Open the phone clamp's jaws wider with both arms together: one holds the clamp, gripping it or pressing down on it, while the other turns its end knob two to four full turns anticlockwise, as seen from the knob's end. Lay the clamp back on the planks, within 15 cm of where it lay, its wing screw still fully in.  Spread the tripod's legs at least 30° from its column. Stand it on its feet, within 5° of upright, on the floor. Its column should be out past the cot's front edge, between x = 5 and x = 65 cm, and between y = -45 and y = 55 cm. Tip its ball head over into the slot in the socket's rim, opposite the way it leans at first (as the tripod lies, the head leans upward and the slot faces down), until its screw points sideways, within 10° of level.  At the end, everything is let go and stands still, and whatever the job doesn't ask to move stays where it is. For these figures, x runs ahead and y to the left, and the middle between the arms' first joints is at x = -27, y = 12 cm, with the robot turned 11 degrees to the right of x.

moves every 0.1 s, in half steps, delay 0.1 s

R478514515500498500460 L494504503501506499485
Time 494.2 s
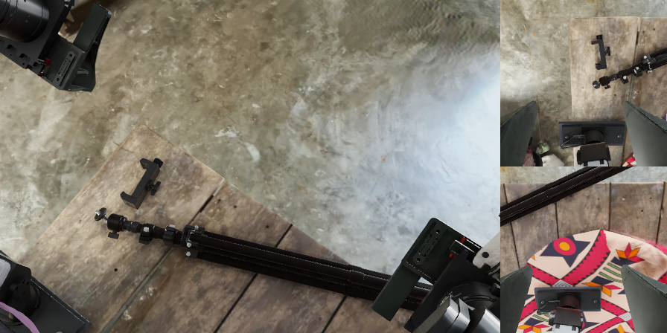C566 R549636269529587539580500440087 L444639346528589536581498442087

R455526529499498501460 L487510505504510496485
R437532540500498500460 L483512506505516494491
R454512523503502497479 L489500501507516493500
R454510521504506496488 L491492498509518490500
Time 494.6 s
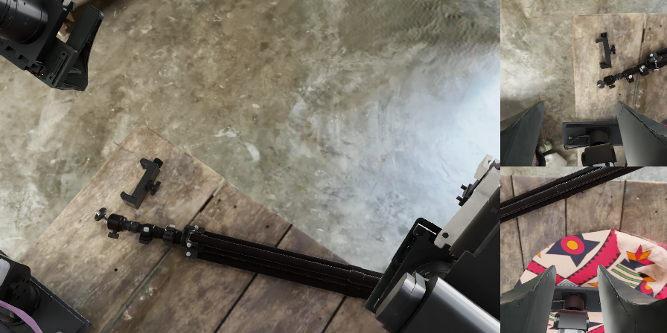C566 R541643275525589538583500445029 L441643347528590534579498439073

R452514526504506496500 L492492500511520488500
R438524536 L489496501511522488500
R459514522504506498500 L496494499509520490500
R459514522504508498500 L496496499511522488500
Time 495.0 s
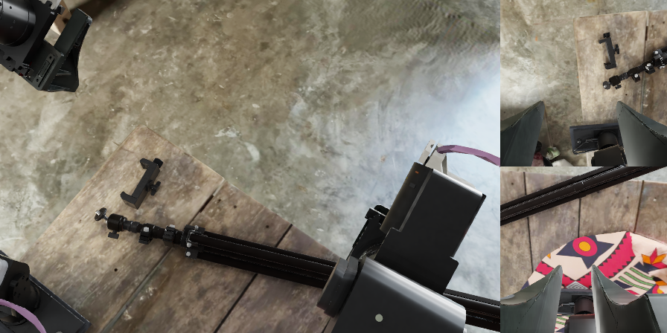C566 R532648280524590537585499447028 L439644348533588534575498434073

R453516528506506497500 L494496500511522488500
R440524537 L490498499511524488500
R460514523504506498500 L499494499511520488500
R460514523504508498500 L497494500512520489500
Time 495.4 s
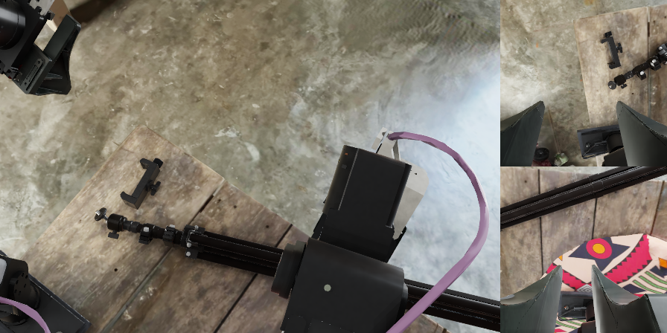C566 R524652285523590537585499448028 L436646349538586533570497429073

R455518532503506497500 L496494502514522488500
R440530540 L492496503514524488500
R463522529 L499492501511520488500
R463528529500506500500 L500492500511520488500
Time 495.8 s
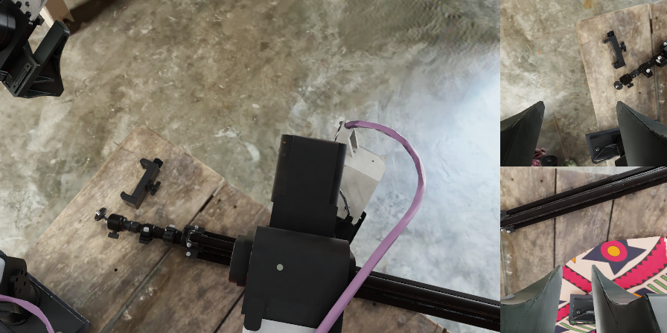C566 R515656290523590538586499449028 L434648350542585533565497424073

R456528536 L497494503512522487500
R441536544501502499500 L492500503512524487500
R461528532 L499494501514520488500
R462528530499506499500 L501494501514522488500
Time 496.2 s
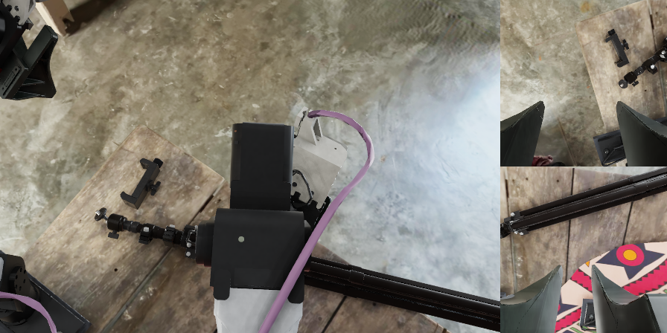C566 R507661296522590538587499451028 L431649350547583531559496420073

R456528536501504499500 L499494504514522488500
R440536545 L493496505515524487500
R458526532 L500494503512520489500
R459526530500504497500 L501496501511520488500
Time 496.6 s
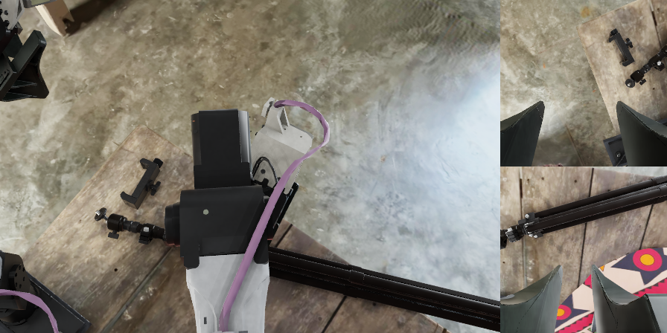C566 R499666301522590537588499452028 L429650351551580530553498415073

R455528538 L500500503509522487500
R440534548501502499500 L493506505509522487500
R458518537 L500504503508520488500
R457510542507504501500 L507500501504514490500
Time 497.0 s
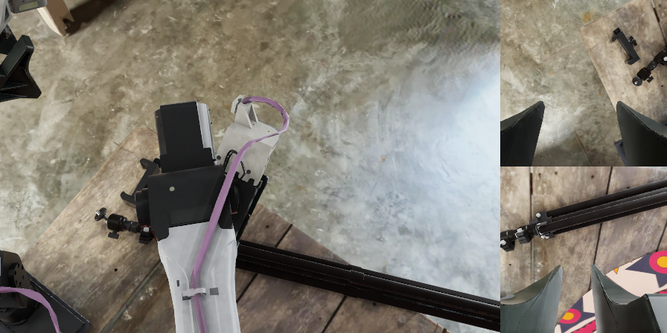C566 R491674305522592533588496453028 L426651352555578529547500412073

R450504552511502499500 L511496499502510491500
R436514561510500501500 L510496498502506491500
R454510545506502500500 L508494500502504491500
R454510545508502500500 L510494498501504490500
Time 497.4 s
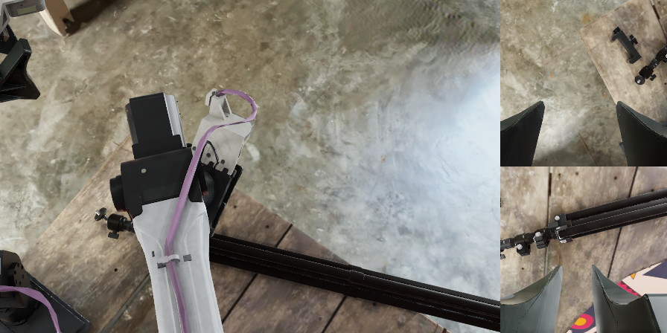C566 R483679310521592533589496455028 L427652352556577528544501410073

R447508552510502501500 L508494500500504492500
R432516560510500501500 L508494500501504493500
R453510546507502501500 L508494500501504493500
R453512546508502500500 L508494500502502491500
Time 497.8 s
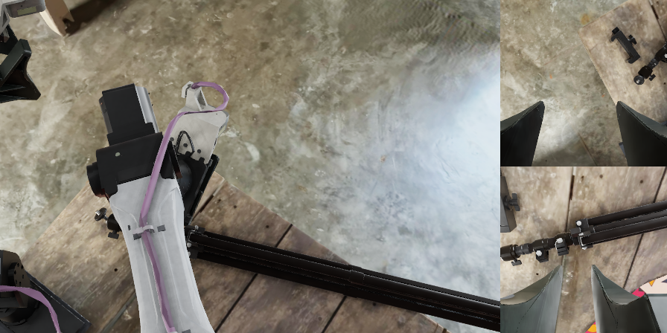C566 R475684316520592533590496456028 L427652352557577528544500410073

R446510554508502500500 L508494500502502491500
R431518561508500500500 L508494500501502493500
R450514544507500501500 L507492501502502491500
R455522538506502500500 L507492501502502491500
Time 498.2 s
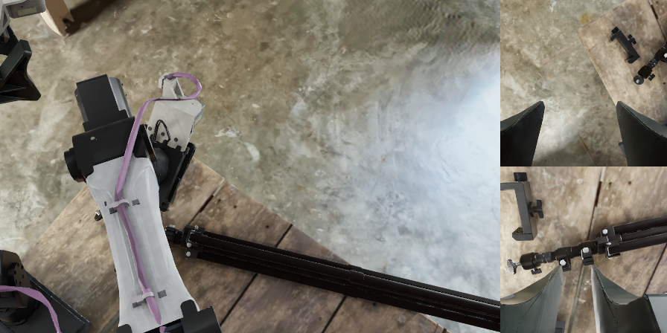C566 R466689322520592533590496457028 L427652352557577528544500410073

R451524545507502501500 L507492501502502491500
R442532552509500502500 L508492500502502491500
R452528538507500501500 L508492500502504491500
R467524530507502501500 L508492500503504494500
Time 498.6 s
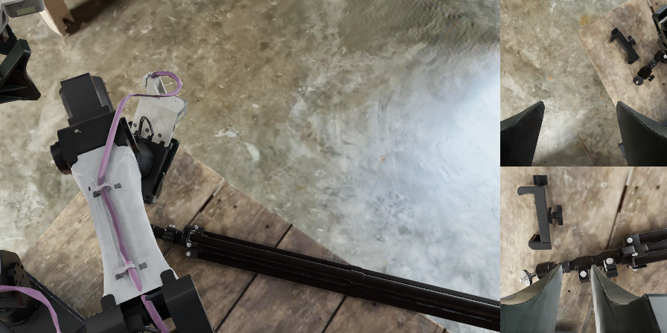C566 R460696326519593533591496458028 L427652352558577528544500410073

R474520528510502501500 L507494501
R477520528510502501500 L506494500
R481524518506502500500 L506494500
R485524513 L506494500
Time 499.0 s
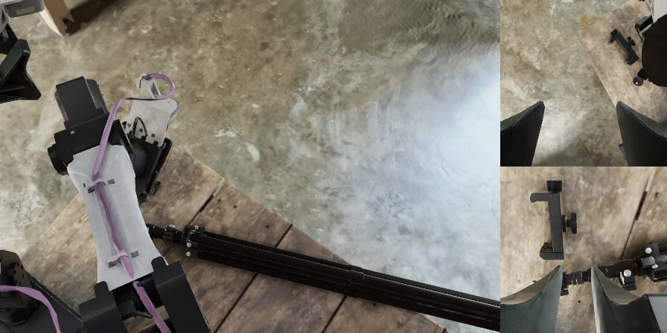C566 R457699329518592535591499458028 L427652352558577528543500410073

R488524511 L506494500
R488522511 L506494500
R488520508 L506494500
R489522506 L503494500
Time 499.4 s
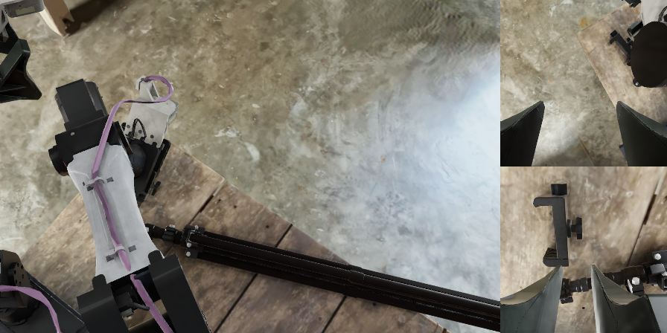C566 R456702330517592536590499457028 L428651352559576528542500409073

R490524505 L501496501
R492522503
R494518500
R494514500
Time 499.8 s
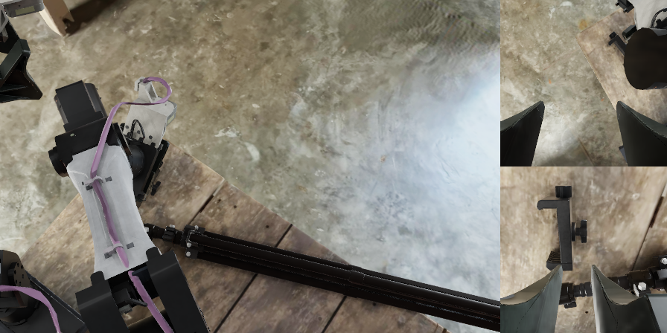C566 R456704331517592536590500457028 L428651352560575527542500409073

R496510502
R496510502
R496510502
R496510502
R496510502
R497508500
R499506501
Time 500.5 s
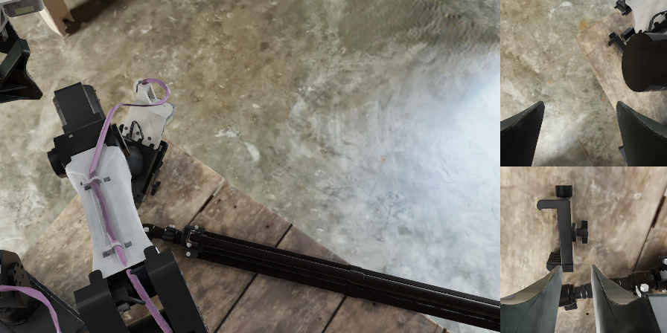C566 R455705331518592536590499457028 L428651352560575527542499409073

hold
L500496500
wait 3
R493508507
R488516516500498500500
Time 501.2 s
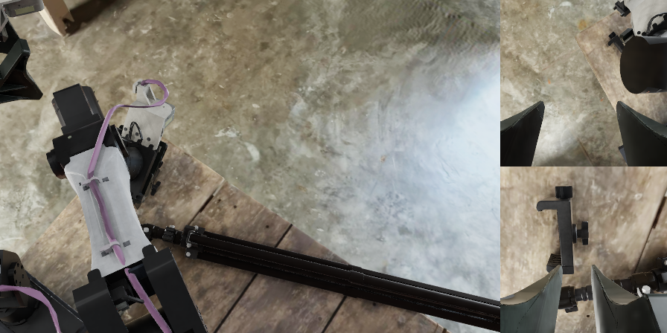C566 R455705331519591536590498457028 L428651352560575527542499409073

R488512516
R487506520
R486498522507498504500
R487502520506498503500
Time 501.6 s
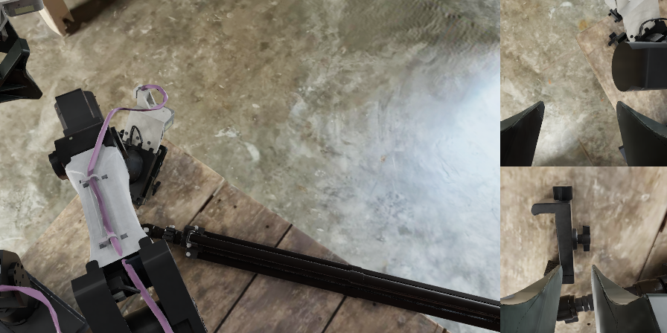C566 R454710332520592535590497457028 L428651352560575527542499409073

R489502515
R492500512
R492498515506498503500
R494500513506498503500
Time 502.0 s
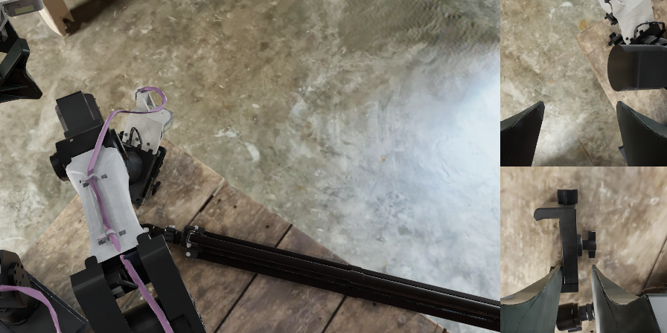C566 R454712333519592535590497457028 L428651352560575527542499409073

R496506507
R500510500
R501510496
R501508496
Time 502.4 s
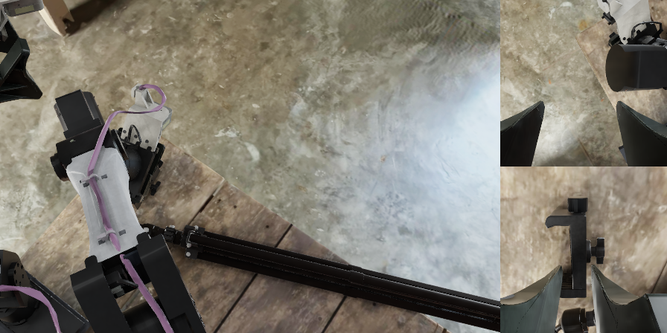C566 R453713334518591537590499457028 L428651352560575527542499409073

R501504499
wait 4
R501504496
R500508492
R500506492
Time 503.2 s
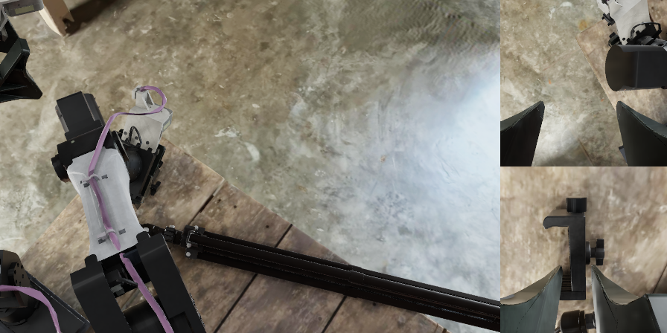C566 R453715334519591537590499457028 L428651352560575527542499409073

R500500494
R500496497
R500496497
R500496497
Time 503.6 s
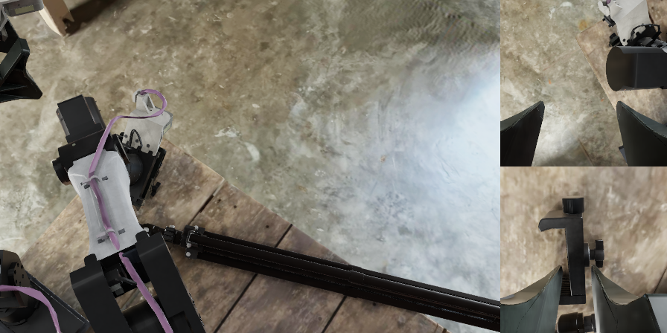C566 R453715333519591536590498457028 L428651352560575527542499409073

R500496497
R499494499
R499492499
R499492499
R499492499
R499492499
R499492499
R499492499
R498490496500494500500
R498490493500488500500
R500488494501488501500
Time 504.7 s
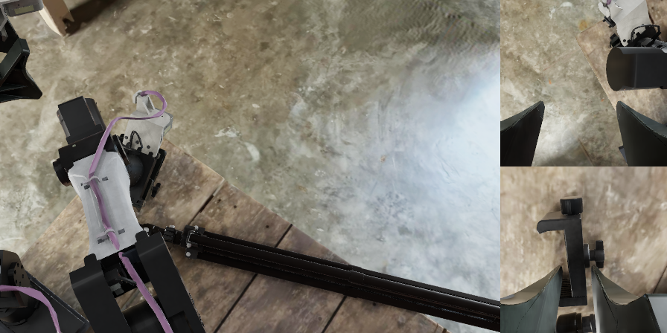C566 R454716332519591536591497459028 L428651352560575528542500409073

R497482497501492501500
R496474502503494503500
R494474503504496504500
R494474503504496504500
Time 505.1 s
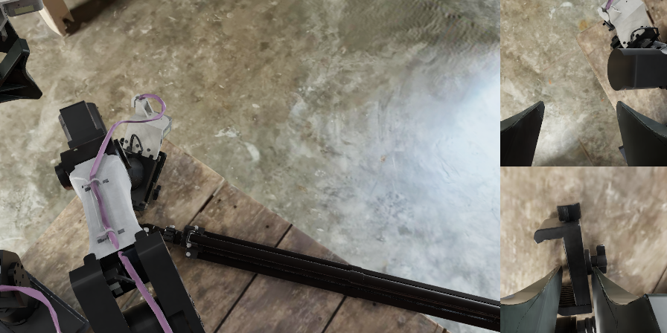C566 R454717332519591536592496461028 L428651352560575528542500409073

R494474503503498506500
R494474503
R494474503503498506500
R494474503503498506500
R494474503503498506500
R494474503
R494474503
R494474503
R497464497503486506500
R500456494503472506500
R499458499504476504500
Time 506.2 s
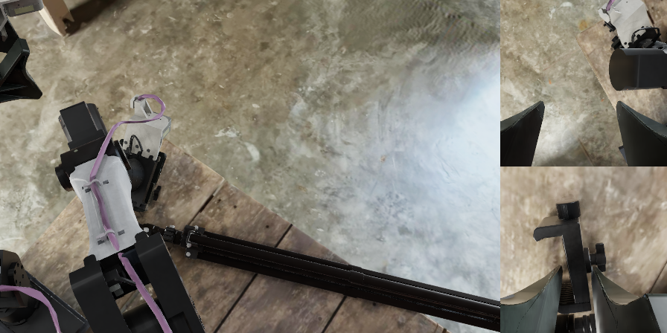C566 R454716330517592536594496466028 L428651352560575528542500409073

R499468504503484503500
R500482506502492504500
R500488506
R500488506
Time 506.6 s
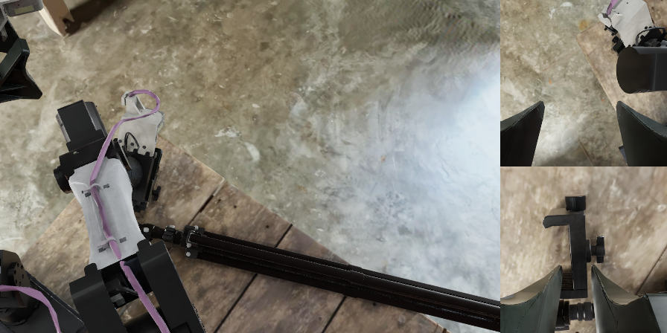C566 R454713330514592538596496473028 L428651352560575528542500409073

R500486506
R500486506
R500486506
R500486506
R500488506
R500488506
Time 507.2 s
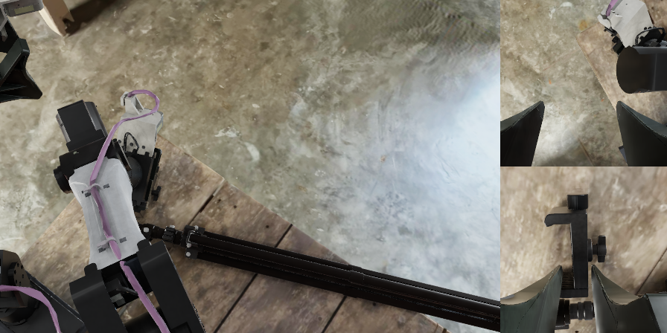C566 R453713330513592537596497473028 L428651352560575528542500409073

R500488506
R499492504
R500492503
R500492503
R502492504
R500492506
R500492506
R500490506
R500490506
R500492506
R500492506
R503496503
R506500503503498500500
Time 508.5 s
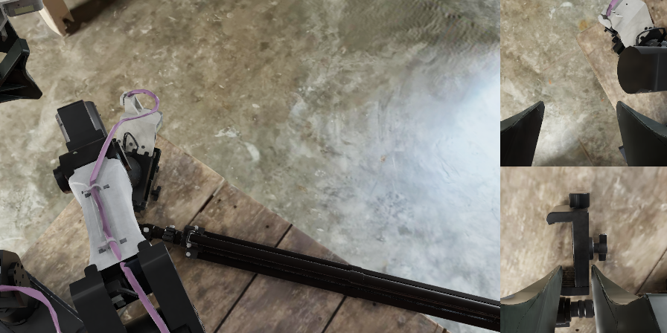C566 R453713330513592538596498474028 L428651352560575528542500409073

R510504501501496501500
R510500501
R507496501
R507494504
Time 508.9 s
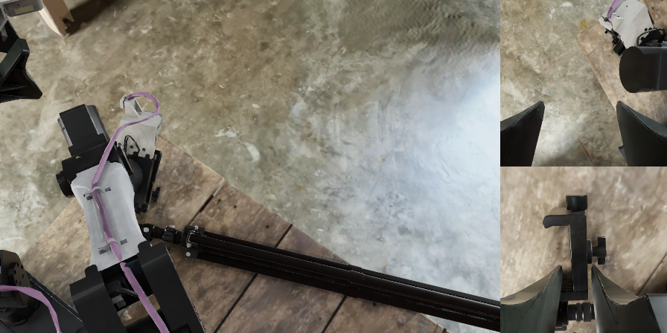C566 R453714329512592538597498476028 L428651352560575528542500409073

R506494505
R506494505
R506494505
R506494505
R506494505
R504494504
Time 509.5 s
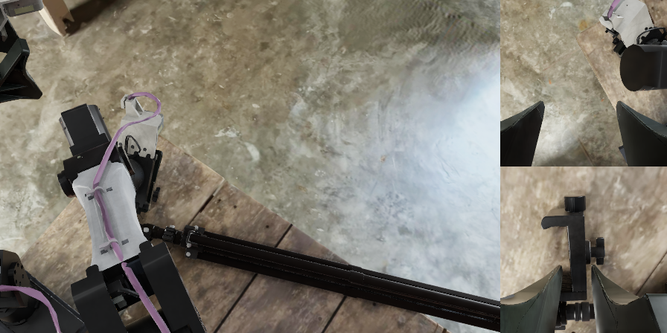C566 R454714330511592538597498476028 L428651352560575528542500409073

R503496503
hold
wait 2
R498504496500496500500
R498508490500492500500
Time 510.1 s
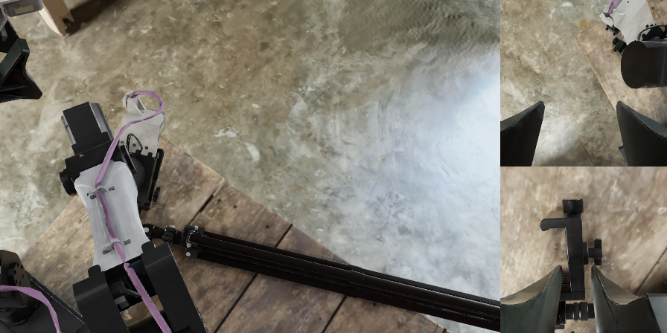C566 R454714330511591539597499476028 L428651352560575528542500409073

R498508490500492500500
R497504492499494499500
R497502494
R497500497
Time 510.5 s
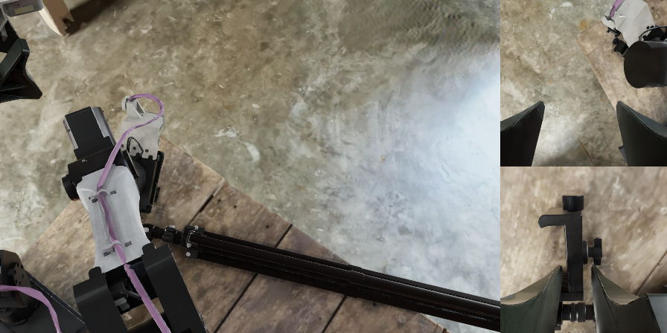C566 R454714329510591539598499478028 L428651352560575528542500409073

R497500497
R497500497
R497500497
R497500497
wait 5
R499500499500500500472
R500500500500500500472
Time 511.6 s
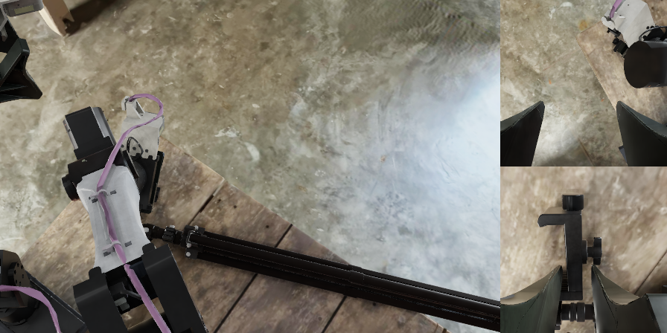C566 R454714329510592539598499479012 L428651352560575528542500409073

R500500500500500500488
R500500500500500500488
R500500500500500500487
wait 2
R496478507503500500490
R492454515506500503490
R494428513506500503490
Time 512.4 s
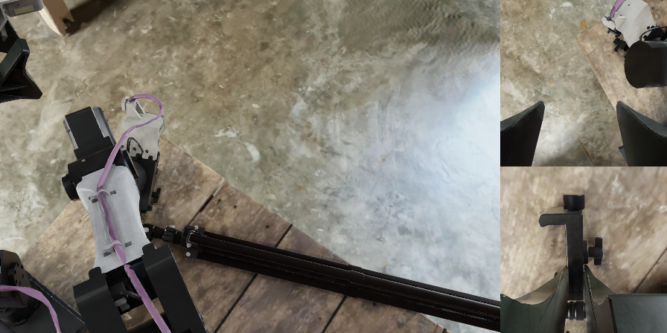C566 R455714328511592537598497479013 L428651352560575528542500409073

R494406516509500502490
R504392514514488505490
R515392511519478506490
R514418505514478505490
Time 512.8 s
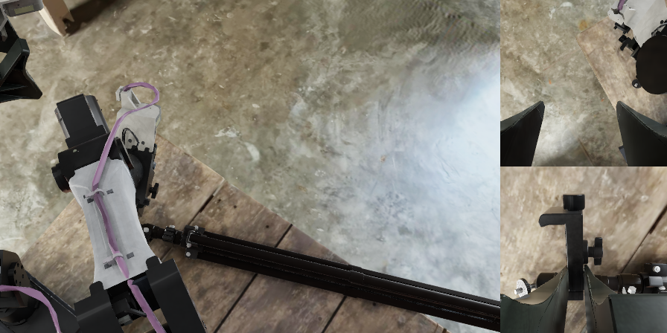C566 R455700328508591541599499483013 L428651352560575528542500409073

R531446493511470502490
R542474487509462502490
R549480479510454501490 L518502489504512496500
R549470482513450504490 L537506477508526491500
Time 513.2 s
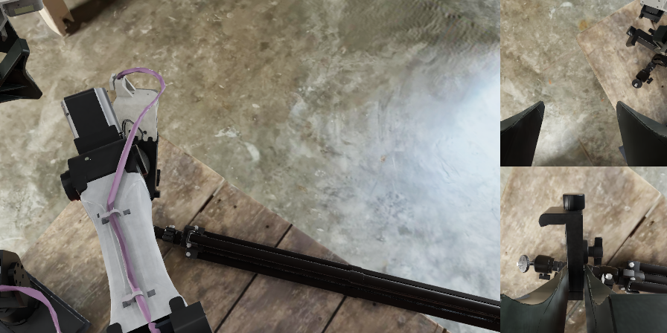C566 R461692326498587548600502499013 L428651352560575528542500409073

R543464482516446503490 L555508466512538487500
R540464482516444503490 L565516459512546484500
R537468480516444503490 L570518458513548482500
R537470480514442505490 L570520458513548482500
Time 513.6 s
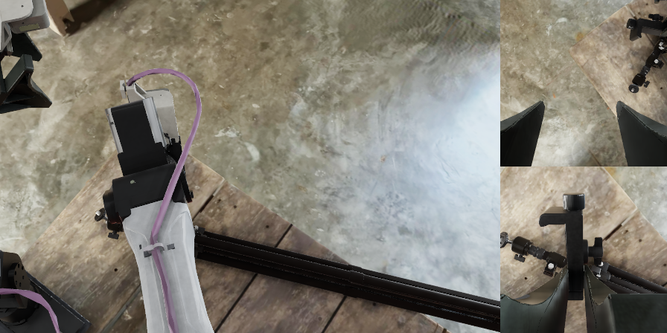C566 R470685323485582554597503523013 L435651347569569521525504403073

R534468480516442506490 L570518458515550484500
R532468483517440508490 L569516460516550482500
R529466483519440506490 L567518461516550482500
R527466482519440506490 L567518458516548482500
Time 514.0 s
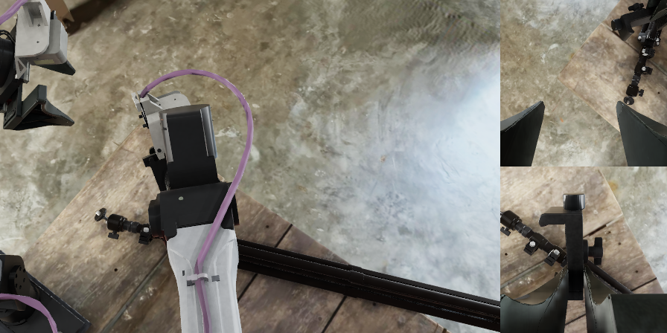C566 R478678321469577555589502546013 L445652341577563508502511401073

R529468477517438508490 L567516458516548482500
R527466479519438509490 L566516457515548481500
R526462483523438510490 L566516457515548481500
R525450490527438511490 L565518459515548481500
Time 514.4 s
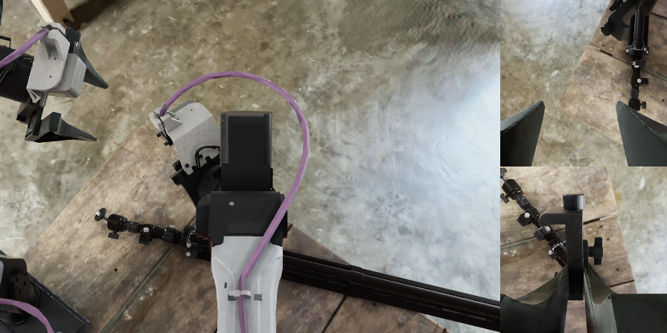C566 R486676315454575548574503567013 L454653335582556494480520404073

R525438499533438511490 L566520457515548481500
R527432506537436512490 L565522459513546482500
R512452514530452511490 L560524460509544484500
R498476526525468509490 L552526466505538486500
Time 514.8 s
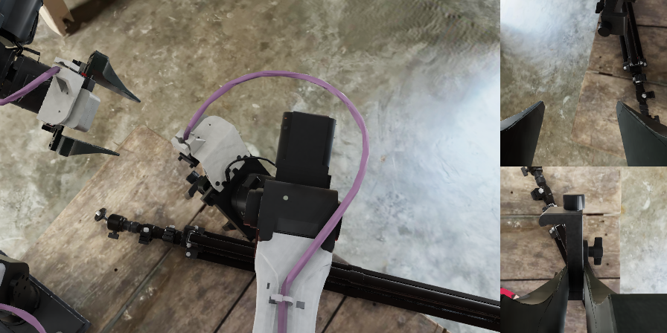C566 R493667311440569542555497584013 L464653329584551480460532414073

R487494523513480509490 L544528470502534489500
R490498518506488508490 L530526479501524493500
R492500517502492510490 L526524480500520494500
R494500516500496508490 L523522480500518494500
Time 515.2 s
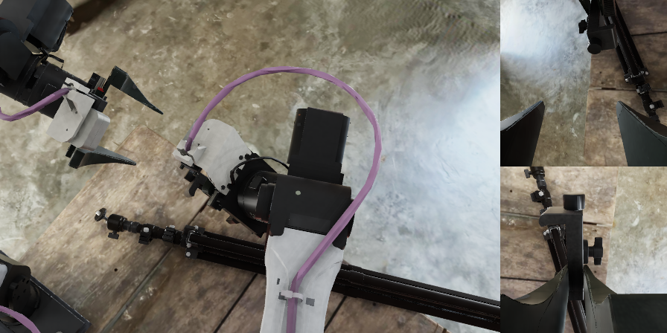C566 R492666312437566541549492587013 L468654326583548471451538421073

R495500517500496508490 L524524479497518494500
R495502517500498508490 L525524482497516494500
R495500517500498508490 L525526482496516496500
R495502514499498510490 L523526480496516496500
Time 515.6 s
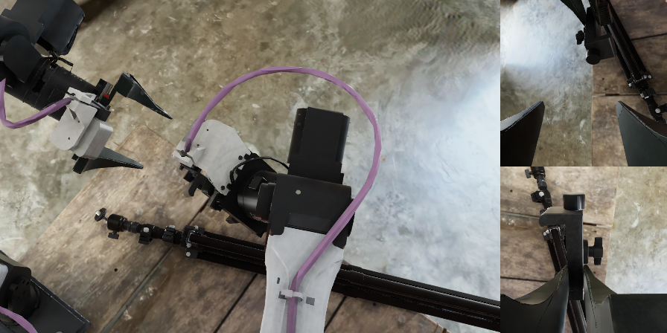C566 R492666312437566541548492587013 L471654325582547467447542426073

R495502514499498510490 L520526481496516499500
R494502516499498510490 L515524487496512499500
R497502516499498510490 L511522488494508500500
R497502516499498507490 L508520491492506500500
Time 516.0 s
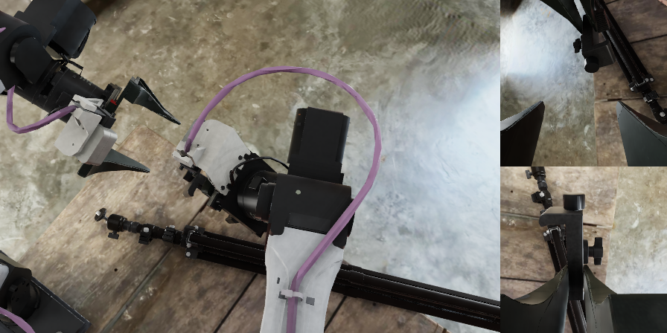C566 R492666312437566541548492587013 L473655324581546464444543429073

R497502516499498507490 L507520490492504500500
R497502516499498507490 L508520491492504500500
R497502516499498507490 L507520490492504500500
R497502516499498507490 L507520490492504500500
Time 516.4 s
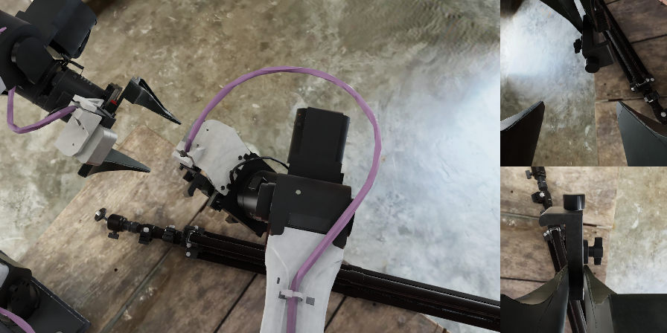C566 R492666312436566541548492587013 L473655324581546464444544430073

R496502513499500507490 L507520490493504502500
R498500509500500506490 L507520490493504502500
R499496504 L507520490493504502500
R500496506 L507520490493504502500
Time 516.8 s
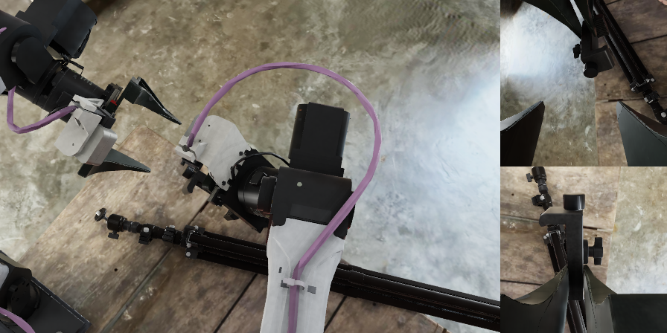C566 R491667313435565540547494588013 L473655324581546464444544430073

R502498504 L507520490493504502500
R502498504 L504518490493504502500
R502498504 L504518493493502502500
R502498504 L504518493493502502500
R502498504 L504518493493502502500
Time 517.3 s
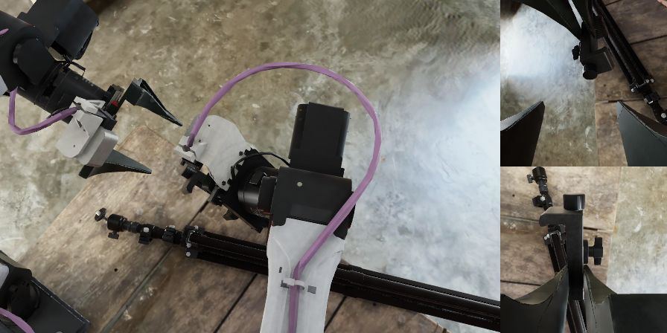C566 R491667313434564540547494588013 L474655323581546463443544430073

R502498504 L502518491493502502500
L502516491492502503500
L504516493493502502500
L504516493493502502500
L504516493493502502500
L504516493493502502500
L504516493493502502500
L504516493493502502500
L504516493493502502500
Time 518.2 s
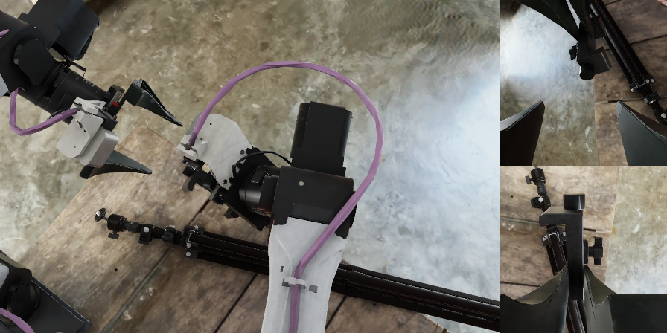C566 R492666314434564540547494588013 L474656323581546463443544430073

L503512494493502502500
L500508497494500500500
L500504497
hold
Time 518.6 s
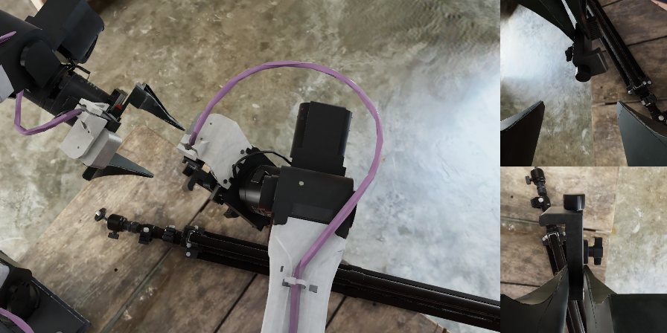C566 R492666314434564540548494588013 L474657322580545461442541429073

hold
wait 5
L508504494503502500500
L519508488507504498500
L523510480506504500500
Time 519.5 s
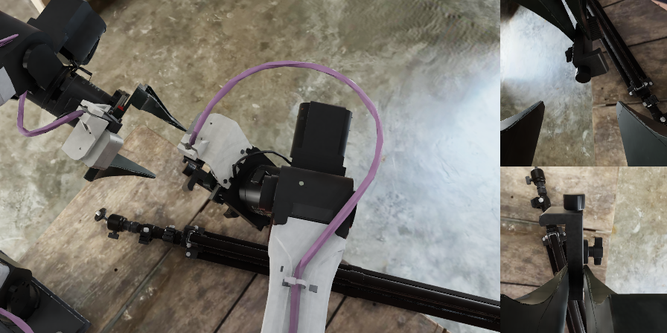C566 R492666314434564540548494588013 L476659323580545461442544431073

L517508478503502500500
L512504481
L504504487
L504502490
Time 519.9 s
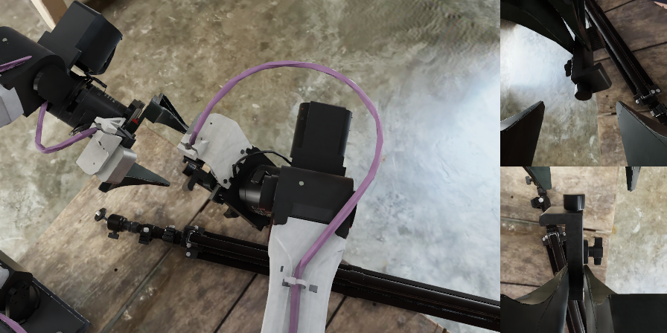C566 R492666314434564540548494588013 L479660320580544460442546433073

L505504491
L509504490
L508506488
L502504491503498506500
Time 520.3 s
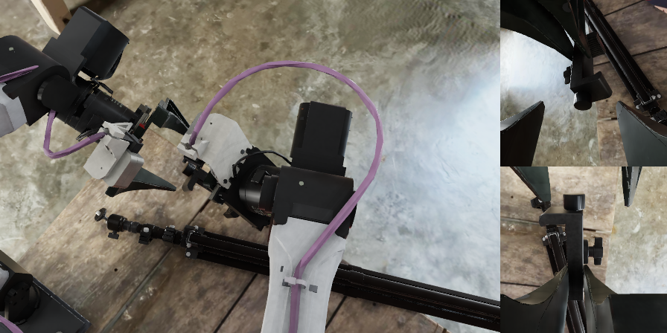C566 R492666314434564540548494588013 L482661319581543459442546433073

L498504496503496506500
L497500500504496504500
L494500500504498504500
L494498500
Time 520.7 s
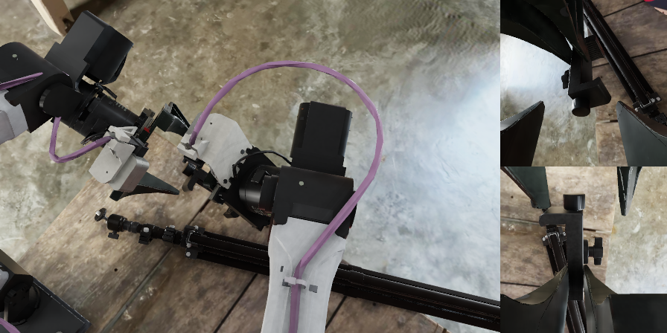C566 R492666314434564540548494588013 L482662318581543460442545432073

L494498500
L494498500
L496498502
L496498502
L494498500
L494498500
L494498500
L496498502
L496498502
L496496502
L497496500
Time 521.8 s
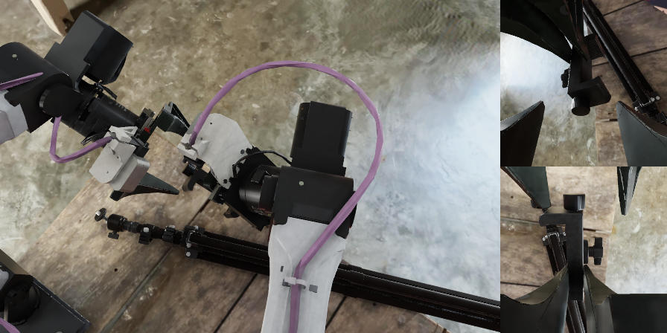C566 R492666314434564540548494588013 L482662318580544460442545432073

L497496500
L496494499
L493492496503498503500
L494492497
L496494499
L496496499
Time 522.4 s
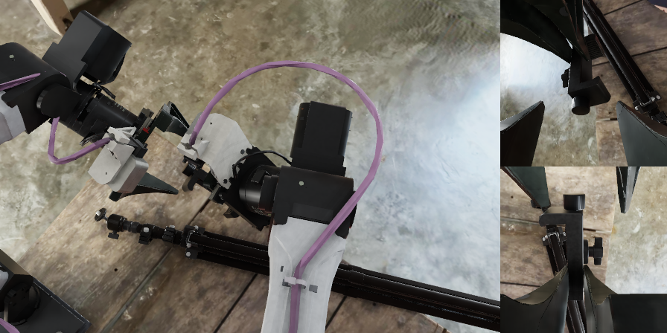C566 R492666314434564540548494588013 L482661318581544461442546433073

L496498499
L496496499
L496496499
L496496499
L496496499
L496496499
L497496500
hold
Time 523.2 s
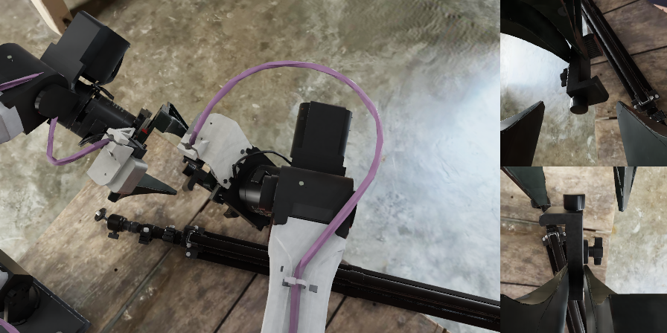C566 R492666314434564540548494588013 L481661318580545461442545432073

hold
hold
L501496501
L501496501
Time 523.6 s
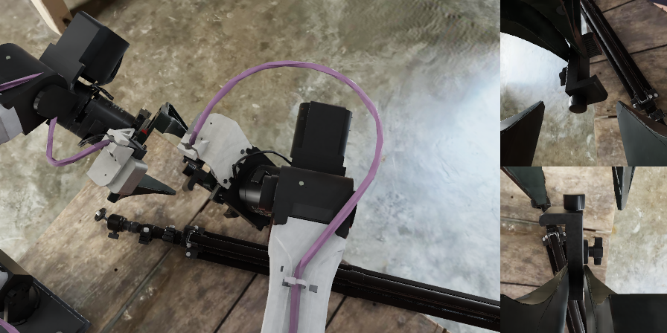C566 R492666314434564540548494588013 L481662318580546461442545432073

L501496501501500499460
L501496501500502497460
L501496501500502497460
L503496503503502497467
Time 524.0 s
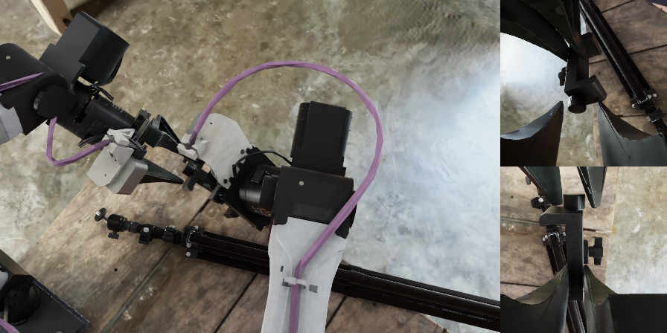C566 R492666314434564540548494588013 L481662317580546461441544432025

L504494504503500497475
L503498503500500497485
L501498501499500499485
L501498501499500499485
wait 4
L501498501460480518490
L501498501424458536490
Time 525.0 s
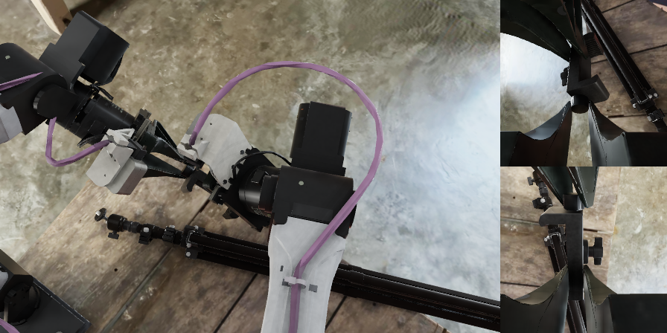C566 R491666314434563540547494588013 L481661318580546462442543431016

L503498503391440552490
R500502497 L503498500374432559490
R498502496 L501498499367428563490
R497502494 L500500497363426565490
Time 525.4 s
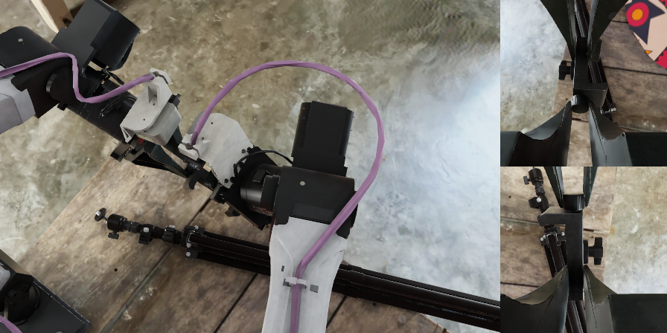C566 R492666314435564541548493588013 L482661319580546461464486408016

R496500496 L500500497360426565490
R496500496 L500500497359424566490
R494500495 L498500496358424568490
R494500495 L499500499359424569490
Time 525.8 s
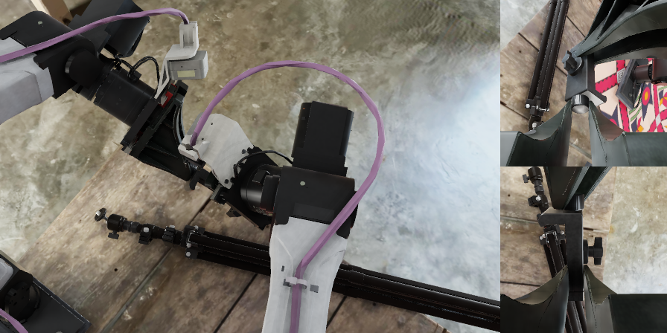C566 R492666314435564541547492588013 L482661319580545461510426434016

R494500497 L499500499359424569490
R496500496 L499502499360424568490
R497502494 L498504496359424566490
R497504494 L500506494356426567490
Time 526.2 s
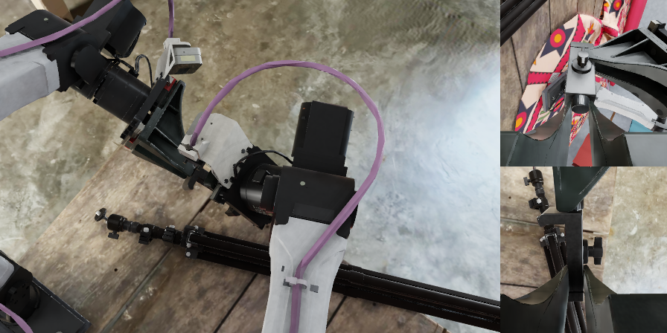C566 R492666314434563541547492588013 L482660319580546462551414503016

R498504496 L500508494356426567490
R498504496 L500508497359426566490
R498502496 L498506496362426566490
R497502497 L497504497363426568490
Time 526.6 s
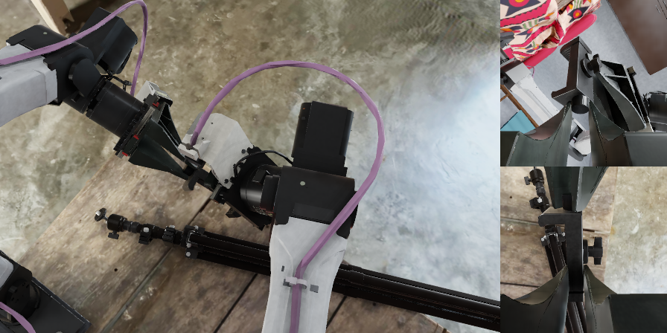C566 R492666314434563541547493588013 L482661319581544460557460572016

R497502497 L497506497402448549490
R498502496 L499506499441468530490
R498502496 L499506499471484514490
R497502494 L497506497485492508490
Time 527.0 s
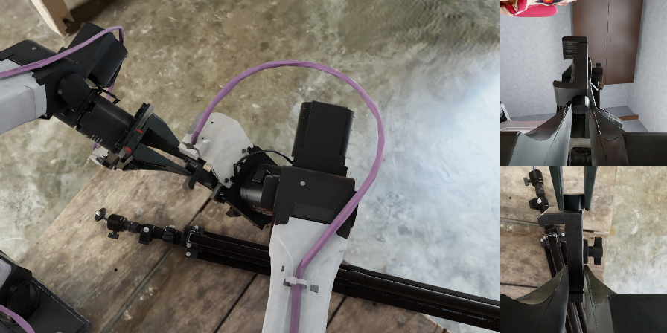C566 R492666315434563541548493588013 L482661320581544461543502590016

R497504494 L497506494492496503490
R497504494 L497506494
R497504494 L495506493
R495504493 L495506493
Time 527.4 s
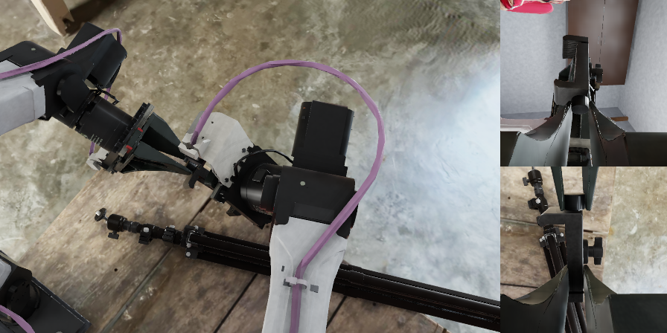C566 R492666315434563541548492588013 L482661320581544461541505591016

R497504492 L495506493
R497504492 L495506493
R495504493 L495506493
R495504493 L495506493
R497504492 L495506493
R497504492 L495506493500500500540
R497502494 L497506494500500500540
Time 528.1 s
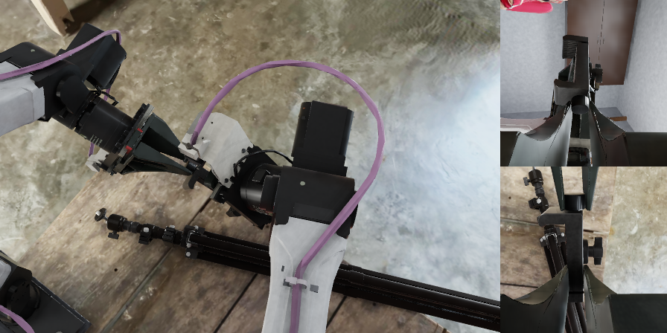C566 R492666314434563541547493588013 L482661319581544461541506591024

R497502494 L499504499501502501540
R497504494 L500502500501502501519
R497502494 L500500503503500500513
R497504494 L502500504503500500505
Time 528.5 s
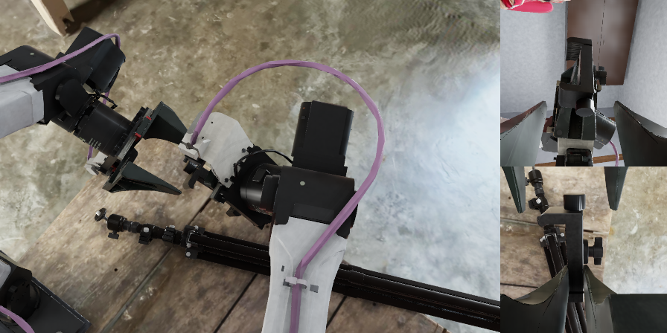C566 R492666315434563541548493588013 L481662319581544461541506591071

R498502493
R498502493
R497502494
R497502494
R497504494
R498504493 L500500503542522481500
R498502493 L502500504577542462500
R497504494 L505500507611560446500
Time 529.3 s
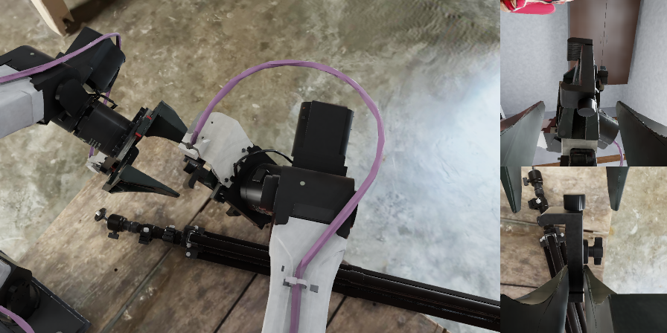C566 R492666315434563541548493588013 L481662318581544461547492588072

R497502494 L503498508626568439500
R498504493 L503498506635572434500
R497504494 L503502503637574432500
R497502494 L503504503638576434500
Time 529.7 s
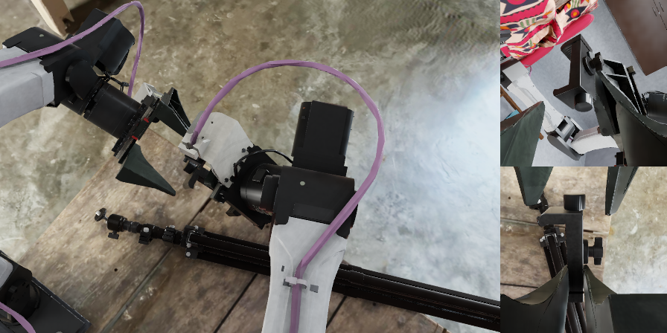C566 R492666315434563541548493588013 L482660319581544461558432545072

R498502493 L503506506638576434500
R497502494 L503506508640576432500
R497504494 L505508510640576432500
R497504494 L505506510641574434500
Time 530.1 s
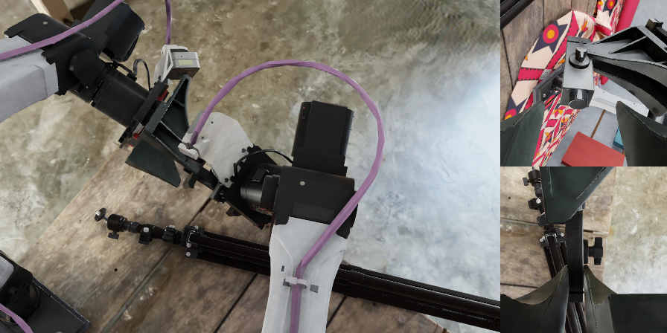C566 R492666315434563541548493588013 L482661318580544460535410472072

R497502494 L503500511642574432500
R498504493 L502492510644574431500
R497502494 L503490511645576429500
R497504494 L505492510645576429500
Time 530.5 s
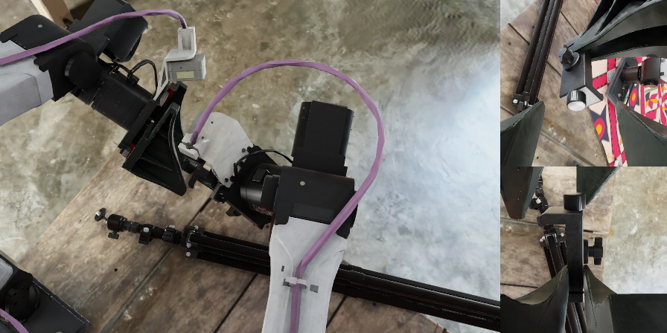C566 R492666315434563541548493588013 L481661317580545460489445417072

R497502494 L503498508642576429500
R498504493 L502504507640574432500
R498504493 L503506508640574432500
R497504494 L506504508602554452500
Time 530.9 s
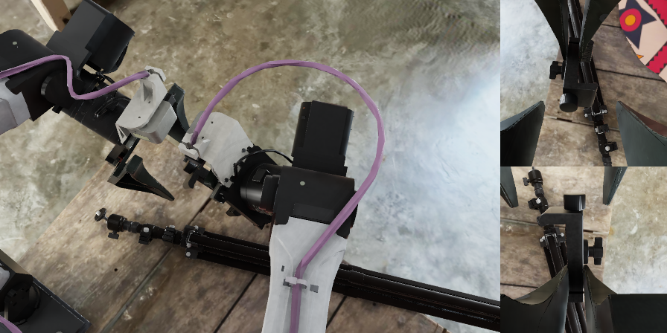C566 R492666315434563541548493588013 L480661317581544461450516415072

R497504494 L507502507565534470500
R498502493 L507502507535518486500
R498504493 L504504504518510492500
R497504494 L503504503511506497500
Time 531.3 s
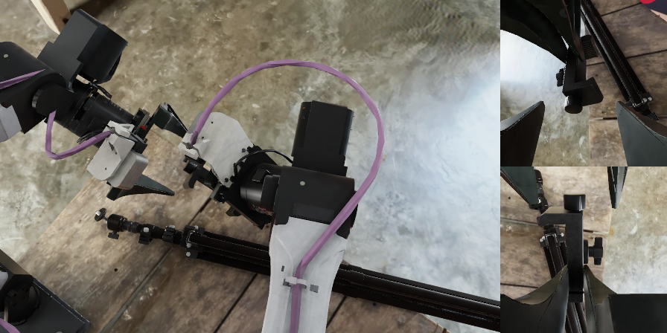C566 R492666315434563541548493588013 L481661318581545461443542430072

R497502494 L501504501507504498500
R498504493 L503504500
R497504494 L503504500
R497504494 L500504500
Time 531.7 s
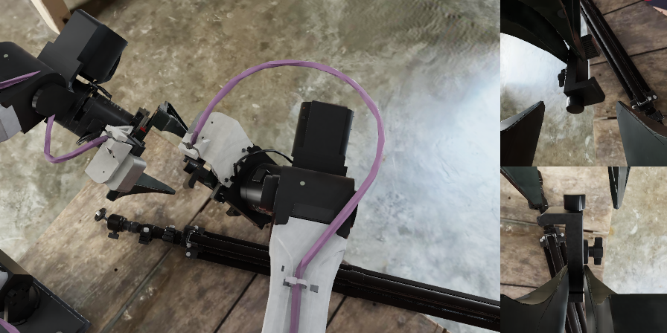C566 R492666315434563541548493588013 L481661318581545461442544431072

R498504493 L500504500
R498502493 L501504499
R498504493 L501504499
R497502494 L500504500
R498502493 L501504499
R497504494 L501504499501502501460
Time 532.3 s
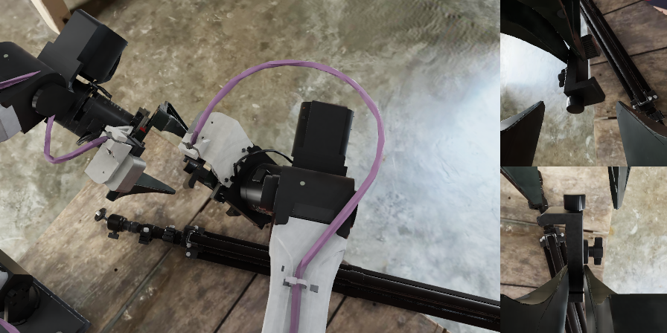C566 R492666315434563541548493588013 L481661318581545461442545431072

R497504494 L500504500501502501460
R497502494 L500504500501502501460
R498504493 L501504501503502500467
R498504493 L501504501503502500476
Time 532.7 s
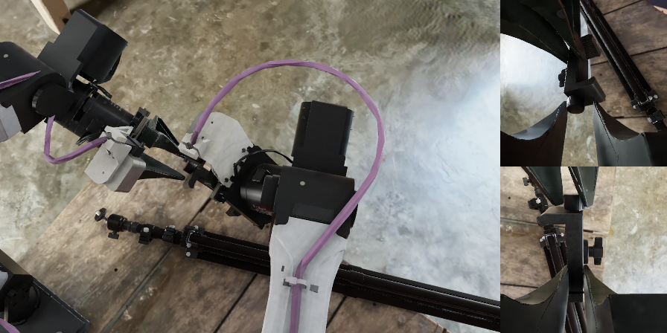C566 R492666314434563541548493588013 L481660318581544461442546433016

R498502496 L500506500500500503485
R498502496 L500506500500500503485
R498502496 L500506500500500503485
R498502496 L500506497
R498502496 L500506497
R498502496 L500506497
R498502496 L500506497
R498502496 L499506499461480522490
R500502497 L500506500423458541490
L503504503390442556490
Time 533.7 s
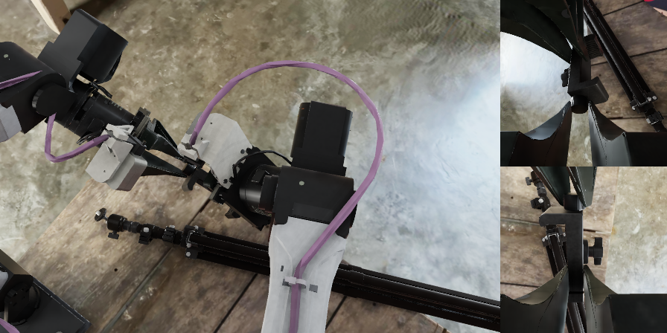C566 R491666314434563540547494588013 L481660318581544461445535424016

L502504504374432564490
L502502504366428568490
L500502503363424570490
R496498499 L499500501360424571490
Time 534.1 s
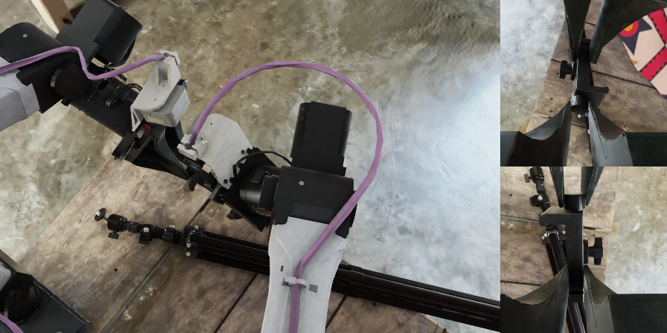C566 R492667314435565540548494588013 L482661318580545461473469409016

R497498500 L499500501358424571490
R497498500 L499500501358424571490
R496496502 L499500499358424571490
R497496503 L499500499358424571490
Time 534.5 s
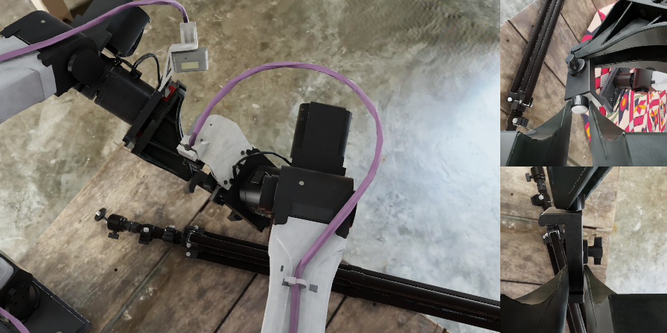C566 R492667313435564540547494588013 L482661319580545461521417448016

L500500500356424569490
L500502500356424569490
L500504500355424568490
L503504500356424567490
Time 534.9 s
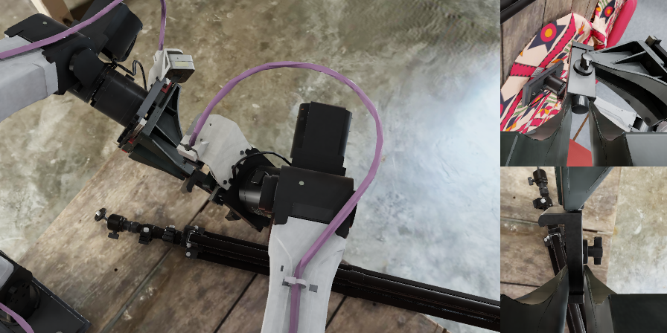C566 R491666313433563539547494588013 L481661319580546462556420522016

L501502499357424565490
L501500499362426566490
L500496497365426566490
L503496500403448547490
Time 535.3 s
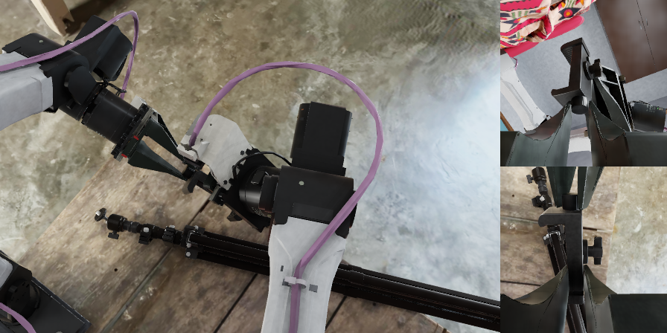C566 R492667313434564540547494588013 L481662319580545461552478582016

L501496501440468527490
L503496500471486511490
R497500497 L501498496485494505490
R496500496 L501498496490498502490
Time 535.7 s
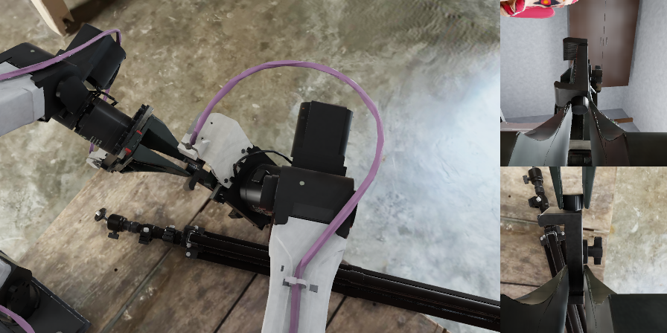C566 R492666314435564541548493588013 L481662320580546462542503591016

R496500496 L501498496494498500490
R497500494 L501498496
R496500496 L500498494
R496500496 L500498494
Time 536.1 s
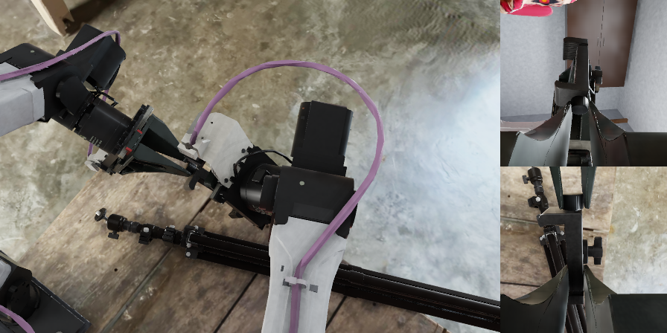C566 R492666314435564541548493587013 L482662320580546462541505591016

R496500496 L500498494
R496500496 L500498494
R496500496 L500498494
R496500496 L500498494
R496500496 L500498494499502499540
R496500496 L500498494499502499540
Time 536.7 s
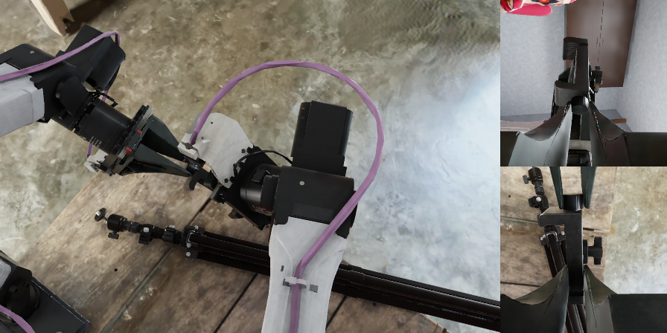C566 R492666314435564541548494587013 L481662319580546461541506591024

L500496497500502497540
L499496501500500497519
L499496501500500497513
L499496501500500497505
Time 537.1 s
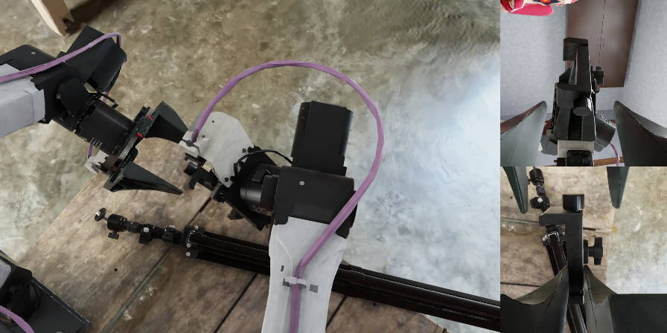C566 R492666314435564541549495587013 L482662319580545461541506591072

L499496501
L499496501
hold
hold
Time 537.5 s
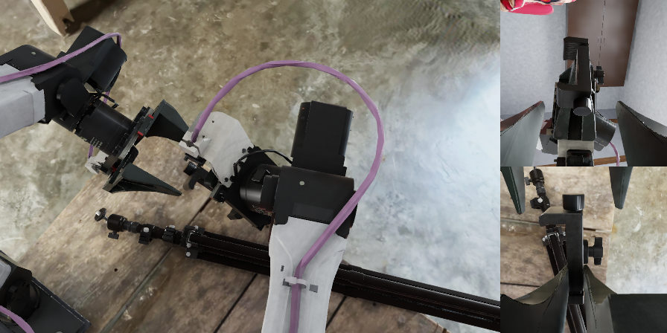C566 R492666314435564541549495587013 L482662319580545461541506591072

hold
L500500503539520481500
L500500503577542462500
L502500504608558447500
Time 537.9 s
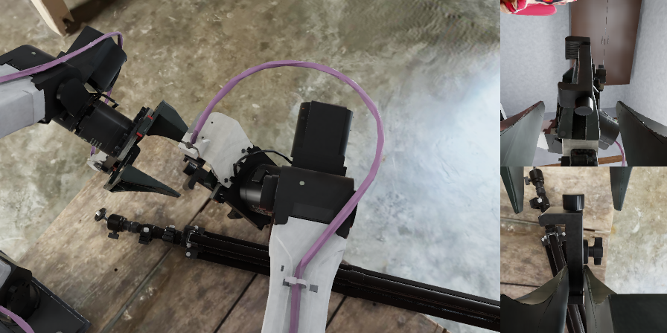C566 R492666314434564541548494587013 L481662318580544460548492587072

L506498511624568437500
L506496511633572434500
L506496511637574432500
L506498508638574431500
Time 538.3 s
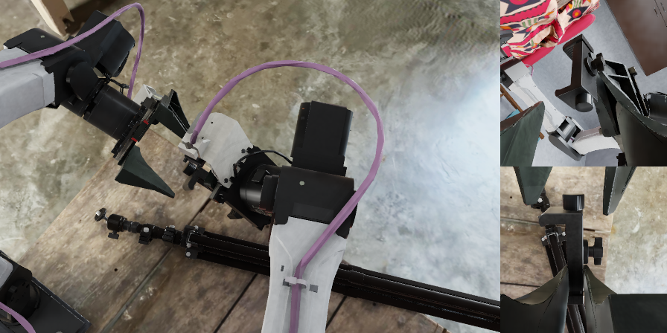C566 R492666314434564541548494587013 L481661318580544460559433545072

L506502508638574431500
L506504508638574434500
L508502510640576432500
L508498512641576431500
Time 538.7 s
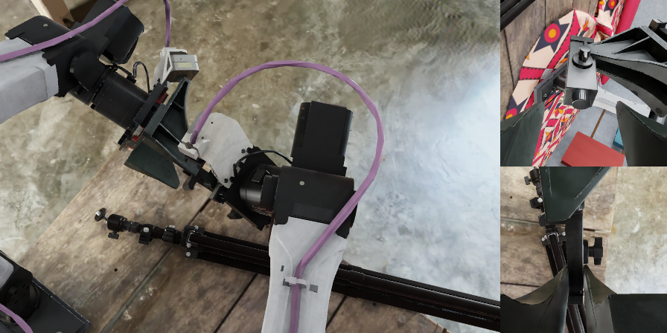C566 R492666314434564541548494587013 L481662317580544459536410473072

L506494514645574429500
L506488514647574428500
L506486514645574429500
L508494515644574431500
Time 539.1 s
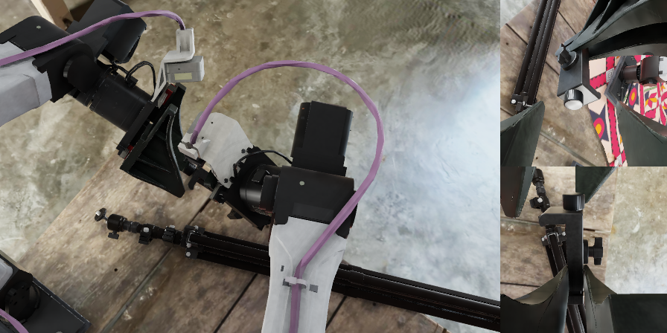C566 R492666314434564541548494587013 L481661316580543459488445417072

L505500515642572432500
L503506511641572434500
L505506513643572435500
L509504514605552452500
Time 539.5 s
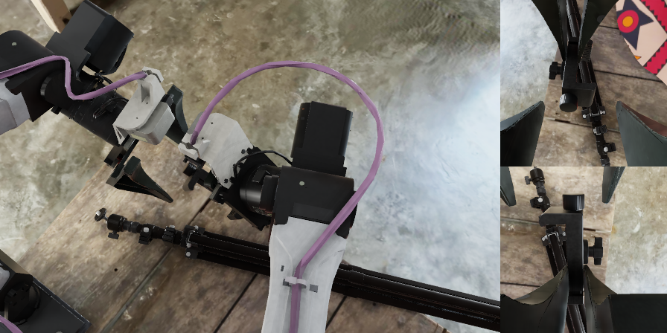C566 R492666314434564540548494587013 L480661316581543460449516415072

L509502514567532471500
L508502512536516487500
L506504511520508496500
L505504507513504498500
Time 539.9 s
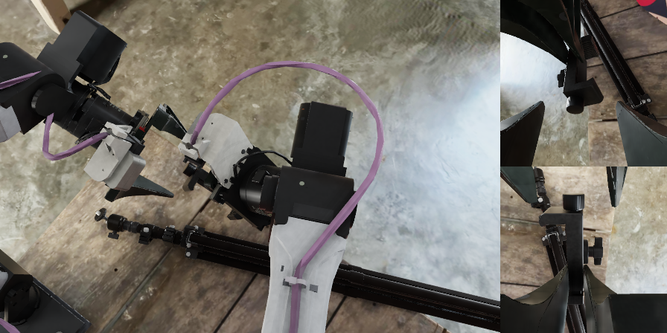C566 R492667314434564540548494587013 L481661317581544460442543430072

L505504507508502500500
L503504506
L503504506
L503504506
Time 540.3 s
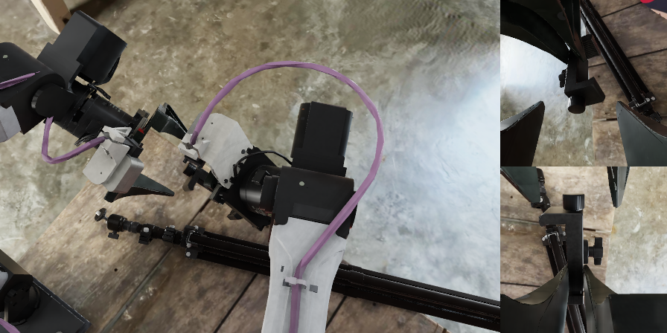C566 R492666314434564540548494587013 L481661317581544460442544431072

L503506506
L503506506
L503506506
L503504503
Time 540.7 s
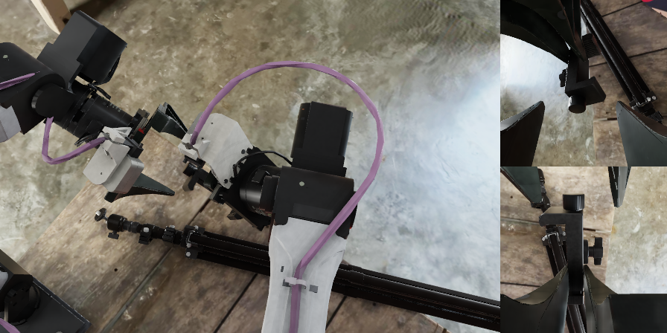C566 R492666314434564540548494587013 L481661317581544461442545432072

L503504503
L503504503
L502504504
L502504504
L503504503
L503504503
L503504503
L500504503
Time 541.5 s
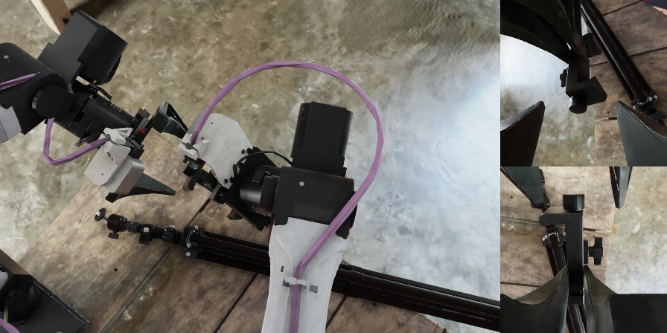C566 R492666314434564540548494587013 L481661317581544461442545432072

L501504501
L501504501500500503460
L500504503500500503460
L500502503501500501460
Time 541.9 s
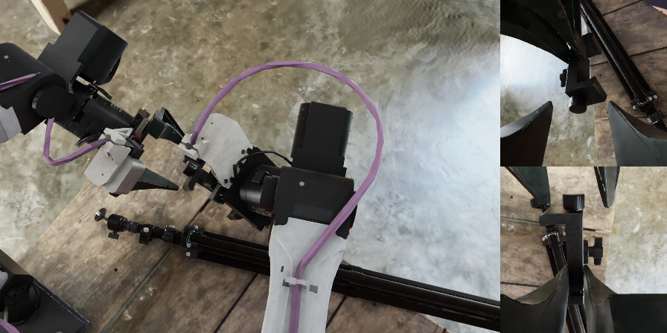C566 R492666314434564540548494587013 L481661317581545461442545432033

L500502503500500503467
L501502501500500503475
L500502503500500503485
L500502503500500503485
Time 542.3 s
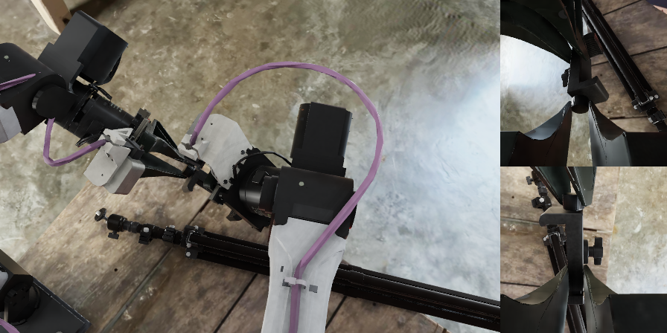C566 R492667314434564540548495588013 L481661318581544461442546433016

L500502503500500503485
L502502504
L502502504
L502502504
L502502504
L503502506461478522490
L503502506423458541490
L503502506391440555490
L502502504376430563490
L499500501367426569490
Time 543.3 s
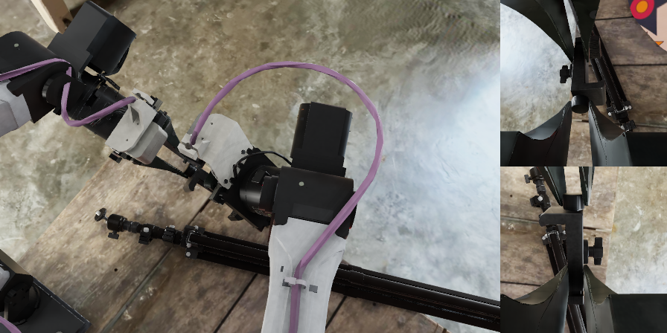C566 R492667314435564540548494587013 L482661318580544460454503411016

R499496501 L499500501360424571490
R499496501 L499500501360422571490
R499496501 L497500500360422571490
R497496503 L499500499359422572490
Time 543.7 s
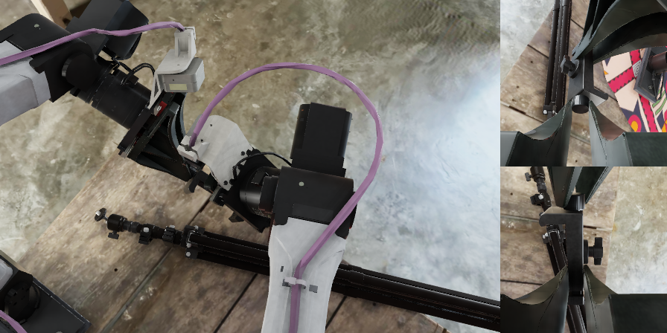C566 R492667313435565539547494588013 L482661318580545460496438422016

R497494506 L499498501358422571490
R500494506 L500498500358422571490
R499496504 L501498499356424569490
R499498504 L500500497356424569490
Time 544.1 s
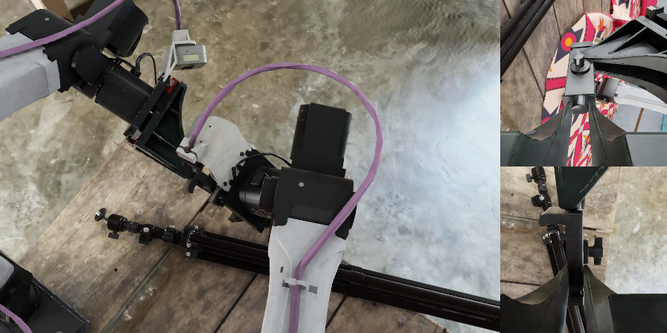C566 R491667313434564540546493588013 L482661319580545461542411482016

R502498504 L500502497355422568490
R502500504 L501502499355422568490
R502500504 L501500499358424568490
R500498506 L501496499360424568490
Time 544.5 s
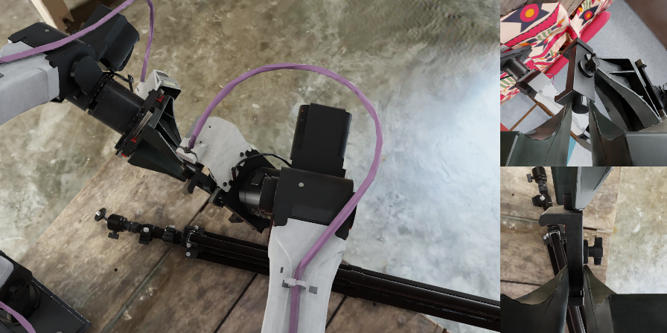C566 R492667313434564540547494588013 L482662319580544460560444558016

R500498506 L501494499363424568490
R500498506 L501494499402446549490
R500498506 L501494501439466528490
R502500504 L501496501469484513490
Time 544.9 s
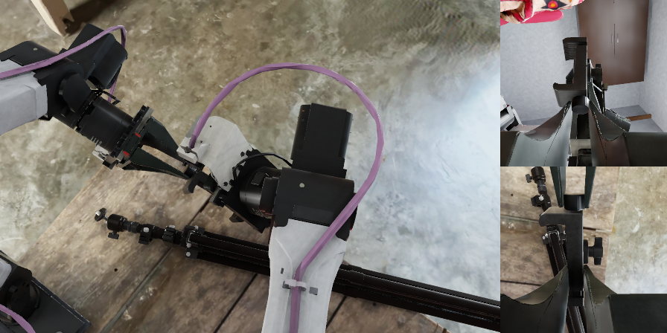C566 R492666314435564541547492588013 L481662319580545461545497589016

L501498499482490508490
L500498497489494503490
L500498497490496502490
L498498496493496502490
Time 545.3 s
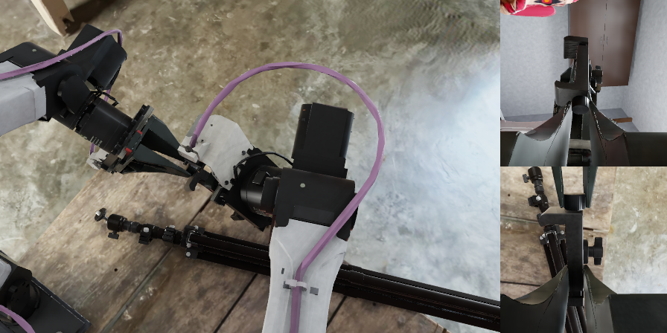C566 R492666314435564541547492588013 L482662319580545461543503590016

L500498497494496500490
L500498497494498500490
L498498496
L500498497
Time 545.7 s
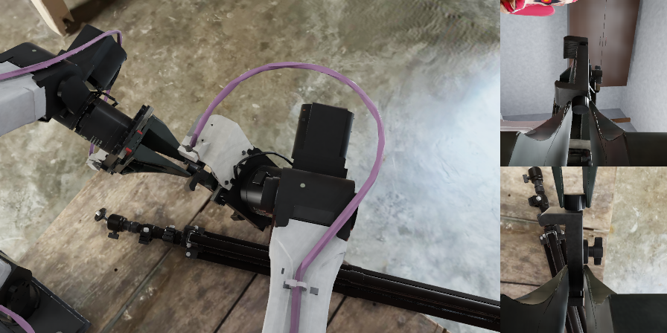C566 R492666314435564541548492588013 L482662319580545461542504591016

hold
L500496497
L500498497496498499540
L500498497497498500540
L500498497496498502540
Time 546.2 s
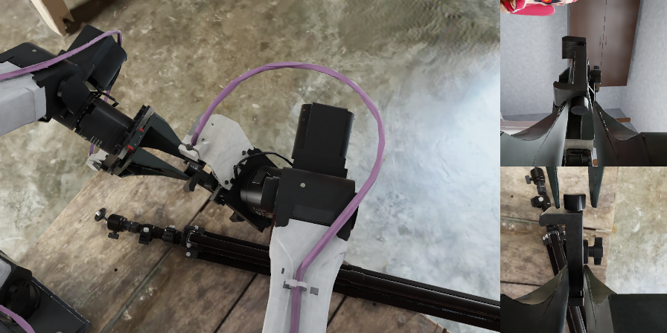C566 R492666313434563540549495587013 L482662319580545461542504591054

R502502504 L500498497496498502519
R504504504 L500498497497498500513
R504504504
R504504504
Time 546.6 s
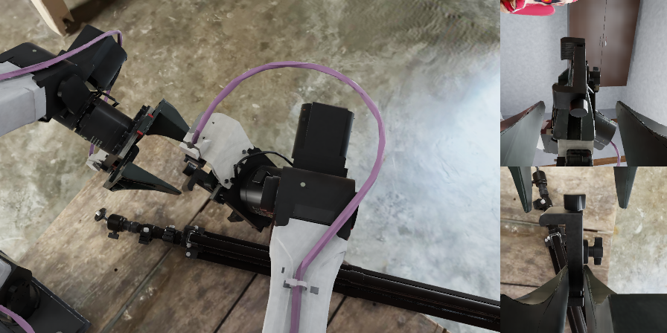C566 R491666313434563540549496587013 L482662319580545461542504591072

R503502503
R504502504
R504502504 L500498497
R504502504
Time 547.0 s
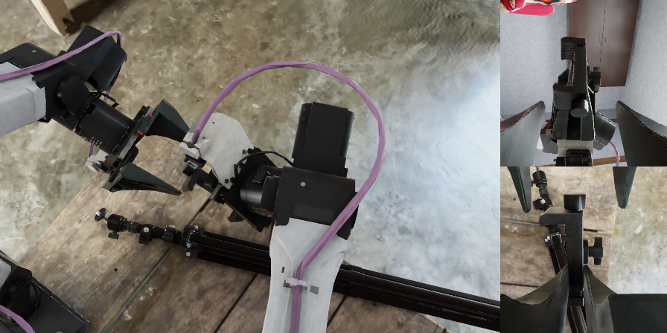C566 R492666314434563540549495587013 L482662319580545461542506591072

R503504503 L500498500537520480500
R503504503 L500498500576542461500
R506504503 L501496501609560445500
R506504503 L505494510626568436500
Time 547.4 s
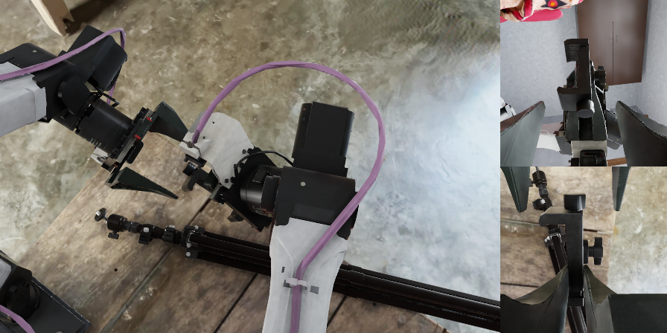C566 R491666314434563540549495587013 L481662318580545460553479582072

R504504504 L503494508635574431500
R503504503 L502496507638576431500
R503504503 L502498507640576429500
R506504503 L503500508640576429500
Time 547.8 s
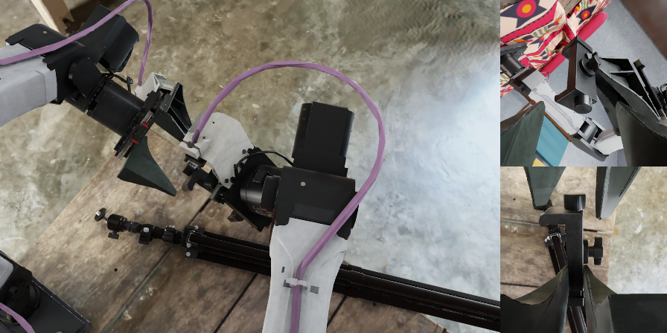C566 R491666314434563540549495587013 L482661318580545461557422528072

R506504503 L502502510638576431500
R504504504 L503502511640576432500
R503504503 L502500513641576431500
R503504503 L502496513644576428500
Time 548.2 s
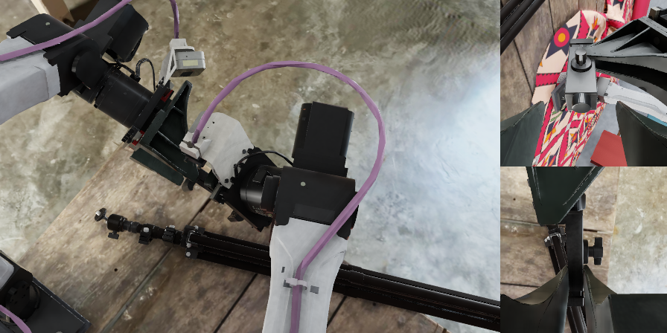C566 R492666314434563540549495587013 L482662317579545459526414457072

R504504504 L504488514645576426500
R506504503 L504484514646576425500
R506504503 L504488514645576426500
R504504504 L502494513644576428500
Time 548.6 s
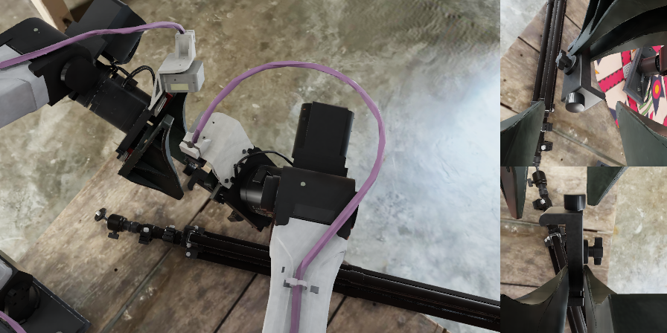C566 R492666314434563540549495587013 L481661317580545460477461411072

R503504503 L502502510641576431500
R503504503 L503504511641576431500
R504504504 L505500513605554449500
R506504503 L506496511568534467500
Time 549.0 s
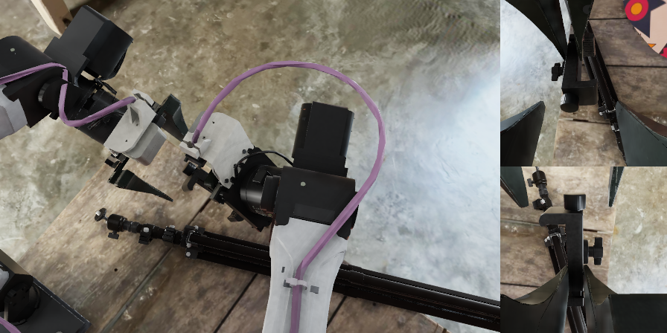C566 R492666314434563540549495587013 L480662317580545460445530422072

R506504503 L506496508535518483500
R503504503 L505500507518510492500
R503504503 L503502506511506494500
R504504504 L503502503508504497500
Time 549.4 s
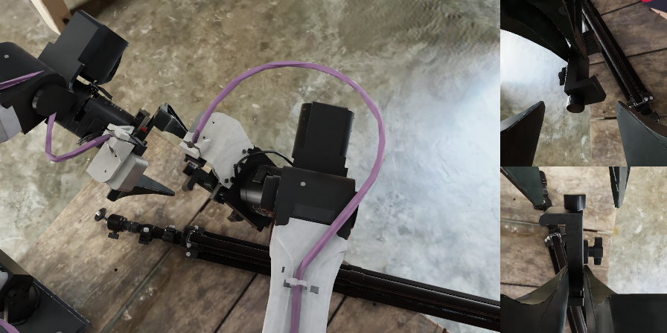C566 R491666314434563540549495587013 L481661317580545461442542430072

R506504503 L503502503504502498500
R506504503
R504504504
R503504503
R503504503
R504504504
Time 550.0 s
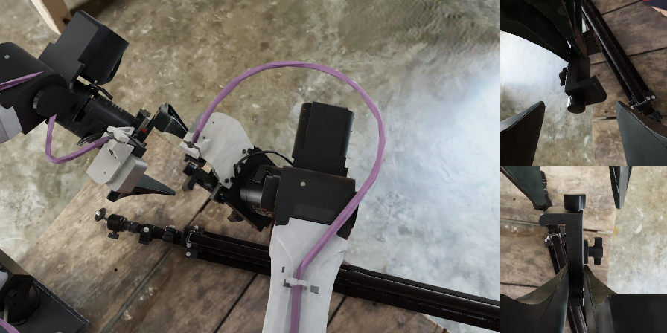C566 R492666314434563540549495587013 L481661318580545461442544431072

R506504503
R506504503
R503504503 L500502500503502500460
R503504503 L499502501500502500460
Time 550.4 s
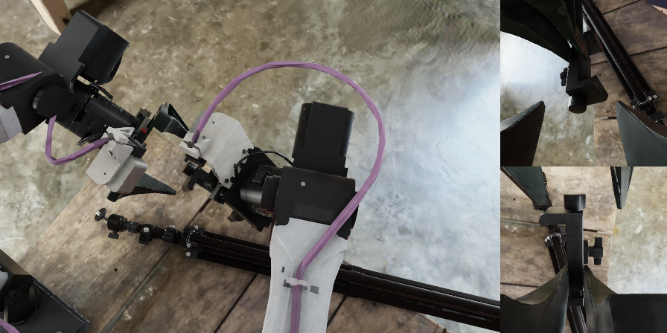C566 R492666314434563540549495587013 L481661318580545461442545432055

R503504503 L500502500500500500460
R506504503 L500502500499500501467
R506504503 L499502499499500501476
R504502504 L499502499499500501485
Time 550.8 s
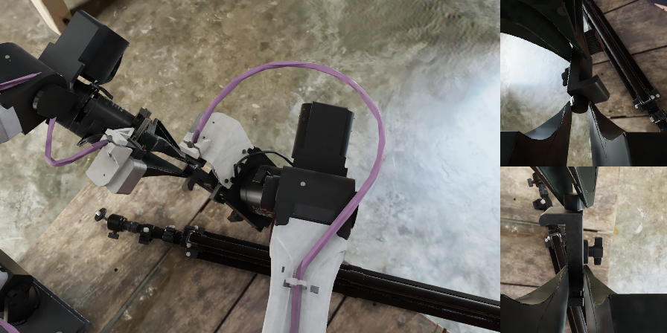C566 R491666313434563540549496587013 L481661318580545461442546433016

R503502503 L499502499496500502485
R504504504 L499502499496500502485
R504502504
R504502504
R504502504
R506502503
R504504504 L500502503460478520490
R504502504 L500500503421458539490
R503500503 L500498503391440555490
R503498503 L500494503376430563490
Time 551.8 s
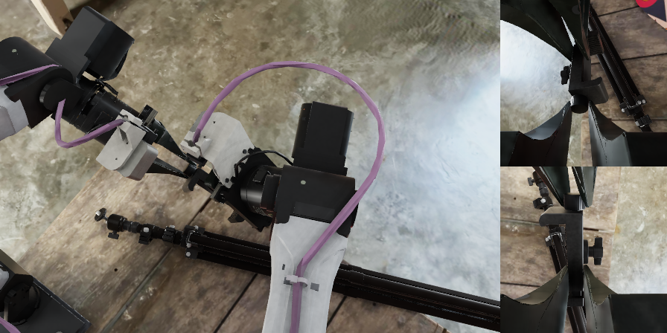C566 R492667313434564540549497587013 L482662318580545460447519417016

R503496503506498497490 L499494501370424566490
R500494503507496498490 L499492499366422568490
R500494503506496500490 L497492500362422569490
R500494506506498500490 L499492501360422568490
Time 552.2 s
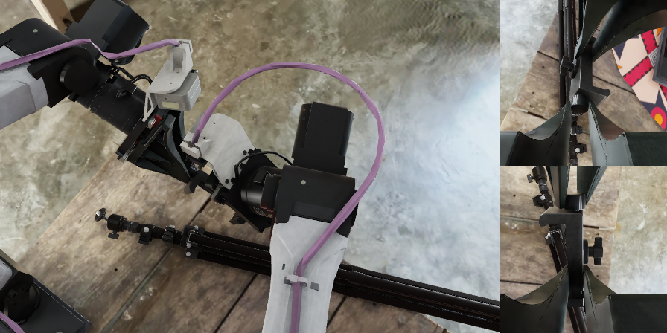C566 R492667313435565539549497587013 L482662318579545459484451414016

R499492504506498500490 L499490504360422568490
R497490506508498500490 L499488504362422569490
R497490506507498501490 L500488503362422569490
R499490504506498500490 L500490503362422569490
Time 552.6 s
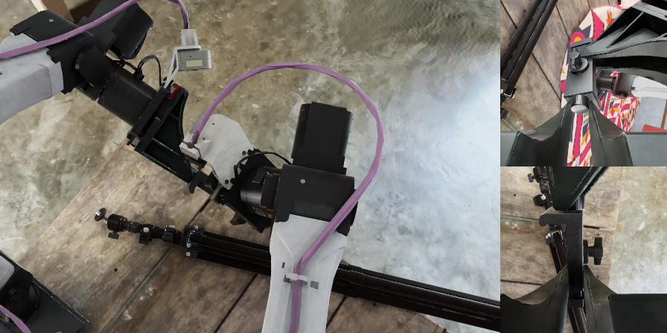C566 R492667313434564539548496588013 L482662319579545459532412465016

R500492503 L499492499360422568490
R502492504 L501494499359422569490
R503492506506500497490 L501494501360422568490
R503492508506500497490 L501494501362422566490
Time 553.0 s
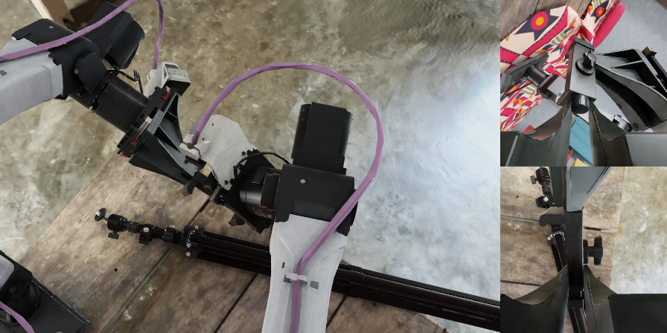C566 R491667313434564538548497588013 L482663318579545459560432542016

R503492508507500498490 L501492501365424566490
R503490508507500498490 L500490500366424568490
R502490507507500498490 L500490503405444549490
R500490508507500498490 L500490506443464530490
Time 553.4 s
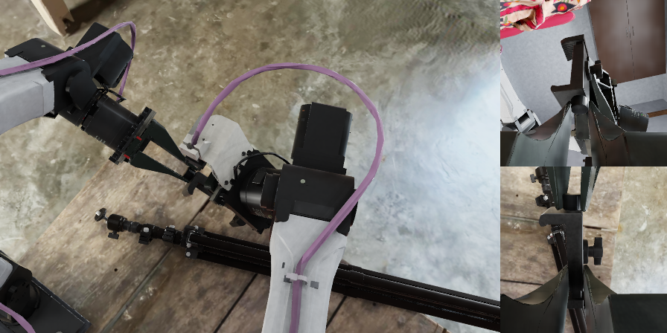C566 R491668313434564538548497588013 L482663318580545459549493587016

R502490507507500498490 L500490506472482513490
R503492506 L499492501486490506490
R502492504 L497492500493494502490
R500492503 L497492500497494500490
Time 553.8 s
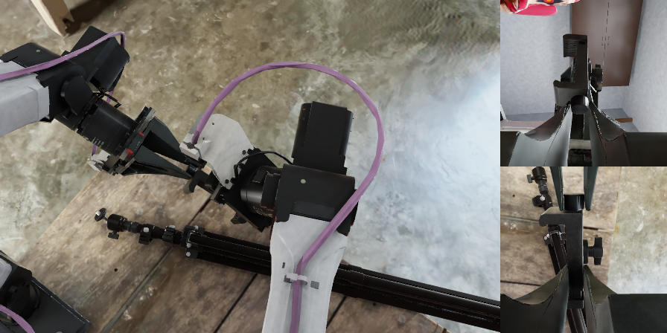C566 R492667314434564539548496588013 L482663319580545459543504590016

R500492503 L497492500
R500492503 L497492500
R499492501 L497492500
R499492501 L497492500
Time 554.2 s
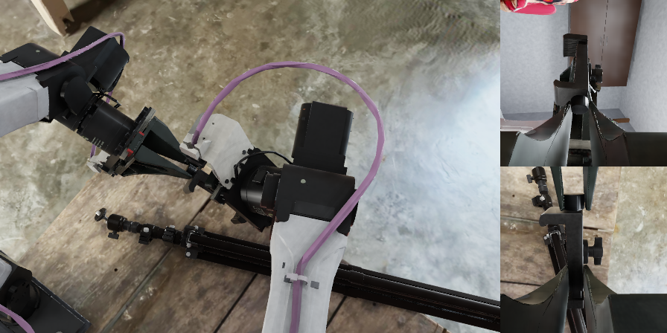C566 R492667314434564539548496588013 L482663319580545459543506590016

R500492503 L497492500
R500492503 L497494500
R500492503 L499494499
R501494501 L499494499
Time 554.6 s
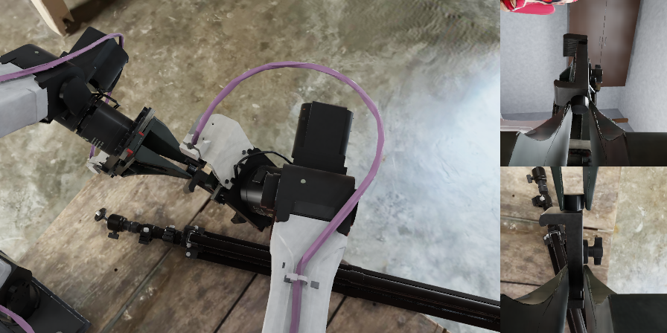C566 R492667314434564539547495588013 L482663319580545460542506591016

R501494501 L499494499
R500494503 L499494499
R499494501 L499494499501500499540
R500494503 L499494499501500499540
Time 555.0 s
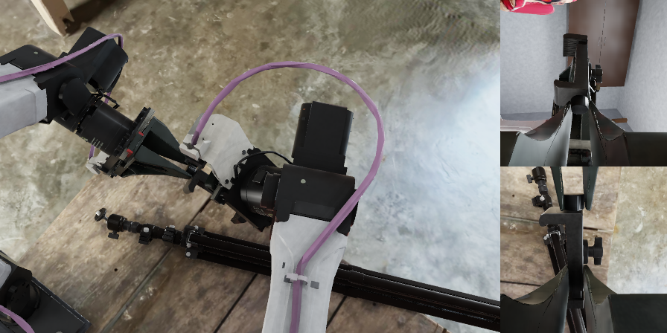C566 R492667314434564539548496588013 L482663319580545460542506591025

R501494501 L499494499501500499540
R501494501 L499494499501500499519
R501494501 L499494499501500499513
R501494501 L499494499
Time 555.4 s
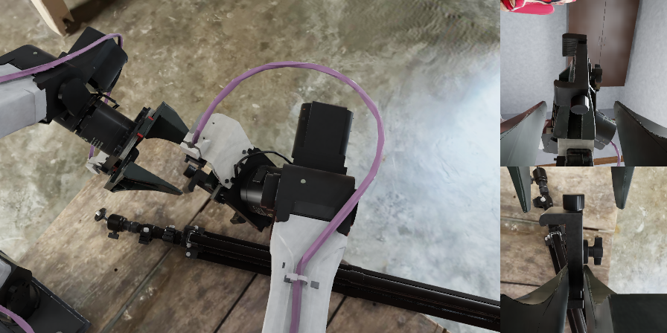C566 R492667314434564539548496588013 L482662319580545460542506591070

R501494501
R501494501
R501494501
R501494501
R501494501
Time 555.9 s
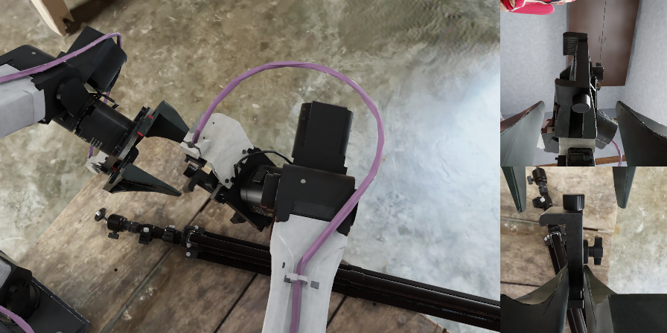C566 R492667314434564539548496588013 L482662319580545461542505591072

R500496500 L475488513
R500496500 L449478524501500501500
R500496500 L434466543513500498500
R501496499 L457476542522502493500
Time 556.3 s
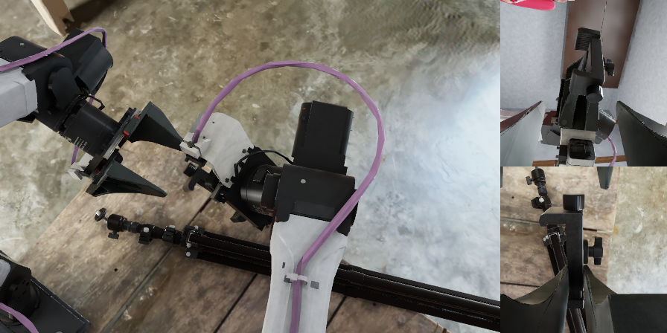C566 R492667314434564540548495588013 L474658319580544459539515591072

R501496499 L451506531531504507500
R501496499 L437530522532500521500
R501496499 L440532519528500526500
R501496499 L435540509533498532500
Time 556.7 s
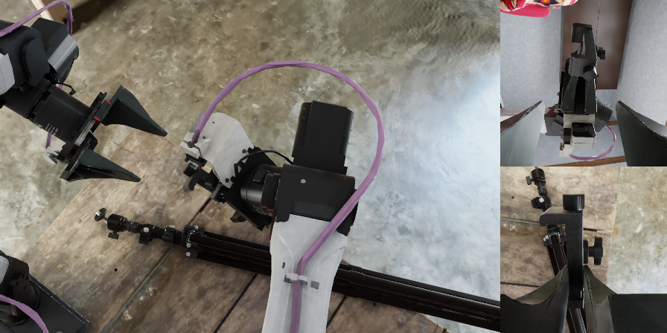C566 R492667314434564540548495588013 L467659323579550464537508593072

R501496499 L428548502533498538500
R501496499 L442542501524498533500
R500496500 L436554499522496539500
R499496499 L428562499521494543500
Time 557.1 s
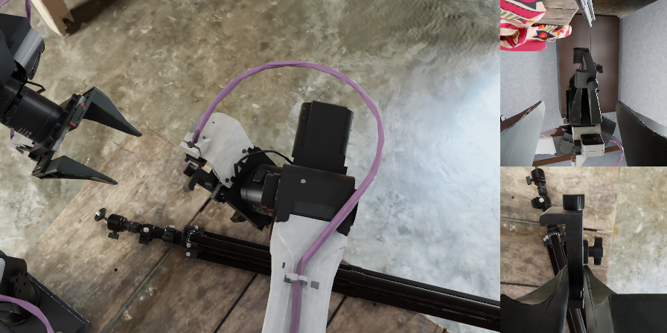C566 R492667314434564540548495588013 L458663323572566476534498594072

R499496499 L439552502517494535500
R482514514497500492490 L442548501517496535500
R466534529492500485490 L441550503517496535500
R454550536485502481490 L435552503519494536500
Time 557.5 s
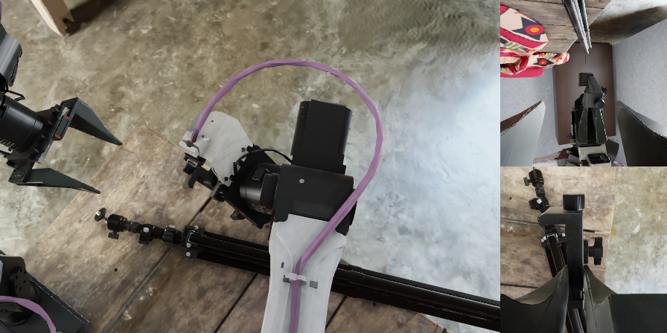C566 R489667316435564540547492588013 L450668322562577485530494595072

R454570539478504477490 L432552503520494537500
R460578542475508474490 L431554502519494539500
R464576543477510474490 L429552501517494537500
R465572544479510473490 L429552501516494539500
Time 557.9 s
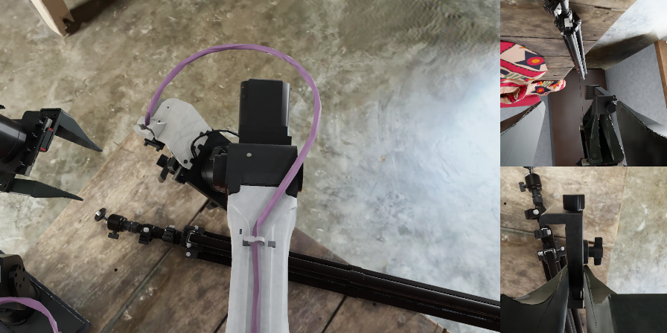C566 R479676323440573533544496590013 L441673322551586497527487596072

R465572544479510473490 L428552502518494540500
R465572544480510471490 L428552502518494540500
R465578539479510473490 L425550499516492539500
R466580537480510471490 L425550499515492540500
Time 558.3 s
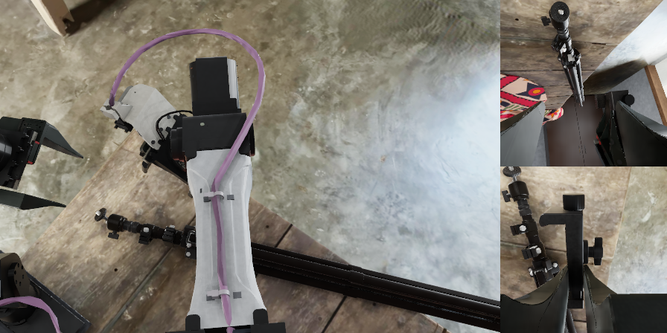C566 R471684330448581527545499589013 L432679322537592509524481595072

R466578537480508471490 L425548499515494540500
R473586530483508474490 L443536500509496532500
R480592525486508477490 L460526499501498523500
R488592519489506479490 L473520503498500514500
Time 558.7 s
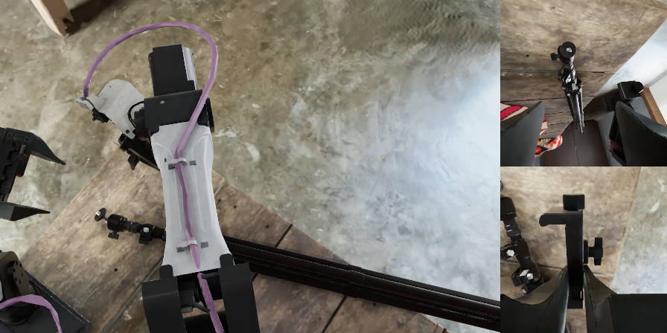C566 R464695335457588521546502589013 L426683322526595517524477594072

R497570516491506483490 L479516502498498511500
R502562507494504486490 L480516501498498511500
R504556504497504489490 L482516502498498511500
R504558501498502490490 L482514502496498510500
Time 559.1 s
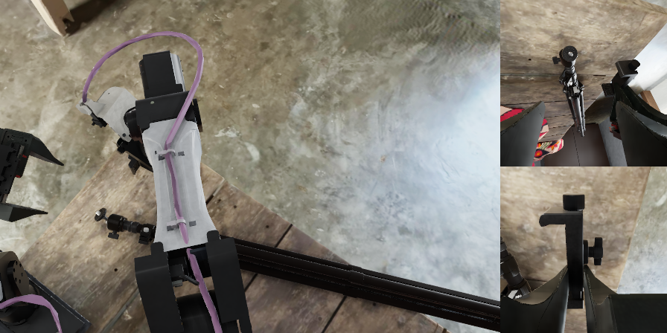C566 R463702338460589520547501588013 L425683322525595517525477594072

R506568487492502490490 L482512502498498509500
R507574477488502489490 L483512504498498509500
R509572475485502489490 L483512504498500509500
R507566477487502488490 L482514502496500510500
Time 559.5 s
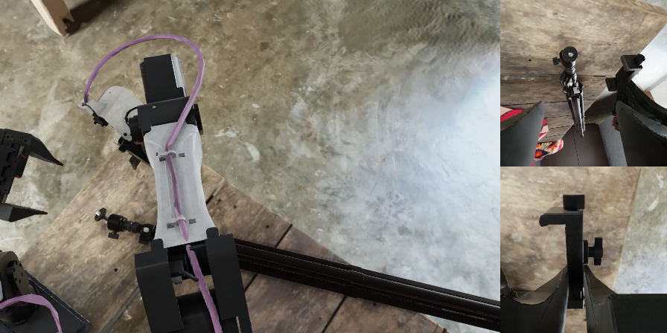C566 R463706340460589523547499588013 L425683322525595517525477594072

R507564480488502489490 L482514502496500510500
R509564478488502489490 L483512504498498509500
R507564477488502489490 L485512502498498509500
R509558475488502489490 L483514504496498510500
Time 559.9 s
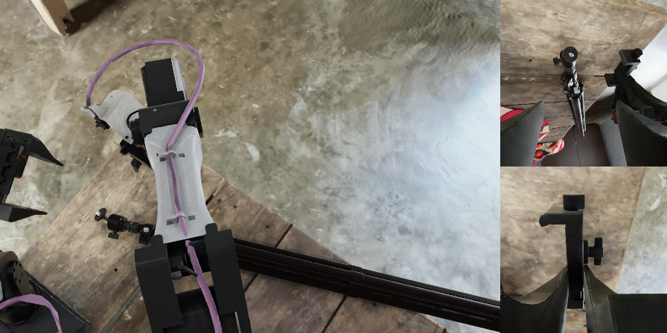C566 R463708340460589523548499588013 L425683322525595517525477594072

R509552475488502489490 L483514504496498510500
R507548477490502491490 L483514504498498509500
R509546478490502491490 L485512502498498509500
R507546477490500491490 L485512502498498509500
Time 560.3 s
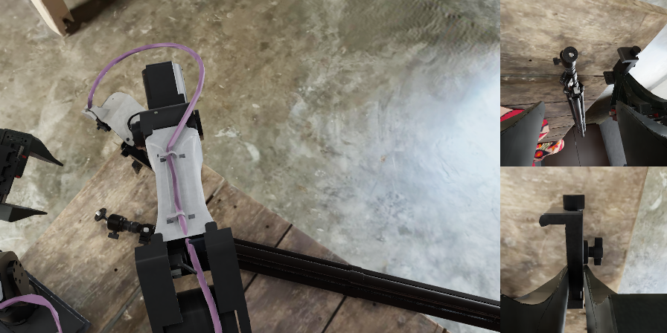C566 R463709340460589523548499588013 L425683322525595517525477594072

R507544477490500491490 L482514502496498510500
R507544477490500491490 L483512504496498510500
R507544477490500491490 L485514502496498510500
R506542478490500491490 L485512502498498509500
R507542480490500491490 L485512502498498509500
R506536481490500491490 L485512502498498509500
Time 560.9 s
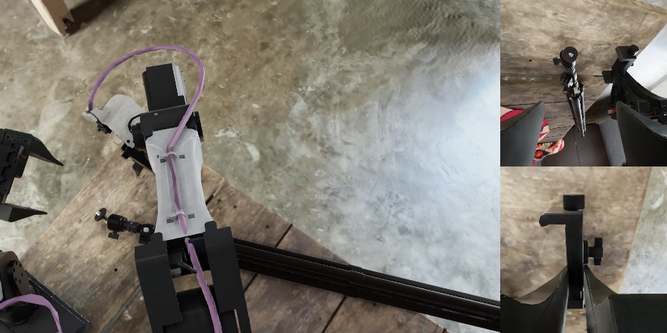C566 R463711339461589522548500588013 L425683322525595517525477594072

R508532483491500492490 L483514504496498510500
R506528484493500493490 L483514504496498510500
R505528486493500493490 L486512501498498509500
R505528486493500493490 L489510501497498506500
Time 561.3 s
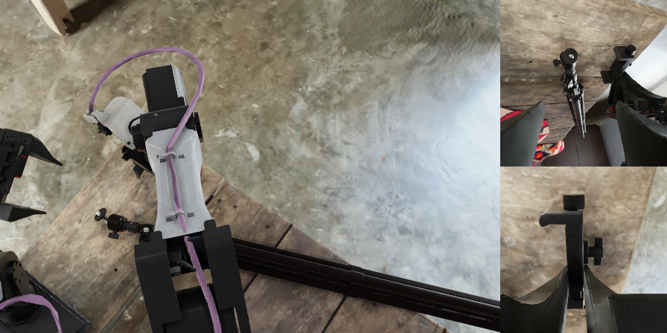C566 R463711339461590521548500588013 L425684322524596517525477594072

R505528486493500493490 L489510501497498506500
R505526486493500493490 L490510502497498506500
R505528486493500493490 L487510502497498506500
R506524487494500495490 L489510501497498506500
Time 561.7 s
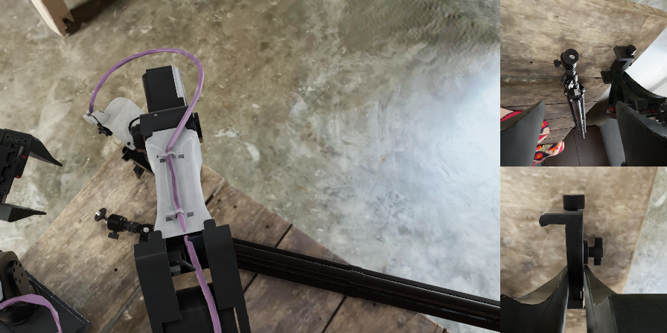C566 R463712339461590521548500588013 L425684322524596517525477594072

R505518488494500495490 L490510502497498506500
R505518488494500495490 L490510502497500506500
R505516488496500496490 L490508502497500506500
R504516490497500494490 L490508502497500506500
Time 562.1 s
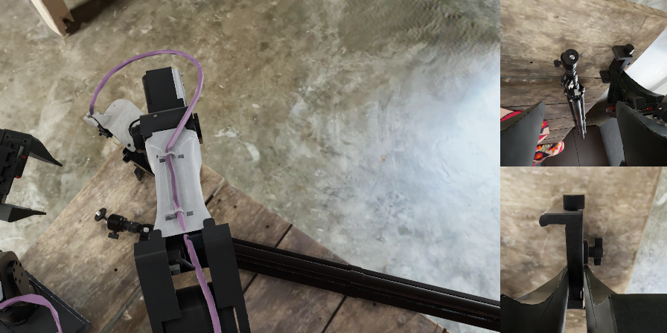C566 R463713339462590520548501588013 L425684322524596517525477594072

R504516490497500494490 L490508502497500506500
R504514493 L490508502497500506500
R504514493 L490508502497500506500
R504512493 L490508502
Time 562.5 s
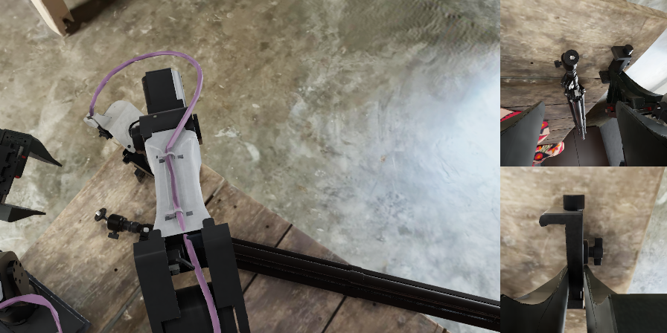C566 R463713338462591520548501588013 L424684322523596516525478594072

R504512493 L493506502
R504514493 L496504502
R504512493
R504512493
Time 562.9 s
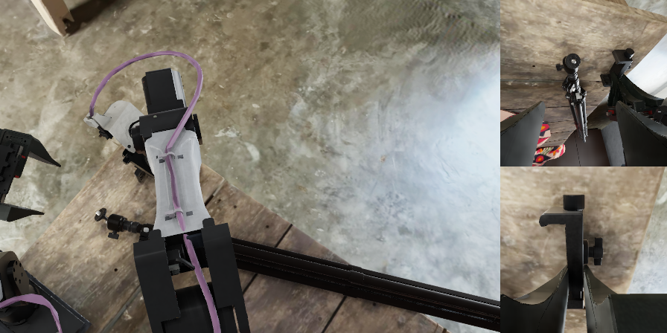C566 R463713338462591519548501588013 L423685322521596516526479594072

R504512493
R504512493
R504512493
R504512493
R503510494
R501508499
R501504499
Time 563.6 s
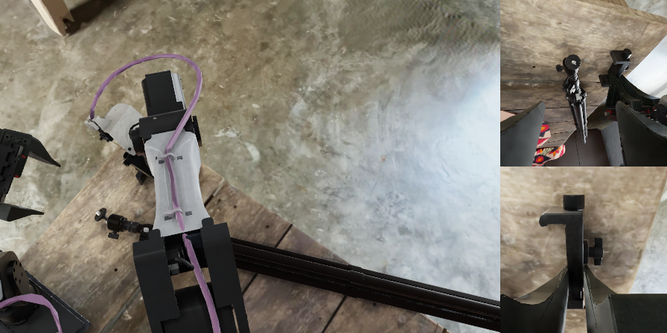C566 R464714337464591519548501588013 L423685322521596516526479594072

hold
hold
R500504500500500500519 L500500500500500500469
R500504500499500501519 L500500500500500500469
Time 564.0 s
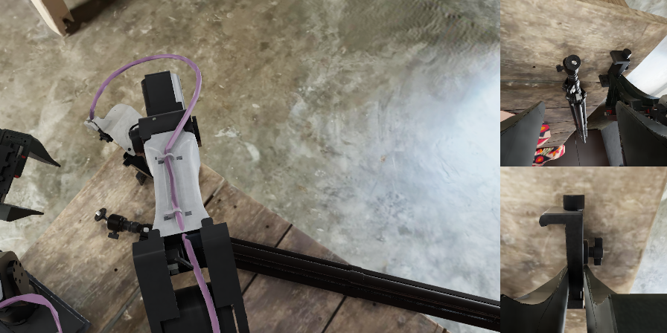C566 R464714337464591519548501588015 L423685322521596516526479594059

R501502499497500500516 L500500500500500500482
hold
hold
hold
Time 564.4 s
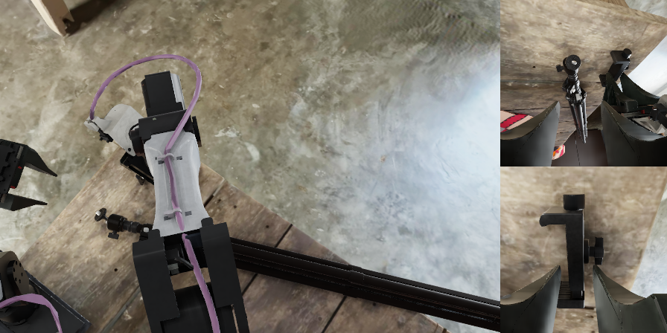C566 R464714337464591519548501588031 L423685322521596516526479594041

hold
hold
R497496506
R495466517507500501500
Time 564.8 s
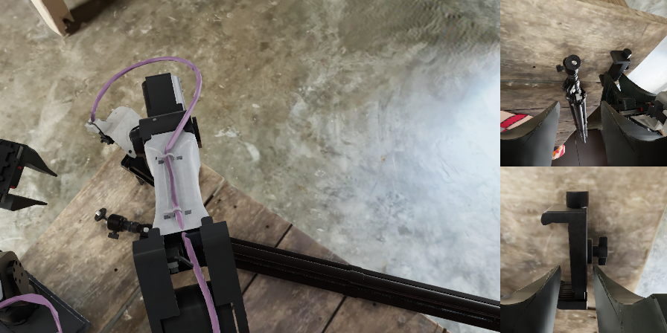C566 R464716336464592517548502588031 L423685322521596516526479594041

R494438524511500502500
R496414526514500505500
R495398520516500503500
R497406516514500505500
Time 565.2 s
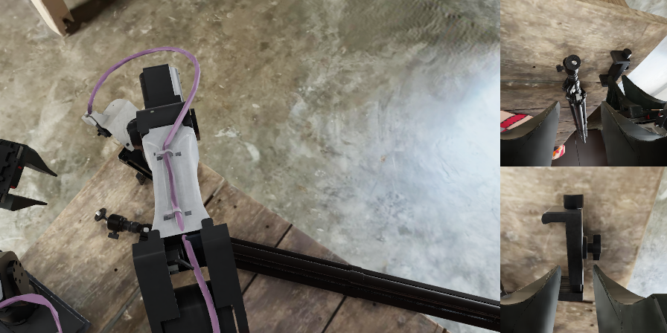C566 R464711337464592517548503588031 L423685322521596516526479594041

R508404500507498498500
R522402482500496492500
R543410474501494484500
R560420476506490478500
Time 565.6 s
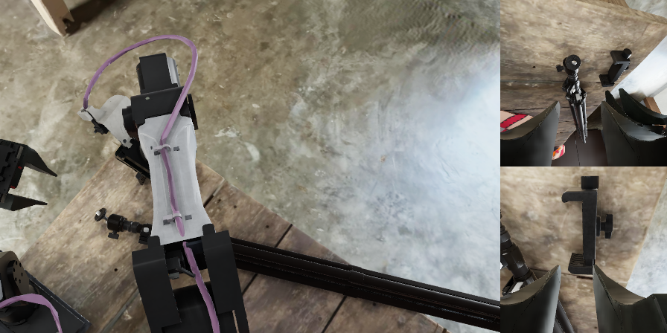C566 R466703332468594508547508588031 L423685322521596516526479594041

R565430476507488477500
R574436472507486474500
R583446468506484470500
R586456465503486470500
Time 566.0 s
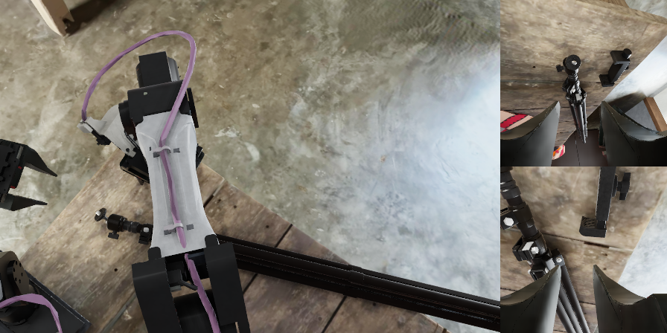C566 R474698326479598503541506591031 L423685322521596516526479594041

R590464457500486470500 L524508489503500500500
R592468452497486468500 L549518479
R588466453498486469500 L560520473504498498500
R588464453498486469500 L563520476506494497500
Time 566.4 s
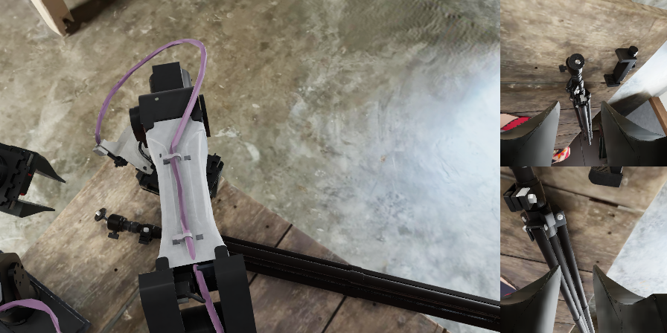C566 R485696318494600496535505593031 L429688319522596517530477593041

R591464450497486468500 L565522476504490498500
R588466450496486469500 L561520477503488497500
R590474452497486468500 L556528480501484499500
R591480450496486469500 L552536485501482499500
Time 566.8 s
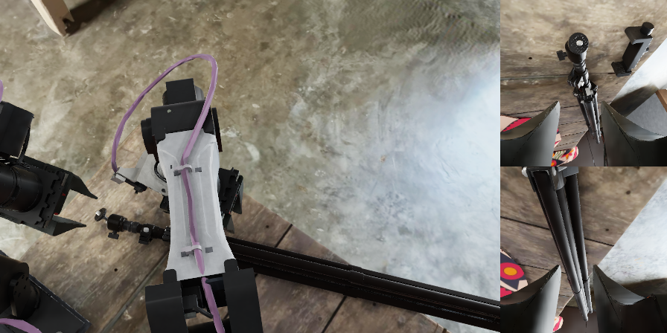C566 R495695310508599490529507595031 L440692315523595520533473590041

R590482452497486470500 L547538486500484500500
R569480468502490477500 L529524494500482500500
R556490480505492486500 L518522501500484500500
R545502486507494490500 L514526505500488500500
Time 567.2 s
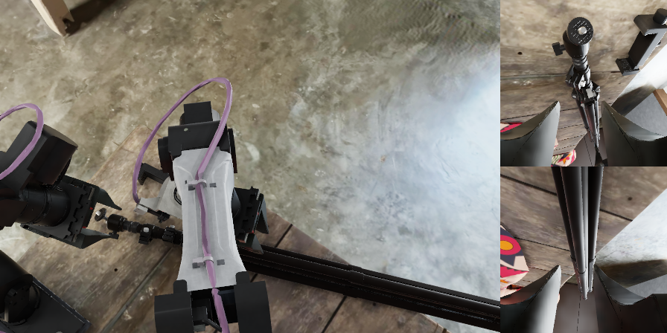C566 R505696304519597487525508597031 L446697314524595522530471591041

R542508484504496493500 L514530502499492501500
R537504483503498494500 L513526498497494503500
R532498486504498496500 L513520498
R529496489507500495500 L510516498
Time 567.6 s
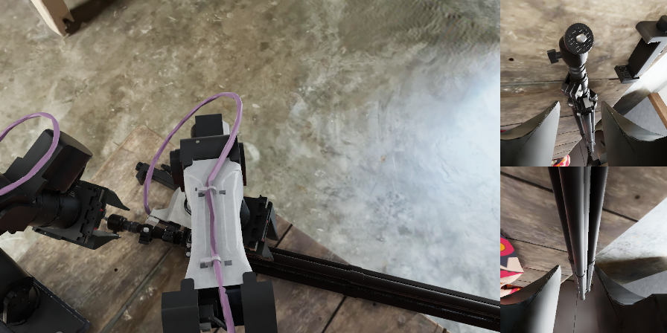C566 R508701302521597486524509597031 L449702314523595522528472592041

R528492490507500495500 L508514497
R526492489507500495500 L508512497
R528492490506498497500 L510512498
R525492490506498497500 L510512498
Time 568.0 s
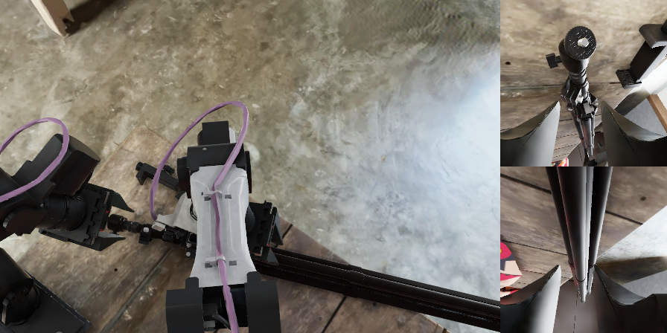C566 R510704301522597486524508597031 L450704315522595522527472592041

R522486493506498497500 L507508498
R519482493506500497500 L504504496
R517480496507500495500 L503502497
R517480496507500495500 L504500498
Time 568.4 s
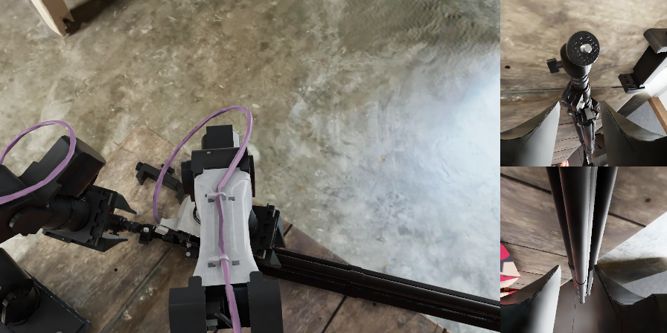C566 R511704301522597486523509597031 L450706314521595521527473592041

R517480496507500495500 L504498498
R515480495506500497500 L503498497
R515480495506500497500 L504498498
R515480495506500497500 L503498497
R515480495506500497500 L503498497
R515480495507500498500 L504498498
R514480496507500498500 L504498498
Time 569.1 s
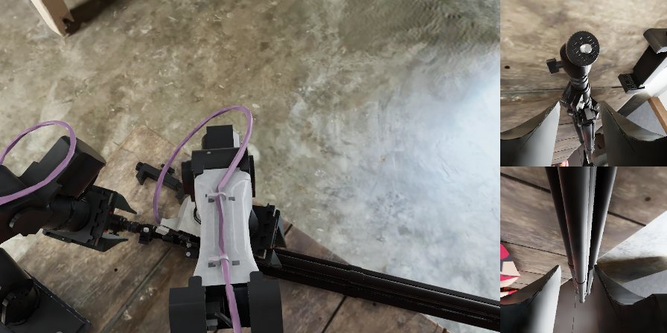C566 R511704300522597486523508597031 L450706314521595522527473592041

R513482498506500497500 L503498497
R511488499 L503498497
R510488498 L504498498
R510488498 L504498498
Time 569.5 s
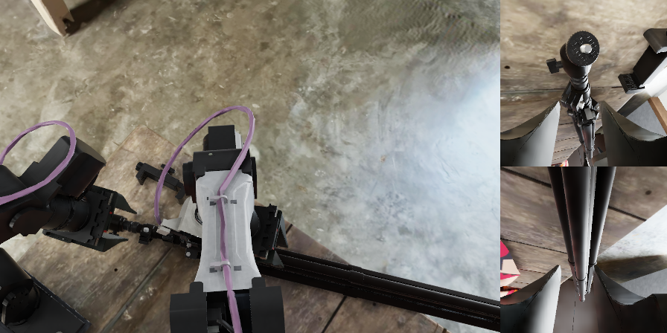C566 R512703300523597487523507597031 L450706314521595522527473592041

R510488498 L503498497
R510488498 L503498497
R510490498 L504498498
R510490498 L504498498
R510488498 L503498497
R510488498 L504498498
R510490498 L504498498
R510488498 L503498497
R513500498 L507512498500500497500
R517512499 L511526499
R517510496 L508524497
R517514494 L507524495497502500500
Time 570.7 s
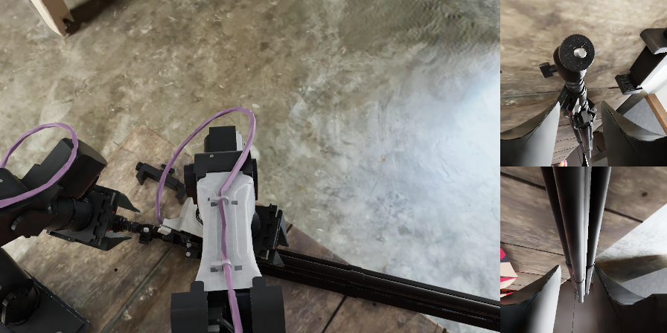C566 R512705301523597489523506597031 L451709315522595523527472592041

R517516494 L510522495
R517520494 L511522497
R517516491 L507516493
R514516491 L507512495
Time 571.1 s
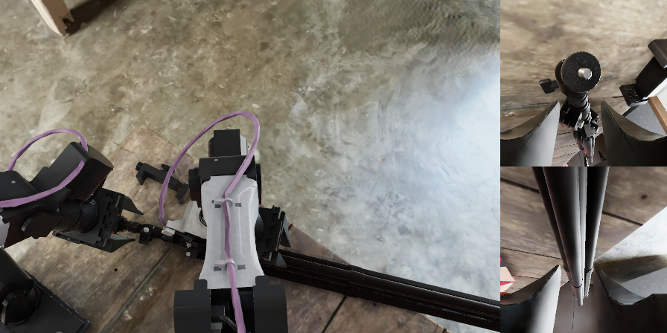C566 R513706301522597490523504597031 L451712316522595522527472592041

R514518491 L508512497
R515522489 L508514497
R516524488 L508516494
R515524487 L510514495
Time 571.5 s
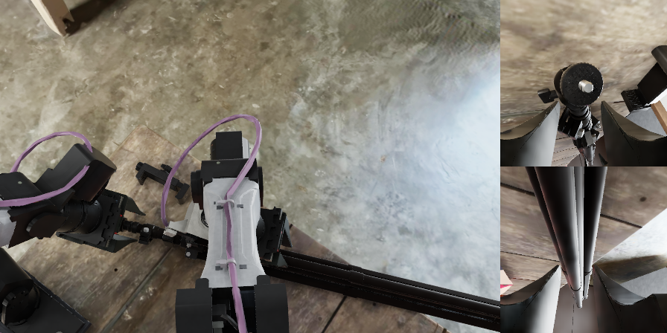C566 R514708302522597491523503597031 L452714316522595523527472592041

R514520488494502497500 L507510495
R512516489494502497500 L505504494
R512514489 L504502493
R511512491 L504502493
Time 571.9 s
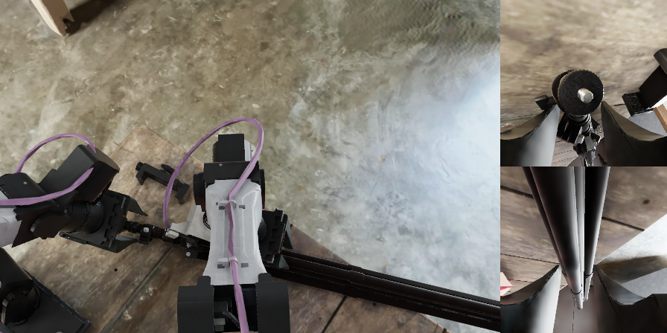C566 R514709301522597491523504597031 L453715317523595522528472592041

R509512490 L504502493
R509512490 L504502493
R509512490 L503502494
R509512490 L503502494
R509512490 L504500496
R510512492 L503500494
R507508495 L501500496
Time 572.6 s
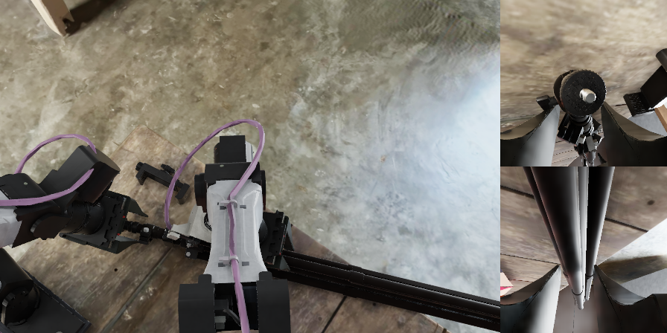C566 R515710300523597489524505597031 L453716316522595522528472592041

R504504498 L503500497
L503500497
L503500497
L503500497
L503500497
hold
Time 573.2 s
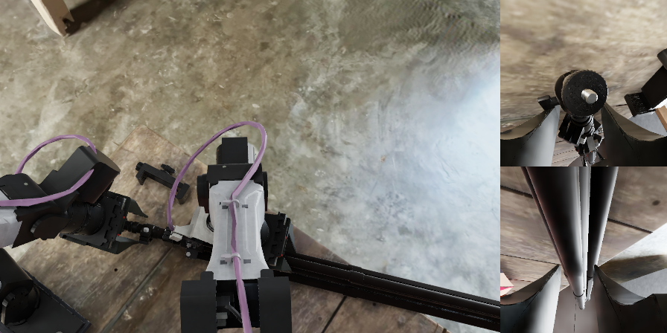C566 R515711300523597489524505597031 L453716316522595522528472592041

hold
hold
hold
hold
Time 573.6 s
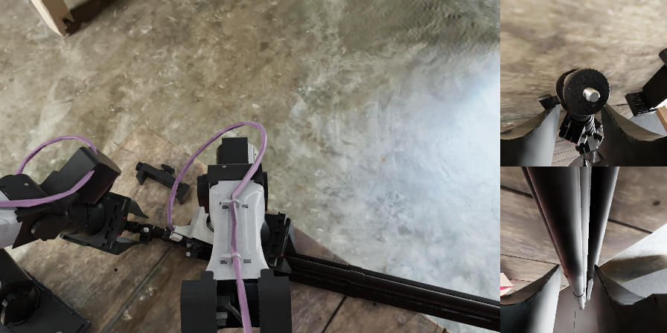C566 R515711300523597489524505597031 L453716316523595522528473592041

R500500500500500500468 L500500500501500499460
R500500500500500500468 L500500500501500499460
R500500500500500500486 L500500497500502500480
R500498500500500500486 L498500496500504500480
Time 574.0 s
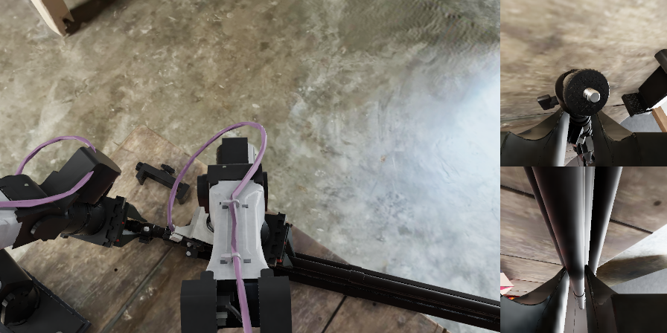C566 R515711300523597489524505597014 L453716317523595523526472592021

R500498500500500500486 L500500494499504499480
L500500494
L500500494
L498500496
L498500496
L498500496
L498500496
L498500496
L498500496
L498500496
L500500494
L500500494
L500500494
L500500494
R500484503 L500490494
R502470504503500500490 L500478494
R503438511514500496490 L503452500506506500490
R508404521524500492490 L505430507516508501490
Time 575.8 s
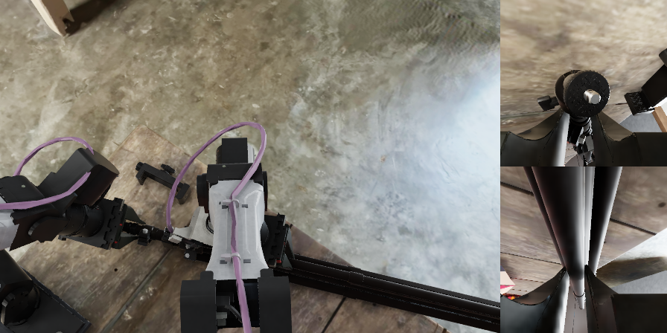C566 R514710299522597486523509597014 L452714314522595521525474593021

R517374529540504485490 L517404526531510496490
R527352535554506479490 L527390538542512492490
R542362549550508478490 L541404556535508491490
R549386553537510483490 L550426564521504492490
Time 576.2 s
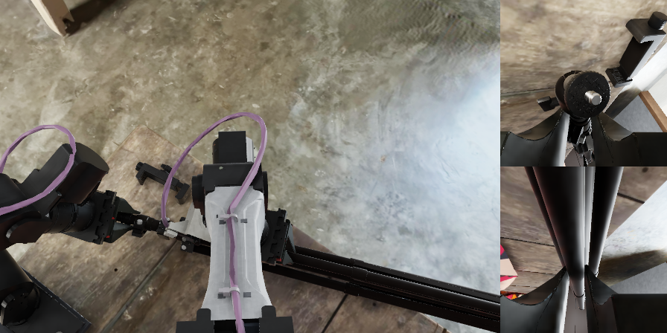C566 R516697300525597500525493597014 L454700319526590535526458587021

R554406562528510487490 L553444570511500494490
R557420571526510486490 L558456576508502494490
R555434577526508489490 L556468581508502494490
R553448575524510489490 L556478581508506494490
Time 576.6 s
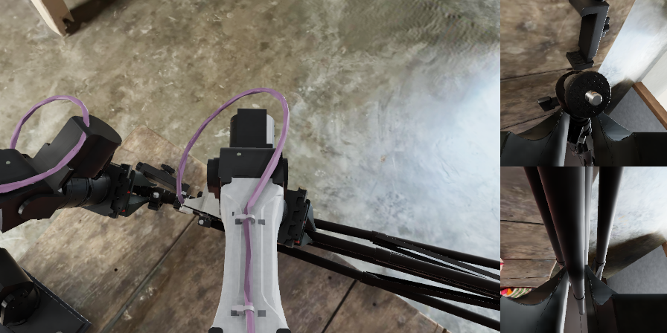C566 R524690308528596505529486595015 L462696329527588538529455584021

R537452558521508492490 L544478559507504493490
R538448559525510490490 L547472561510506492490
R546442563528510487490 L554468568512506489490
R555438574531512487490 L566464582515508489490
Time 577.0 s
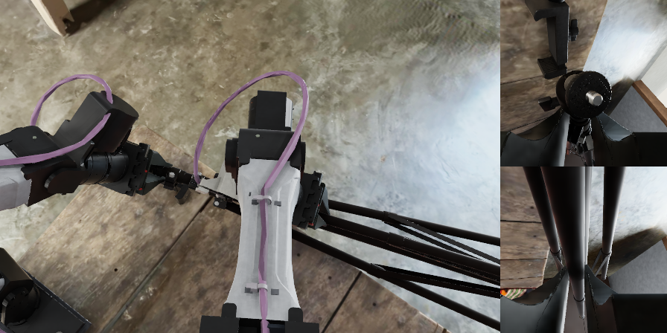C566 R529689314530595508533482593014 L468696338529587541532451581021

R540442560528510487490 L550468561511506491490
R540442560531510490490 L548462560514506494490
R543442563535510491490 L551456565518508495490
R552438574541512494490 L562448580524510495490
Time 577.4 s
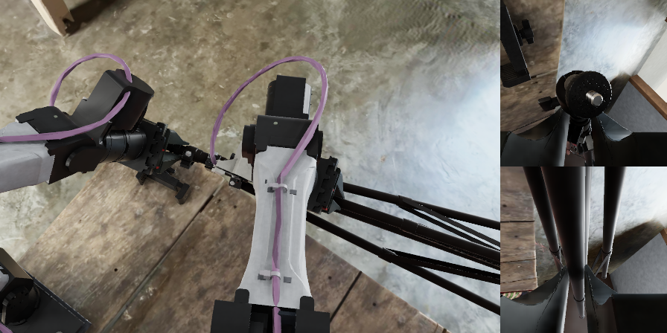C566 R534688320531594513536476590014 L474693346531583545534445576021

R540440560535510494490 L548456560518506495490
R541440559534512493490 L547452559520506499490
R545440560536514490490 L549448566524506503490
R551436563538518488490 L550444575529506504490
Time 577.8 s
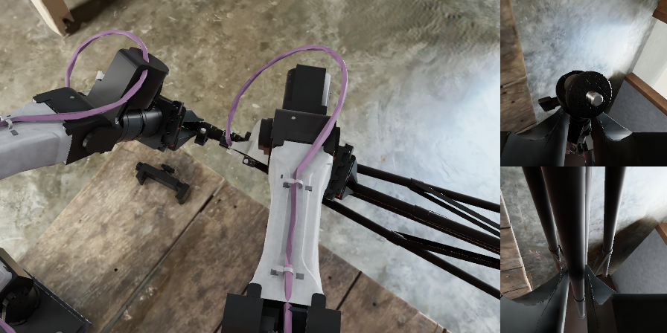C566 R539687326532592522539466586014 L480688356532579552538439569021

R558434558539522487490 L551438578534504507490
R562434554539524487490 L548434578536504508490
R559436545536524487490 L545438570533502508490
R560440541533526487490 L539434573536502511490
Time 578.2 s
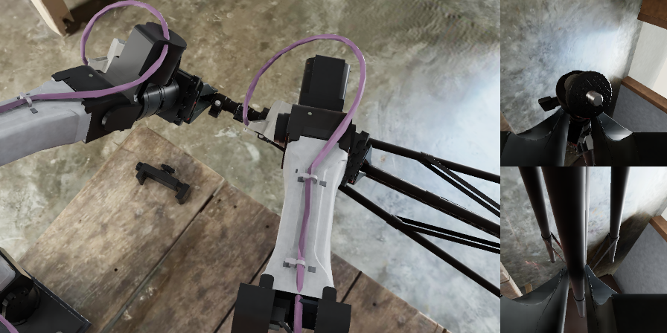C566 R545686333534589530544456578014 L485682366530572563543431559021

R566446538533530487490 L538430577537500512490
R561446534533528487490 L533434571536500511490
R565454527531532487490 L528428574537498512490
R568462521529536489490 L525420577540498515490
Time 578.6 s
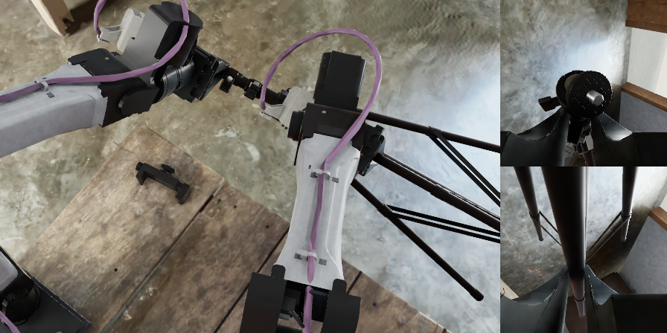C566 R550687337537586536550449570014 L490676374528565571550427547021

R565464518526534489490 L522426571536498514490
R566476511522538490490 L516416574538496515490
R568484508521540492490 L514404580542494516490
R567480507519538491490 L511406575539492514490
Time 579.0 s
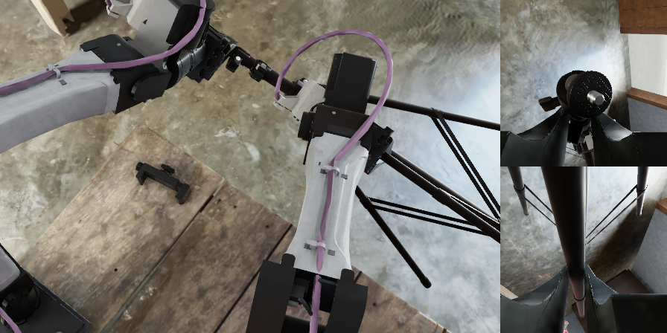C566 R554691339539585537558447562014 L493671381525558578559427535021

R564496501514540496490 L508394572539490516490
R561510498510540498490 L505382575539488519490
R555508499510536498490 L503386568536488517490
R547524499506532505490 L503380559536486519490
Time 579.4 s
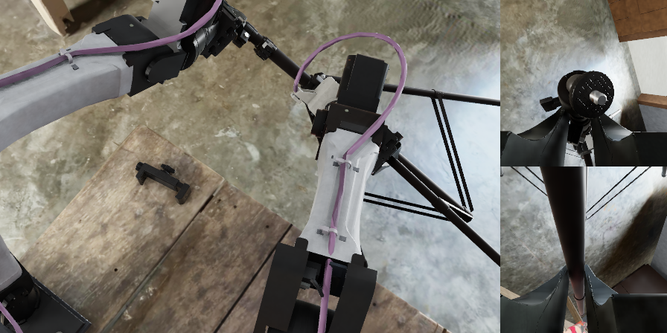C566 R558698340539586533568449553014 L497663388522550584569431523021

R537538501503528511490 L503374554535484521490
R533530505505524510490 L501378550533482517490
R526542504508522515490 L505376542536482517490
R522552506509520519490 L509368535539480516490
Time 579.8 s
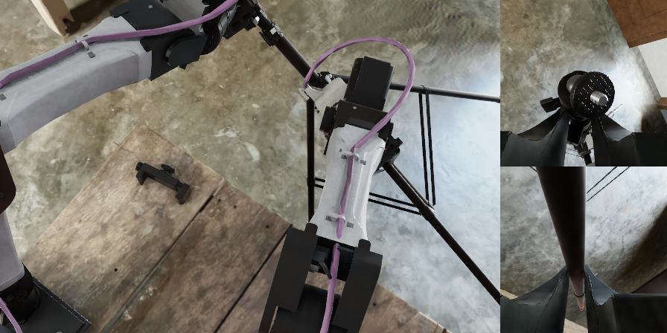C566 R557706342531590532576457548015 L501657390517548586579441517021

R524544503509518517490 L503372532536478511490
R516554503508516521490 L501370528536478511490
R507562507510514525490 L503364527539476511490
R510556504508514521490 L497368527537478507490
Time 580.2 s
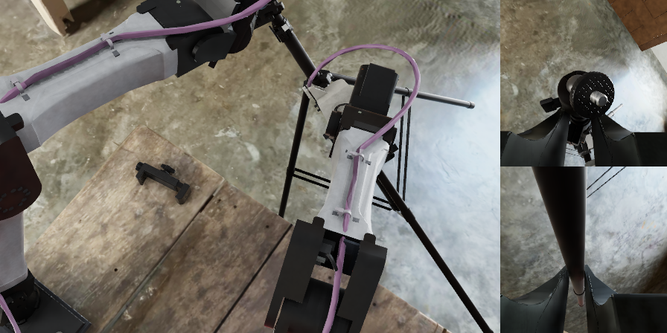C566 R554713346519591537583465543014 L507653390512543590588453511021

R501568501505512524490 L500378521537478507490
R491582498504512528490 L502386515536478508490
R488586495504510528490 L502392513534478507490
R481596494503510530490 L506410508533480508490
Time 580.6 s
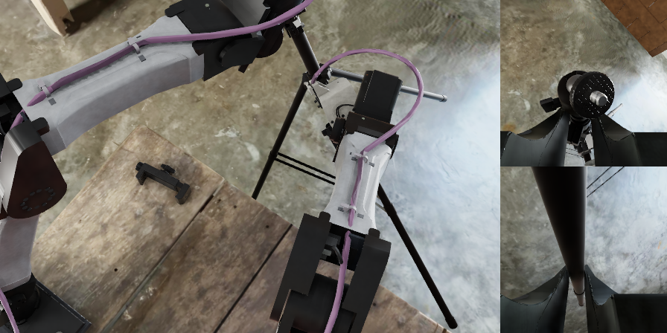C566 R551721350508589544587473540014 L513651389507536593593465507021

R476600494503510530490 L512422505532480510490
R473598497504508531490 L516424503530482508490
R470600497504508531490 L517438502530482508490
R467598500506506532490 L520446499530484508490
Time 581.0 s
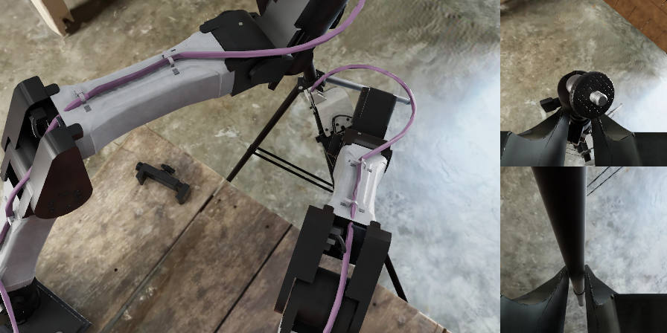C566 R545732353496587550591482538014 L518656388502532595597478505021

R463598505509506532490 L522454496529484510490
R458600502506504532490 L521468495527484511490
R452604500504502534490 L521478495527484511490
R450602501504502534490 L521484492525486512490
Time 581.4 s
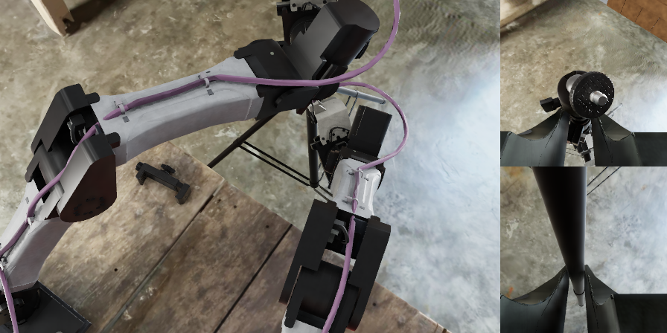C566 R542745357487581557593491534014 L526663386500524597600491502021

R459578492500500527490 L505468494521484503490
R464576489498498520490 L494482500518484498490
R471576496499498516490 L492492503517484494490
R476572497499498513490 L490492505515484492490
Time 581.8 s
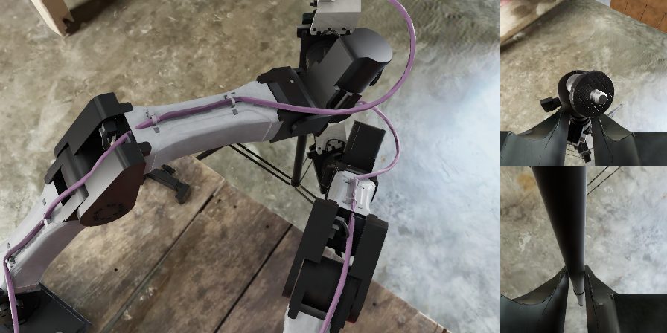C566 R539754357481578559594497534014 L529670384500521598600498500020

R477564495498496511490 L489506506511484494490
R480546498499496510490 L489506506510486495490
R483530506502498507490 L489500506510486495490
R486518512505498507490 L490494505510486495490
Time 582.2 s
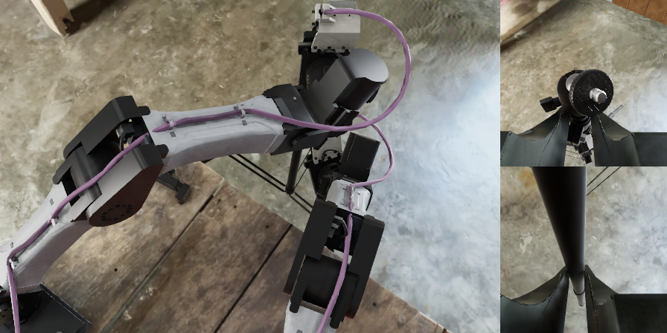C566 R537764355479579558594500534014 L529680384500521598600501500020

R488510516506498505490 L490492505508486497490
R490506518506498505490 L490494505508486497490
R490504518506498505490 L490498505508488497490
R488504516506498505490 L489502503507488498490
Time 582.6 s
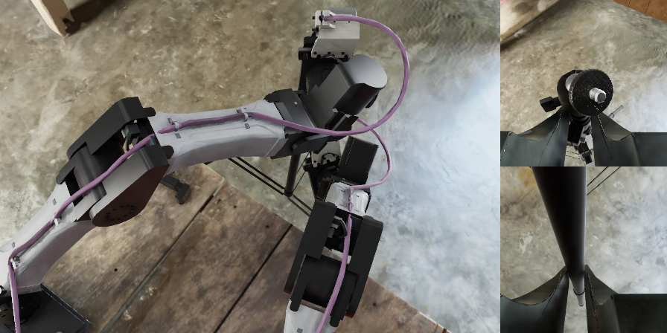C566 R537766356479579558594500534014 L529682384499521598600501500020

R487506515506498505490 L489506503506488500490
R488508513503498506490 L490510505506488500490
R488512513503498506490 L490514505506490500490
R486512512503498506490 L489518503504490501490
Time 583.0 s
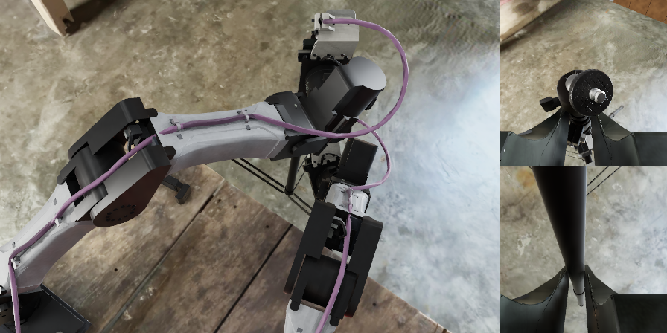C566 R538767356479578559594499534014 L529683384499520598600501501020

R486510509502498507490 L489516503504490501490
R485508508502498507490 L490514505503490503490
R485506508502498507490 L490514505503490503490
R485504505502498507490 L492512503501492501490
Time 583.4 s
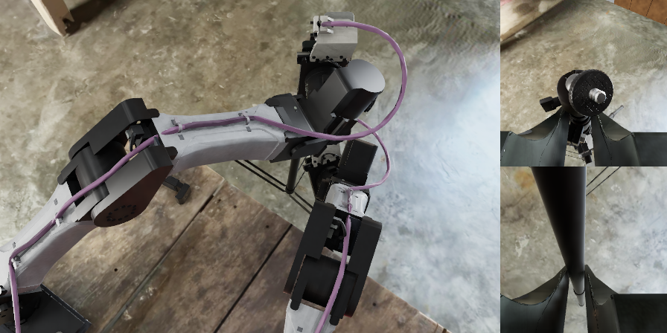C566 R538767357479578559594499535014 L529683384498520598600500501020

R485506505502498507490 L492512503501492501490
R485506505502498507490 L492512503501492501490
R485504505502498507490 L492512503501492501490
R485504505502498507490 L492512503501492501490
R485506505502498507490 L493512505503492503490
R483504506502498507490 L493510505503492503490
R483504506502498507490 L493510505503492503490
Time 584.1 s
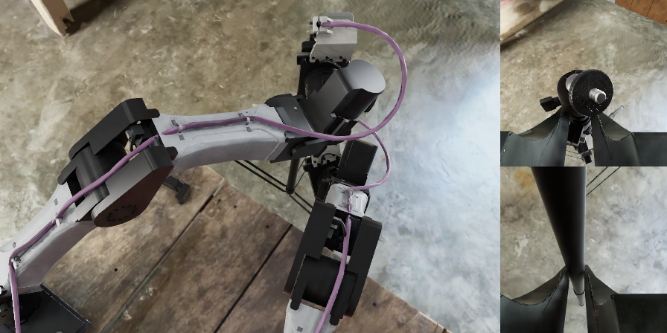C566 R538768357479578559594498535014 L529683383498519598600500502020

R483504506502498507490 L496510504501494501490
R483504506502498507490 L496510504
R483502506502498507490 L497508503
R486502506502498507490 L497508503
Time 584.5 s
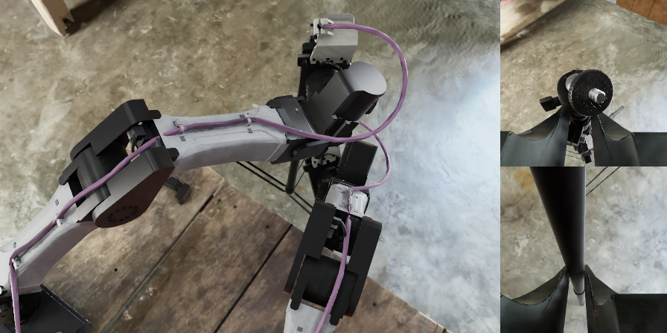C566 R538768357479578559594499535014 L529684383497519598600500503020

R487500505502500507490 L497508503
R487500505502500507490 L497508503
R487502505502500507490 L497508503
R487500505502500507490 L497508503
R487500505502500507490 L497508503
R487502505502500507490 L497508503
R487502505502500507490 L497508503
R486502504502500507490 L499508501
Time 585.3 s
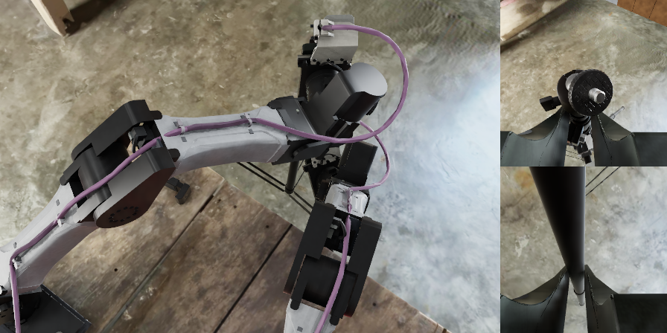C566 R538768357479578559594499535014 L529684383496519598600500504020

R487500505502500507490 L499508501
R486502504502500507490 L499508501
R487502505502500507490 L499508501
R489502503500500506540 L499506501500500500533
R492500503502500504540 L499504501500500500533
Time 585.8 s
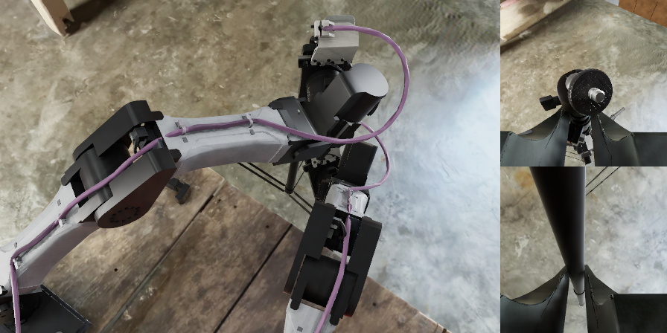C566 R538768357479578559594499535022 L529684383495518598600501505025

R494500503500500503540 L500502500500500500526
R496496504501498501515 L506486500
R493478502503498503510 L507474498500504494500
R490462496505498507500 L507472498501504493500
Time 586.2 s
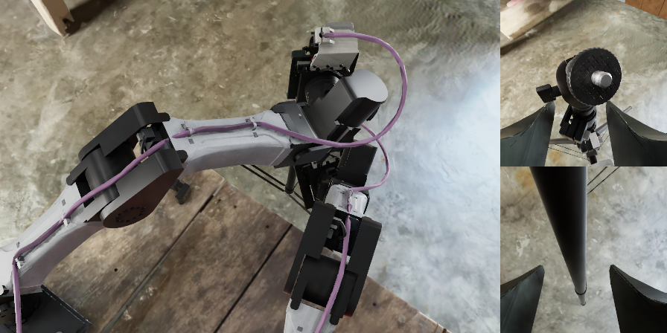C566 R537769356479578559594499534066 L527688383493519598600505507052

R496452483505498507500 L511470497501506490500
R509432481506498505500 L511468497501506490500
R532400486510500504500 L511468491501506490500
R547380486513498501500 L512466487501506490500
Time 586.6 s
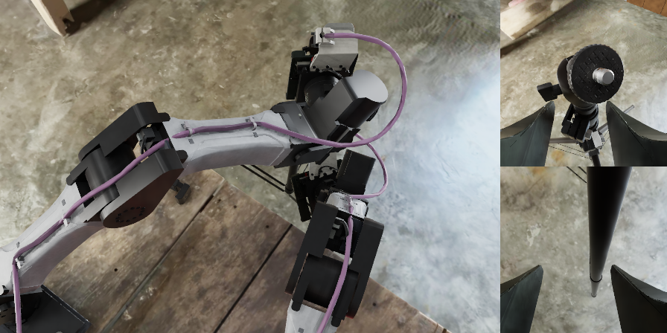C566 R536769348476580555594505534066 L527688383492519598600505507052

R543392491513498501500 L512466487501506490500
R548404489511496499500 L510464480501504490500
R550416483508494500500 L509464473501504490500
R556418480508492500500 L511460467502504489500
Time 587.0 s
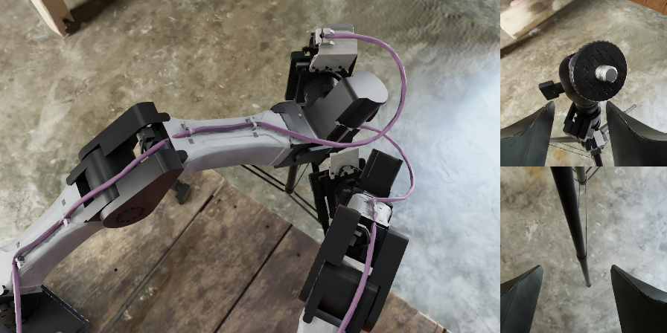C566 R544759344476579556595506532066 L526689383491519598599507508052

R566406495515494495500 L514454448505508488500
R570394509521494492500 L514446434507512490500
R563392520521492492500 L514432431507514490500
R566392514518492492500 L513410447511520491500
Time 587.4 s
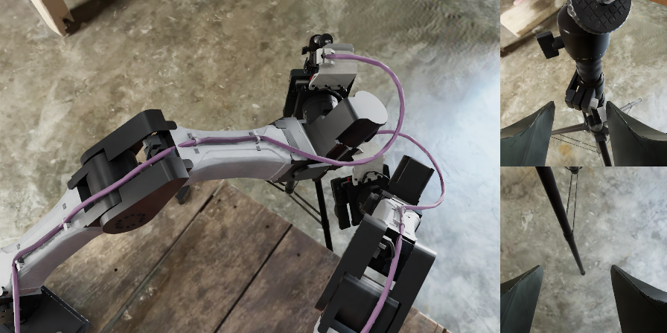C566 R554753340476579557595507531066 L526693375492519598599510506052

R574392508518492492500 L509406463514526496500
R578390503519494491500 L500414473513530506500
R584386500521494489500 L498426479512534516500
R582384499519492491500 L505428480514538518500
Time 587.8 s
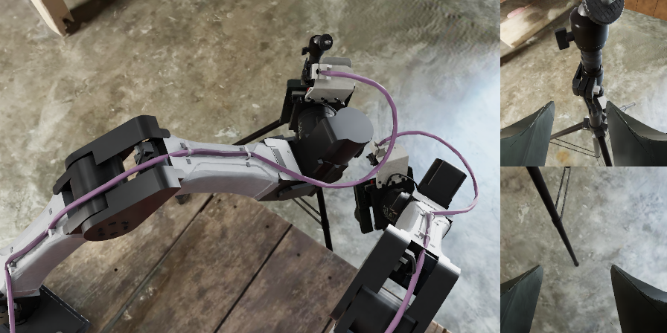C566 R564746335475579557595507531066 L525689372500512599599510499052

R578386500519492491500 L508426483514540518500
R557402514521492489500 L508424483515546522500
R536418522519492488500 L506420484518550522500
R514430526517492491500 L508416483522554523500
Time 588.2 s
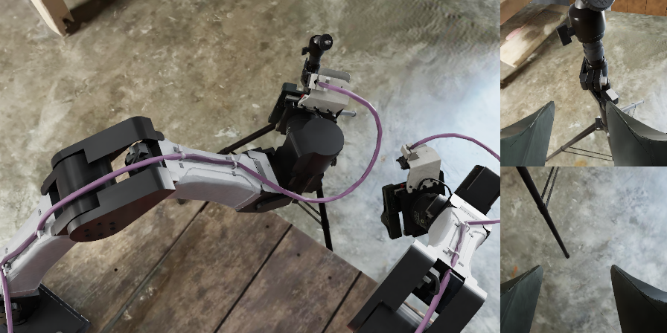C566 R573740332476578558595506531066 L523688369514508599596523485052

R507434525514492494500 L508416485525556523500
R507434525514494494500 L505416488525556523500
R508434526515494492500 L505416488525556523500
R508436526515494492500 L506414487525558520500
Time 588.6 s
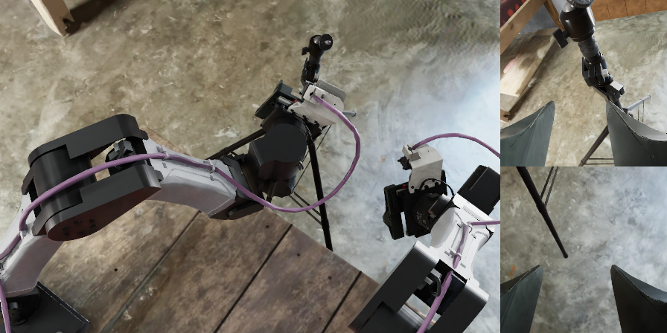C566 R573740332475577558594506532066 L520687368533505594586540467052

R508436526514494494500 L509410484528558517500
R508436526514496494500 L510412482529558516500
R508436526514496491500 L512414478529560516500
R508438526512496492500 L510414474529560516500
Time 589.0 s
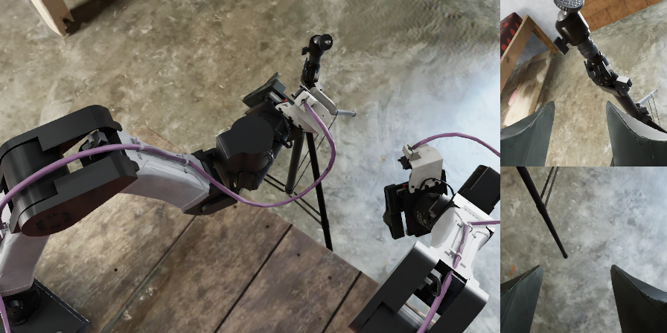C566 R573740332475577558594506533066 L518685368552505585570555454052

R508438524512496492500 L509412473529560516500
R498464511508496497500 L511410473529556510500
R486490501501496501500 L516414474526552507500
R475510491497496506500 L516424474523546507500
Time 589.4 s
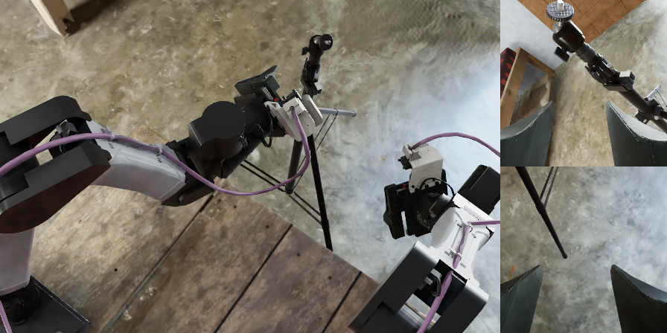C566 R573740332475577558594505533066 L517681368568506573552566446052

R474520487495496506500 L514430472519540503500
R477516487495498506500 L523426483518532498500
R480512490497498506500 L532422494514526494500
R481512491 L537418501514522491500
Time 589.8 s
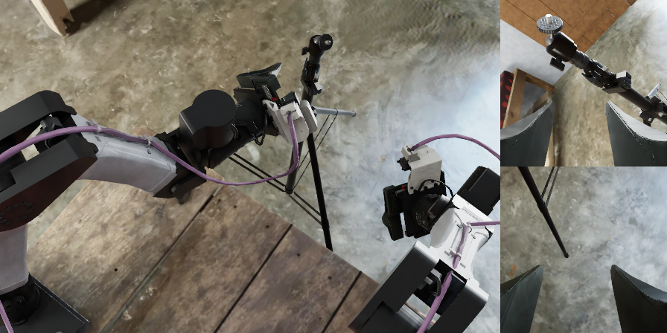C566 R572741331475578558594507533066 L518682368575510565540571442052

R483510492 L540408507515520487500
R483508495 L537416507512518487500
R483508495 L533432503511516491500
R483508495 L530438503509516490500
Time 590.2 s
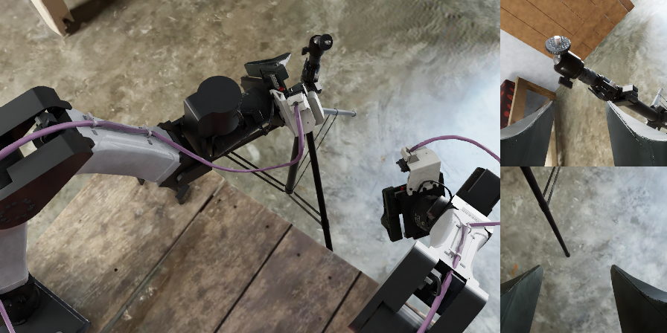C566 R572741331474578557594507533066 L521676371577508563540572443052

R483508495 L528442501508516491500
R484506497 L527444503508514491500
R484506497 L527442500509514490500
R484506497 L524444497509514490500
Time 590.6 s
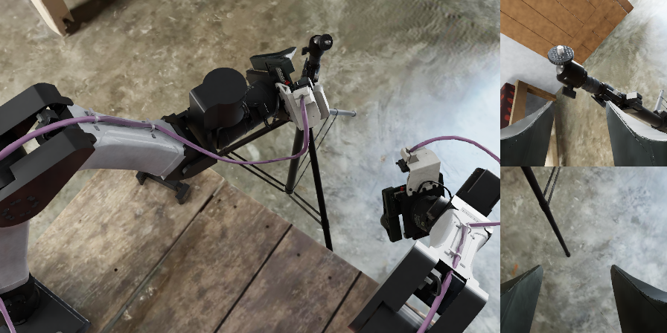C566 R572741331474578557594507533066 L524676372578507562539572443052

R484506497 L519448493508514491500
R484506497 L517448494508512491500
R484506497 L517446494508512491500
R484506497 L517444494509512490500
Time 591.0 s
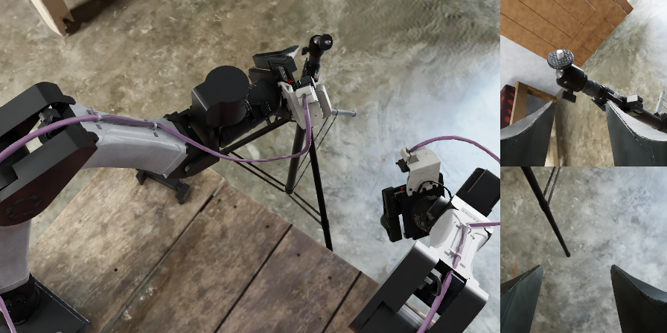C566 R571742331474578557594507533066 L524676373578508562538573443052

R486504498 L515446492508512488500
R489502501 L515446492508512488500
R492498503 L515446492508512488500
R494496503 L515446492508512488500
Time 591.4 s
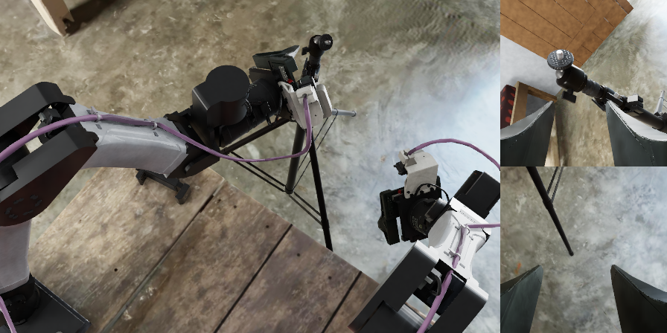C566 R570743330473578556594509533066 L524676373578508562538573443052

R496496504 L515446492508512488500
R496496504 L515446492508512488500
R496496504 L514448494507510490500
R496496504 L510454495505508491500
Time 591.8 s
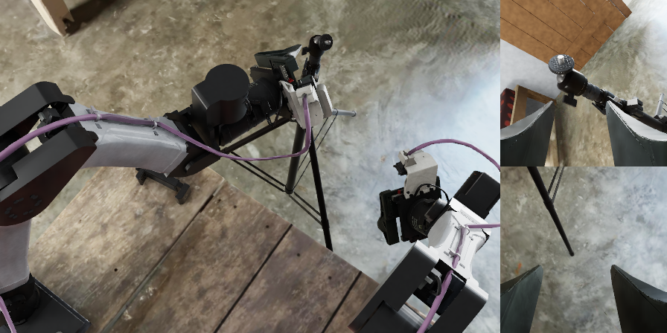C566 R570743330473578556594509533066 L525674372580506559537573442052

R496496504 L504462496505504494500
R496496504 L500466497505502494500
R496496504 L500466497505502494500
R497496503 L500466497505502494500
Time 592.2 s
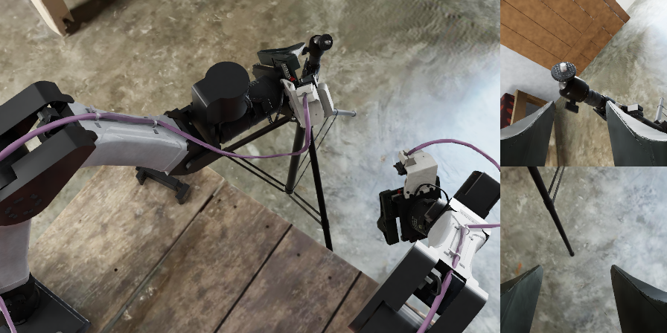C566 R570742330472578557594509533066 L526673372581506558537573442052

R497496503 L500466497505502494500
R500498503 L499468499505502494500
L499468499505500494500
L499470499
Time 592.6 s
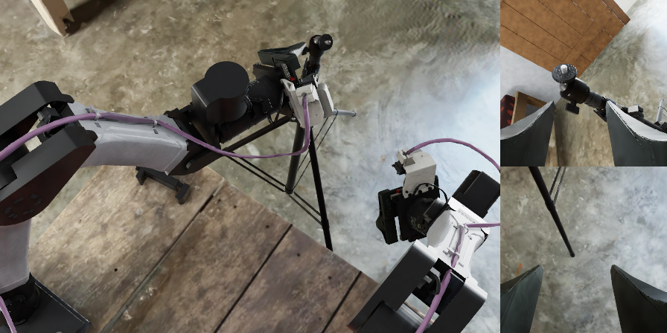C566 R569743330472578557594509533066 L526673372581505558537573442052

R501496501 L499472499
R501496501 L499472499
L499472499
L499472499
R501496501 L499472499
L497474497
R501496501 L499476499
L499484499
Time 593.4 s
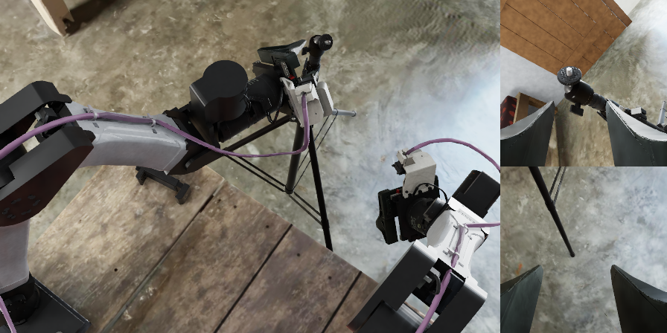C566 R569743330472578557594509533066 L526670372582503558538573443052

L499492499
L499494499
L499494499
L499494499
L499494499
L499494499
hold
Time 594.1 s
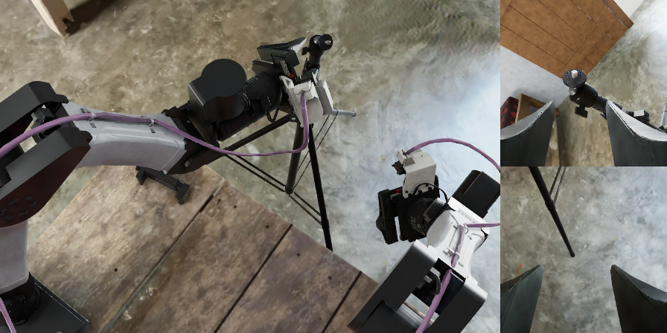C566 R569743330472578557594509533066 L526670372582502558538573444052

hold
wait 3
L512498505
L522494512
L531494517
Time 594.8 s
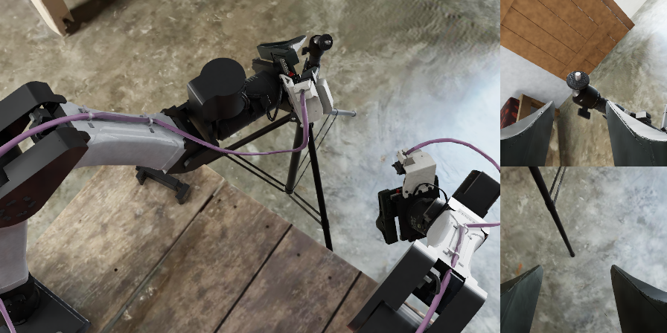C566 R569743330472578557594509533066 L527667373582501558539573444052

L531506517
L526528516495502506500
L520548513492500509500
L519558512491500510500
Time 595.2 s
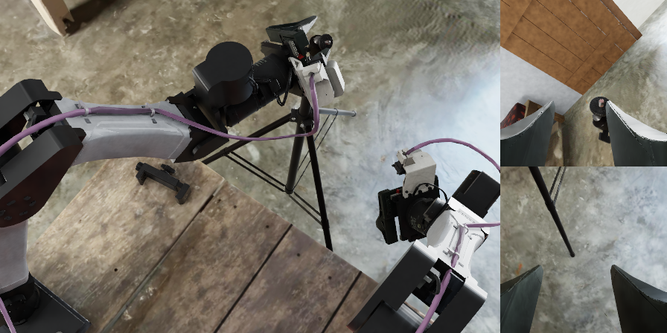C566 R569743330472578557594509533066 L530660375581496558542573446052

L522558512491500510500
L523554513492500509500
L525552514493502507500
L520554513492500509500
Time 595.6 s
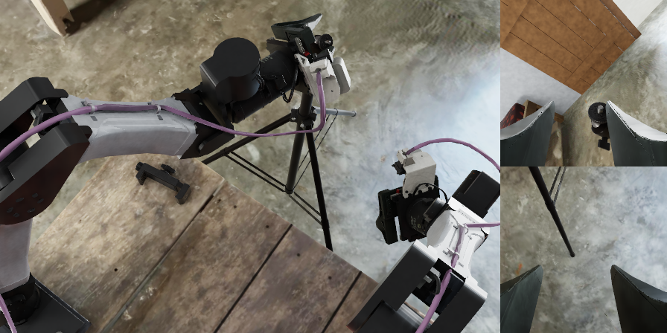C566 R569743330472578557594509533066 L532660376582497558541573446052

L517556508492502509500
L512556505492500509500
L512554505492500509500
L512554505492500509500
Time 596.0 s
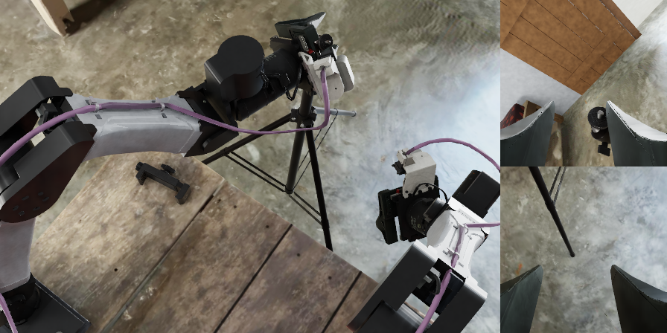C566 R569743330472578557594509533066 L533661377582497558541573446052

L510554504492500509500
L510556504492502509500
L510556504492502509500
L510556504492502509500
L510556504492500509500
L510556504492500509500
L510556504492500509500
L510556504492500509500
L510556504492500509500
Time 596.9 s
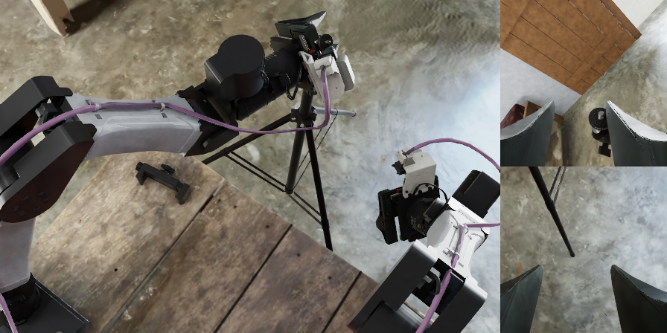C566 R569743330472578557594509533066 L533661377582498558541573445052

L507548504493500507500
L506536503495500506500
L506532503496500504500
L506532503496500504500
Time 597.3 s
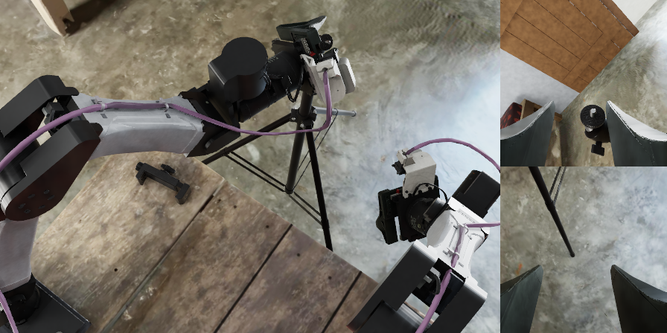C566 R569743330472578557594509533066 L533663377582499558540573445052

L506532503496500504500
L506532503495500506500
L506532503496500504500
L504528501496500504500
L501522501
L501518501
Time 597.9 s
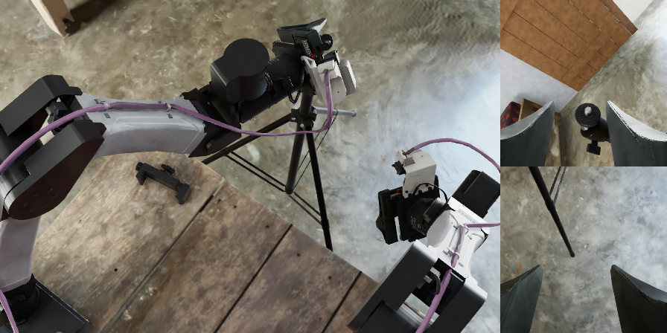C566 R569743330472578557594509533066 L534665377582501558539573444052

L501518501
L503518500
L503518500
L501518501
L501518501
L501518501
L501518501
L501518501
L501518501
L503514500
L501508501
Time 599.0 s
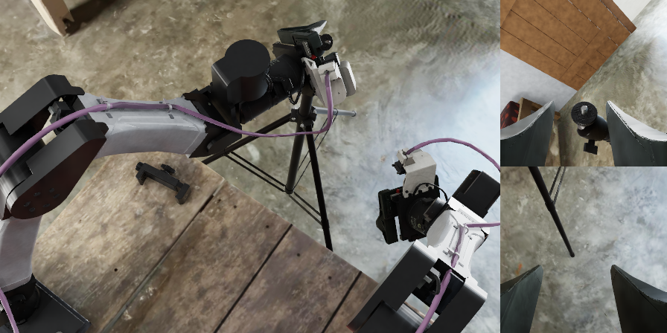C566 R570742330472578557594509533066 L534667377582502558538573444052

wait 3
L501500496
L502498491
L501498493
L500498494
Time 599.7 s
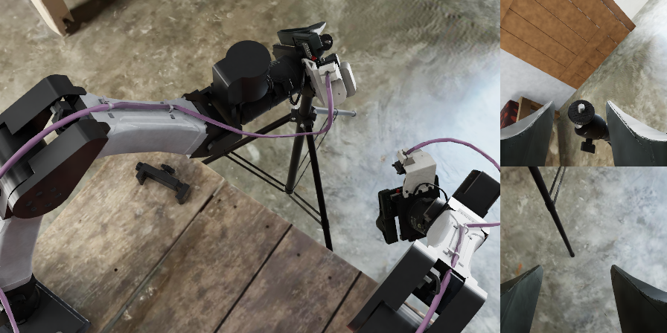C566 R570742330472578557594509533066 L534668378581502558538573444052

L501498493
L501498493
L503498494
L501498493
L503498494
L501498496
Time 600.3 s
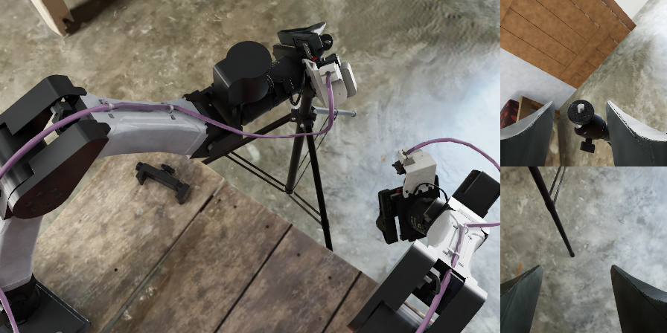C566 R570742330472578557594509533066 L534668377581502558538573444052

L501498496
L501498496
L501498496
L500498497
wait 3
L500498497500502500460
L498496496500502500460
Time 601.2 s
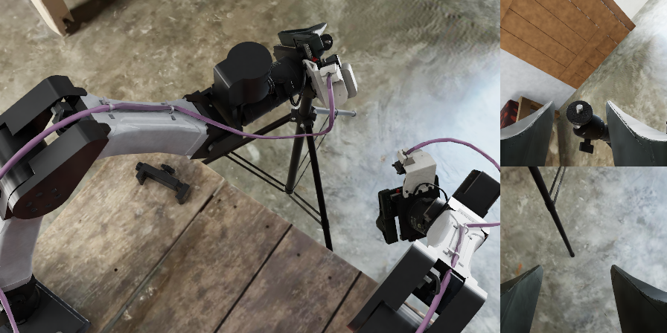C566 R570742330472578557594509533066 L534668377581502558538573444035

L498496496500500500466
L497496497500500500476
L496492502485500489476
L494488503472500480476
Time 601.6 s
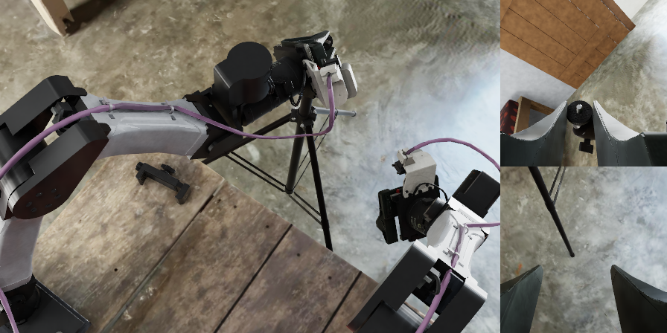C566 R570742330472578557594509533066 L534668377581502558538573444025

L492486506459500471490
L490484508450500463490
L492484506447502460490
L492484509443502459490
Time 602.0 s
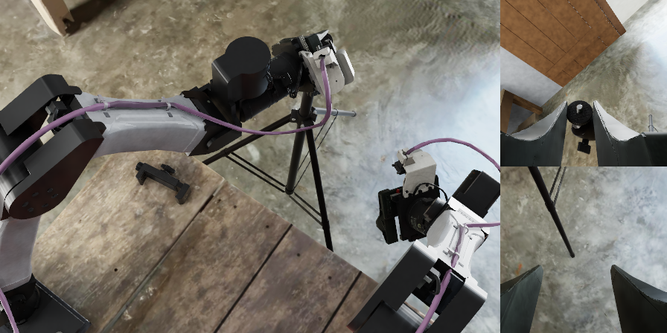C566 R570742330472578557594509533066 L534667378581502559547558433025

L491484510443502459490
L489486512443502459490
L489488512443502459490
L488488513443502459490
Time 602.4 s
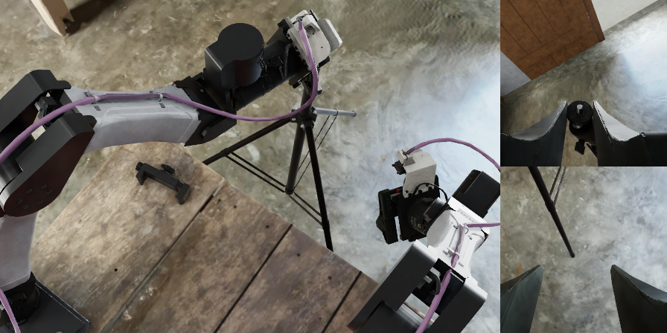C566 R570742330472578557594509533066 L533665379581503559555531422025

L488490513443502459490
L488490513443502459490
L487492515444502460490
L487494515444502460490
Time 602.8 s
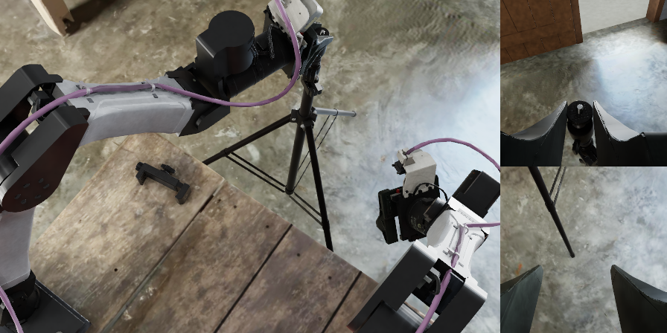C566 R570742330472578557594509533066 L531665381581503558558501419025

L487496515444502460490
L488498516444502460490
L487500518446500462490
L490500518447500460490
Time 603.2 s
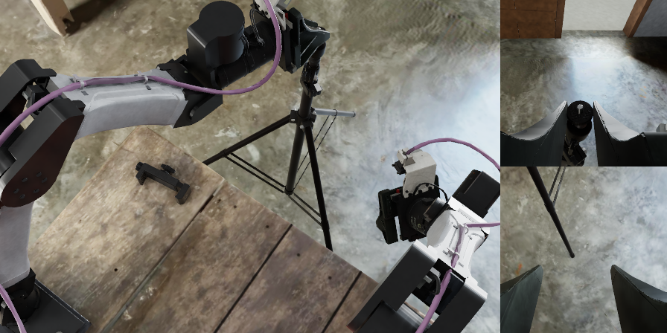C566 R570742330472578557594509533066 L530665382582503558556472422025

L488502519447500460490
L490504520446500459490
L490506520446500459490
L490508520447500460490
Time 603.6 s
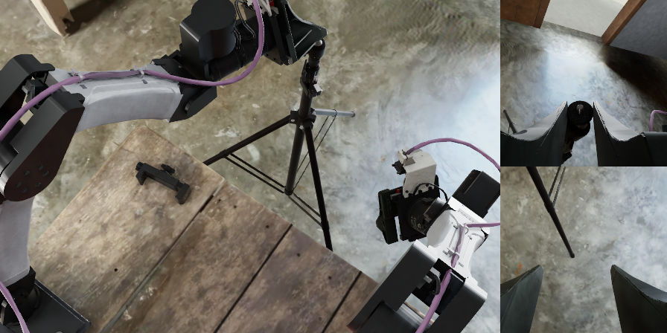C566 R570742330472578557594509533067 L528666384582503557549445433025

L491508519447500460490
L491510519447500460490
L490512518447500460490
L490512518446500462490
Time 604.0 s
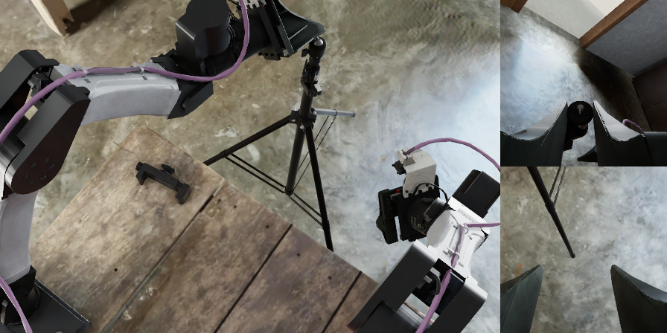C566 R570742330472578557594509533067 L528667385582503557538423449025

L489514515446500462490
L489516515446500462490
L489518515446500462490
L488518513446500462490
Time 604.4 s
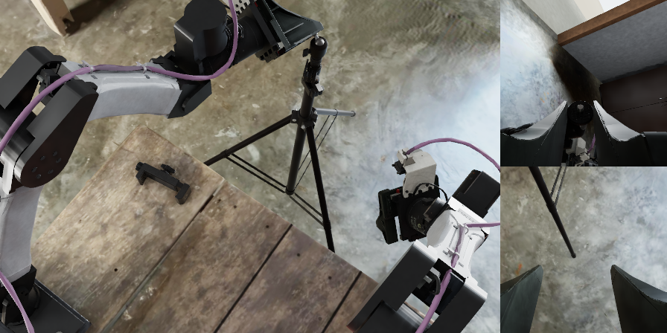C566 R570742330472578557594509533067 L528669386582503557524408470025

L486520512446500462490
L488520511446500462490
L486522509446500462490
L486522506446500462490
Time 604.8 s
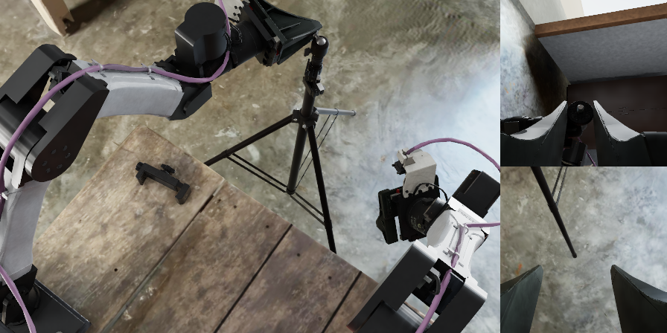C566 R570742330472578557594509533067 L528671387582502557508401492025

L486518506459500471490
L486514506471500482490
L487514505478500488490
L487512505482500490490
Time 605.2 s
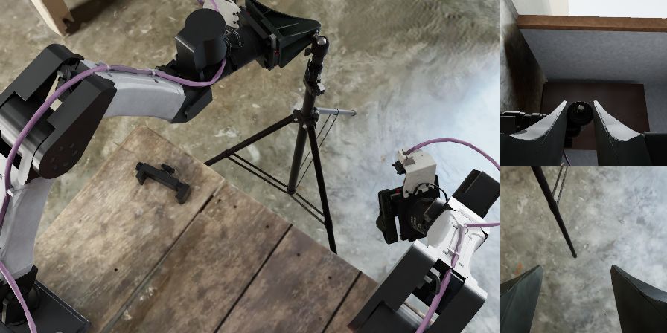C566 R570742330472578557594509533067 L528671388582501558499400503025

L487512505484500491490
L487512505485500492490
L487512505487500494490
L487512505487500494490
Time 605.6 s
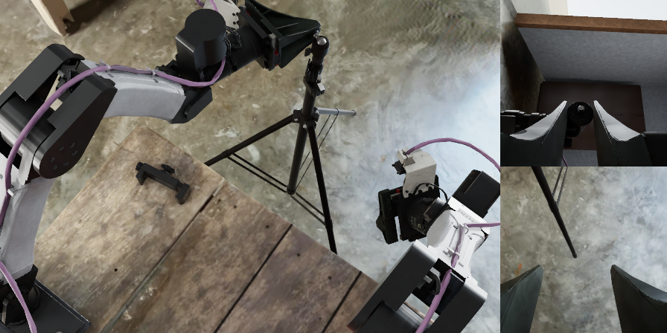C566 R570742330472578557594509533067 L528671388582501558498400505025

L487512505487500494490
L487512505487500494490
L487512505487500494490
L487512505487500494490
L487512505487500494490
L489512503491500495490
L490512505493500496490
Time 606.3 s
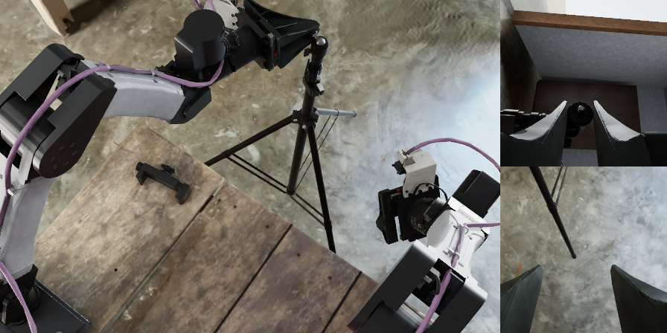C566 R570742330472578557594509533067 L527671388582501557496400508025

L493512505
L493512505
L493512505
L493512505
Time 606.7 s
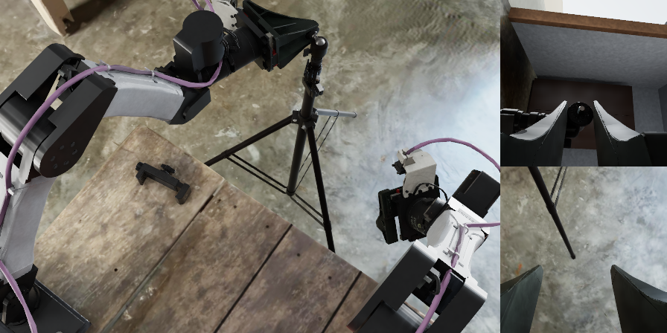C566 R570742330472578557594509533067 L527672388582501557494401510025

L493512505
L493512505
L493510505
L495510506
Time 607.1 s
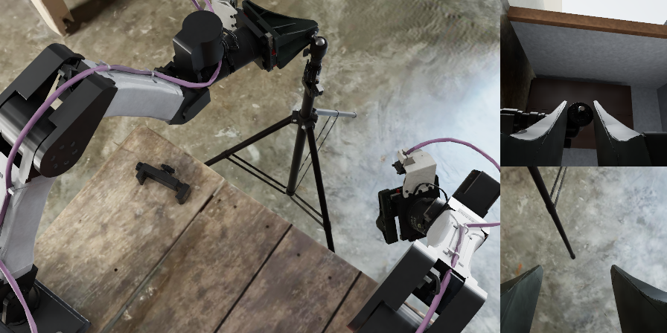C566 R570742330472578557594509533067 L527672388582500557493401510025

L496510504
L496510504
L497510503
L497510503
L497510503
L497510503
L496510504
L497510503
L497510503502498504538
L497510503502498504538
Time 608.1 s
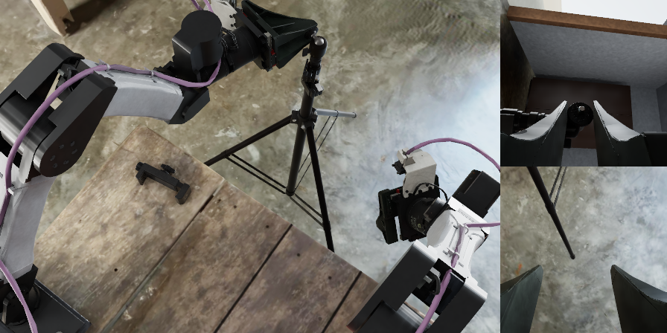C566 R570742330472578557594509533067 L526672388582500557493401511031

L497510503502498504530
L503504500506500505500
L507502495506500505500
L507502495507500507500
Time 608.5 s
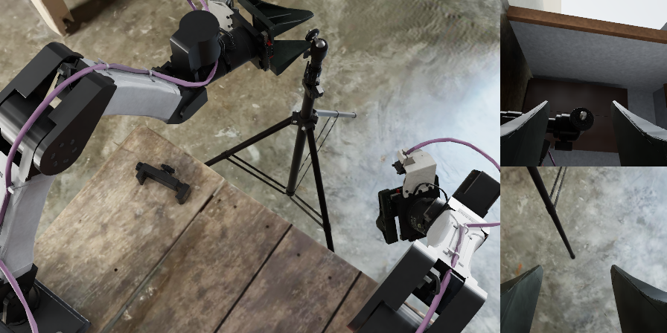C566 R570742330472578557594509533067 L525673389582501558492401514062

L507502495507500507500
L507502495507500507500
L507502495507500507500
L495502490507500507500
L485502484507500507500
L463498472509500505500
L450476466514502502500
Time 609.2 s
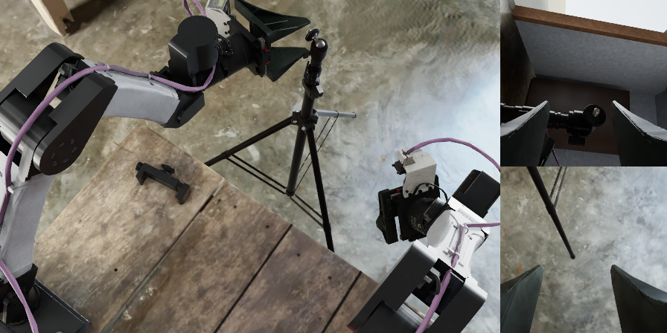C566 R570742330472578557594509533067 L522679387581506558495402517062

L463456472516502501500
L470434473518504498500
L474428469521506495500
L473436467520506496500
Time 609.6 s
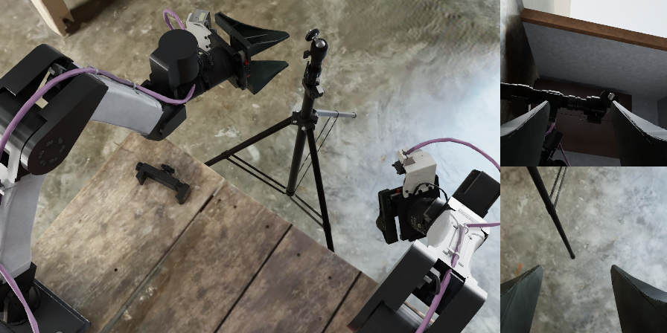C566 R570742330472578557594509533067 L514680384581507559495402518062

L476444473517506499500
L482446475517504499500
L489444476520506499500
L492444479520506499500
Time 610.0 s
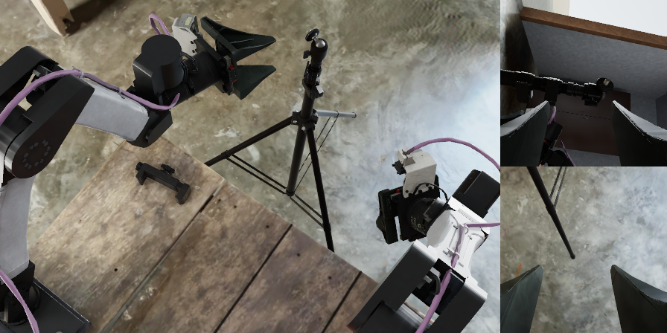C566 R570742330472578557594509533067 L509680381581507559495402519062

L492446479520506499500
L491446481520504499500
L491446481520504499500
L496446483520504499500
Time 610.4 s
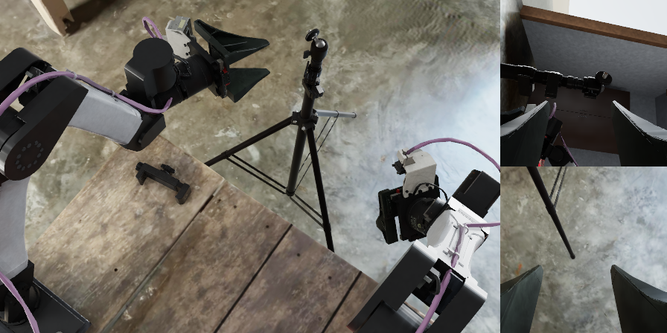C566 R570742330472578557594509533067 L507680380581507559495402519062

L501448487520504499500
L505448488520504499500
L507448490520504499500
L507448490520504499500
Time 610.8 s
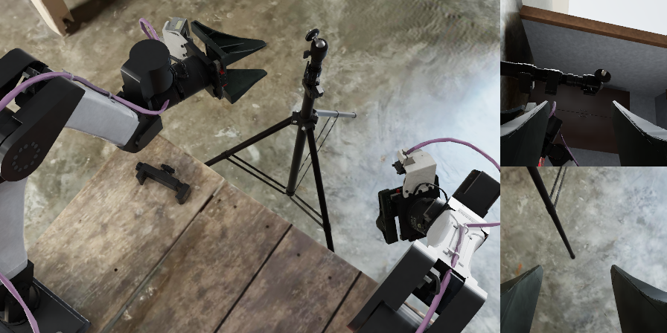C566 R570742330472578557594509533067 L506680379581507559495402519062

L507448490520504499500
L507448490520504499500
L507448490520504499500
L505456491517504499500
L505476491511504502500
L505492494506502503500
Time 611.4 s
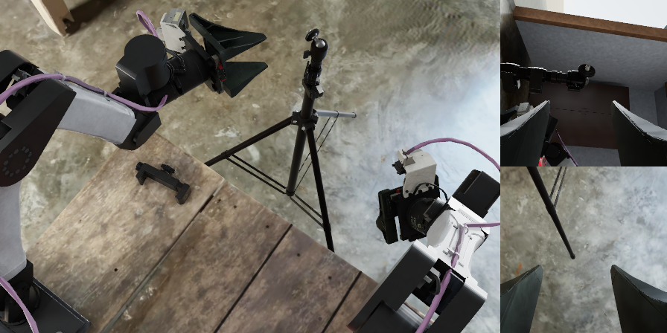C566 R570742330472578557594509533067 L506673379581502558494401512062

L506500497
L506500497
L506500497
L506500497
L506500497
L506500497
L506500497
L504500498
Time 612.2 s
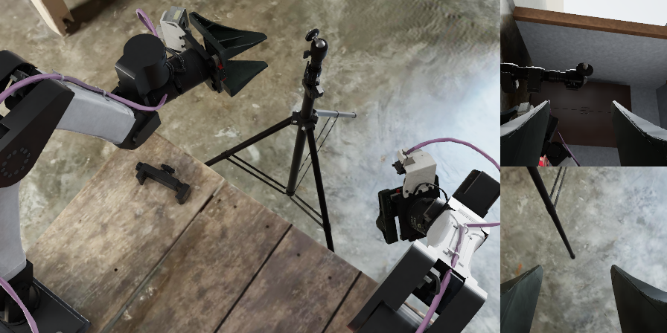C566 R570742330472578557594509533067 L506673379582502558494401511062

hold
hold
hold
hold
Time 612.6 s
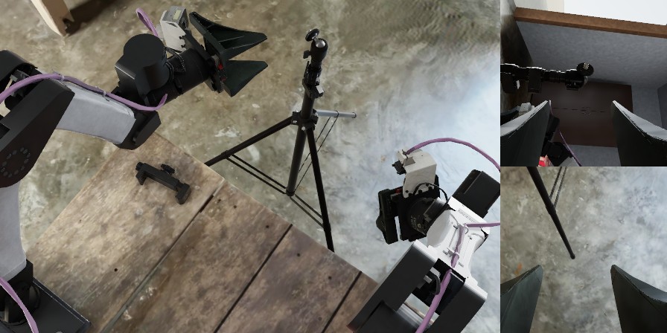C566 R570742330472578557594509533067 L506673379582502558495401510062

hold
hold
hold
hold
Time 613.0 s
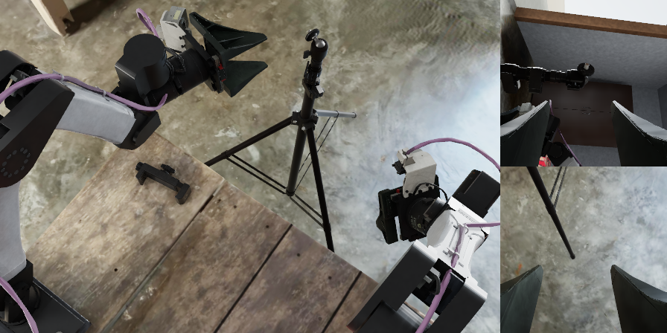C566 R570742330472578557594509533067 L506673379582502558495401511062

hold
hold
hold
hold
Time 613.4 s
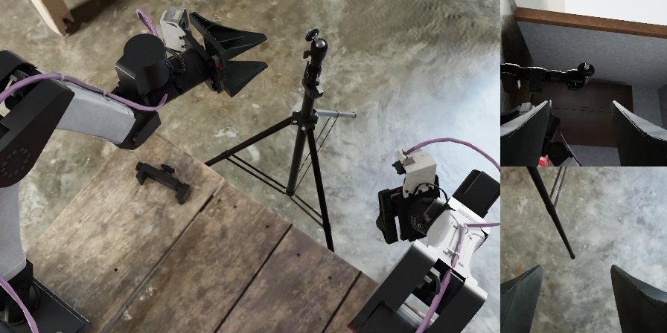C566 R570742330472578557594509533067 L506673379582502558495401511062

done
